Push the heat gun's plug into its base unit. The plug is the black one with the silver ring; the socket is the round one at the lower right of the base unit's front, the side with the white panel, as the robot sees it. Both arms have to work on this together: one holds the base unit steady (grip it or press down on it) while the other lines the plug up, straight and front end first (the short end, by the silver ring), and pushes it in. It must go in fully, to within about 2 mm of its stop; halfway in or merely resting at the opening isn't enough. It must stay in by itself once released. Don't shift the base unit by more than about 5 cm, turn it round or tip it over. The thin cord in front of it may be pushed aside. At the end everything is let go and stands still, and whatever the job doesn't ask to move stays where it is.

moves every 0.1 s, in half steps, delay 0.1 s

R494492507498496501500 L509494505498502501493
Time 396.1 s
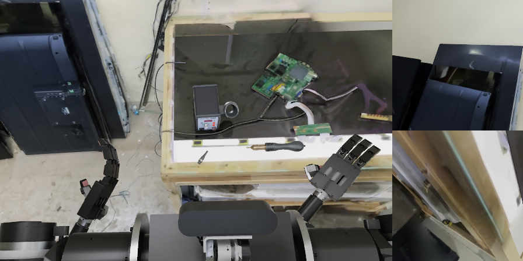C566 R633808350497538593600501503117e640799243 L396811343498566575501575434122e339772235

R487486515496494502500 L518490511496504500493
R485484516496494502500 L521488512496504500500
R485484516496492500500 L520486510497504499500e518506472
R485484516494492501500 L520486510497504499500e520506467
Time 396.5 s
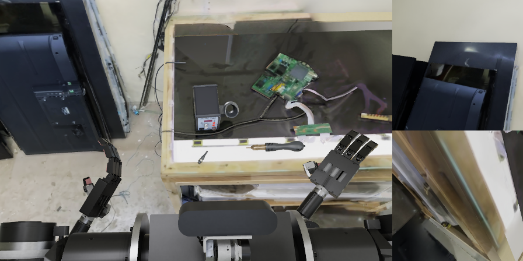C566 R631806353493541591600502507117e640800245 L401809345501568574499574432115e339772235

R485482516495494503500 L518488509496504500500
R486482517496494502500e486500498 L521488512495504498500
R490488511498494501500e486500493 L515490508
R489490510496494502500 L515494508497504499500
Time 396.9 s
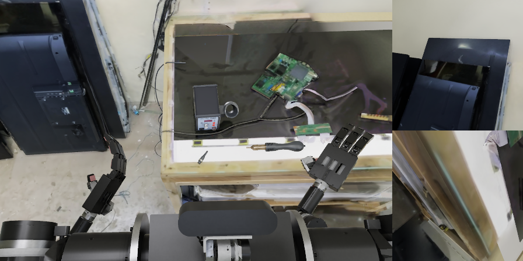C566 R628802356487544589599503513117e638800246 L405807347503570571497571430115e342773231

R484486514495494503500 L520496510496506500500e513506490
R484484514496494502500 L523494511496506500500e517510485
R484484514496492502500 L523496511496504500500
R483484515495492503500e482500499 L523494511496504500500
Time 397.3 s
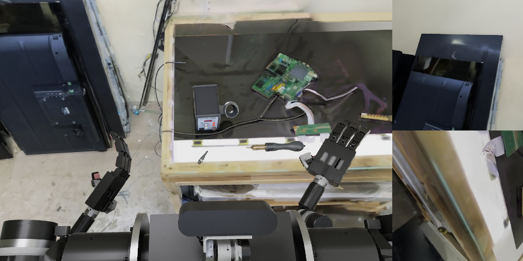C566 R624799359483547586598504517117e636800247 L410806349506573568494569428115e344775230

R484484514496492502500e478500499 L525494511496504500500
R484484512496494502500 L523494511496506500500
R487486510496494502500 L518496509496504500500
R485486511497494503500 L519496509496504500496e520512491
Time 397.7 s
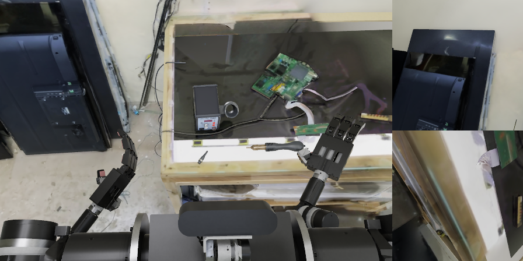C566 R621796362477550583597506523117e633801249 L415805352509575565491566425115e347777229

R484486512495494503500 L524498509495504498500
R480486514495492503500e476500505 L522498510496504500500
R482484513496492502500e475500503 L524498509496506500500
R483486510496494502500 L525498511496506500500
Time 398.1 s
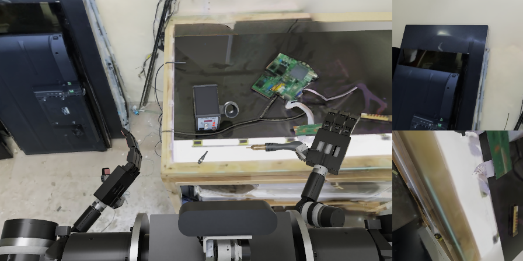C566 R617793365472553580596508528117e630801251 L420805353511578562488563423111e352780228

R482486513496492502500 L525498511495504498500
R482486513495492503500 L524496509495504498500
R485486511496494502500e478500510 L519498507496504500500
R483486510496494502495e474500506 L519500509496504500500
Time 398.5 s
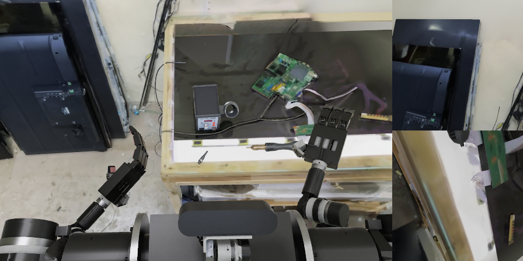C566 R614790367467556576594510533117e627801254 L426805355514580558485560421111e357783227

R482490508495494503495 L524500509496506500500
R481488511496492502500 L524500509496506500500
R480488509495494503500 L524500509496504500500
R478488510495494504500 L526500508495504498500
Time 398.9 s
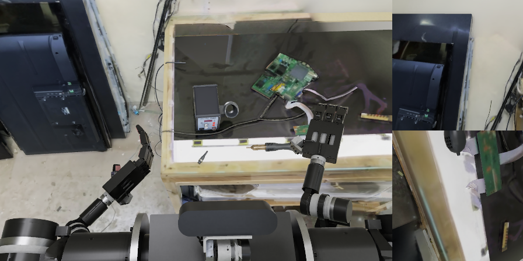C566 R610787369463558572592511538112e618800254 L431805357516582554481556420111e363786227

R478488510497492503500 L526500508495506498500
R480488509495492503500e457490502 L524500509496506500500
R484490508495494503500 L519498507496504500500
R482490508497494503500 L520500506496504500494
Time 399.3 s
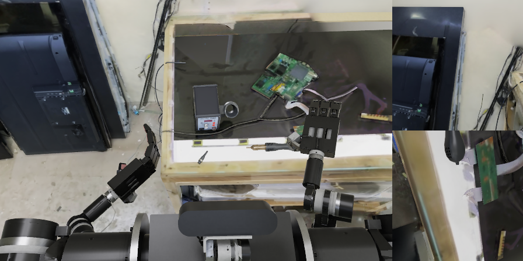C566 R606784371458561568589514542112e608798254 L437805358519585550478553418111e369790229

R480490509496494502500 L525502506496506500494
R480488509495494503500 L526502508496506500500
R478488510495492503500 L526502508496506500500
R478488510496492502500 L525502506493506499500
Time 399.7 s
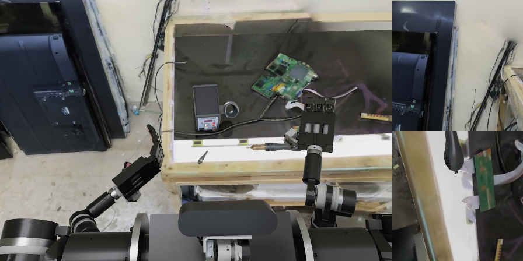C566 R601782373454563563587517546112e605798260 L442806359521587545474550417105e374792231

R478488510496492502500 L525502506494504501500
R478488510496492502500 L526500508496504500500
R484490508496494502500 L520500506497504499500e503508521
R484490508496494500500 L520502504496506500500e501506522
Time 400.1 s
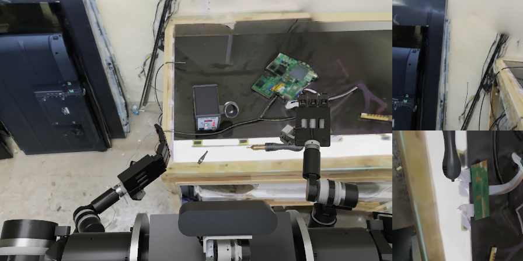C566 R597780375450564558584519551112e603797266 L448807361523588540472546416105e379795234

R479490507496494500500 L524504504494508501500
R477490508496494502500 L525502506496506500500
R477490508495492503500e501496539 L527504505496506500500
R477490508495492503500e504496542 L526504503493506499500
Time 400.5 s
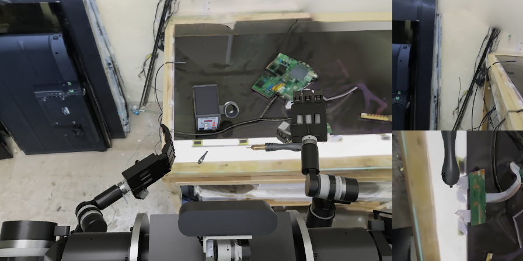C566 R592778377447566553581522554112e601796272 L453808361525590535467542416105e380797239

R478490510496492502500 L524502504493506499500
R477490508496492502500 L525502506496506500500
R483492506496494502500 L522502505
R481494507496494502500 L521504503496504500495
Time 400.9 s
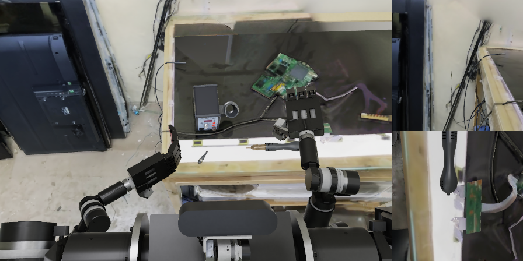C566 R588776378443567547577525558112e600795280 L458809362527592530463539415105e383798244

R477492508496494500500e505494540 L524506500493508499495
R477492506494494501500e509492544 L525504502493508499500
R479490507496492502500 L526504503494506501500
R477492508496492502500 L526504503496506500500
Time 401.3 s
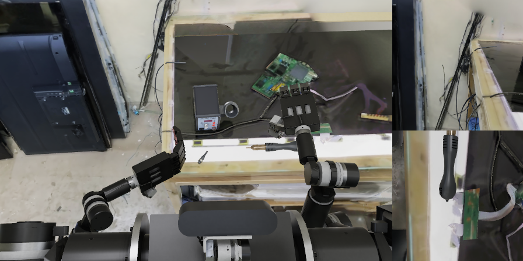C566 R583775380440569542574528561112e600793288 L464810362528593524459534415100e386799248

R477494506494492501500 L527504501495506498500
R475492507495492503500e507488539 L525504502493506499500
R481492507e516494534 L519502502496506500500
R485494505497494499500 L521502501496506500500
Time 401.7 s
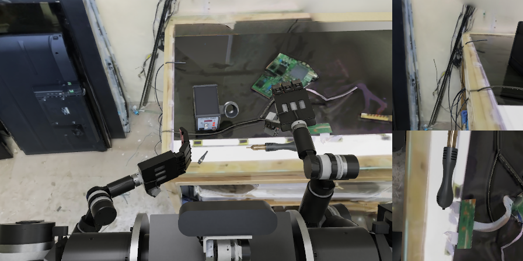C566 R578773381437569536570531564112e599791294 L469811362530594518455530416100e389800253

R478496504496492500500 L524506500494506501500
R475494507495492503500 L527504501494506501500
R472494506495492503500e507486539 L527506501493508499500
R474494506496492500500e514486540 L525506502495508498500
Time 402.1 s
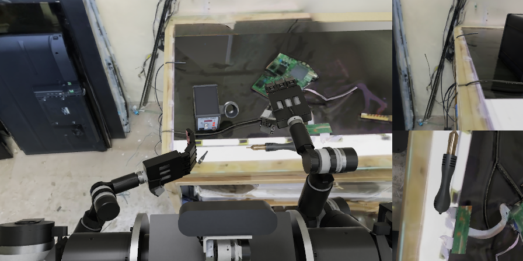C566 R573772382435570529566534567112e599788299 L475813362531595512451526417100e391801258

R477494508496492500500 L526506499494506501500e518502520
R475494507495492503500 L526504499494506501500e521502521
R474494506494492501495 L526502499493508499495
R474494506494492501495e509484533 L523504498493508499495
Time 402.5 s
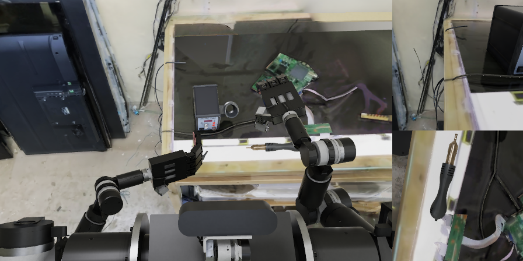C566 R567771383433571522562537569109e599785306 L480814361531595505446522419097e394801263

R474496506495492503500e516486534 L524504500493506499500
R477496506496492500500 L525506497493506499500
R474496506496490500500 L525504497496508500500
R474496506495490503500 L523504498494508501500
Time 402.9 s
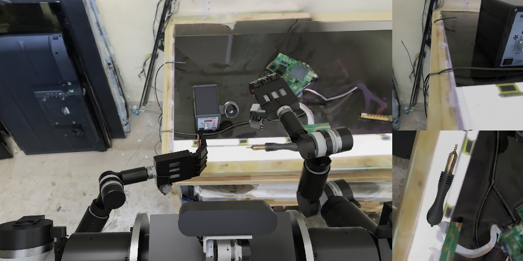C566 R562771385431571515557541571107e600782312 L486815361532595498442518421095e396801268

R476496505495494503500e510486526 L522504499493506499500
R475496503496494500500e513484529 L522504499493506499500
R476496505496490500500 L522504496494508501500
R474498506495490503500 L522502496494508501500
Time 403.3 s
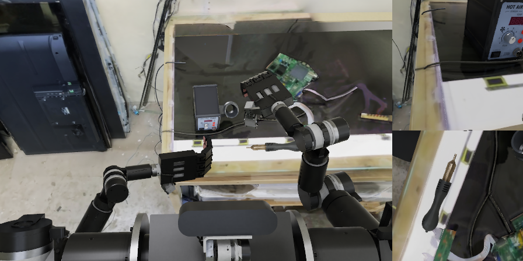C566 R556770385430571507552544573107e600779316 L491817360531594491437513423095e398800273

R474496506494492501500 L522504496493508499500
R473496504494492501500e502482523 L522504496493508499500
R472496502495492503500e508484523 L522504496493506499500
R478498504496494502500 L521502497496506500500
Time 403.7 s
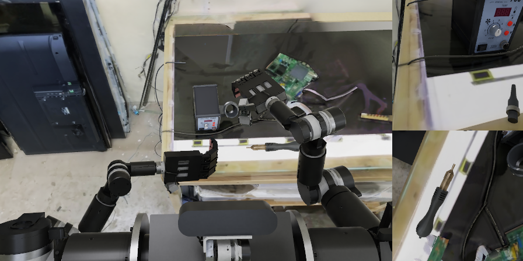C566 R550769386428570499546549574107e599775320 L496818358531594483433509427095e400800278

R478498504496492500500 L518502496494506501494
R475498503494490501500 L520502495493508499494
R473498504495492503500 L522500494493508499500
R472498502495492503500 L520502495491508500500
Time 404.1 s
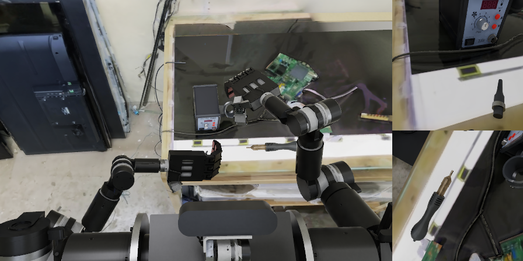C566 R545769387428569492541552575107e598772323 L500818357530593477429506430088e403799283

R472498502494490501500e499482518 L520502495493508499500
R473498504494490501500e500480520 L521502497493508499500
R482498504496494500500 L516502497496506500500
R478498501496494502500 L515500495496506500500
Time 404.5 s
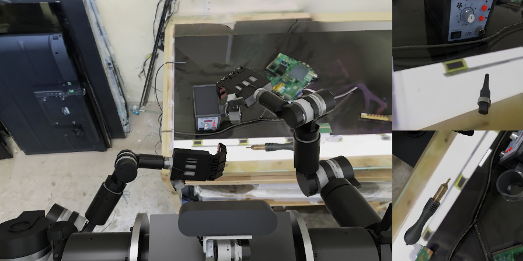C566 R539769388428568484536555575107e597769326 L504819356529591470425502434088e405797288

R472498502495492503500 L519500493491508500500
R474498501494492501500 L520498495491508500500
R474496501494490501500 L517498494494506501500
R477496502495492503500 L515500495496506500500
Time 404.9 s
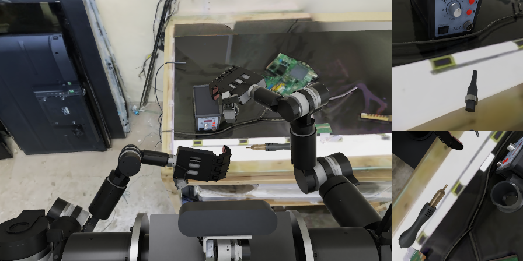C566 R534768388429567477531559575107e595766327 L508819354527589463421498438088e407796292

R478496501495494503500 L515500495495506498500e502490523
R480498500496494500500 L514500496493506499500e501490522
R487500501 L506500499
R489500501498496501496e504492509 L506498499498502501495
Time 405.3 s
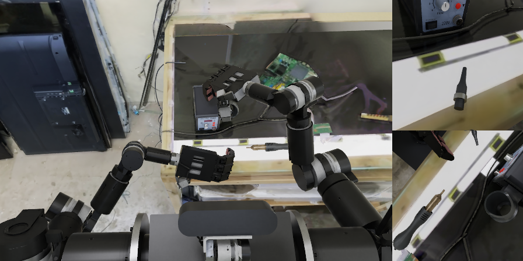C566 R530768388430565471527562574107e593763329 L511819353526587458418496442088e409794296

R487498500496494502500e505490511 L509498496496504500495
R489498501496494502500 L509498496496504500500
R489498501 L508498498497504499500
R489498501497496499500 L508498498497504499500
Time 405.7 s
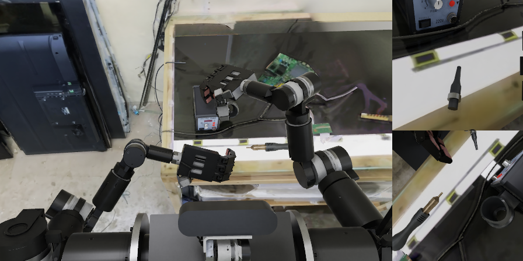C566 R527767388430564467523563574103e593761331 L513819352524586455417495445083e410793298

R489498501 L506498499496504500500
R489498501496498502500 L505498497
R491500500496496502500 L505498497
R493500499 L504500498498502501500
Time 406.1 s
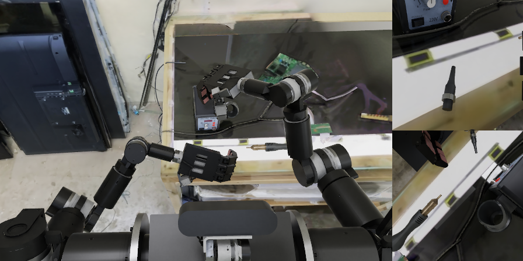C566 R525767389431563464521565573103e592759331 L514819352523585453416494447083e411792300

R493498499 L504500498
R494498501498498501500 L504498500497502499500
R494500501 L504500500
R496500500498498501500 L504500500
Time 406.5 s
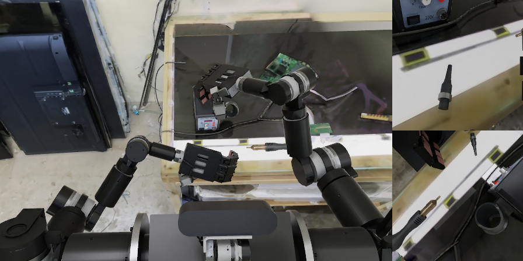C566 R524767389431562462520566573103e592758332 L515819351523584451415493448083e412791301

R496500500 L504498498498502501500
R496500500
R495498498500498500500 L503498501499502498500
R494498501498496501500 L504500498
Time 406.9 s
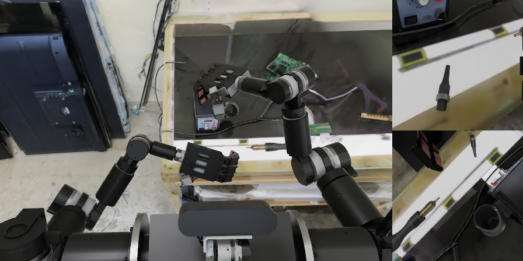C566 R523767389432562461519566572103e591757332 L516819351522584450414492449083e413791302

R494500501 L504500498498502501500
R496500500
R496500500498498501500 L503498501
R496500500 L504500498497502499500
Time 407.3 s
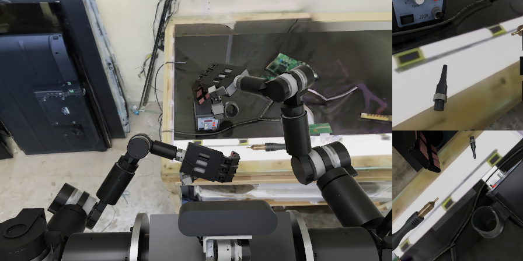C566 R522767389432561459517567572103e591756332 L516819351521583449413492451083e413790302

R496498500
hold
hold
hold
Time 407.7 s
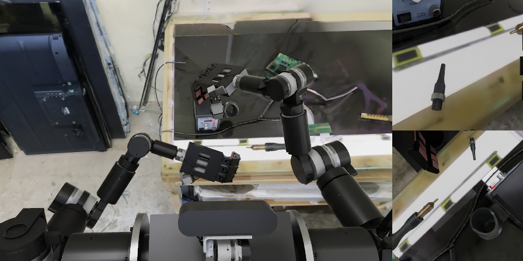C566 R521766389432561459517568572103e591756332 L516819351521583448413491451083e413790303

hold
R510502493 L492498506502502499500
R521504488 L485498509
R524504489503500501500 L480498509503502501500
R524504489 L478498510504504500500
R525504486 L481500511
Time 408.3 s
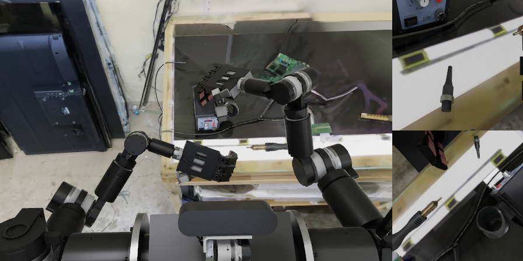C566 R525767386432561459517567573103e593759331 L513818352520584449412493453083e411790304

R525504486501500502500 L481500511504502498500
R524504489 L480498509
R524504489501502502506 L480498509502502499500
R524504489503502503506 L481498511504504498500
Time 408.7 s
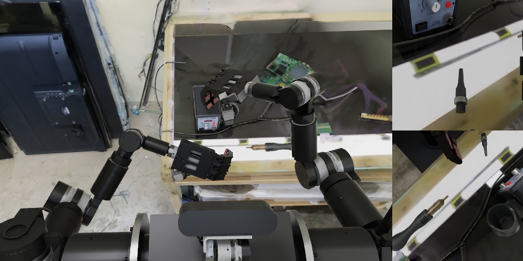C566 R530767384431561460516567573105e596763330 L509818354520585451411495455083e408789305

R525506486 L479500512504504498500
R525506486 L478500510504502498500
R524506489501500502500 L480498509504502498500
R524506489 L481498511502504499500
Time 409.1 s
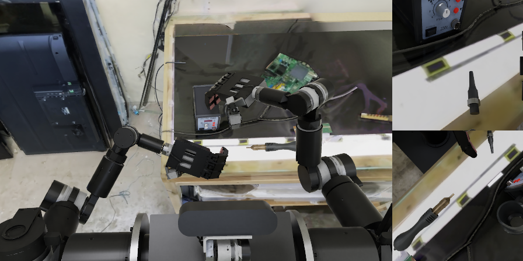C566 R535768381430560461515566574108e599767328 L505818357520586453410497457083e406788306

R523506487501500502500 L481500511502504499500
R523504487 L481500511504502500500
R524506489503500501500 L480498509504502500500
R524508489 L478498510504502498500
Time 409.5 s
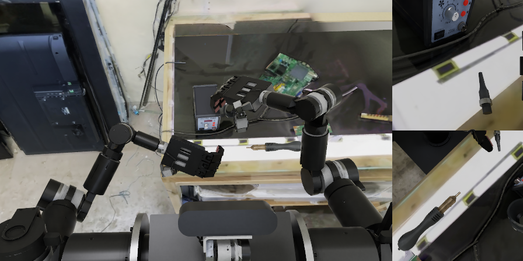C566 R540769378430560461515565575108e602770326 L501817359519587455409499459083e403787308

R525508486501502502500 L479498512504502498500
R525506488 L480500509502504499500
R525506488501500502500 L480500509502504499500
R521506488503500503500 L481498511504502498500
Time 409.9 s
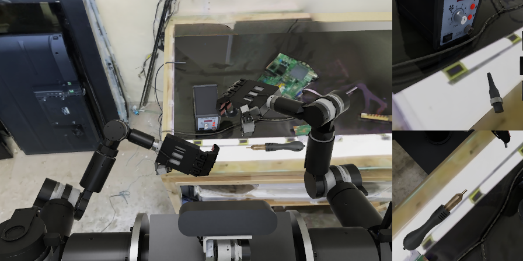C566 R546771375429559463514564575108e606774324 L496817361519588456408501461083e401787309

R523508487503502501506 L488504508
R525508488501500502506 L496512502
R524508489 L500514500
R524510489501502502500 L500514500
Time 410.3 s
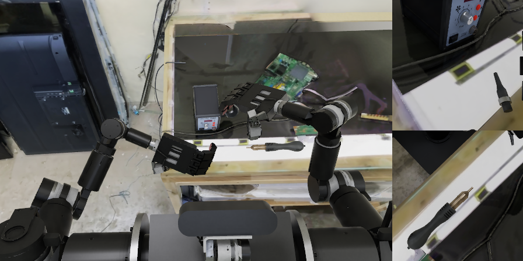C566 R551772373428559463513563576114e609777321 L494818362519588457408502462083e399786309

R524510489 L500514500
R523508487503500501500 L499514498e493498503
R523508487 L497512499e493498503
R524510489 L496508502
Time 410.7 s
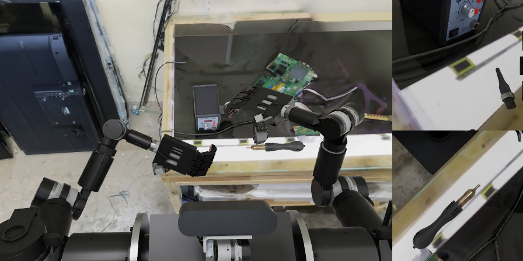C566 R556774370427559465513562577114e613781318 L494821362519588457408502462083e399787309

R522512490501500502500 L498504501
R521514488 L498502501
R523514487501502502500 L498502501
R524512489 L496504502
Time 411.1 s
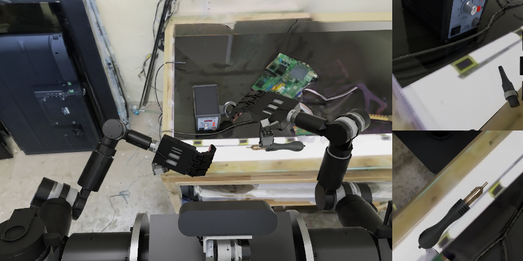C566 R560777368426558465512562577114e616784315 L494822362519588457408502462083e399786309

R524512489503500501500 L497504503
R522512490
R514518491 L495502503
R509524496501502502500 L490500502500502500500
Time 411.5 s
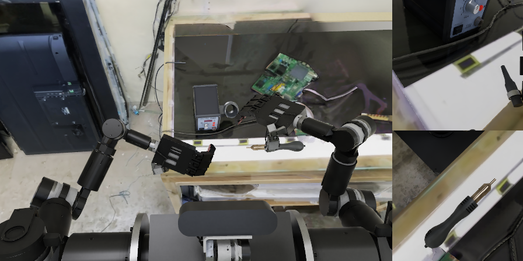C566 R565779365426558466512561578114e620787310 L493823363519588457408502462083e398786309

R507528497 L488500503
R506528495 L487500506
R506526495 L487500506500502500500
R509528496 L489500505
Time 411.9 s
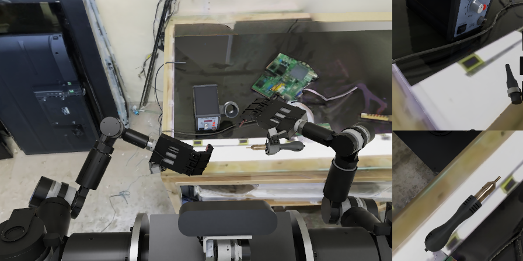C566 R567785365425558467512561579114e622790304 L491823363519588457407502463083e397786310

R507520497 L493500503
R499520498 L495500503500502500500
R496526502 L494500505
R496528502 L494500505
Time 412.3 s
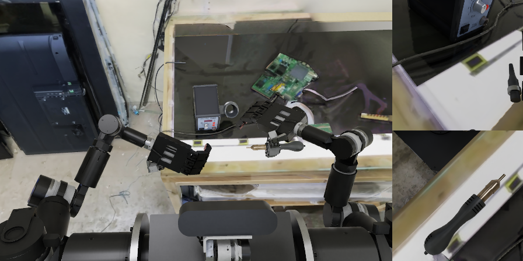C566 R567790365425558467512561579114e623793300 L489823364518588457407502464083e397785311

R496528502 L494500505500502500500
R496528502 L494500505
R496528502 L494500505500502500500
R496526502 L494500505
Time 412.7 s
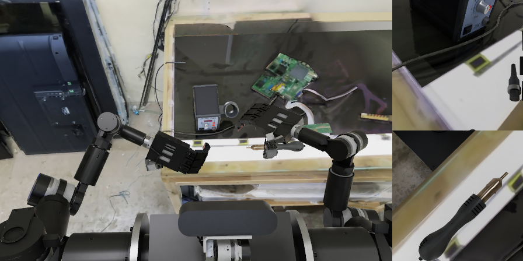C566 R566796365425558467512561579114e623795296 L488823365518588457406502466083e397784313

R492514506 L491500513498504501500
R486504513 L487500519500506500500
R485500516 L490498522500506500500
R487500515 L491500524500506500500
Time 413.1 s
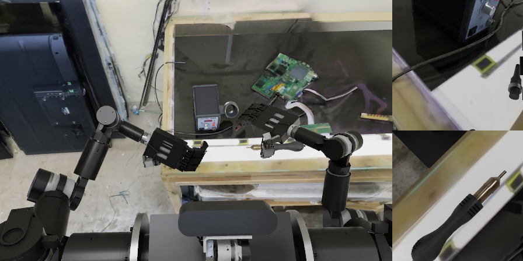C566 R564798367425558467512561578114e622795295 L485823368516588456405502469083e397781317

R491500518 L495498527500506500500
R494500520 L497498526498506501500
R493498523 L501500526500506500500
R493498523 L505500524500506500500
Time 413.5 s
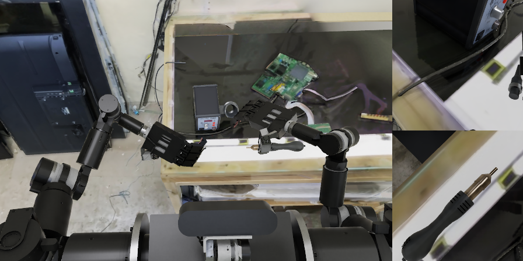C566 R563799371425558467512561578114e621794298 L484823374514588455404502474083e401775324

R493500523 L502490508
R493500523 L497480495
R494500520 L496476495
R496500515 L497474499
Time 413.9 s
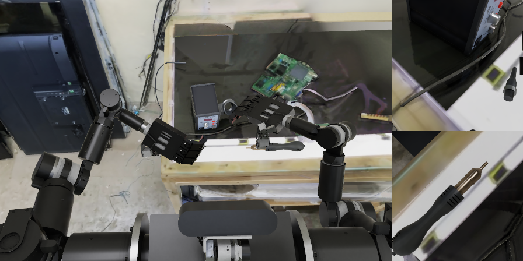C566 R561798377425558467512561578114e620792301 L485820375513588455403502476083e402772327

R497500512 L500474500
R497500508 L500482500
R498500505 L512494497500490500494
R498500505 L523498494498482501494
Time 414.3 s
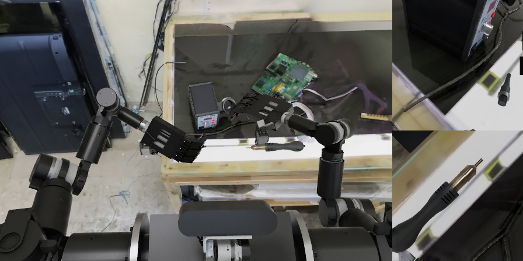C566 R561798379425558467512561578114e619791303 L485816375514588455403502474080e401773326

R498500505 L524500491497482499500
R498500505 L523500492497484499500
R504490498 L521502493498486501494
R507478492 L522500494498484501494
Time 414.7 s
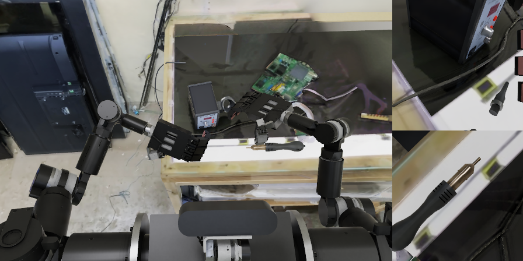C566 R560798380425558467512561578114e619791304 L490816374519587455408501461074e399779319

R510474493 L521500493497484499500
R510476493 L521500493499486498500
R510478493 L517500494500488500500e493514481
R505476496e511494515 L515500495498490501495e493510485
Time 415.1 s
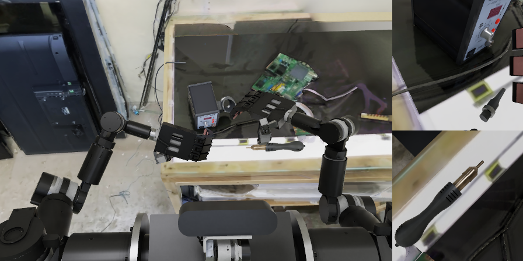C566 R562793378425558467512561578114e620790306 L495815373525587457413501451070e400784313

R502474499 L513502494498490501495
R503472501 L513502494499490498500
R501472502 L513500494499492498500
R499472503 L512500497498492501500
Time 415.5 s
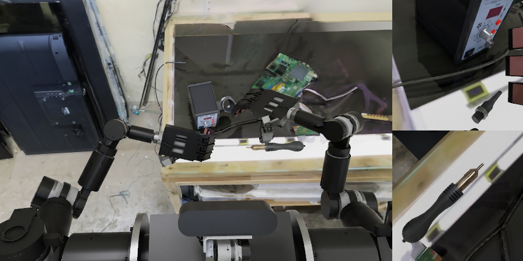C566 R563787377425558467512561578114e621788310 L498815372528586458417500444065e399786310

R498472501 L514500496498490501500
R500472500 L514500496498490501500
R500476500 L511502495500494500500
R489484505500498500494 L511502495500492500494
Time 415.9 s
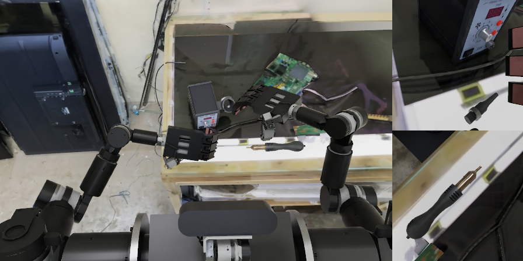C566 R563782377425558467512561578114e620785314 L500815371531586459421499439065e401788307

R478490510499496498494 L514500496497490499494
R476490511499494498500 L515500495497492499500
R476490509 L514502496498490501500
R476492509499496498500 L514502496500490500500
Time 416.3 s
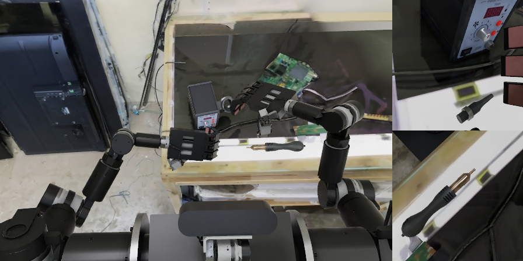C566 R559779379427558465511561578108e617782318 L503815370534585460426498433059e402790303

R476490509497494497500 L515502493500490500500
R476490511 L515502493498490501500
R485494507 L509500496
R485496505499496498500 L507500497499496498494
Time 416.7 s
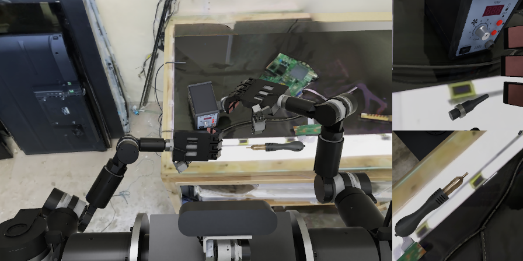C566 R554778381428558462509562578108e614778321 L506816369537585462431498428059e405792299

R478496510498494496500 L512502497499492498494
R476496511 L514502496498490501500
R474496510499496498500 L513502494498490501500
R474496510499494498500 L514500496500492500500
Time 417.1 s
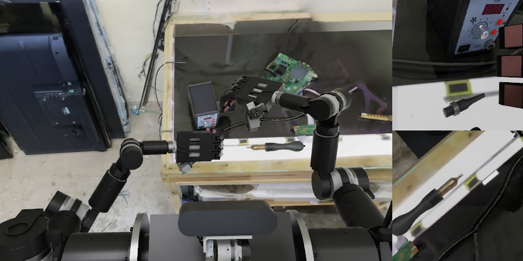C566 R549777383431559459508563577108e611775324 L508816369539585464436497423053e407794296

R474494510499494498500 L514502496500492500500
R476494509497496497500 L513502494498492501500
R480496509 L511502495497492499500
R480498509499496498500 L512500497499492498495
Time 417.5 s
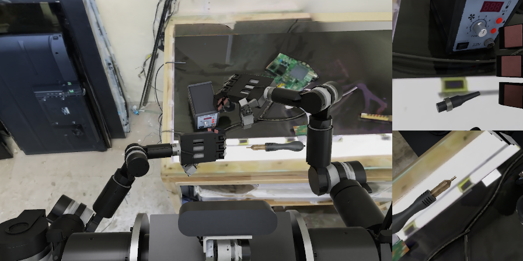C566 R544776386433560456506564577108e608771327 L511816368541584466441496419052e411795293

R476496509499494498500 L513502494498492501495
R474494510499496498500e473480508 L513502494498492501500
R476496511499496498500e473480508 L514502496500492500500
R474496510497496499500 L514502496500490500500
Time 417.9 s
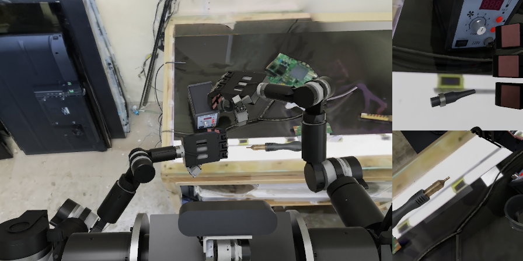C566 R539775388436560453505564576108e604768329 L513816368544584468447496416047e415796289

R474496510497496497500 L513502494497490499500
R474496510498494496500 L513502494497492499500
R477496508 L512502497500492500500
R479496507497496499495 L511502495500492500494
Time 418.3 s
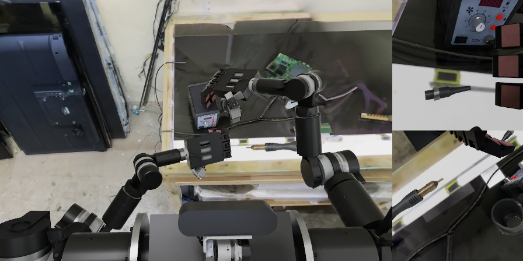C566 R534775390438561450503566575108e600763332 L516817367546584471453495412047e419797284

R478496510497496499495 L513502494497492499494
R475494512499496498500 L514502496497492499500
R478496510 L512502497498492501500
R479496507499496498500 L511502495498492501500
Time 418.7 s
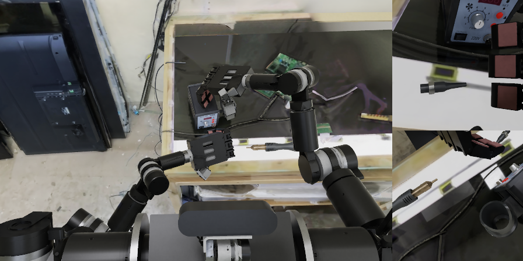C566 R529774393440561448502567575103e597759334 L518817366548583473459494409041e424797280

R481498507 L511502495500494500500e508502490
R484498508499498498500 L509502496500494500500e504502494
R485498507499496498500 L505502497
R486496504 L507502497500496500500
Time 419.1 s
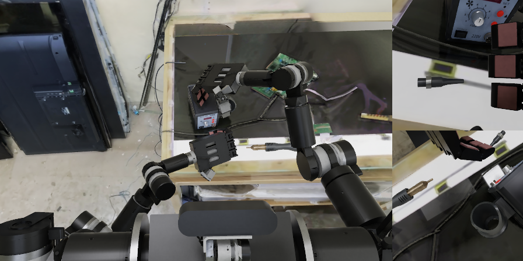C566 R525773394442561446501567574103e595755335 L520817365549583475463494407041e427797277

R488498503497498499500 L505502497498494501500
R489498505 L505502497
R495498503 L504500498e495502503
L505500497499496498494
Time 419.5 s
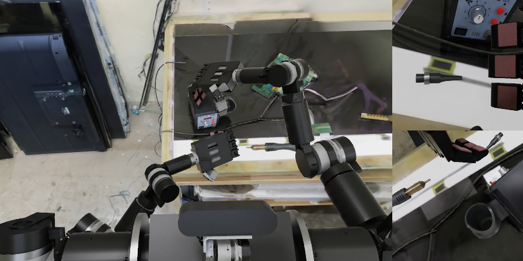C566 R523773395444561444500568573103e594752336 L521818365550583475466493406041e430797275

L506502499500492500494
L509504496500494500500
L509502496499496498500e505500496
L507502497498494501500e502500499
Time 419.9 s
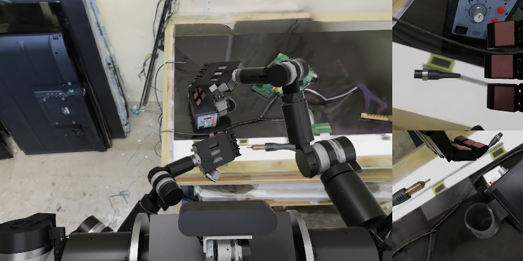C566 R523773395444561444500568574103e594752336 L523818365551583478470493405035e432797273

L506502499
L506500499500498500500
L504502498499496498500
Re491500495 L504502498500496500500
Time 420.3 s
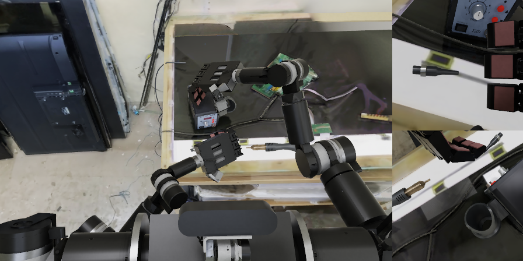C566 R523773395444561444500568574103e594752336 L524818364552583479473492404034e433796272

Re491500495 L505502497498496501500
L505502497
L505500497500496500500e499500498
L504500498
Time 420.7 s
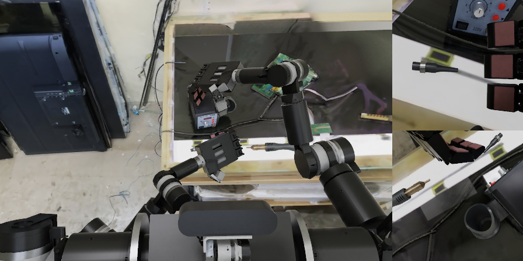C566 R522773395444561444500568573103e593752336 L525818364553583480476491403034e435796270

L504502498500498500500
L504502498
L505502497500496500500
L504502498
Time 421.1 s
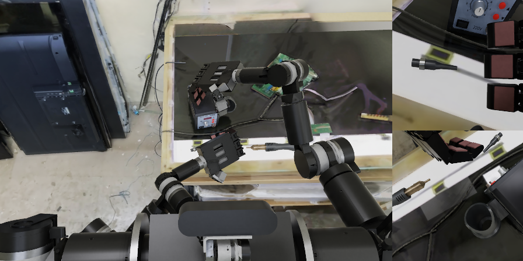C566 R523773395444561444500568574103e593752336 L526818364553583481478492403034e436796270

L504502498
hold
hold
hold
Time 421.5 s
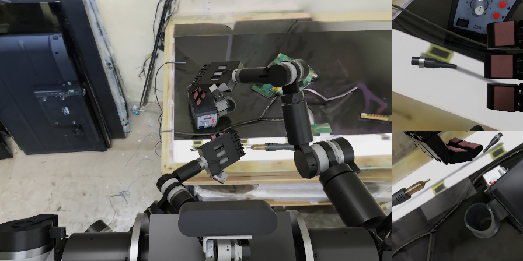C566 R523773395444561444500568574103e593752336 L526819363553583481479492403034e437796268

hold
R511500495 L489500501499496498518
R523502492501500502500 L478500501500494496518
R524504491503502503500 L474502501500494496500
R524504491 L472502502500494496500
R526504490 L474502501500494496500
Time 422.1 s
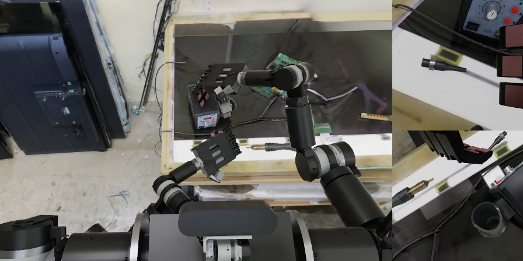C566 R527773393443561445500567575103e595756334 L522818364556581484483492402052e435797265

R526504490501502502500 L474502501500494496500
R524504491 L475502503500494496500
R523504492501502502500 L477502502498494496500e499500478
R523504492501502502506 L476502500500494496516e500500476
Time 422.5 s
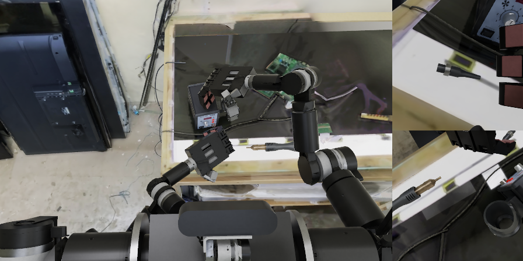C566 R532774391441561446500566575103e598760333 L516819365560579487487493401052e432798262

R525504488501502502506 L476502500499494494516
R526504490 L474502501500494496505
R524504491501502502500 L475500503500492496500
R524504491 L474502501500494496500
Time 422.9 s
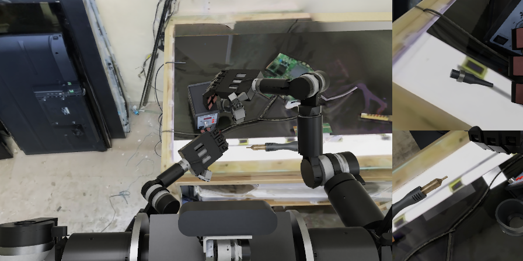C566 R538775389440560448500566575108e601764331 L511819365563577490492493401068e431798258

R526504490502502504500 L474502501500494496500
R526504490 L474504501500494496500e497500479
R523504492 L477502502500494496500
R523504492503502501500 L476502500497494495517
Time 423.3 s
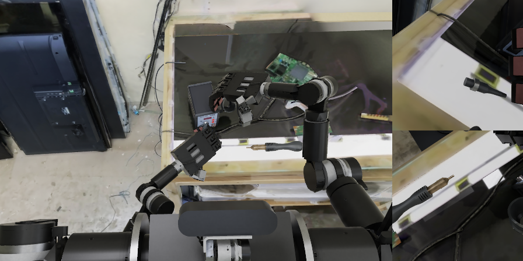C566 R543775387438560449500565576108e604768329 L506819365566574493496494400068e429798254

R524504491 L476502500500494496517
R526506490501502502500 L475502503500494496500
R526504490 L474502501500494496500
R525504488501502502500 L474500501500494496500
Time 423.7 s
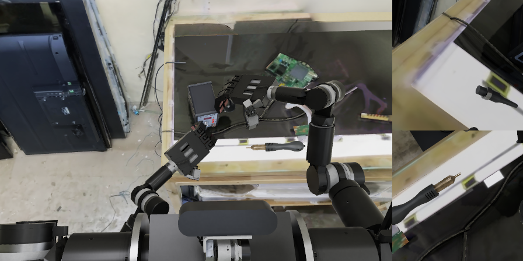C566 R548776384437560450500564577108e607772327 L500819366570572496501494400085e427799251

R524504491 L474502501500494496500
R524506491501502502500 L475502503500494496500
R523506492e506516484 L476502500500494496500
R523506492501502502507 L487506500
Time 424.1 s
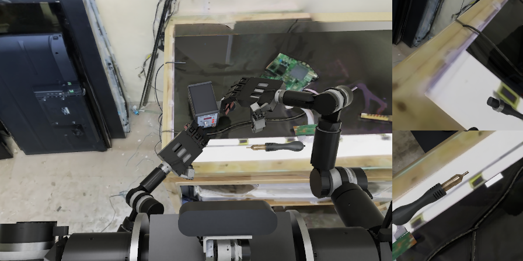C566 R554777382436559452500563577108e610775324 L495819366572569500505494400085e424799249

R524504489502502504507 L497512499
R526506490 L500512500e504498498
R524506491501502502500 L500512500e504498498
R524506491 L502512499
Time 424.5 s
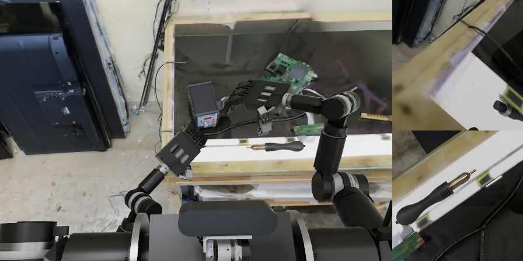C566 R559778380434559453500563578115e613778322 L493821366573569501506494400085e423799248

R526508490501502502500 L500512500
R526506490 L500512500
R524506491501502502500 L500510500
R519512493 L501506497
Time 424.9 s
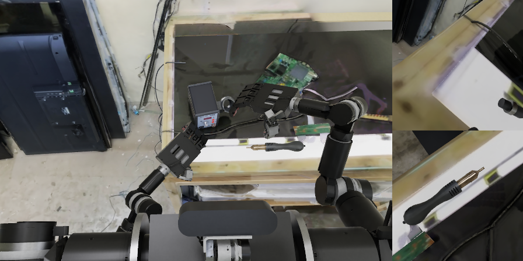C566 R564779378433558454500562578115e616780319 L494824366573569501506494400085e422800248

R516518492501502502500 L501504497
R516520492 L501504497
R519522493501502502500 L501504497
R519522493 L500506496
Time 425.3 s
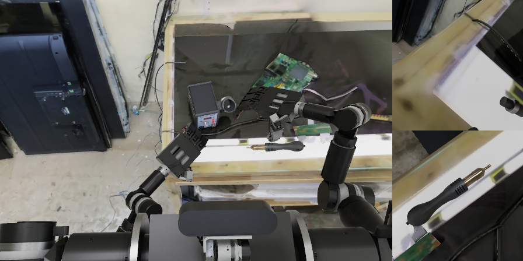C566 R568783376432558455500561579115e618784315 L494824366573569501506494400085e421800247

R518522492 L500506496
R513516494501500502500 L501504497
R504518500 L501502497
R497526503 L502500495
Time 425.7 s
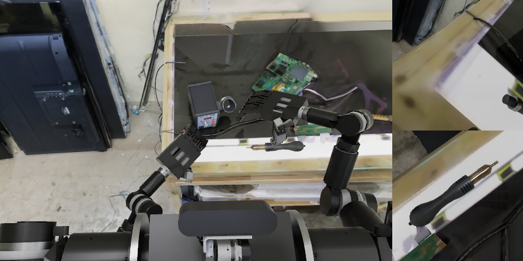C566 R571787375431557456500561579115e621787311 L494825365573569501506494400085e421800247

R495528503 L503500492
R496526500 L503500492
R496526502 L501500493
R495528503 L501500493
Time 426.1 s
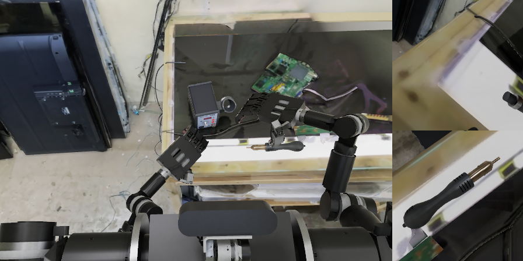C566 R570793376431557456500561580115e620789307 L494825364573569501506494400085e421799245

R494528501 L503500492
R496524502 L504500494
R488512508 L502500486
R479502512 L504500476
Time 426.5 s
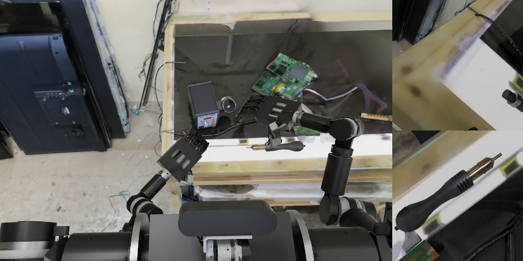C566 R569798377431557456500561579115e620790305 L495825362573569501506494400085e422799244

R480500514 L503502474
R482500513 L503500474
R484500514 L502500475
R486500517 L499500474
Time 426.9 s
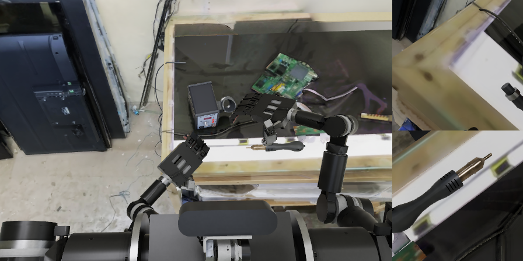C566 R565798380431557456500561579115e618789306 L495825357573569501506494400085e422798239

R488498517 L495502476
R492498515 L496502478
R493500514 L500492491
R492500512 L503482505
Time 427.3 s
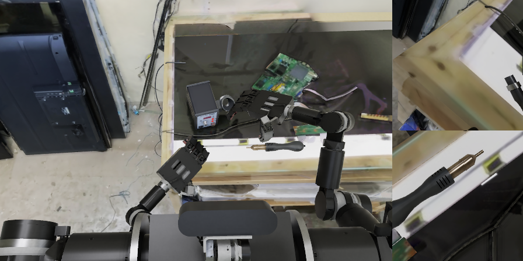C566 R563798383431557456500561579115e616787308 L495825352573569501506494400085e421797234

R493500510 L501476506
R496500506 L499474503
R497500503 L501472502
R497500503 L501482502
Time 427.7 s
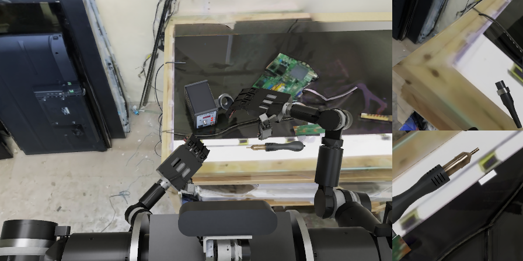C566 R562798385431557456500561579115e616787310 L495820353573569501506494400085e424797235

L512494501499508503490
L524498500501514506490
L526494503502516508500e502508532
L521496503500512504500e504504527
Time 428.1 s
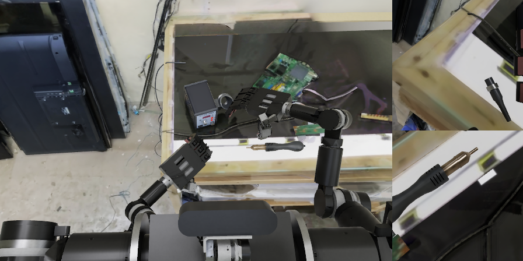C566 R562798385431557456500561579115e615786310 L498818353570571495499494400075e424798238

L521496503502512504490
L525500502501516506490
L526498503501516506500
L521496501501512506500
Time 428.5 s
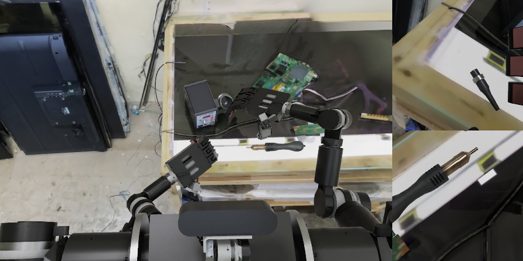C566 R562798385431557456500561579115e615786310 L504818354566574488489494401065e423799246

L521498501501512506491
L525500502501514506491
L524498504500514504500
L521498503500512504500
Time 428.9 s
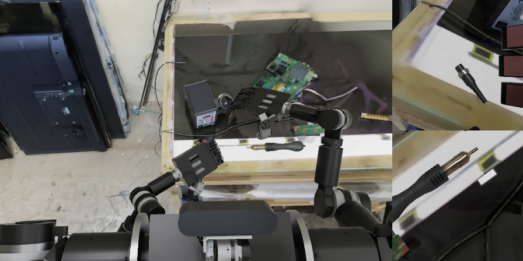C566 R562798385431557456500561579115e615786310 L509818354561577482479493402055e423800254

L517500503503510505490
L518502501502512504490
L516502501500510504500
L514500502500508504500
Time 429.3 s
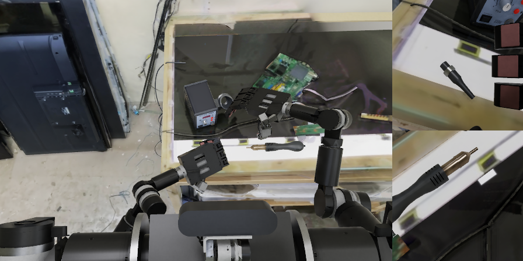C566 R562798385431557456500561579115e615786310 L513818354557579477471493405045e422800261

L513500500501508502500
L512500501501508502500
L509500500499506503500
L507500501501504502490
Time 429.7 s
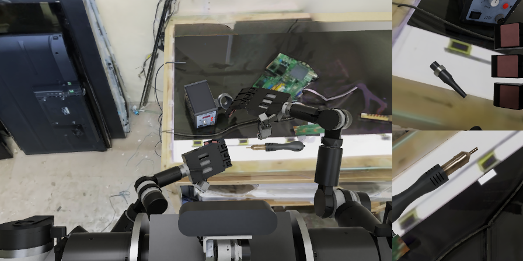C566 R562798385431557456500561579115e615786310 L515818354554580474465492406045e422800266

L509502500501504502490
L509502500499504503500
L507500501501504502500
L507500501501504502500
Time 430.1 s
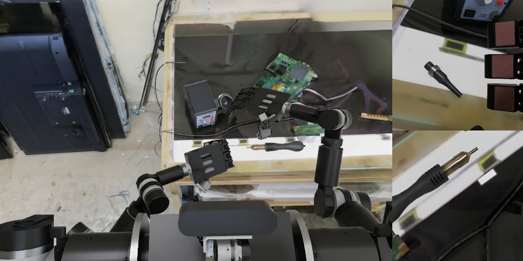C566 R562798385431557456500561579115e615786310 L517818354552581472463492408034e422800269

L504502500501504502500
L504500500501504502500
L504500500
L504500500500502500500
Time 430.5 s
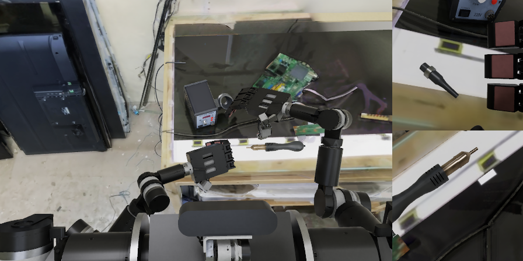C566 R562798385431557456500561579115e615786310 L518818354550582471460492409034e422800271

L504502500500504500500
L504502500
L504500500499502503500
L504500500499504503500
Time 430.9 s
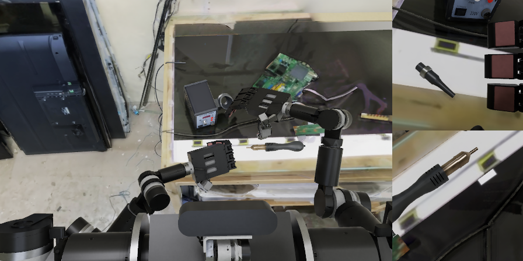C566 R562798385431557456500561579115e615786310 L519819354549582470458492409034e422799272

L505500502
L504502500501502502500
L506500499
L504500500500504500500
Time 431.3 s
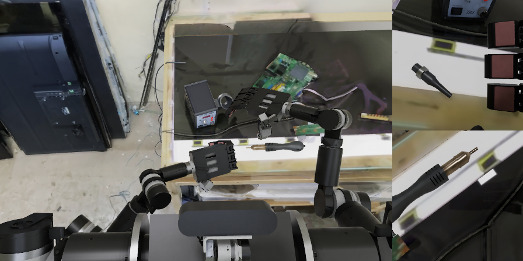C566 R562798385431557456500561579115e615786310 L520819354547583469457491410034e422799274

Le491500513
hold
hold
hold
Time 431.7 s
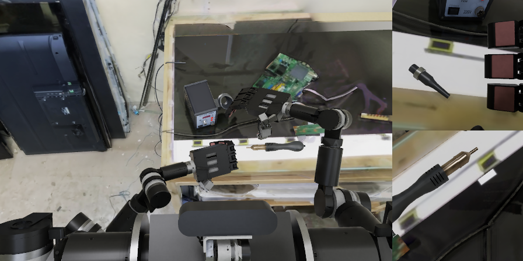C566 R562798385431557456500561579115e615786310 L521819354547583468455491411034e421799276

hold
R499500503 L492502506
R495500504 L484504514
R494500505 L481504516
R495500504 L483504515500502500500
R507500497 L483506515
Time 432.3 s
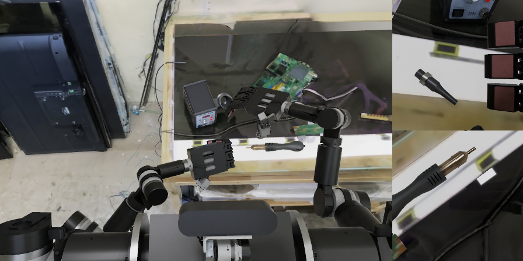C566 R561798386431557456500561579115e615786310 L518819357547582468455491411034e418799278

R516500488 L481506516
R517490490 L485504511
R514480491 L490504507500502500500
R513476494 L492504506
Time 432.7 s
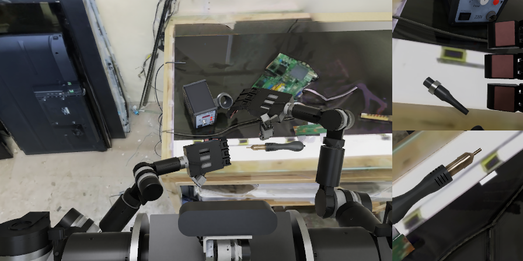C566 R563797384431557456500561579115e616787310 L515820359546582467454491412034e415799280

R513478494 L491502509
R509484496 L494502505
R504482500 L495502504
R501474502 L494502505
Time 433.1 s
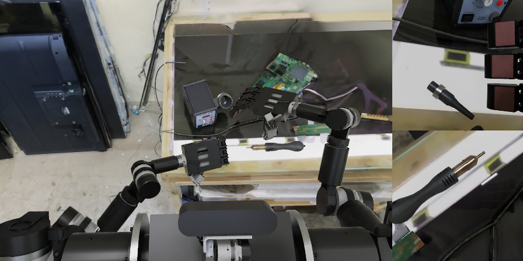C566 R565793383431557456500561579115e617786312 L513821361546582467453491412034e413799282

R501470502 L494502505
R501472502 L495502504
R500472500 L495502504
R500472500 L494502505500502500500
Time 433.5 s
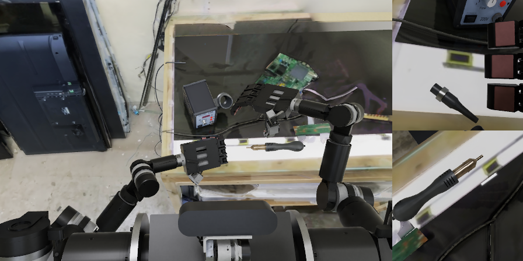C566 R566787383431557456500561579115e617783315 L512821361546582467453491412034e412799283

R499478503 L495502503
R489482505501500497494 L494504505
R481484507499500498494 L494504505
R478484506499498498500 L494502505
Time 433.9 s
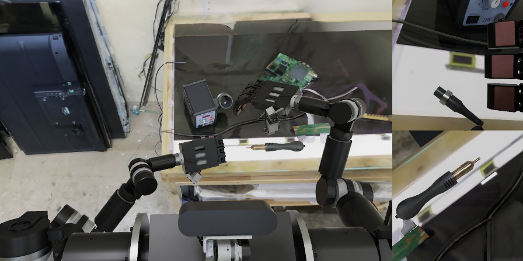C566 R564782383431558456501561579109e616781318 L511822362546582467453491412034e410798284

R478484506 L494502505
R478484506499498498500 L494504505
R485488505 L495504504
R481492507499498498500 L495502504
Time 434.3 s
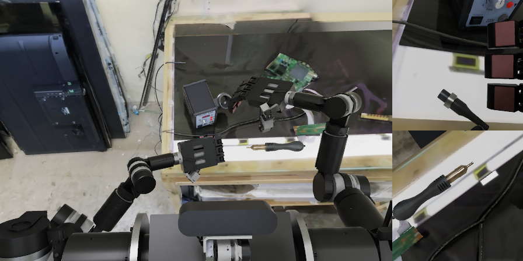C566 R560779384432558455500562579109e613777322 L509823363546582467452491412034e409798284

R475496507 L494502505
R475496507499498498500 L494502505501502502500
R475496507499496498500 L495502504
R472494506499496498500 L495502504
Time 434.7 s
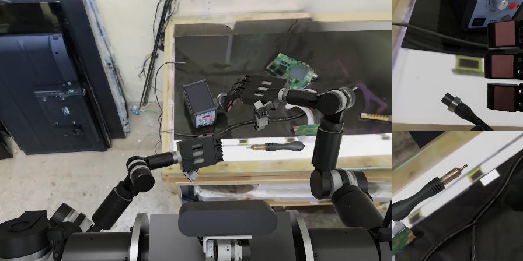C566 R555778386434559453500562578109e610775324 L508823364545583467452491413034e408798285

R472494506 L493504503
R478496506497498499500 L495504503
R478496506 L495502504
R475496507498498496500 L495502504
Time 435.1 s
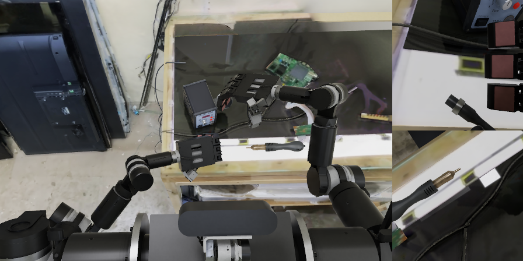C566 R549777387435559451499563577109e607772326 L507824365545583467452491413034e407798286

R473496508 L495504504
R475494507499498498500 L495504504
R474496506 L494502505
R473496508499498498500 L494502505500502500500
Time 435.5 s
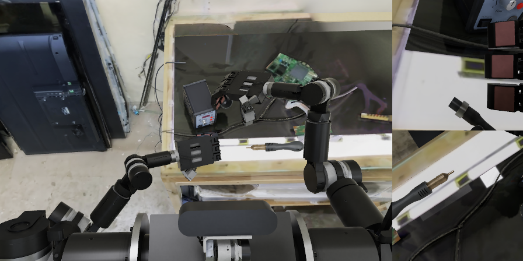C566 R544776389437560450499564577109e604769328 L506824366545583467452491413034e406798286

R478496506 L495502504
R478496506499496498495 L496504502
R475498507498496496495 L500506500
R472496506 L500506500
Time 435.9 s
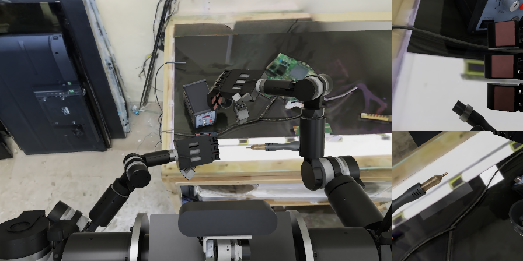C566 R539776390439560448499565576104e601765330 L505825367545583466451491413034e405798287

R472496506497498499500 L500506500
R475496507 L500506500
R475494507499498498500 L499506498
R478496506 L499504498
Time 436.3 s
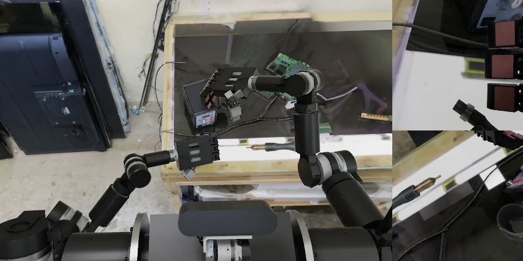C566 R533775392441560446499566575104e598761332 L505826367545583466451491413034e405798287

R478496506499498498500 L500504500
R475498507498496496500 L500506500
R473496508 L500506500
R474496506499498498500 L500504500
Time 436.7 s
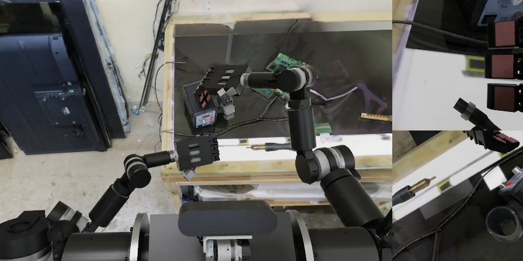C566 R528774393443561445498567575104e595757333 L505827367545583466451491413034e405798287

R478496504 L500504500
R480496505499498498500
R481498507 L500504500
R483498506499498498500
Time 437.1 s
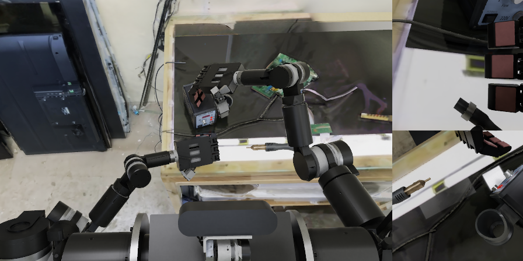C566 R523774394444561444498567574104e592754334 L505828367545583467451491413034e405798287

R492504502 L499504498
R500510500
R500514500 L499504498
R500512500
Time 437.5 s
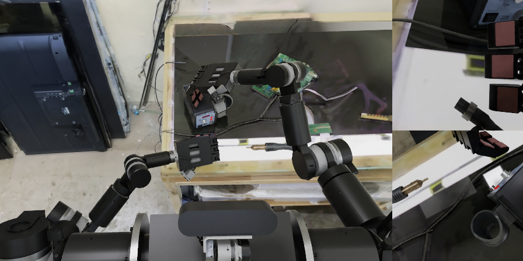C566 R521775395445561443498567574104e591752335 L505828367545583467451492413034e405798287

R500510500
R500510500 L500504500
R500510500
R500508500
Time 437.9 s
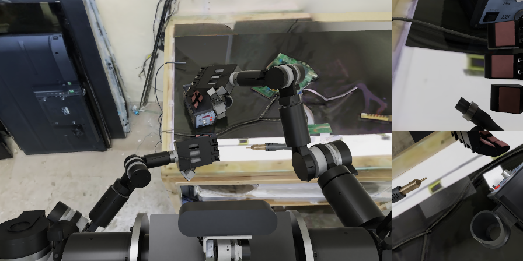C566 R521777395445561443498567574104e591754334 L505828367545583467451492413034e405798287

R500506500
R500504500
R500506500 L501502497
R501506502 L501502497
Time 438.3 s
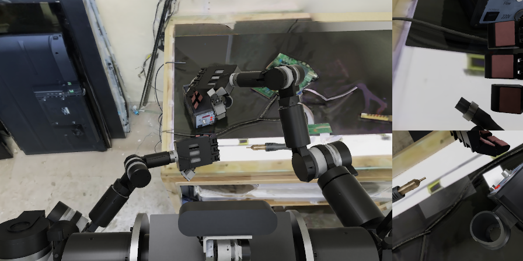C566 R521778395445561443498567574104e592754334 L505828367545583467451491413034e405798287

R501506502 L500502500
R502506499 L500504500
R502506499
R500506500
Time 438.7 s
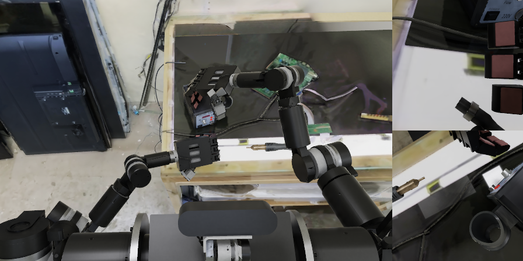C566 R521779395445561443498567574104e592755333 L505829367545583467451492413034e405798287

R500506500
R503506501
R503506501
R500506500
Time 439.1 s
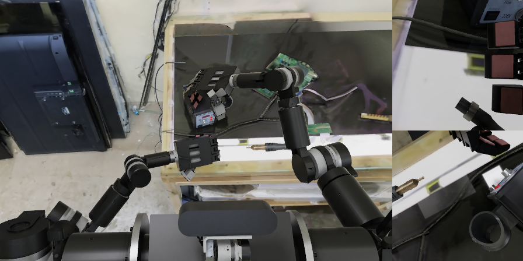C566 R521780395445561443498567574104e592755333 L505829367545583467451492413034e405798287

R500508500
R502508499
R502504499
hold
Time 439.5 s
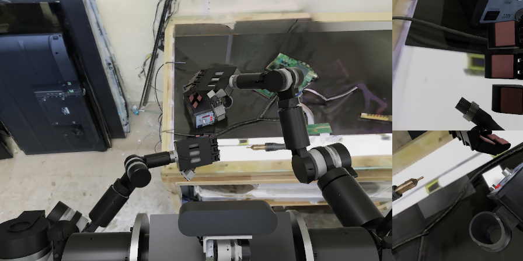C566 R521781395445561443498567574104e592756333 L505829367545583467451492413034e405798287

hold
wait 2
L499502498499500498487
L499502498499500498487
hold
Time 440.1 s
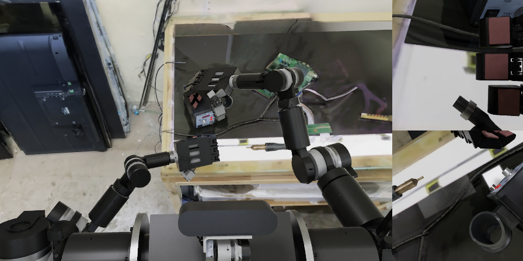C566 R521781395445561443498567574104e592756333 L505829367545583466451491413021e405798286

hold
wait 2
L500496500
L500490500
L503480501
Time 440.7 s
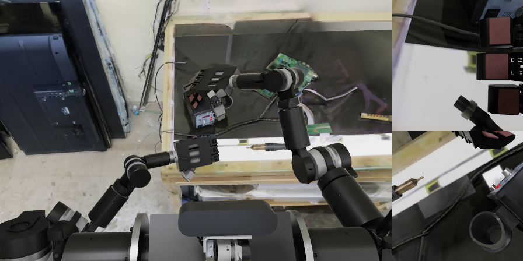C566 R521781395445561443498567574104e592756333 L505829366545582466451491413021e405798287

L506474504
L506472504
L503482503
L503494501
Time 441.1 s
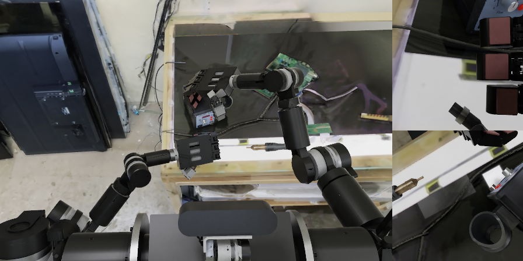C566 R521781395445561443498567574104e592756333 L506824367545582466451491413021e406797288

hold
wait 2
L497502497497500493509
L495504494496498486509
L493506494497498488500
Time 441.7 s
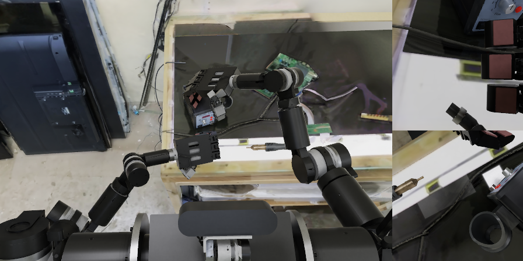C566 R521781395445561443498567574104e592756333 L506824367548580465451492413029e405798287

L496508495497498495500
L497510499
L500510500
L500508500
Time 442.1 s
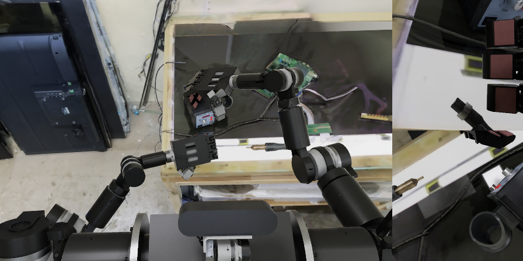C566 R521781395445561443498567574104e592756333 L505825366552578465452493413030e403798285

L500506500
L500506500
L500504500
L500504500
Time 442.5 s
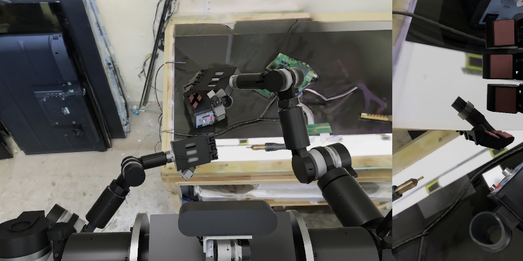C566 R521781395445561443498567574104e592756333 L506826366552578465452493413030e403798285

L500506500
L500506500
L500504500
L500504500
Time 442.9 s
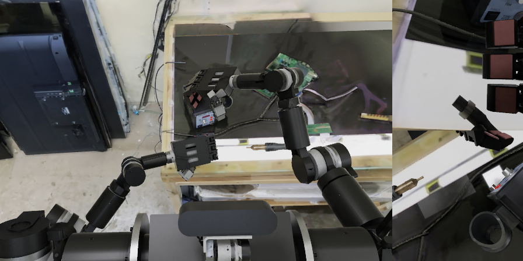C566 R521781395445561443498567574104e592756333 L506827366552578465452493413030e403798285

L500506500
L499506498
hold
L500504500
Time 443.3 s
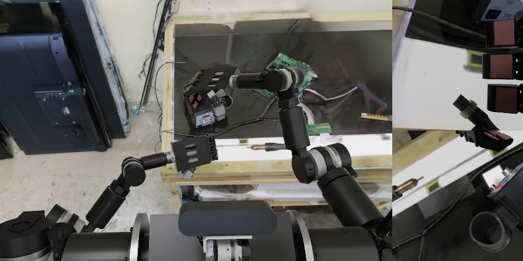C566 R521781395445561443498567574104e592756333 L506828366552578465452493413030e403798285

L500504500
L500504500
L500504500500502500489
L499502498500502500489
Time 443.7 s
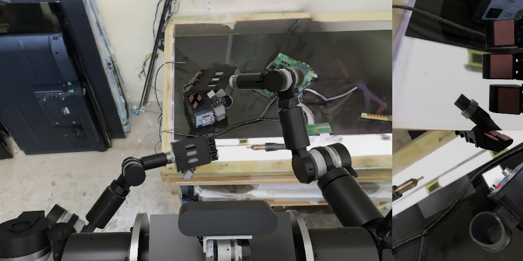C566 R521781395445561443498567574104e592756333 L506829366552578465451493413024e403798285

hold
hold
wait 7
L500502500
hold
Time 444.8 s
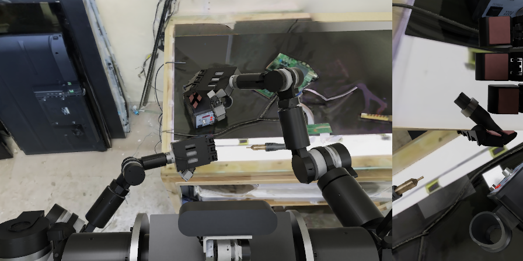C566 R521781395445561443498567574104e592756333 L505829366552578465451493413019e402798285

hold
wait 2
L500498500
L500494500
L500490500
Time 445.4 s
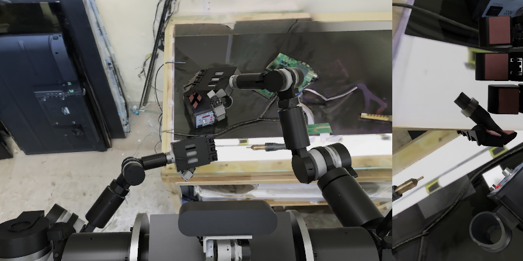C566 R521781395445561443498567574104e592756333 L505829366552578464451493413019e402798285

L501486502
L501492502
hold
hold
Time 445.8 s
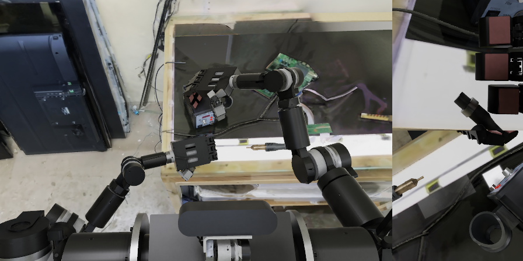C566 R521781395445561443498567574104e592756333 L505828366552578464451493413019e402798285

hold
R501500502496500500500 L505488502503504503500
R502498504494500501500 L512478503506510504500
R502494504494500501500 L513474505507514506500
R502494504494500501500 L511474506508512507500
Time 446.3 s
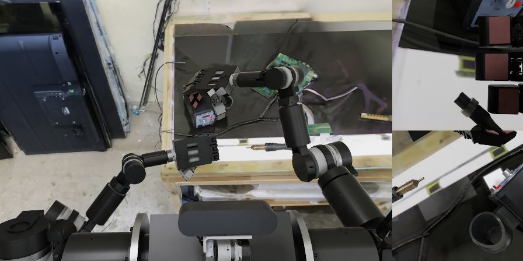C566 R521780395445559441498569572104e592754334 L507825366548580464447494416019e403797289

R502496504494500501500 L511480506506510504500
R502496504494500501500 L514490511506512504500
R502494504492500502500 L517496517508512507500
R500494504492500502500 L520494519510514507500
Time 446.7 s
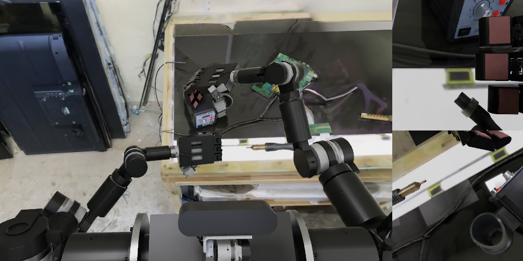C566 R521779396445556438497573569104e592750336 L510822368541584465439496421019e404794296

R500494504494500501500 L519494518509514505500
R502494504494500501500 L517496518507512506500
R501496502494500501500 L518498520505510506500
R498494501495500503500 L517498523507510506500
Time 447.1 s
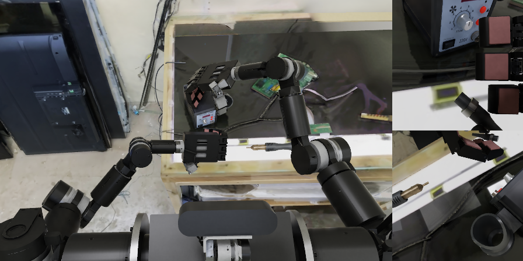C566 R522778397444553436497576565104e589746336 L514821372534588466432498427019e406790304

R496492500495500503500 L517498523507512506500
R498496501494500501500 L518500520504512505500
R496496500 L511498515503506503500
R496496500 L511498515503506503500
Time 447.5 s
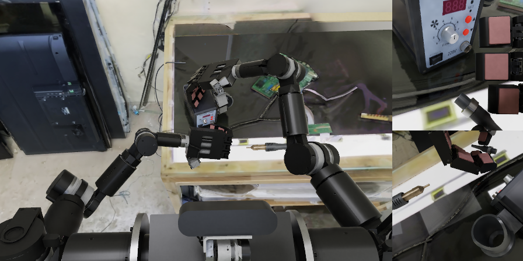C566 R522777397444550435496578563104e584742334 L517821377528590468426498432019e410785312

L516500519506508504500
L517500523506510504500
L515500524504510505500
L514500525505508506500
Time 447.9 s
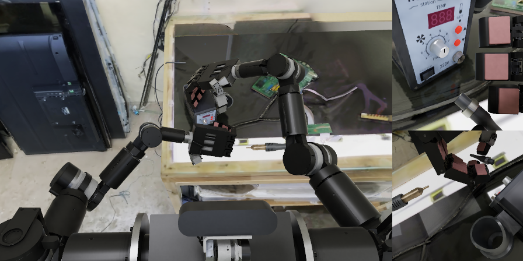C566 R522777397443550434496578563103e583741334 L520821381523593470422499437019e414781317

L516500519506508504500
L516500519503508503500
L513500518504508505500
L513500518504508505500
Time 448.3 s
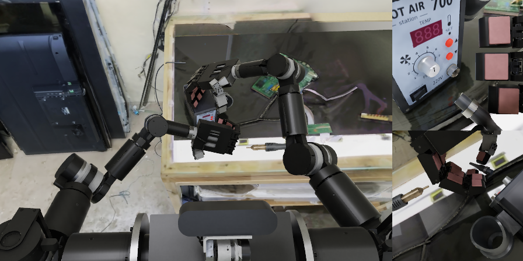C566 R522777397443550434496578563103e583741334 L523821386518594472418499443019e419775322

L512500516503506503500
L510498513503506503500
L508500512503506503500
L508500512
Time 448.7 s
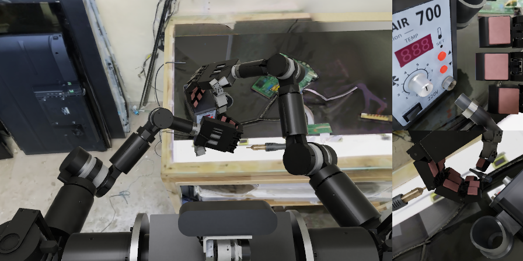C566 R522777397443550434496578563103e583741334 L526822389514596474415498447019e424770326

L507500510501504502500
L507500510503506503500e510478517
L507500510
L503500507
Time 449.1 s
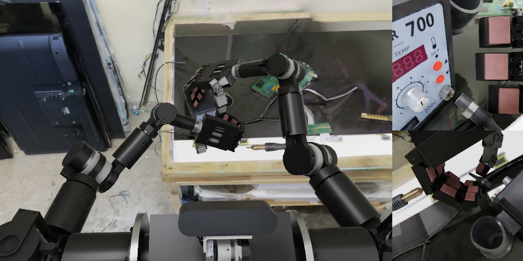C566 R522777397443550434496578563103e583741334 L527822391512596476414498450019e426766328

L502504504
L499506503
L499506503
L501506502
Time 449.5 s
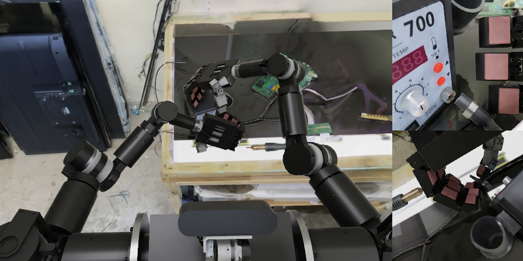C566 R522777397443550434496578563103e583741334 L527823392512596476414498450019e428765329

L501504502
L499504503
L499504503
L500504500
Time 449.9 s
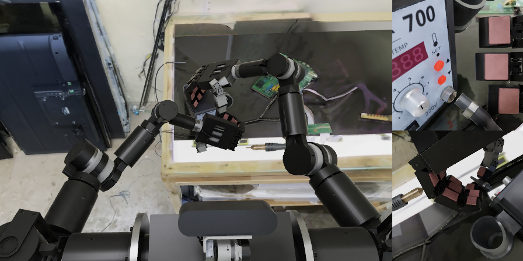C566 R522777397443550434496578563103e583741334 L527824393512596476414498450019e428765329

L500504500
L499504503
L500504500
L500504500
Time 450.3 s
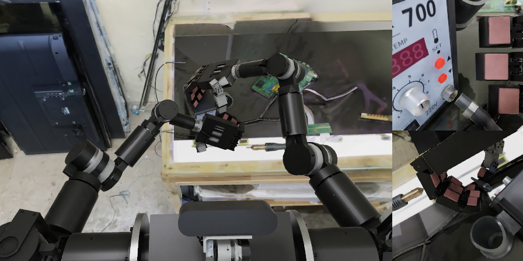C566 R522777397443550434496578563103e583741334 L527824393512596476414498450019e429765329

L500506500
L500506500
hold
L500502500
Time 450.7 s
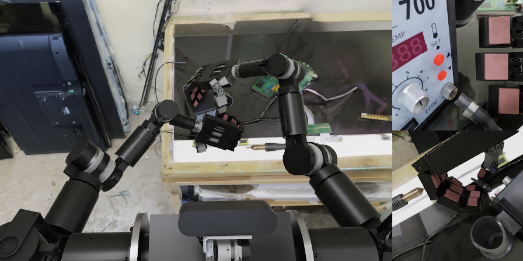C566 R522777397443550434496578563103e583741334 L527826393512596476414498450019e429764329

hold
hold
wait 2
R500502500500500500500 L501502502
L503504505
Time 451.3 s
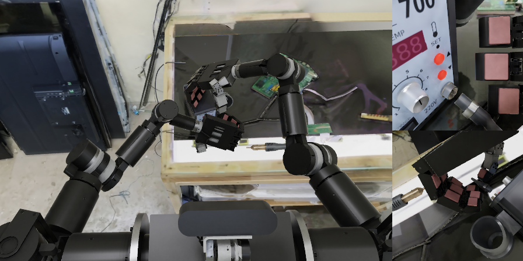C566 R522777397443550434496578563103e583741334 L527826393512596476414498450019e430764329

R500502500 L503504505
R500504500 L502502504
Re511506506 L502502504501500502500
Re514506507 L502502504
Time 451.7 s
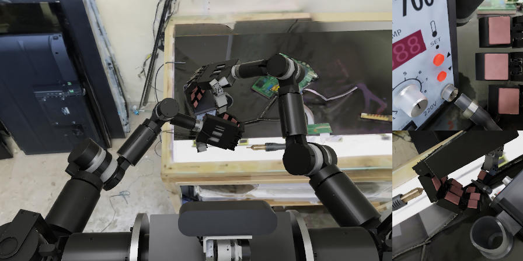C566 R521777397443550434496578563103e583742334 L528826394512596476414498450019e431763329

R505504502 L500502504
L498502505
L500502504
L500504504
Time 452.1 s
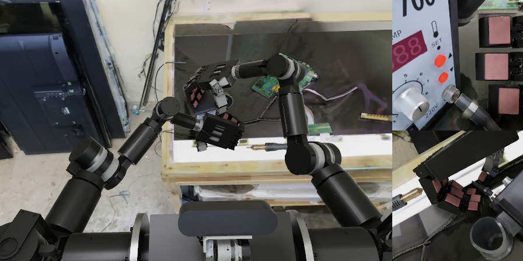C566 R522778397443550434496578563104e585743335 L528827395511596476414498450019e433762330

hold
L499502503
L497502503
hold
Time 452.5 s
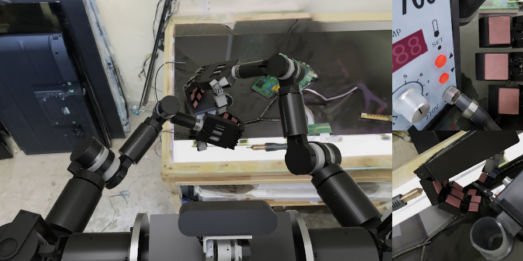C566 R522778397443550434496578563104e585743335 L528827396511596476414498450019e434761330

L499502503
L500502504
hold
hold
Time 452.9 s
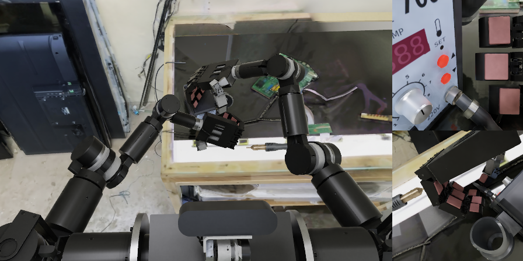C566 R522778397443550434496578563104e585743335 L527827396511596476414498450019e434760330

hold
hold
L499502503496498502500
L499502503494496501500
L498500505494498501500
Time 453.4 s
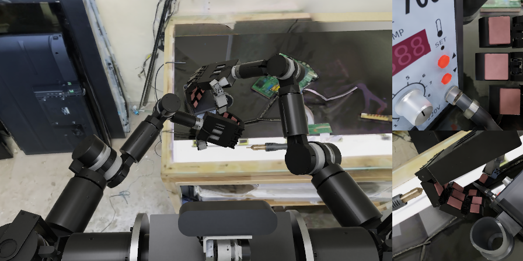C566 R522778397443550434496578563104e585743335 L527827396511596474414496449019e436759330

L498500505494498501500
hold
hold
hold
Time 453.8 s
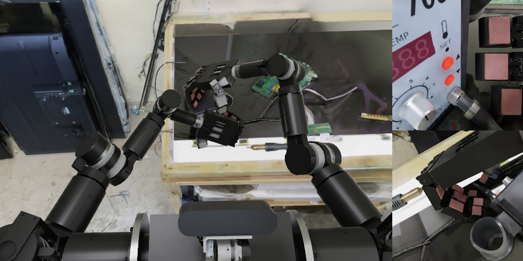C566 R522778397443550434496578563104e585743335 L527827397511595471415494448019e439756331

hold
L500500500500500500514
L500500500500500500514
hold
hold
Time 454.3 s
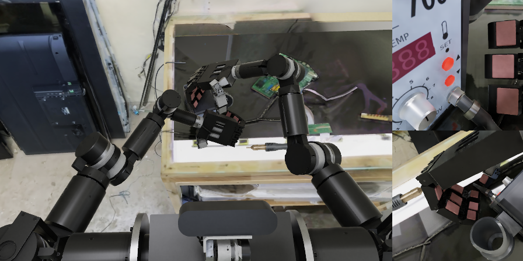C566 R522778397443550434496578563104e585743335 L527827397511595471415495448032e439756331

hold
hold
L500500500500500500511
L500500500500500500511
hold
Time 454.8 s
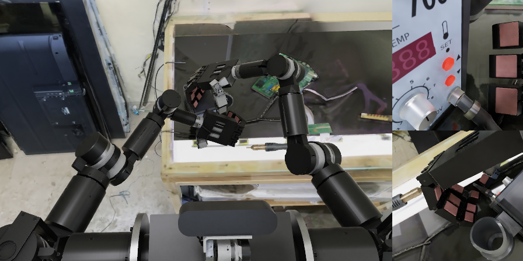C566 R522778397443550434496578563104e585743335 L527827397511595472415495448040e439756331

hold
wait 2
L499498498
L498494496
L499488494
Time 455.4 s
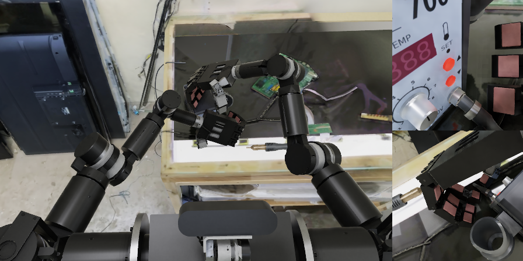C566 R522778397443550434496578563104e585743335 L527827397511595472415494448042e438757331

L503484492
L504480489500500500506
L503478488500500500506
L503484492
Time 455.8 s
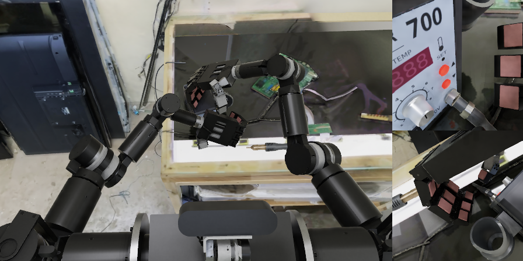C566 R522778397443550435496578563104e585743335 L528823395511595471415494448048e433760331

L501494497
hold
hold
hold
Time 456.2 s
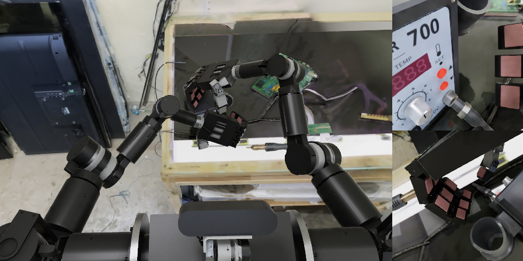C566 R522778397443550435496578563104e585743335 L528822394511595471415494448048e431761330

R507490501
R515482500
R517478499
R518478501503502501500
R516478501e514508507
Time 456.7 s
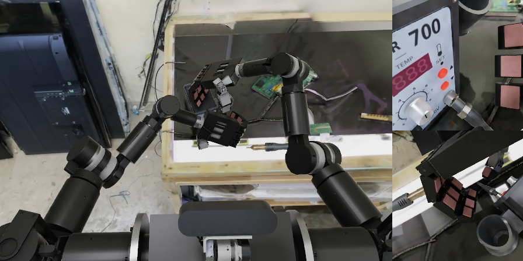C566 R525774397443550435496578563104e585743335 L528822394511595471415494448048e431761330

R517480499e520506510
R520484504
R521488501501502502500
R522494496502504504500e515522500
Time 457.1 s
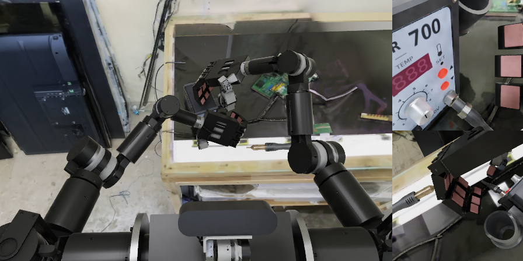C566 R529770396443550436496577564104e588744336 L528822394511595471415494448048e431761330

R527498496e522526499
R530500499503502501500
R529496500
R528496498503504501500
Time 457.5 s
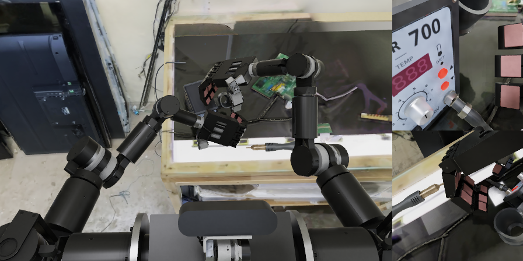C566 R534770395441550437496576565104e591749335 L528822394511595471415494448048e431761330

R528496498
R522498501503502501500e521516501
R522498501503504503507e523518502
R529502500503504503507
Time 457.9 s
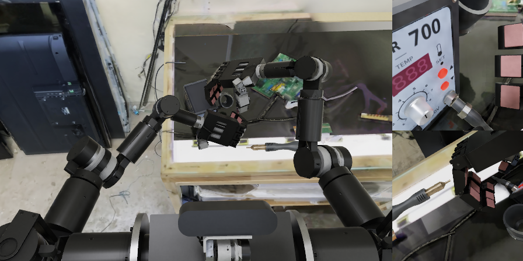C566 R539769394439551439496575566106e594752335 L528822394511595471415494448048e431761330

R529500500
R530500499501504502500
R529500500
R529498500503504503500
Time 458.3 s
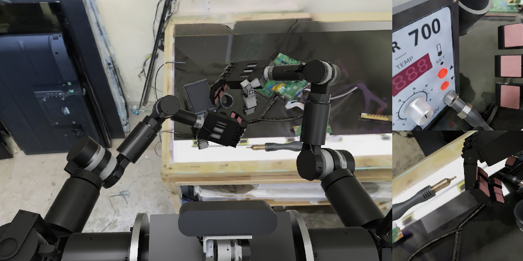C566 R545769393438551441496574568110e597756334 L528822394511595471415494448048e431761330

R529498500503504503500e521518497
R524500500e522514499
R527500501503504501500
R529500500503504503500
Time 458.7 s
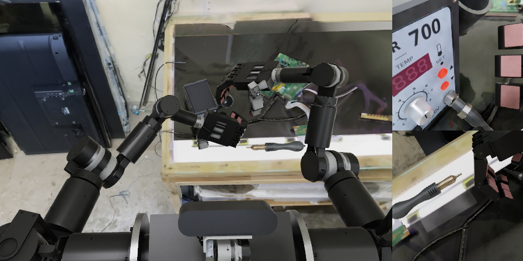C566 R551769392437552442496572569110e601759334 L528822394511595471415494448048e431761330

R529502500503504503500
R529502500502506504500
R531500501
R531500501503504501500
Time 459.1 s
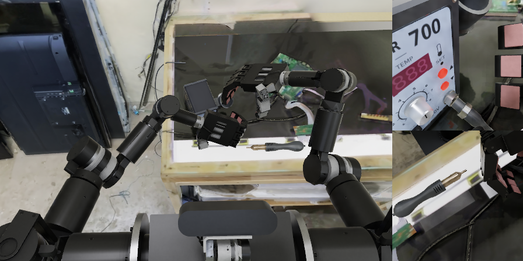C566 R556770391435552445497571570110e604762332 L528822394511595471415494448048e431761330

R529500500503504503500
R525500502
R523502502503504501507
R522502501503506501507
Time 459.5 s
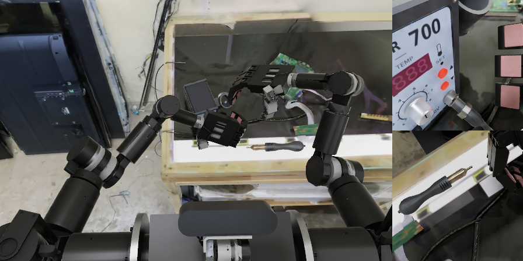C566 R561770391434552446497570572113e606764332 L528822394511595471415494448048e431761330

R521500501
R520500504
R519500502502504504500
R517500503
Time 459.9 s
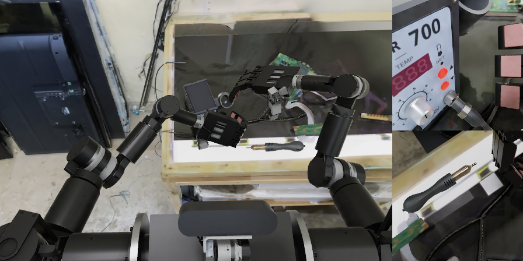C566 R565771390432552448497569572117e608766331 L528822394511595471415494448048e431761330

R515502504
R514500502
R514500502503504501500
R512500503
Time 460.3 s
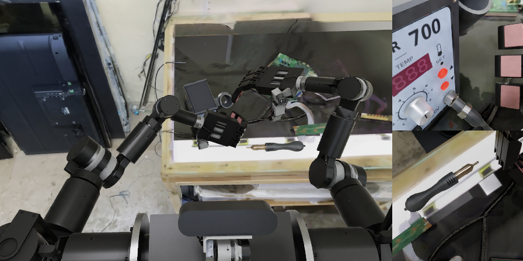C566 R568771390432552449497568573117e609767330 L528822394511595471415494448048e431761330

R511500504
R511498504
R511498504
R511500504
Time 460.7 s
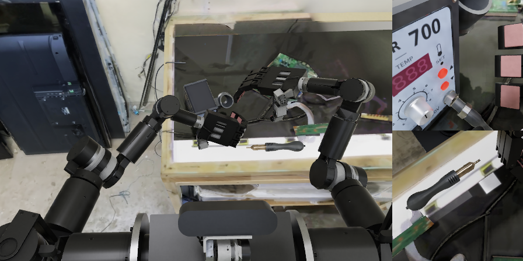C566 R569771389431552449498568573117e610768330 L528822394511595471415494448048e431761330

R511500504
R509498505
R509498505
R509500505501504502500
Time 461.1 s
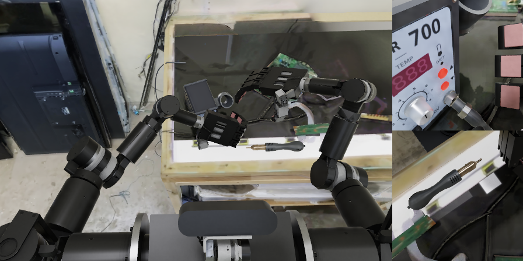C566 R570771389431552449498568573117e611768330 L528822394511595471415494448048e431761330

R509500505
R508500503
R509498505
R509498505
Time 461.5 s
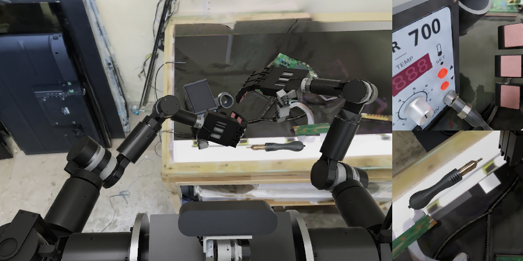C566 R571771389431552450498568574117e611769329 L528822394511595471415494448048e431761330

R509500505
R509500505501504502500
R508498503
R506498504
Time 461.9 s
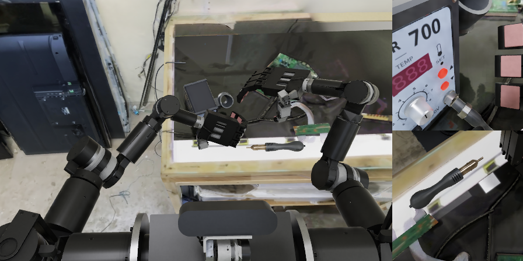C566 R572771389430552451498567574117e612769329 L528822394511595471415494448048e431761330

R504500505
R504500505
R504498505
R504498505
R502500504
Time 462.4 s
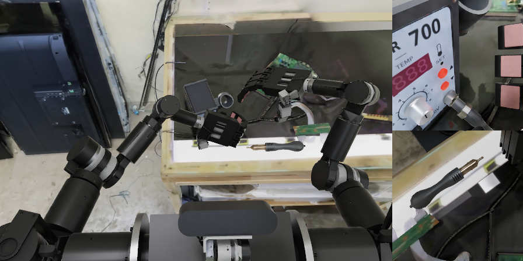C566 R573772389430552451498567574117e612769329 L528822394511595471415494448048e431761330

hold
hold
hold
R505502497501500502500 L500492491497496499505
R510506493503502501500 L500482485497492497505
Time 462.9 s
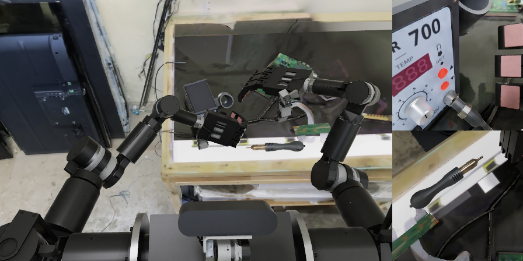C566 R573771389429552452498567574117e611770329 L528821393511595471415494447050e431762330

R509508491503502501500 L499480483497492497500
R509508491502502504500 L501480482497492499500
R512508492 L501480482497492499500
R512508492501502502500 L501480482497494497500
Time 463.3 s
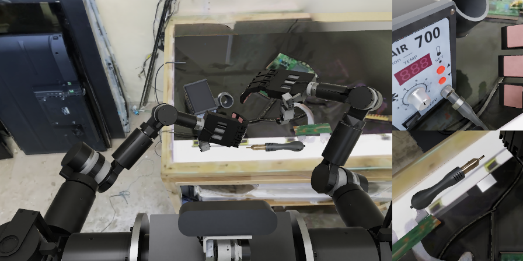C566 R575773388428551453498566575117e612772326 L528817390515594469419493442053e425767328

R509508491 L501480482497494497500
R505506496 L499488489
R508506494501504502500 L498488492497492499500
R513510490502504504500 L497480488494488496500
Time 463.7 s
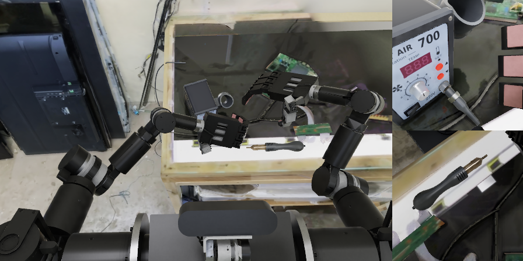C566 R577774386427551455499565576117e613774324 L528813386518593467422493438053e422770326

R515512489502502504500 L496478486496490495500e478512495
R515510489502504504500 L496478486495488498500e478510495
R515510489503504503500 L495478489495488498500
R507508492 L497486495499494498500
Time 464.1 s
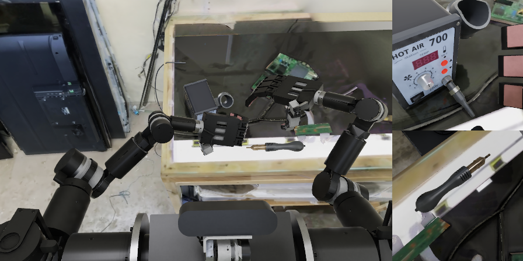C566 R580776384424550457499564577117e614778320 L527808383523590464428491431053e418773325

R507510490501502502500 L496492495499496498509
R511514486503504505500 L492488493495492498509
R514518483503506505500 L490486493497492497500
R513518481502506504500 L491486495497492497500
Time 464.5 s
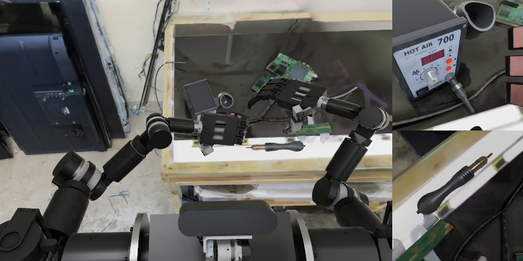C566 R582779381422548460499562578117e615781316 L526806382526589463431491428062e417775323

R512518483503506503500 L491486495495492498500
R512518483504506505500 L492486493497492499500
R513518481503504505500 L492486493497492499500
R510514484502504504500 L493488494497494497500
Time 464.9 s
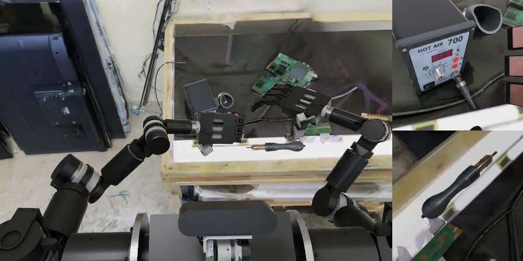C566 R585783377419547465500560580117e615786308 L524803381530588462436489424062e415777321

R506516484502504504500 L492488497497494497505
R503520483504506505500 L489488496497492499505
R502520481504506505500 L489488494497492499500
R501520479502506504500 L490488493497492497500
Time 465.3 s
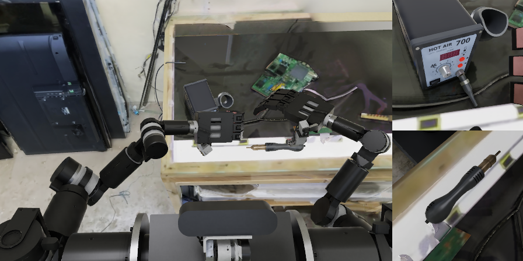C566 R586786374416545469502558581117e614790301 L522800379534586462440488421067e414779319

R501522479502506504500 L491486495497492497500
R501522479504506505500 L489486494497492497500
R501522479504506505500 L489488494497492497500
R501516482 L491490495497494499500
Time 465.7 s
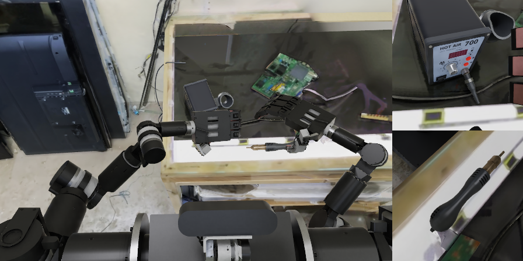C566 R586790370414544475504555583117e612793291 L520797378538584461445487417067e414781317

R493514485501504502500 L492490497497494499500
R487516486503506503500 L489488496497492497500
R485518483502506504500 L489488496497492497500
R485518483501506502500 L491490495495492498500
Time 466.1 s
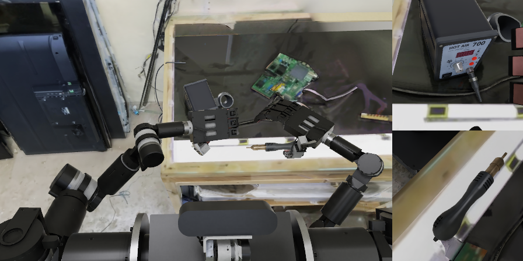C566 R585794366412542479506554584117e608795282 L518794377541582461450485415067e414782315

R483518483503506501500 L491488495495492498500
R483518482503504503500e495506447 L489488496497492499500
R483518482502504504500e502508446 L489488494497492497500
R490516487 L493490494497494497500
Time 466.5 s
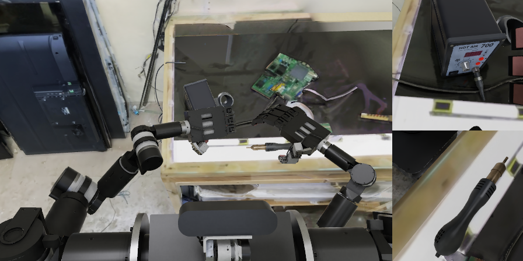C566 R581797363410541483508552585117e605796272 L515792376545580461455483412067e415783313

R486512489501504502500 L494492496497494499509
R480512490 L492492497497492499509
R476514487501504502500e501502455 L492492497497492497500
R477512489503504501500e509502452 L492490497497492497500
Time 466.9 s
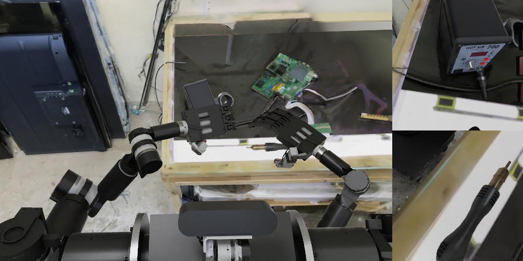C566 R578800361409540487510551585117e602796264 L513790376548579462460481410076e415785311

R478516486502502499500 L492490497497492497500
R479514488501504502500 L493490494495492498500
R477512489501504502500 L491490495495492498500
R482510489501502502500e514502463 L495492498497494499500
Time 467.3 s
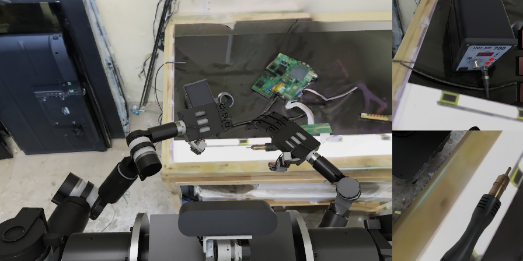C566 R573803358409540490512550586117e601795255 L511788375552576462465478409076e417786309

R482510489501502502500e523504463 L495494498497494499505
R480514490502504499500 L495494498497492497505
R475512489 L497494497497492497500
R475512489501502502500e507498468 L496494495497492497500
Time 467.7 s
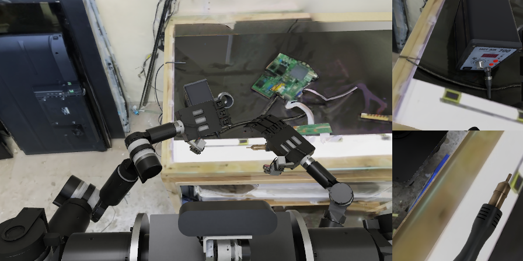C566 R568805356408540493514549586117e602795247 L510786374556575463470476407081e419787307

R476512491503504501500e517500466 L494494496497492497500
R475514489 L495494498496492500500
R474514488501502502500 L497494497496492500500
R481510491 L497494497497494497500
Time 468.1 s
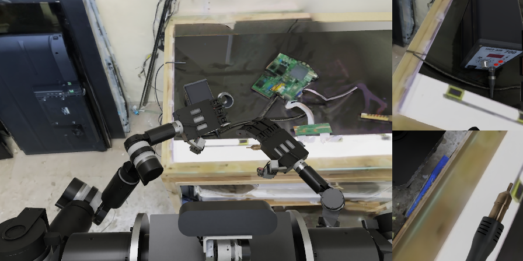C566 R563808355408539496516547587117e603794241 L509785374559573464476473407080e421787305

R479510492501502502500e515500480 L497496499497494497500
R477510493501504502500e520500477 L500496500497492497500
R476514491 L499498498497492497500
R476512491502502499500 L499498498497492497500
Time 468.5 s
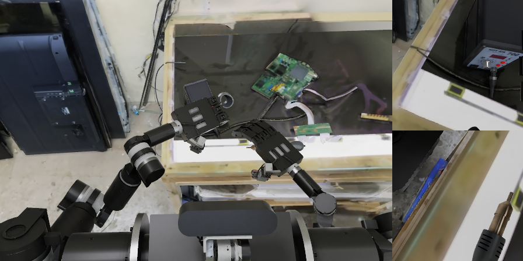C566 R558810353408538498517547587117e604793236 L508784373562570466481471406080e423788304

R476512491503504501500 L500498500495492498500
R473512490e514500483 L500498500496494500500e499498503
R474512492501502502500e520502486 L499496498497492499500e495500504
R481512493 L498498501499494498500
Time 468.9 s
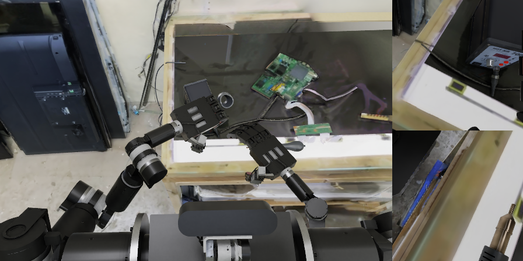C566 R553812352407537501519546587117e604792232 L508784373565568467486468406080e425788303

R479512492500502500500 L499500503497494499509
R478512495 L499498503495492498509
R474512492501502502500e516504492 L499496503497492497500
R475512494501504502500e522506494 L499498503497492497500
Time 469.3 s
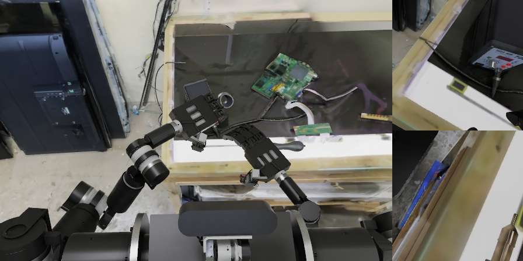C566 R549815351407537503521545587117e604791230 L508783374568567469491466406089e426788302

R476514491 L501498502495492498500e492496510
R475512494500502500500 L500498504495492498500e487496515
R475512494501504502500 L496498506497492499500
R480510494e521508501 L499498503497494499500
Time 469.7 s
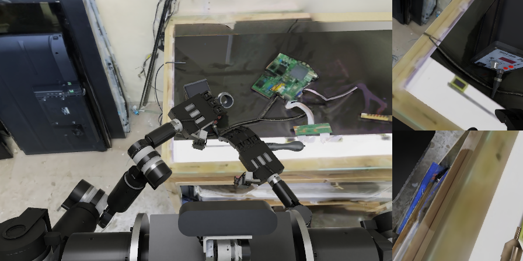C566 R543817349407537506523544587117e607792229 L508783374571564472496463407089e426787303

R478512495 L500498504497494499500
R477512498502502499500 L499498507497492497500e491496513
R476512496 L501498506497492497500e486494517
R475512494 L498498510497492499500
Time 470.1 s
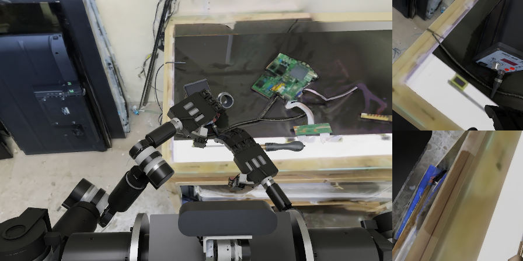C566 R538820348407536507524544587117e610793229 L508782375574562474501460408089e427787304

R474512497500502500500 L500496509496492500500
R475512498 L501496506496492500500
R474512497503502501500e522512519 L501496506497492497500e484494518
R481510498e521512517 L501498506497494497500e474492525
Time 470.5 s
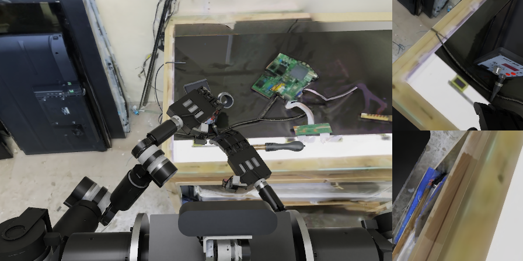C566 R533822348407535509525544586117e612795232 L508781377576560477506457410089e427785306

R487516501 L497496517495488498509
R493520510 L500494524491480495509
R496522511 L505492524491480495500e433452588
R499512507e502504510 L496494530496484500504
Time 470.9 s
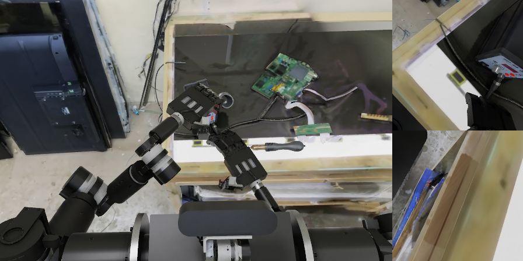C566 R530826349407535510525543586117e617797237 L509780380581555482515450415098e422781314

Re492498497 L499494527496488500505
R505502502 L501496522496488500500
L503496516497490497500e487468535
L499496518497492499500
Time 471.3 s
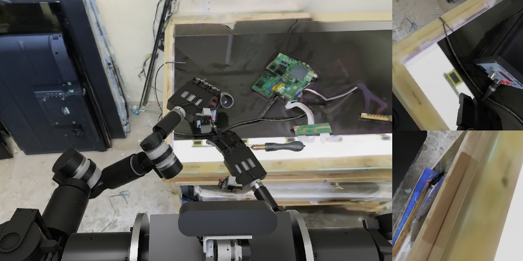C566 R530827349407535510525543587117e618798238 L509780385584553488522446419103e416773325

L501498513497494499500
L502502504
L498510501
L500512500e490494507
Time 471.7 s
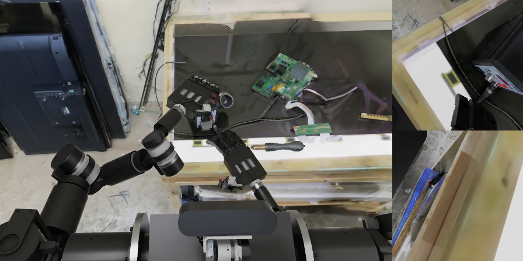C566 R530827349407535510525543587117e618798238 L509780387585552490525445420103e415771327

L500510500
L498508501
L500508500
L500506500
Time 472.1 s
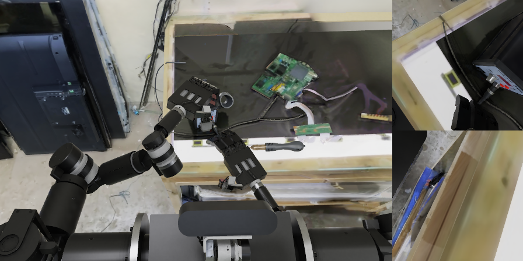C566 R530827349407535510525543587117e618798238 L509782387585552490525445420103e413770328

L498506501
L500506500
L500506500
L500504500
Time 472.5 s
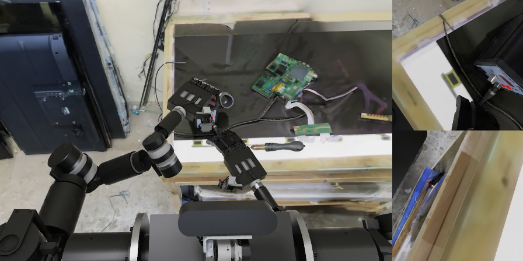C566 R530827349407535510525543587117e618798238 L509783387585552490525445420103e412770328

L500504500
L500504500
L498504501
L500504500
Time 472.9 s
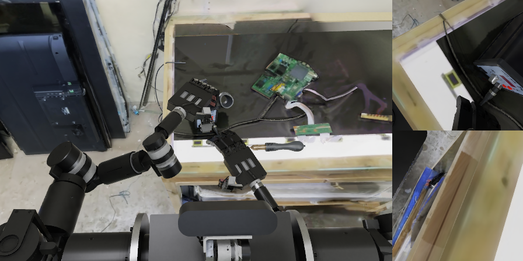C566 R530827349407535510525543587117e618798238 L509784387585552490525445420103e411770329

L500504500
L500504500
L500504500
L498504501
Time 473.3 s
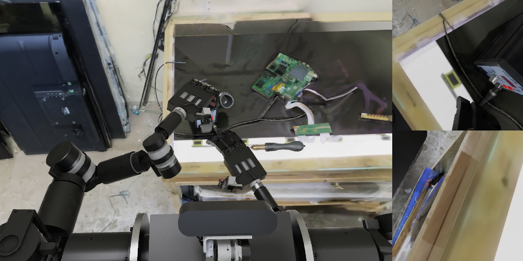C566 R530827349407535510525543587117e618798238 L509785387585552490525445420103e410769329

L500506500
L500504500
hold
hold
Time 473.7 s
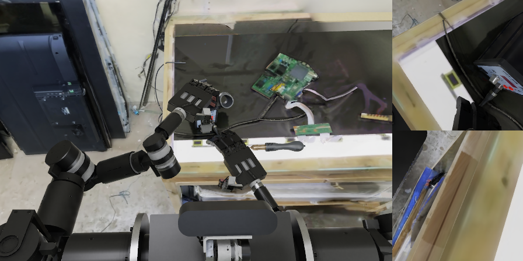C566 R530827349407535510525543587117e618798238 L509786387585552490525445420103e410769330

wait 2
R496502500
R493504499
R493502499
R496502500
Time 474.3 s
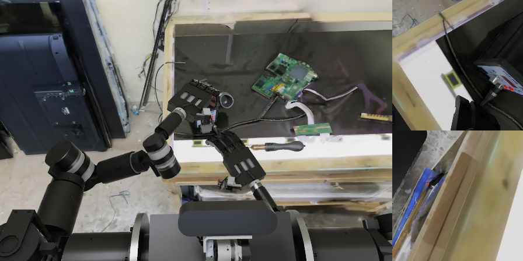C566 R529827349407535510525543587117e618798238 L509786387585552490525445420103e410769330

R498504501
R499504503
R499504503
R499504503
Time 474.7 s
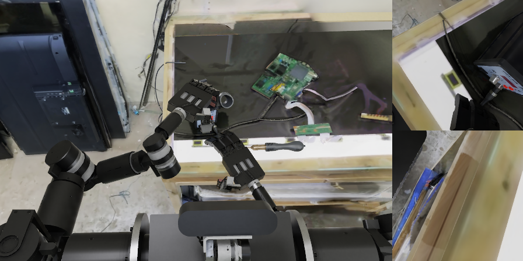C566 R529828349407535510525543587117e618798239 L509786387585552490525445420103e410769330

R497504503
hold
hold
R499502503
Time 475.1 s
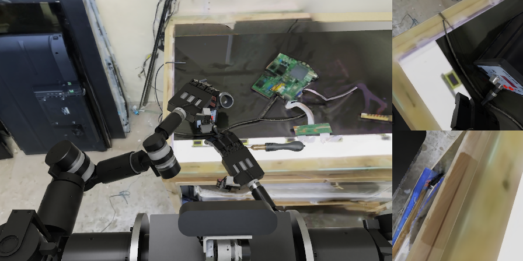C566 R529828350407535510525543587117e618798240 L509786387585552490525445420103e410769330

R498502505
R498500505
R497500503
R499502503
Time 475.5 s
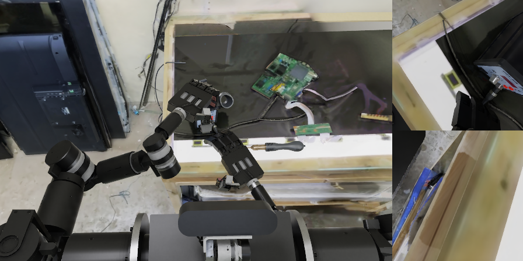C566 R528829351407535510525543587117e618799241 L509786387585552490525445420103e410769330

R500502504
R498500505
hold
hold
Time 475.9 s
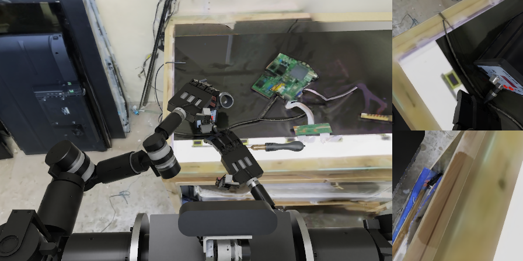C566 R528829351407535510525543587117e617799242 L509786387585552490525445420103e410769330

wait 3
R499500503
R498500505
R498500505
R497500503
hold
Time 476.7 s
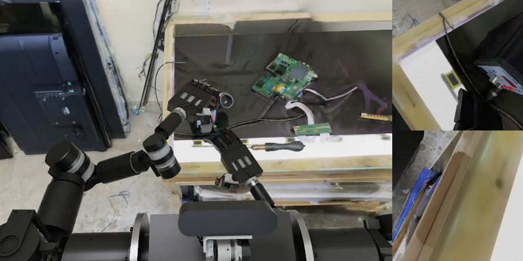C566 R527829352407535510525543587117e617799243 L509786387585552490525445420103e410769330

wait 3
R499498503
R500498504
R500498504
R497496503
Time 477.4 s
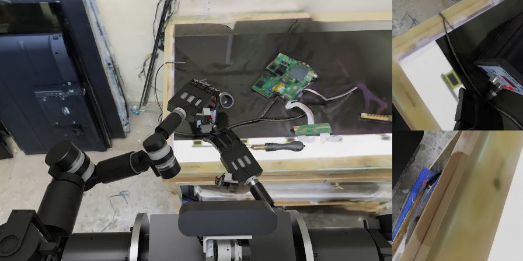C566 R527829353407535509525543587117e616799243 L509786387585552490525445420103e410769330

R497494503
R499494503
R498494501
R500496500
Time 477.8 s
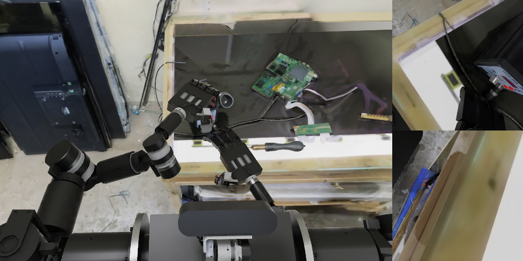C566 R527828354407535510525543587117e615799243 L509786387585552490525445420103e410769330

hold
hold
hold
R498496501
R498494501
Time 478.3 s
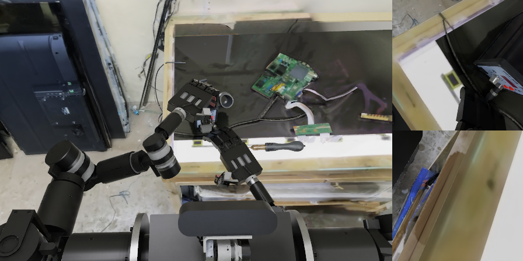C566 R527827354407535510525543587117e614798242 L509786387585552490525445420103e410769330

R499494503
R499494503
R500494500
hold
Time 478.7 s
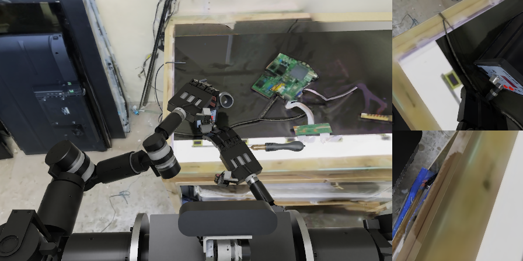C566 R527826354407535510525543587117e613798242 L509786387585552490525445420103e410769330

hold
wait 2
R501504497
R502506495
R504506494
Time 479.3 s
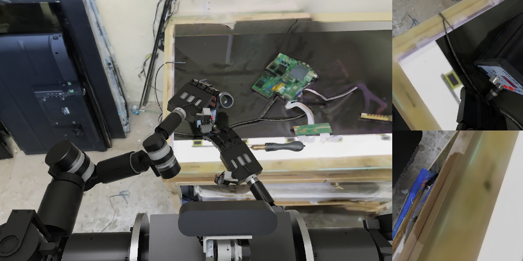C566 R527826353407535510525543587117e613798241 L509786387585552490525445420103e410769330

R503504497
R501506497
R501506497
R502506499
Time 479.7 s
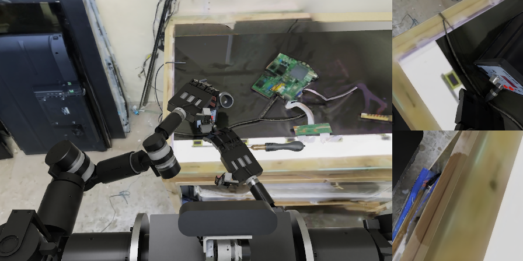C566 R527827353407535510525543587117e615798242 L509786387585552490525445420103e410769330

R502506499
R502504499
R500504500
R500504500
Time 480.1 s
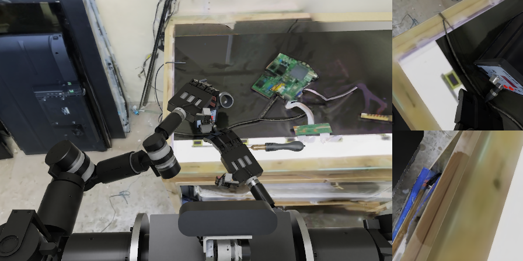C566 R528828352407535510525543587117e616799242 L509786387585552490525445420103e410769330

R500504500
R499502503
R498500505
R498500505
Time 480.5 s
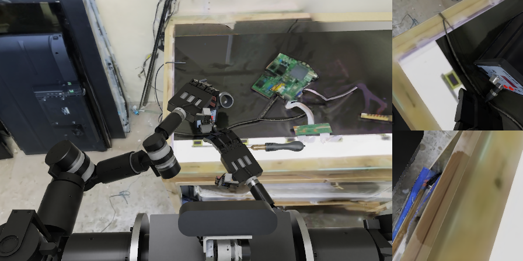C566 R527829353407535510525543587117e617799243 L509786387585552490525445420103e409769330

R498500505
R500500504
R499500503
hold
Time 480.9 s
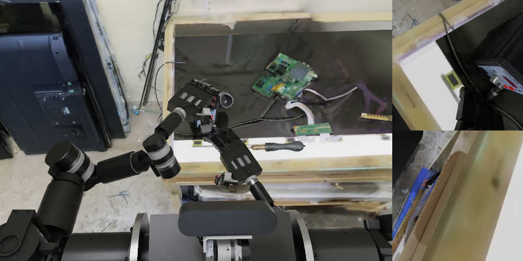C566 R527829354407535509525543587117e616799244 L509786387585552490525445420103e409769330

hold
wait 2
R499498503
R499494503
R498494501
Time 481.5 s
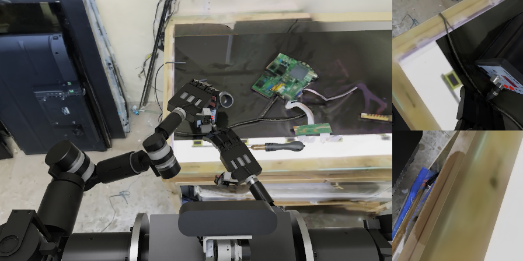C566 R527829354407535509525543587117e616799244 L509786387585552490525445420103e409769330

R498494501
R499492503
R499492503
R500496500
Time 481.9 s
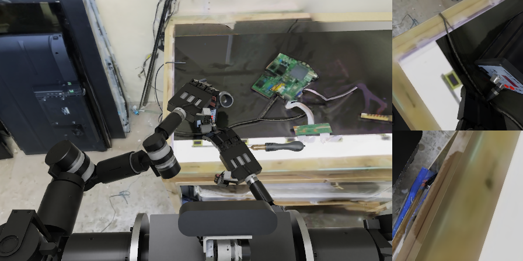C566 R527827354407535509525543587117e614798243 L509786387585552490525445420103e409769330

hold
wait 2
R500498500 L500502500
R498494501 L500504500
R499494503
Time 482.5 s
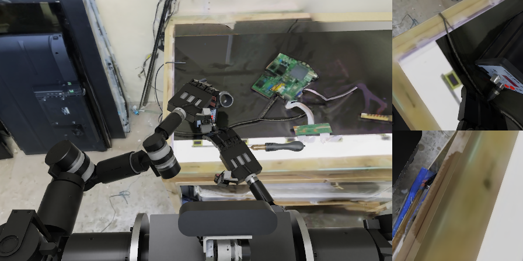C566 R527827354407535509525543587117e613798243 L509786387585552490525445420103e409769330

R501496502 L500502500
R501496502
R499496503 L500502500
R498496501
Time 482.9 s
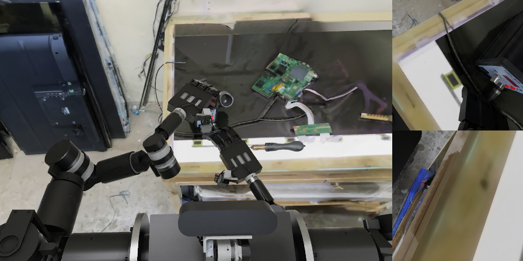C566 R527826355407535509525543587117e612798242 L509786387585552490525445420103e409769330

R498496501
R499496503
R499496503
hold
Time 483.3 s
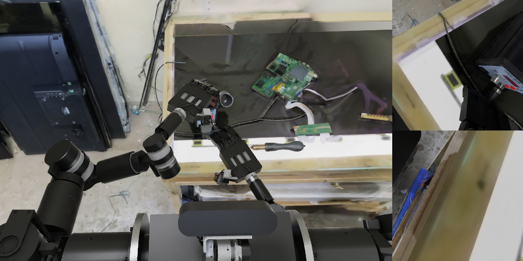C566 R526825355407535510525543587117e611798242 L509786387585552490525445420103e409769330

R499496503
R499496503
hold
hold
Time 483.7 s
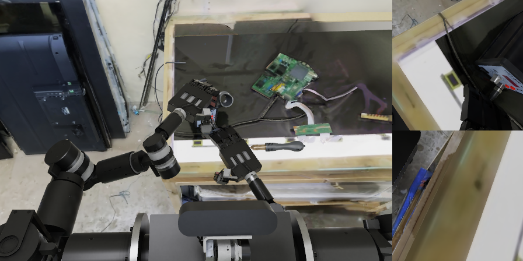C566 R526824356407535510525543587117e610797242 L509786387585552490525445420103e409769330

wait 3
R499498503
R500498504
hold
hold
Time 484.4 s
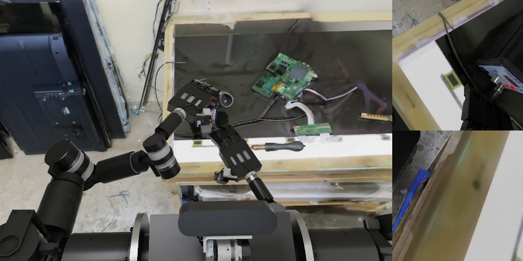C566 R526824356407535509525543587117e609797242 L509786387585552490525445420103e409769330

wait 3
R502500495
R503502488
R507500481
R508496479
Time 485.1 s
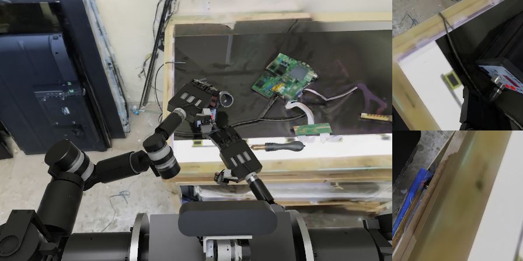C566 R527824354407535510525543587117e610797240 L509786387585552490525445420103e409769330

R508492479 L500494500
R510490478 L500488500
R510488478 L500486500e517506494
R507492481 L500488500e518508492
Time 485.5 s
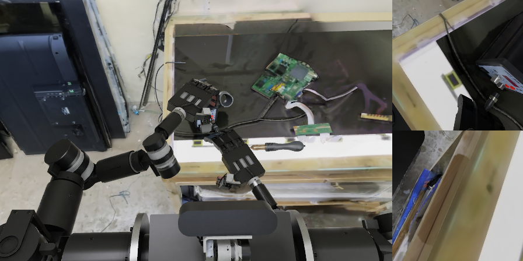C566 R528822350407535510525543587117e611796235 L509785387585553490525445420103e409768330

R508490483 L502486499
R511486482 L500480500
R513486481 L500476500
R512486479 L501476502
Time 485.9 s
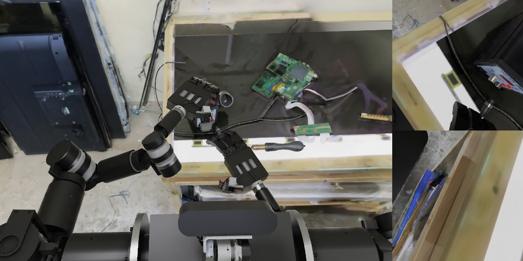C566 R531819346407535510525543587117e611794230 L509782387585552490525445420103e411768330

R510486480 L501476502
R508490485 L500482500
R508494490 L502486499
R509496491 L502488499
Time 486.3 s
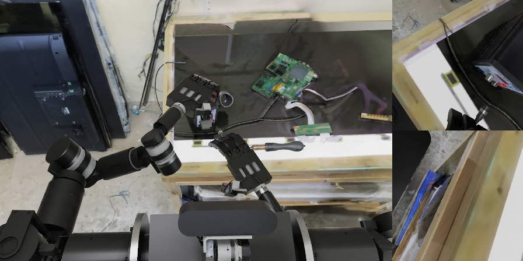C566 R533817342407535510525543587117e611792225 L509777387585552490525445420103e412766332

R507496492 L500490500
R506496493 L500492500
R506496493 L500492500
R506496493 L500492500
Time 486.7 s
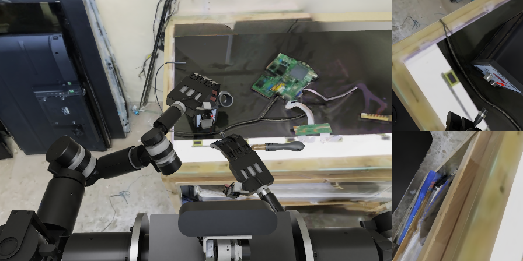C566 R534815341407535510525543587117e612791223 L509775387585552490525445420103e413765333

R504498494 L500492500
R505498496 L500494500
R505498496 L501494502
R505498496 L501494502
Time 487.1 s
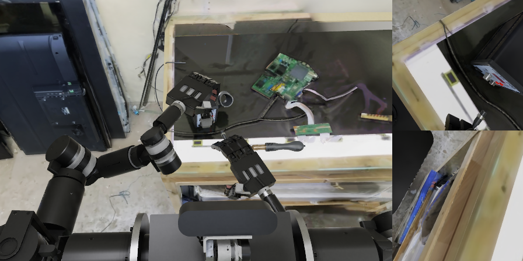C566 R535815339407535510525543587117e612790222 L509774387585552490525445420103e413764333

R503498497 L500496500
R503498497 L500496500
R503498497 L500496500
R503500497 L500496500
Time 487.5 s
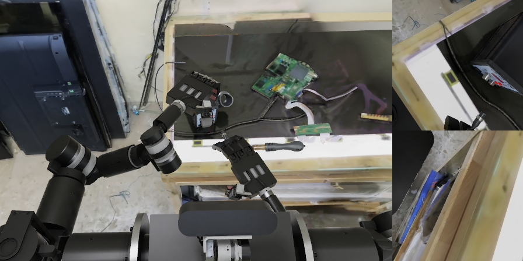C566 R536814339407535510525543587117e613790221 L509773387585552490525445420103e413763334

R503500497 L500496500e499488507
R503498497 L500496500e497488508
R503498497 L498494501
R503498497 L500496500
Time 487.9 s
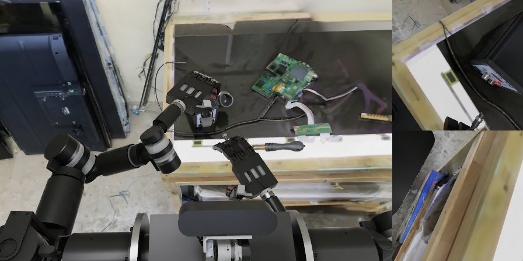C566 R536814338407535510525543587117e613789220 L509772387585552490525445420103e412762335

R503498497 L500496500
R503498497 L500496500
hold
hold
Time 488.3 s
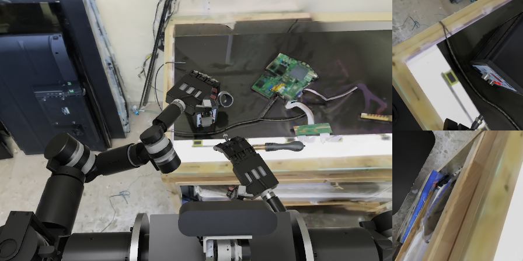C566 R537814337407535510525543587117e613789220 L509772387585552490525445420103e413762335

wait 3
R494506507 L511502504
R488512517 L521504508
R485514520 L524506509
R484514518 L523508507
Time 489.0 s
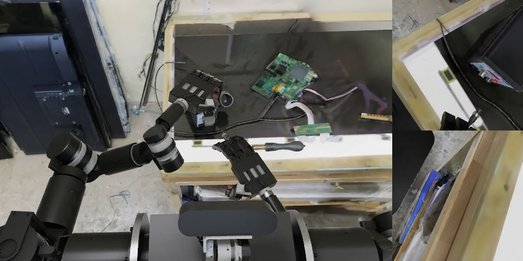C566 R536816339407536510525543587117e613790222 L512772388585552490525445420103e415761335

R484514518 L523508507
R492508510 L513504505
R493506510 L513506505
R489510514 L519508507
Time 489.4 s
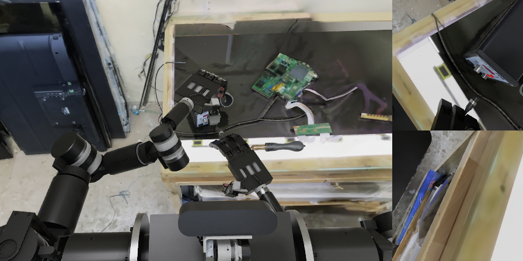C566 R533818343407535510525543587117e613792226 L516774390585552490525445420103e418761335

R490510516 L516508506
R491510513 L513508505
R492508510 L513506505
R492508510 L512506503
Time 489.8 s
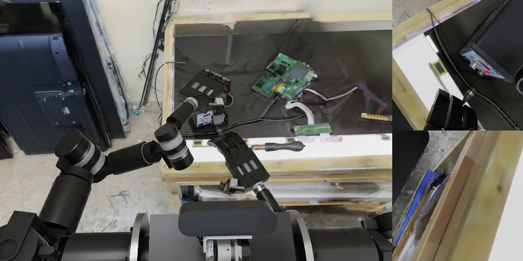C566 R531820346407535510525543587117e612794230 L519775391585552490525445420103e420760335

R493508510 L512506503
R495506509 L511504504
R494504507 L508504503
R494504507 L505504502
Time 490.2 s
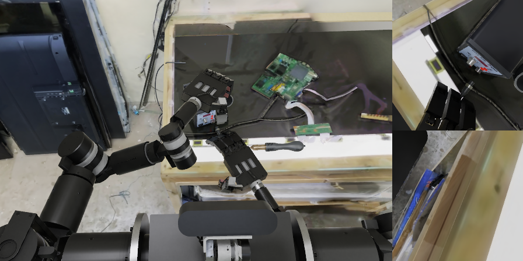C566 R530822347407535510525543587117e612795233 L522776392585552490525445420103e422760334

R496504506 L505504502
R496502506 L505504502
R496502506 L505504502
R496502506 L505504502
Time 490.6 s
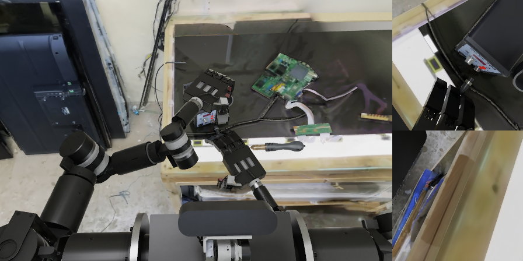C566 R529823349407535510525543587117e612796235 L523777392585552490525445420103e423760334

R498502505 L505504502
R498502505 L504502500
R497502503 L503502501
R497502503 L503504501
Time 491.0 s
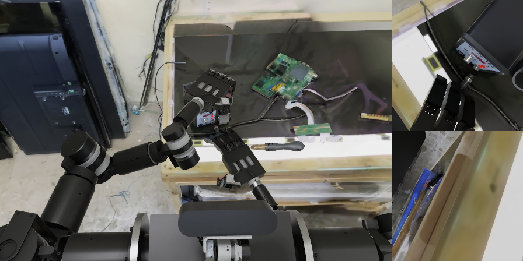C566 R528823350407535510525543587117e612796236 L524778392585552490525445420103e424760334

R497502503 L503504501
R497500503 L503502501
R497500503 L503502501
R498502505 L503502501
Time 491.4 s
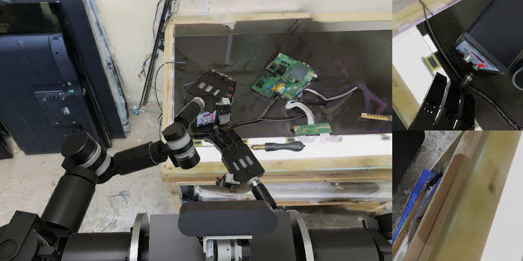C566 R528823351407535510525543587117e612796237 L524778393585552490525445420103e425760334

R498502505 L504502500
R497502503 L505502502
R499502503 L503504503
R499502503
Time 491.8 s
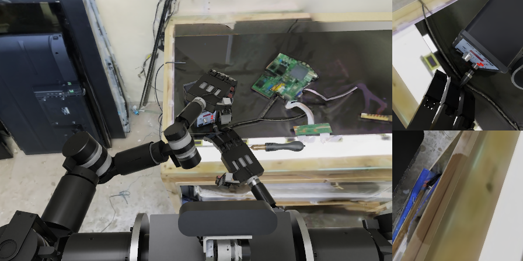C566 R528824352407535510525543587117e612797238 L525779393585552490525445420103e425760334

hold
hold
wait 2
L489502496
L479504492
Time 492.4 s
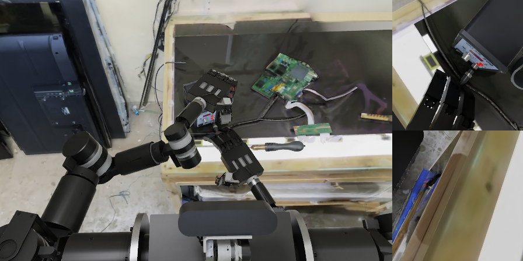C566 R527824352407535510525543587117e612797238 L525779393585552490525445420103e425760334

L474504492
L474504492
L472504493
L475504494
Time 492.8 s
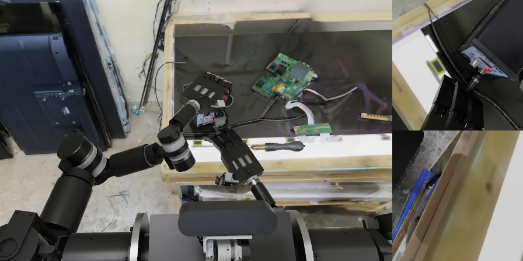C566 R527824352407535510525543587117e612797238 L520780391585552490525445420103e420763333

L480506494
L482506495e492516488
L482506495e494516487
L484506494
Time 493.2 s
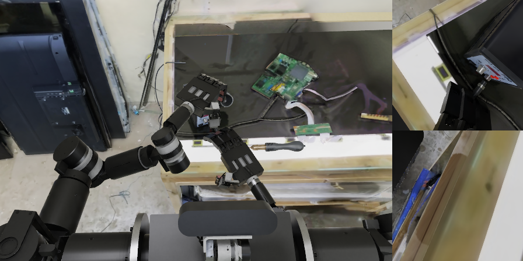C566 R527824352407535510525543587117e612797238 L515781390585552490525445420103e417765332

L485506496
L485506496
L488504497
L490504498
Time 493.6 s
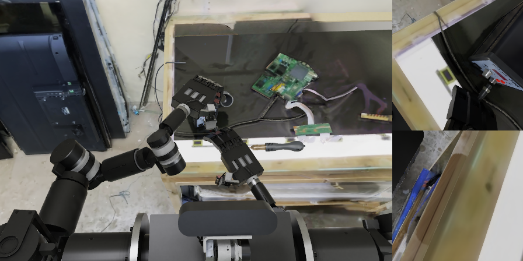C566 R527824352407535510525543587117e612797238 L512782389585552490525445420103e414767330

L490504498
L490502498
L493504499
L495506498e505510491
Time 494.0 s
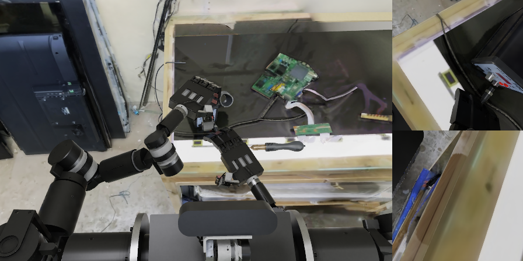C566 R527824352407535510525543587117e612797238 L510783388585552490525445420103e412768330

L497506499e505510491
L499506498
L497506499
L497504499
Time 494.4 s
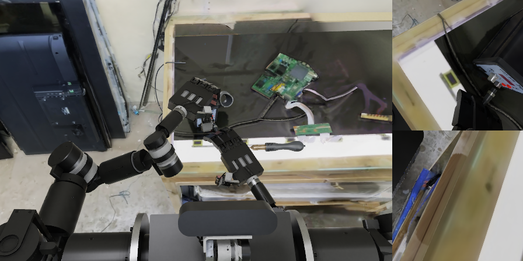C566 R527824352407535510525543587117e612797238 L510784388585552490525445420103e412770329

L497504499
L497504499
hold
L498502501
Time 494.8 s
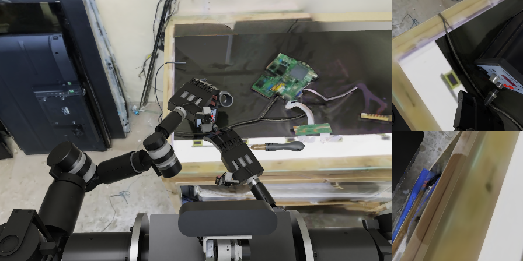C566 R527824352407535510525543587117e612797238 L509785387585552490525445420103e411770329

L498504501
L500504500
L500504500
L500504500
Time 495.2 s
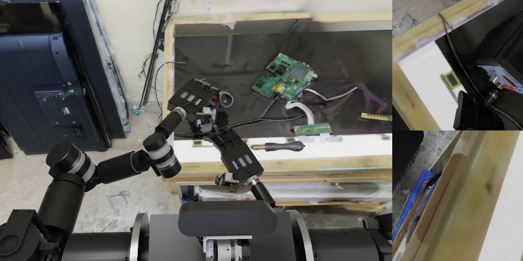C566 R527824352407535510525543587117e612797238 L509786388585552490525445420103e410769329

L500506500
L498506501
hold
hold
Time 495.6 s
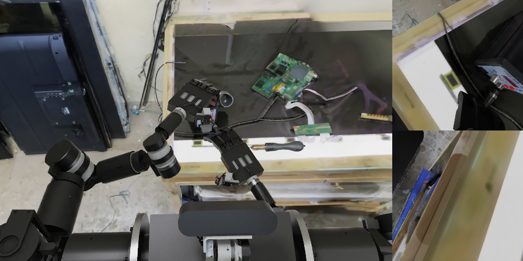C566 R527824352407535510525543587117e612797238 L509786388585552490525445420103e409769330

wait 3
R499498503
R497498503
R497498503
R497498503
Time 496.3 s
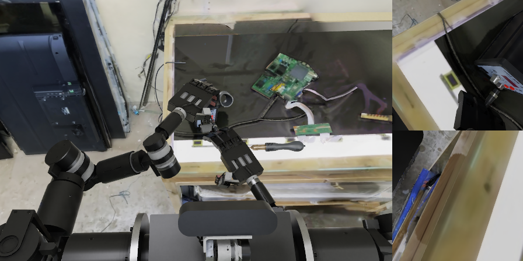C566 R527824352407535510525543587117e611797239 L509786388585552490525445420103e409769330

R497498503
R500500504
R500500504
R498500505
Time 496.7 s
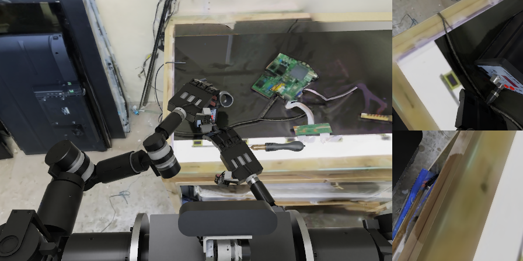C566 R527824353407535510525543587117e610797239 L509786388585552490525445420103e409769330

R498500505
hold
hold
hold
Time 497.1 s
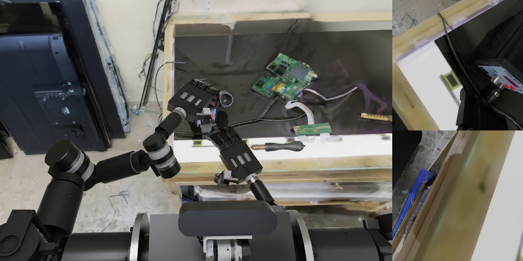C566 R526824354407535509525543587117e610797240 L509786388585552490525445420103e409769330

hold
R500500500
R497502499
R497504499
R497504499
R498504501
hold
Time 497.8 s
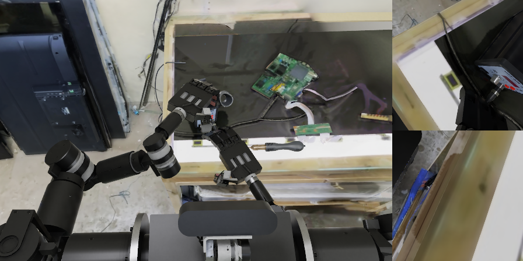C566 R526824354407535510525543587117e610797240 L509786388585552490525445420103e409769330

hold
hold
hold
R501498502
R503496505
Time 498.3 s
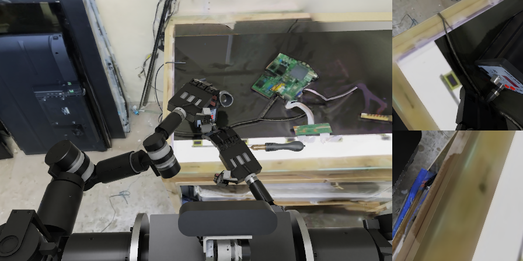C566 R526824354407535510525543587117e610797241 L509786388585552490525445420103e409769330

R501496506
R500498504
R500500504
R498500505
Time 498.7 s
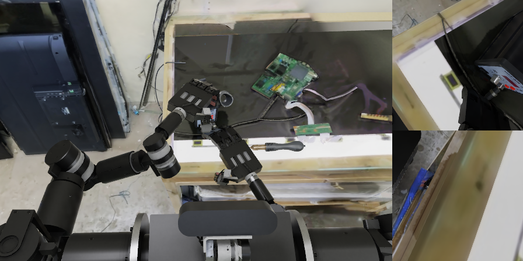C566 R526824355407535510525543587117e610797241 L509786388585552490525445420103e409769330

R500500504
R500500504
R498498505
R498498505
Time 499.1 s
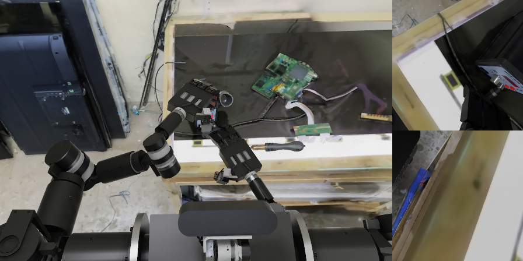C566 R526824356407535510525543587117e609797242 L509786388585552490525445420103e409769330

R499500503
R499500503
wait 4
R502502495
R504502489
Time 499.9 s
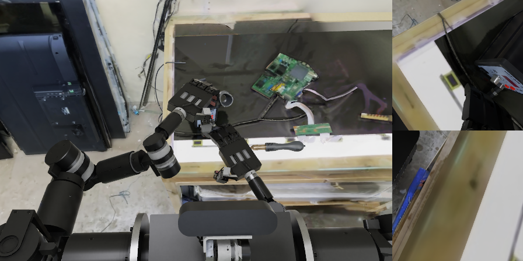C566 R526824357407535510525543587117e609797242 L509786388585552490525445420103e409769330

R503504488
R502504490
R502502490
R502502490
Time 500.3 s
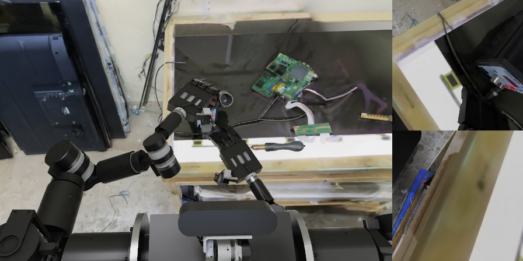C566 R526824354407535510525543587117e611797241 L509786388585552490525445420103e409769330

R503502492
R502504495
R501506497
R501506497
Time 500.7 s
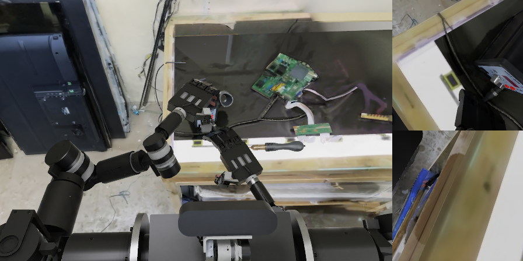C566 R527825353407535510525543587117e612797240 L509786388585552490525445420103e409769330

R501504497
R501504497
R501504497
R500504496
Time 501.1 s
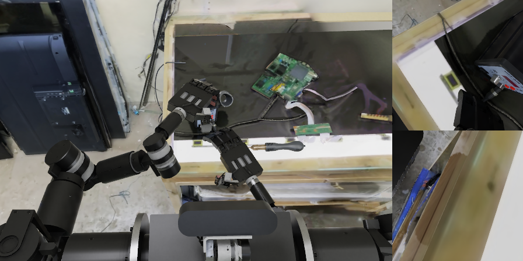C566 R527826352407535510525543587117e614798240 L509786388585552490525445420103e409769330

R498504496
R499504498
R501504497
R501504497
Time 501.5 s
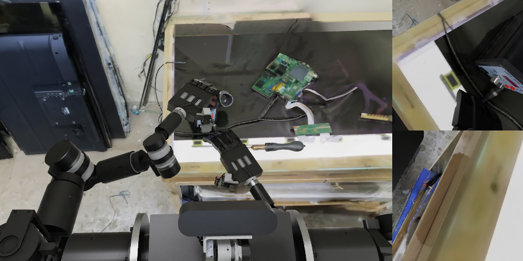C566 R527827352407535510525543587117e615798241 L509786388585552490525445420103e409769330

R501504497
R501504497
R501504497
hold
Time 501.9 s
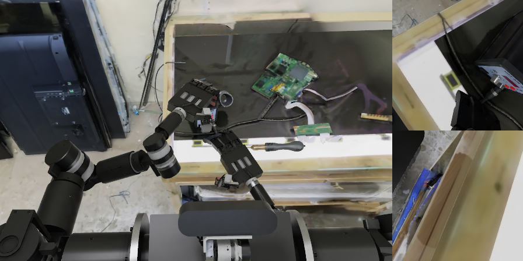C566 R527828351407535510525543587117e615798240 L509786388585552490525445420103e409769330

hold
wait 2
R498500501499500487500
R498500501497500475500
R497500499495502489500
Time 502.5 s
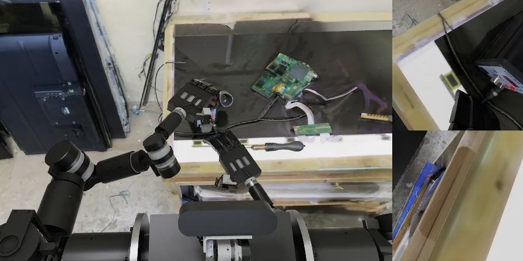C566 R527828351410543509528541587117e610796238 L509786388585552490525445420103e409769330

R497502497
R500504500
R497502499
R495500498
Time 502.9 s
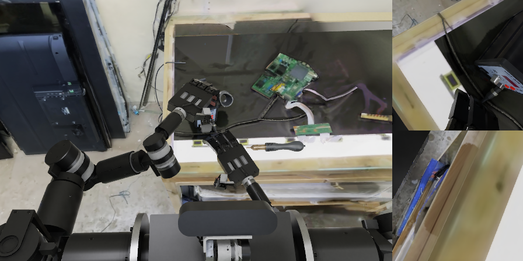C566 R527828351411545509530542586117e602793235 L509786388585552490525445420103e409769330

R495500498
R496500500
R497500499
R498500501502500510500
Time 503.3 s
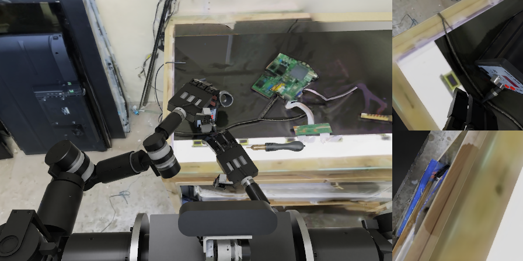C566 R526829351411545509530542586117e603794236 L509786388585552490525445420103e409769330

R499498503503500521500
R506502504503498512500
R505502502
hold
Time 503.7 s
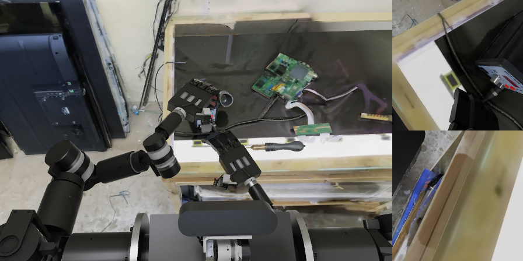C566 R526828351407536509525544586117e614798241 L509786388585552490525445420103e409769330

hold
hold
R499502503
R498502505 L500502500
R501502506
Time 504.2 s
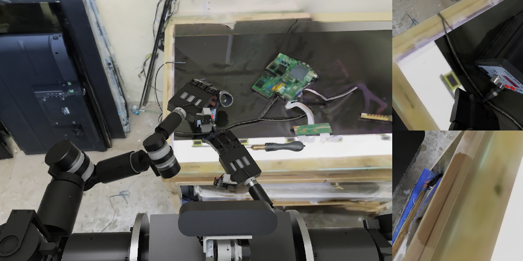C566 R526828352407536509525543586117e615798241 L509786388585552490525445420103e409769330

R501502506
R500502504 L500502500
R499500503
R499500503
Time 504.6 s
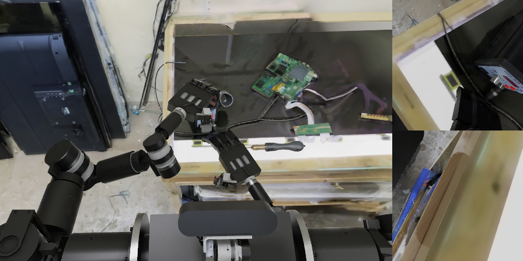C566 R526829353407536509525543586117e615799243 L509787388585552490525445420103e409769330

R498500505
R498500505
R500500504
R500500504
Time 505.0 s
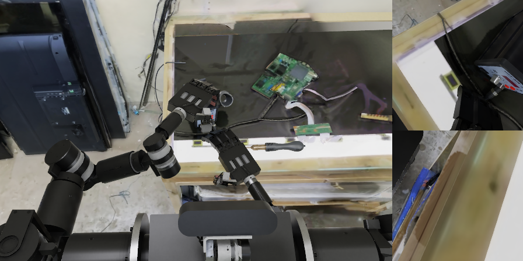C566 R526829354407536509525543586117e614799243 L509787388585552490525445420103e409769330

R499500503
R499500503
R498498505
R498498505
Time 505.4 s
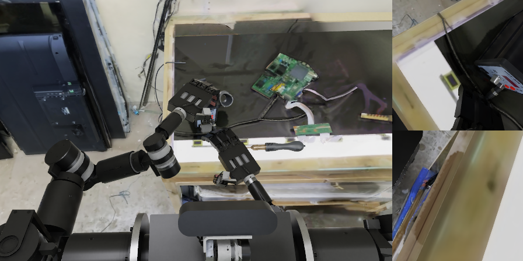C566 R526829354407536509525543586117e614799244 L509787388585552490525445420103e409769330

hold
hold
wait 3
R501498502
R501494502
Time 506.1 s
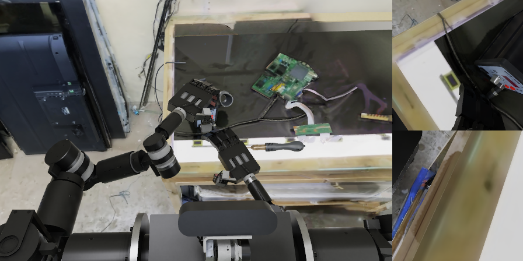C566 R525828355407536509525543586117e613799244 L509787388585552490525445420103e409769330

R501492502
R502492504
R502490504
R502490504
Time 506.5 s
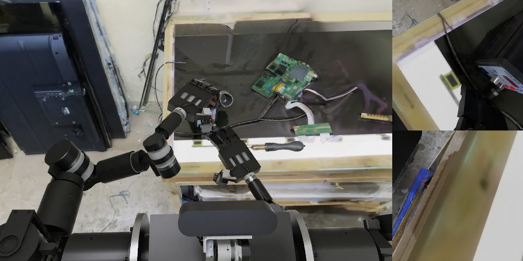C566 R526827356407536509525543586117e611798243 L509787388585552490525445420103e409769330

R501494502
hold
hold
hold
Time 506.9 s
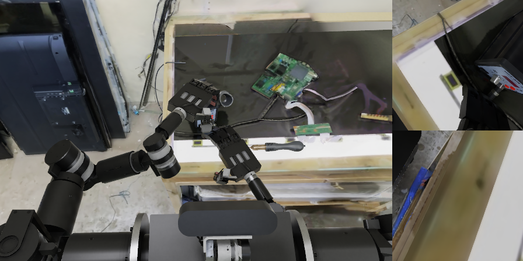C566 R526826356407536509525543586117e610798243 L509787388585552490525445420103e409769330

hold
R500502496
R501502493500502500500
R503502492
R502502490
R501502493500502500500
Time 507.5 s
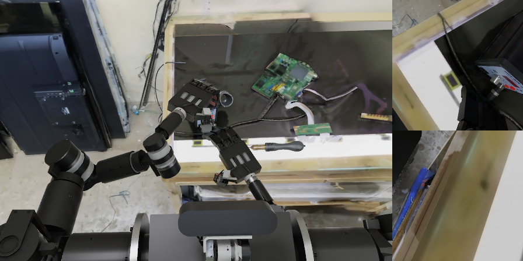C566 R526826355407536510526543586117e611797242 L509787388585552490525445420103e409769330

R501502493
R499502494
R500504496500502500500
R498504496
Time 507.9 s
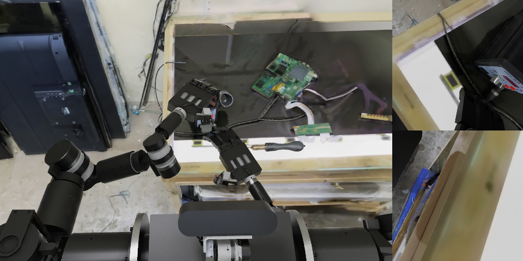C566 R526826353407536511527543586117e611797240 L509787388585552490525445420103e409769330

R498504496500502500500
R499504498500504500500
R498504496
R498504496
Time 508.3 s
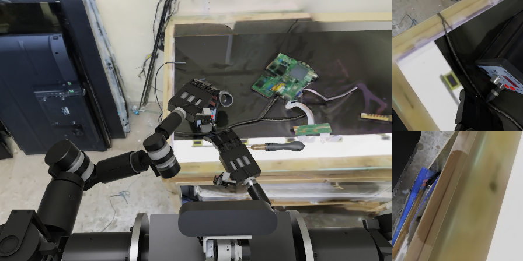C566 R526827353408536513529543585117e611797240 L509787388585552490525445420103e409769330

R501504497500502500500
R500504500
R498504501
R498504501
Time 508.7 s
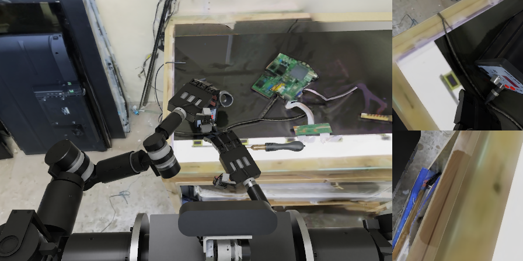C566 R526828352408536514530543585117e612797240 L509787388585552490525445420103e409769330

R498504501
R499504503
hold
hold
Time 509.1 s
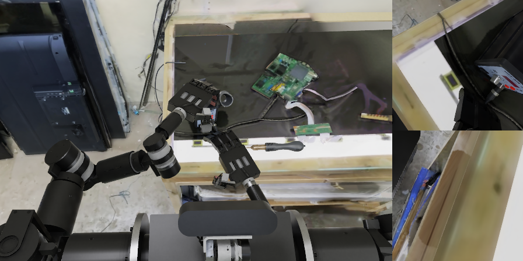C566 R526829353408536514530543585117e612798241 L509787388585552490525445420103e409769330

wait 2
R503500501
R503500503
hold
R499500503
R500500504
R500498504
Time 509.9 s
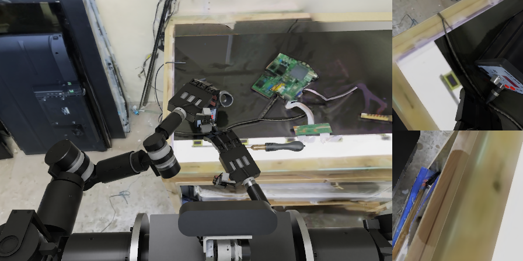C566 R526829353408536514530543585117e612798241 L509787388585552490525445420103e409769330

R498498505
hold
hold
R499500503
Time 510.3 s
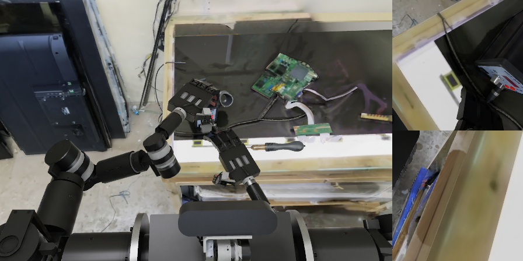C566 R526829354408536514530543585117e611798242 L509787388585552490525445420103e409769330

R498500505
R498498505
R500498504
hold
hold
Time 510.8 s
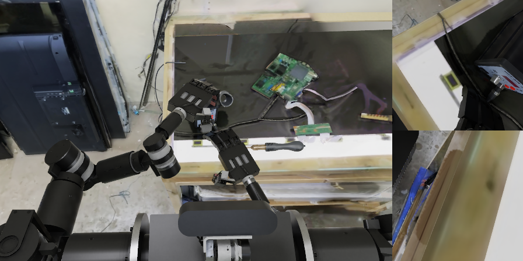C566 R525829355408536514530543585117e611798242 L509787388585552490525445420103e409769330

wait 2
R498498501
R496496502
R496492502
R498492501
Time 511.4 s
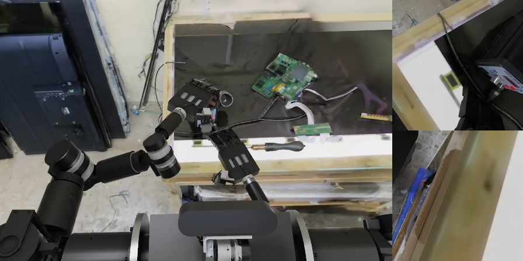C566 R525828355408536514530543585117e610797242 L509787388585552490525445420103e409769330

R496492502
R497492503
R499494503
hold
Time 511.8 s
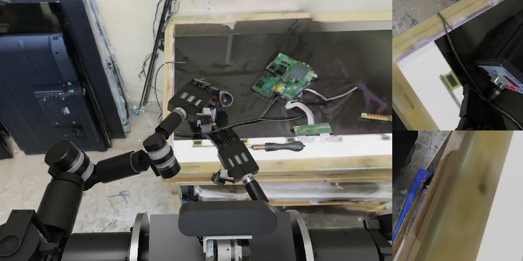C566 R525827356408536514530543585117e608797241 L509787388585552490525445420103e409769330

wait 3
R500498500
R498494501
R498492501
R498492501
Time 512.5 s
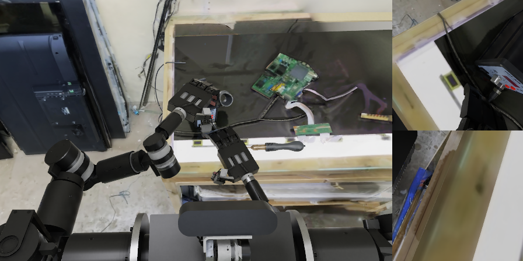C566 R524826356408536514530543585117e606796241 L509787388585552490525445420103e409769330

R497492503
R497494503
R498496501
hold
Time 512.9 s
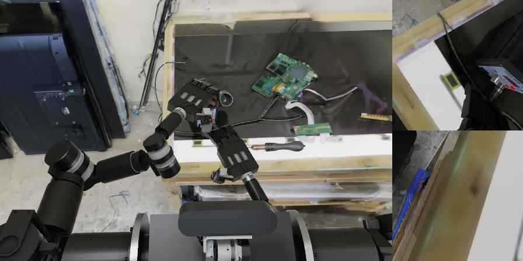C566 R524824357408536514530543585117e604796240 L509787388585552490525445420103e409769330

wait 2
R500502500
R501502497
R500500496
hold
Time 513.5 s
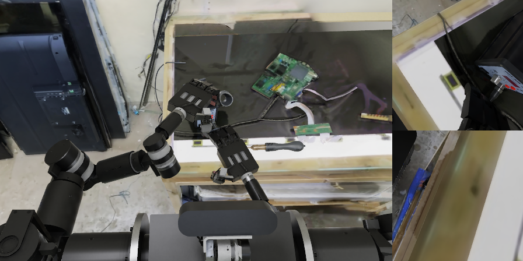C566 R524824356408536514530543585117e605796240 L509787388585552490525445420103e409769330

R500502496
R500502496
R500500496
hold
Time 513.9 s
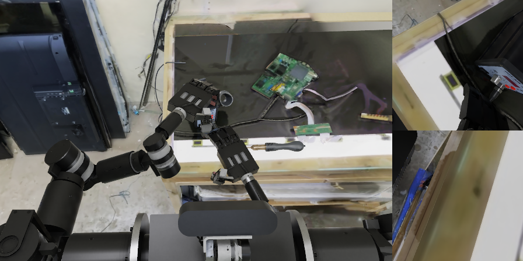C566 R524824355408536514530543585117e605796240 L509787388585552490525445420103e409769330

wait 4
R501502502
R501502506
R504500505
R508500503
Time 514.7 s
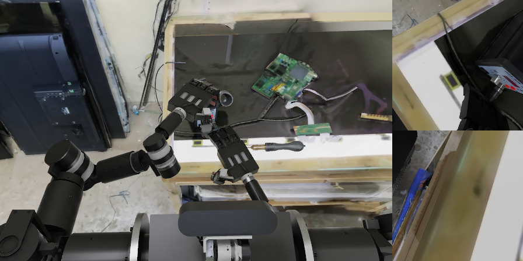C566 R524824356408536514530543585117e605796240 L509787388585552490525445420103e409769330

R505502502
R500502500
R496500500
R495500498
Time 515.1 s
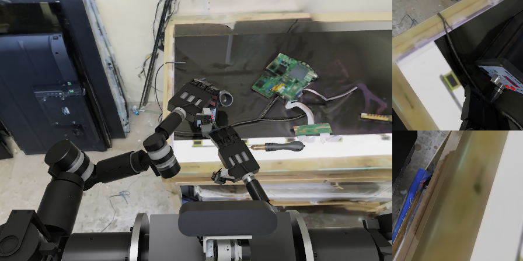C566 R525824356408536514530543585117e606796240 L509787388585552490525445420103e409769330

R495502498
R496502500
R496500500
R497500499
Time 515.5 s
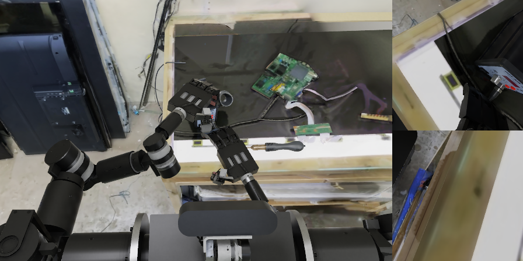C566 R524825356408536514530543585117e605796240 L509787388585552490525445420103e409769330

hold
R503502501
R503504503
R503502501
R502500499
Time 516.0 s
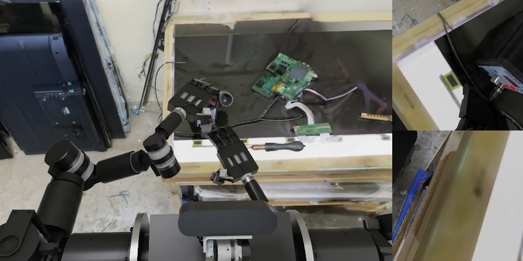C566 R524825356408536514530543585117e606796240 L509787388585552490525445420103e409769330

R501500497
R502502495
R502502495
hold
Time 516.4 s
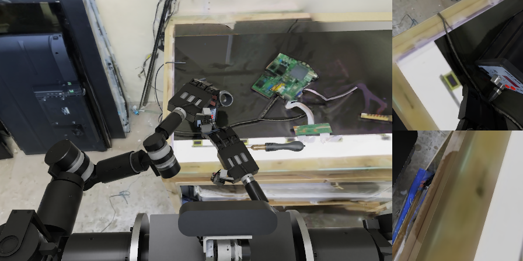C566 R524825355408536514530543585117e606796240 L509787388585552490525445420103e409769330

hold
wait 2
R501498497
R502496495
R502496499
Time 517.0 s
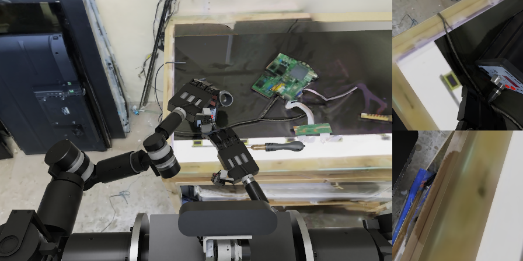C566 R524825354408536514530543585117e606796239 L509787388585552490525445420103e409769330

R500498504
R500500504
R500500504
R498500505
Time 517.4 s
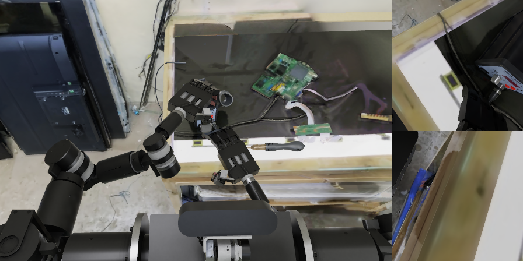C566 R524824355408536514530543585117e606796239 L509787388585552490525445420103e409769330

R497500503
R499498503
R500498504
R498498505
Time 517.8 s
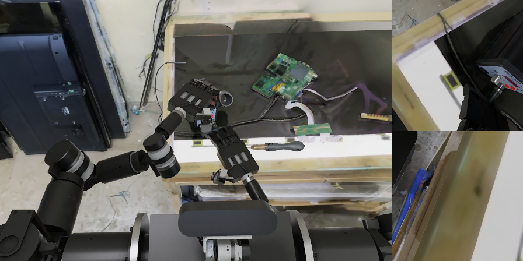C566 R524824356408536514530543585117e605796240 L509787388585552490525445420103e409769330

R498498505
R500498504
R499500503
hold
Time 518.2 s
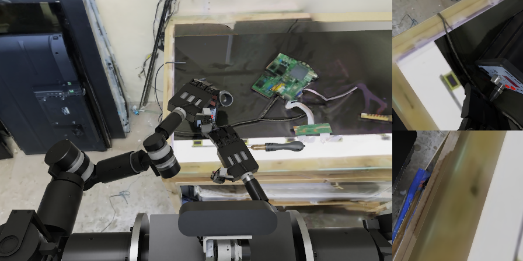C566 R524824356408536514530543585117e604795240 L509787388585552490525445420103e409769330

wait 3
R502500499
R501500497
R503502497
hold
R504500498
R504500500
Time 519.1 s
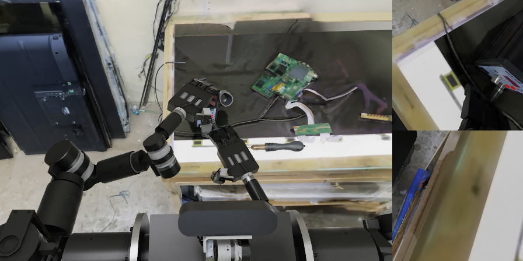C566 R524824356408536514530543585117e605796240 L509787388585552490525445420103e409769330

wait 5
R503500501
R503500503
R503500503
R505500502
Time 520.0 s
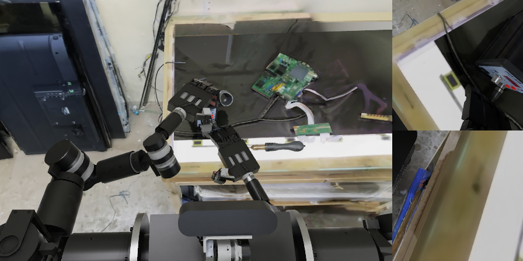C566 R525824356408536514530543585117e605796240 L509787388585552490525445420103e409769330

R505500502
hold
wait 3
R500498500
R500496500
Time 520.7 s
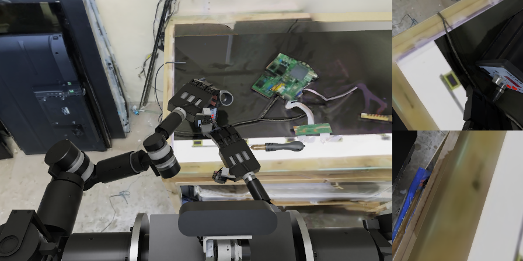C566 R526824357408536514530543585117e605796240 L509787388585552490525445420103e409769330

R497494499
R497494499
hold
hold
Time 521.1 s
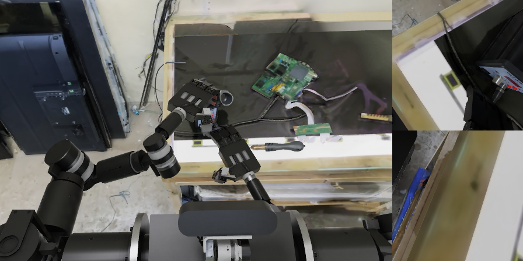C566 R525823357408536514530543585117e604795240 L509787388585552490525445420103e409769330

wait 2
R498498501
R498496501
R499496498
R499496498
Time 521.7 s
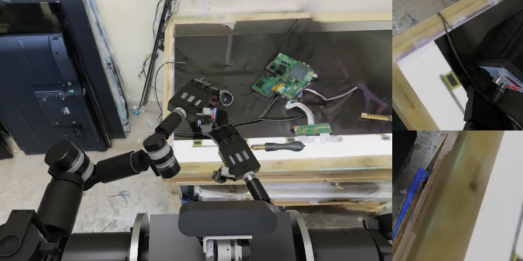C566 R525823357408536514530543585117e604795239 L509787388585552490525445420103e409769330

hold
hold
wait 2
R498496501
R498494501
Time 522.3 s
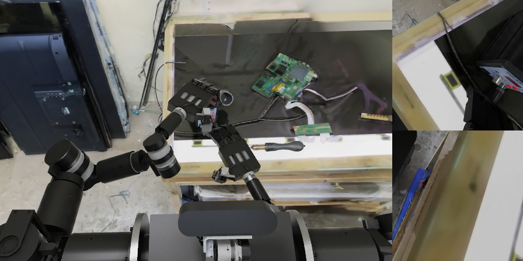C566 R525822357408536514530543585117e603795239 L509787388585552490525445420103e409769330

R500494500
R500496500
hold
hold
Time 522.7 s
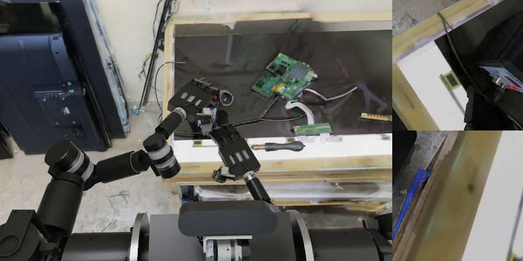C566 R525822357408536514530543585117e602794239 L509787388585552490525445420103e409769330

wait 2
R502502499
R504506500500498500500
R509508500500492500500
R515506500500490500500
R513504500500494500500
R512504503500492500500
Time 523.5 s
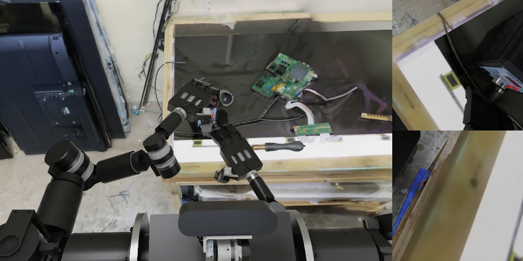C566 R527823356407536509525543586117e607796241 L509787388585552490525445420103e409769330

R512502503500490500500
R514500502500492500500
R513500500500494500500
R510502502
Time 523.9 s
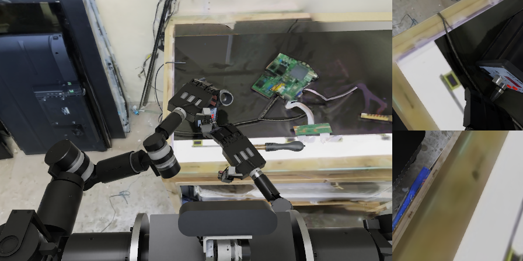C566 R529823357407536503520544588117e611798243 L509787388585552490525445420103e409769330

R508502503500496500500e522508514
R507500501500492500500e525508517
R510502502502494499500
R508502503500496500500
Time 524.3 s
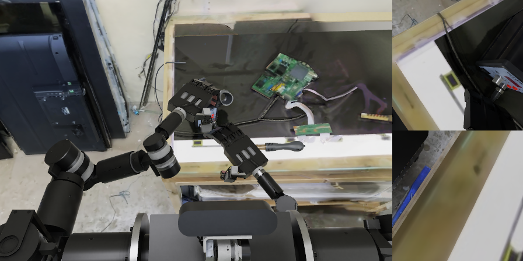C566 R531823357406535500516543589117e615799246 L509787388585552490525445420103e409769330

R507502501
R507500501500496500500
R504500500
R505500502500496500500
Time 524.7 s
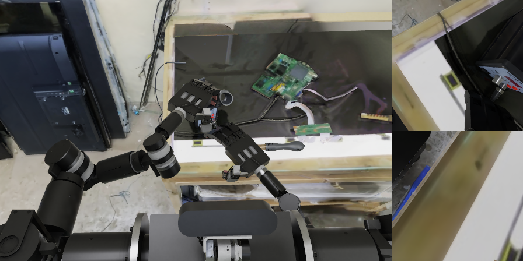C566 R532823357407536497513543589117e618800248 L509787388585552490525445420103e409769330

R504502500
R505502502500498500500
R504500500500496500500
R507500501
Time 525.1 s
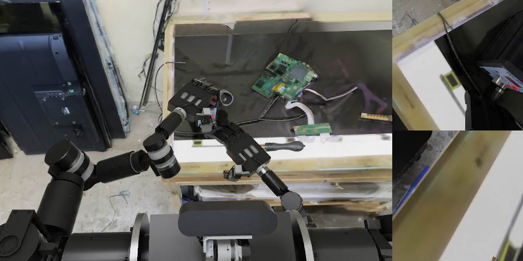C566 R533823358407535494511543589117e621800250 L509787388585552490525445420103e409769330

R505502502500498500500
R504502500500496500500
R504500500
R505500502500496500500
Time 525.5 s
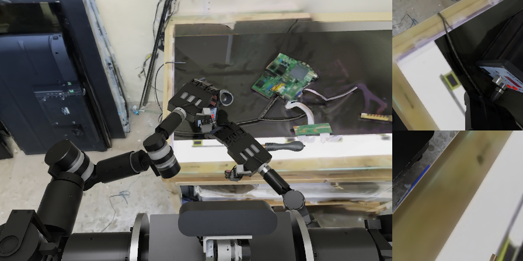C566 R534823358407535492509543590117e623801251 L509787388585552490525445420103e409769330

R504502500
hold
hold
hold
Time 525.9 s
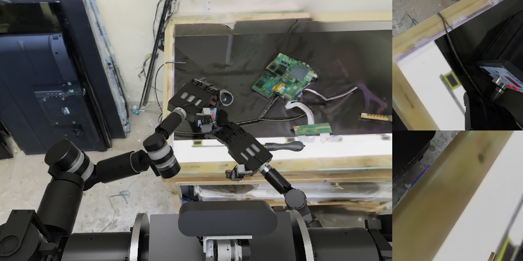C566 R535823358407535491507543590117e625801253 L509787388585552490525445420103e409769330

hold
R500498500
R500494500
R500494500
R502496499
hold
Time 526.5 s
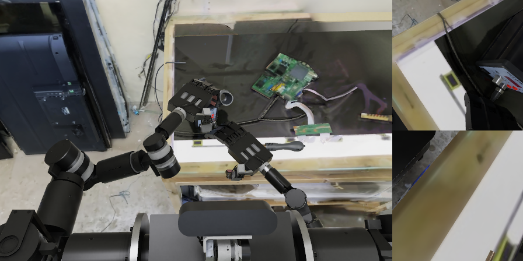C566 R535822358407535491507543590117e624801252 L509787388585552490525445420103e409769330

hold
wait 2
R500500496
R498502492
R499506494
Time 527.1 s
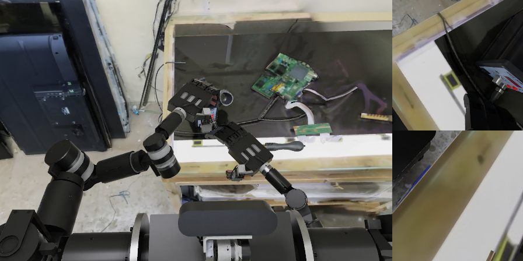C566 R535822357407535491507543590117e624801252 L509787388585552490525445420103e409769330

R502508495
R502508495
R500506496
R501506497
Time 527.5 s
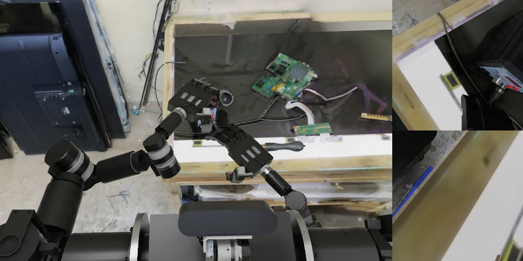C566 R535823356407535491507543590117e626801251 L509787388585552490525445420103e409769330

R500506500
R500506500
R500506500
R500506500
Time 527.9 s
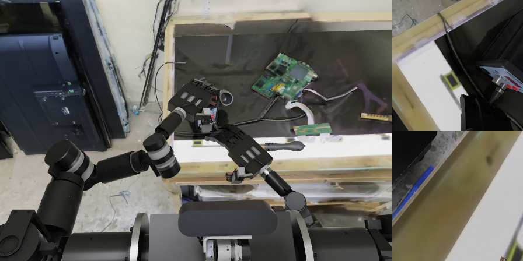C566 R535825356407535491507543590117e628801252 L509787388585552490525445420103e409769330

R502504499
R502504499
R497504499
R496502500
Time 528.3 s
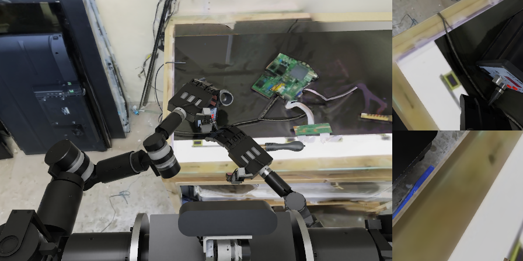C566 R535826356407535491507543590117e629801253 L509787388585552490525445420103e409769330

R496502500
hold
R498500501
R499498503
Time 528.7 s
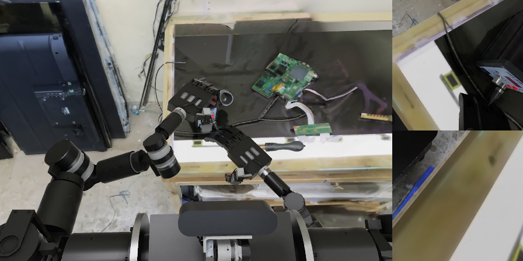C566 R535826356407535491507543590117e629801253 L509787388585552490525445420103e409769330

hold
R499498503
R498498505
hold
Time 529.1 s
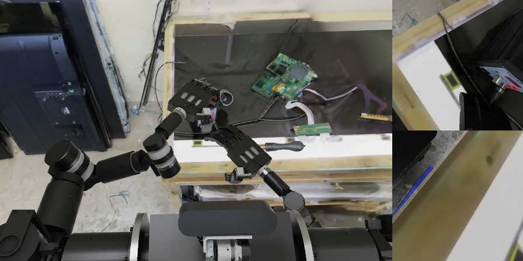C566 R534826356407535491507543590117e628801253 L509787388585552490525445420103e409769330

hold
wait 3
R501498502
R499496503
R498496501
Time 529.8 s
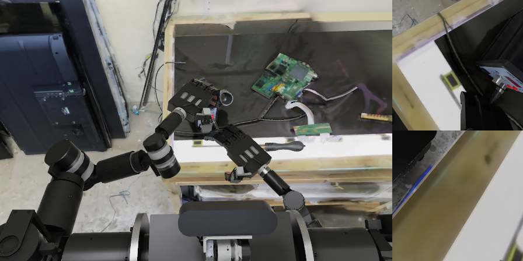C566 R534825357407535491507543590117e628801253 L509787388585552490525445420103e409769330

hold
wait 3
R501500497
R503502497
R506502493
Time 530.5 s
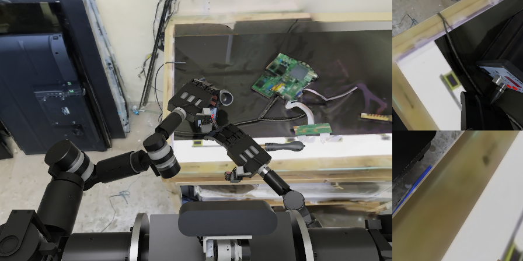C566 R534825357407535491507543590117e627801253 L509787388585552490525445420103e409769330

R507500490
R508494485
R510488480 L500498500
R505492487
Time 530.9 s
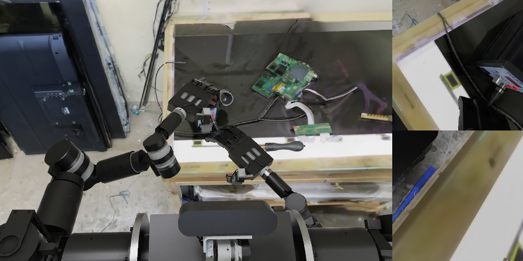C566 R536824354407535491507543590117e628801250 L509787388585552490525445420103e409769330

R506492489 L500496500
R509486482 L500492500
R512484479 L500488500e516508492
R512486479 L500488500e519510489
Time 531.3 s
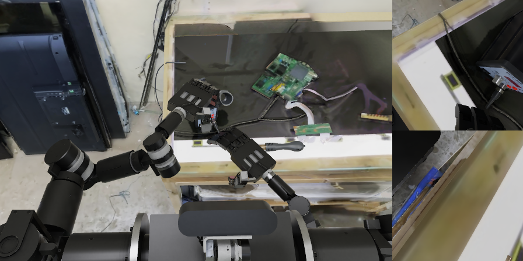C566 R538821351407535491507543590117e627800245 L509786388585553490525445420103e409768330

R511486482 L502490499
R511486482 L500484500
R511488482 L500480500
R511490482 L502482499
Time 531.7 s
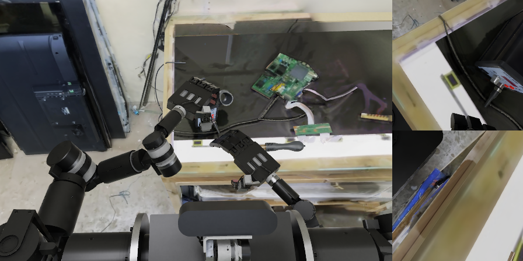C566 R540818346407535491507543590117e627799240 L509783388585552490525445420103e411769330

R512490483 L502484499
R509490487 L501484502
R508492488 L501484502
R508492488 L500486500
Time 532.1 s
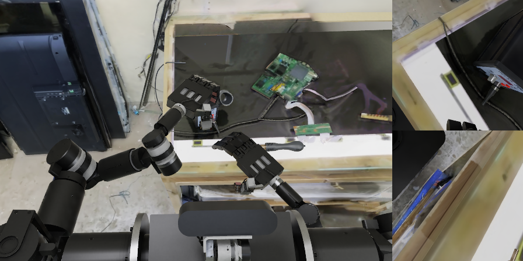C566 R542816343407535491507543590117e628797236 L509780388585552490525445420103e412767331

R508494490 L500488500
R507494490 L500490500
R504498494 L500494500
R503498497e511500499 L500492500
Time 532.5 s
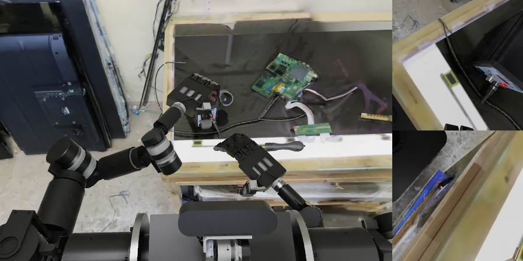C566 R544815341407535491507543590117e629797234 L509778388585552490525445420103e412766332

R505498496 L500490500
R505498496 L502490499
R502498495 L500490500
R503498497 L500490500
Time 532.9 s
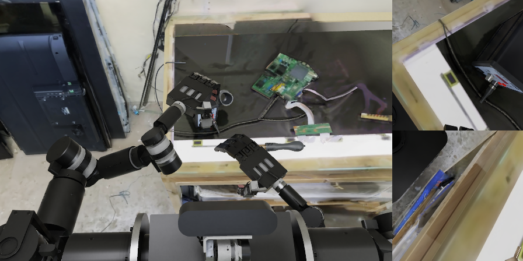C566 R544814340407535491507543590117e630797234 L509776388585552490525445420103e413765332

R503498497 L500492500
R503498497 L501494502
R503500497 L501494502
R503500497 L500494500
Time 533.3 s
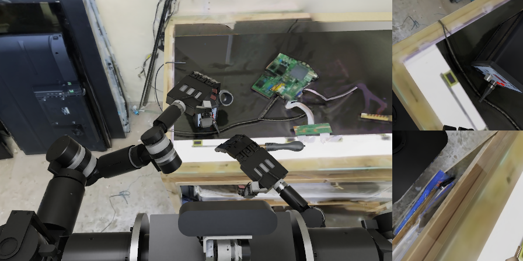C566 R545814340407535491507543590117e630796233 L509774388585552490525445420103e413764333

L500494500
R501498497 L500494500
R501498497 L500494500
R501498497 L502494499e498488510
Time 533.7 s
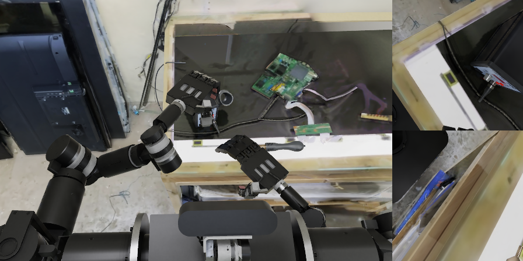C566 R545814339407535491507543590117e631796232 L509773388585552490525445420103e413764333

R503498497 L502494499e498486510
L498494501
R501500497 L500494500
R501498497 L500494500
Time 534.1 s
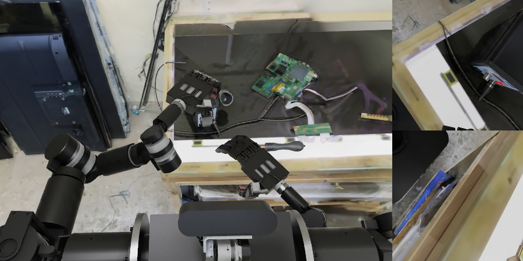C566 R545813339407535491507543590117e631796232 L509772388585552490525445420103e413762335

R503498497 L500494500
hold
hold
hold
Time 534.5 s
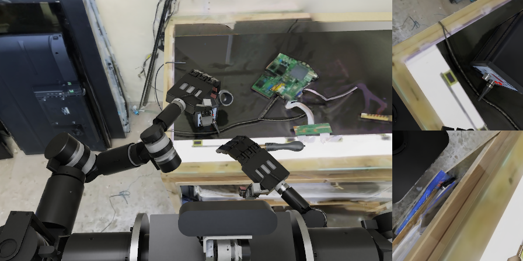C566 R546813338407535491507543590117e631796231 L509772388585552490525445420103e413762335

hold
hold
hold
hold
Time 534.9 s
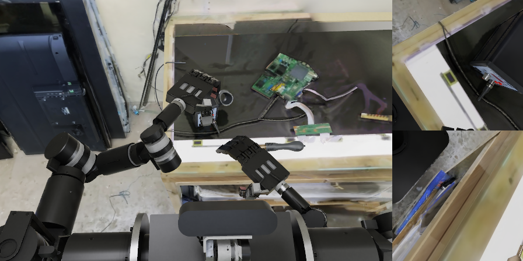C566 R546813338407535491507543590117e631796231 L509772388585552490525445420103e413761335

hold
hold
hold
hold
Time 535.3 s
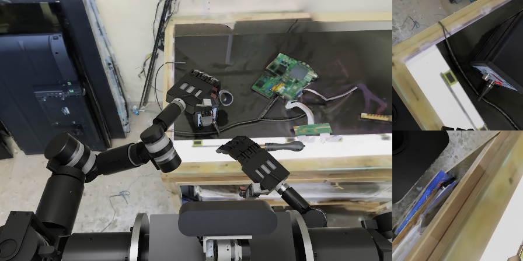C566 R546813338407535491507543590117e631796231 L509772388585552490525445420103e413761335

hold
hold
hold
hold
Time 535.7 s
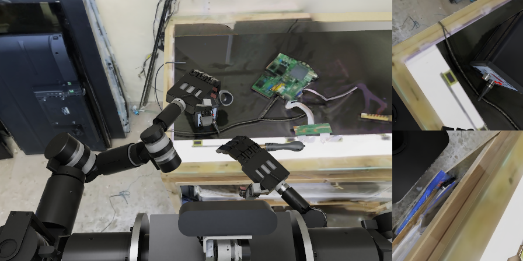C566 R546813338407535491507543590117e631796231 L509772388585552490525445420103e413761335

done
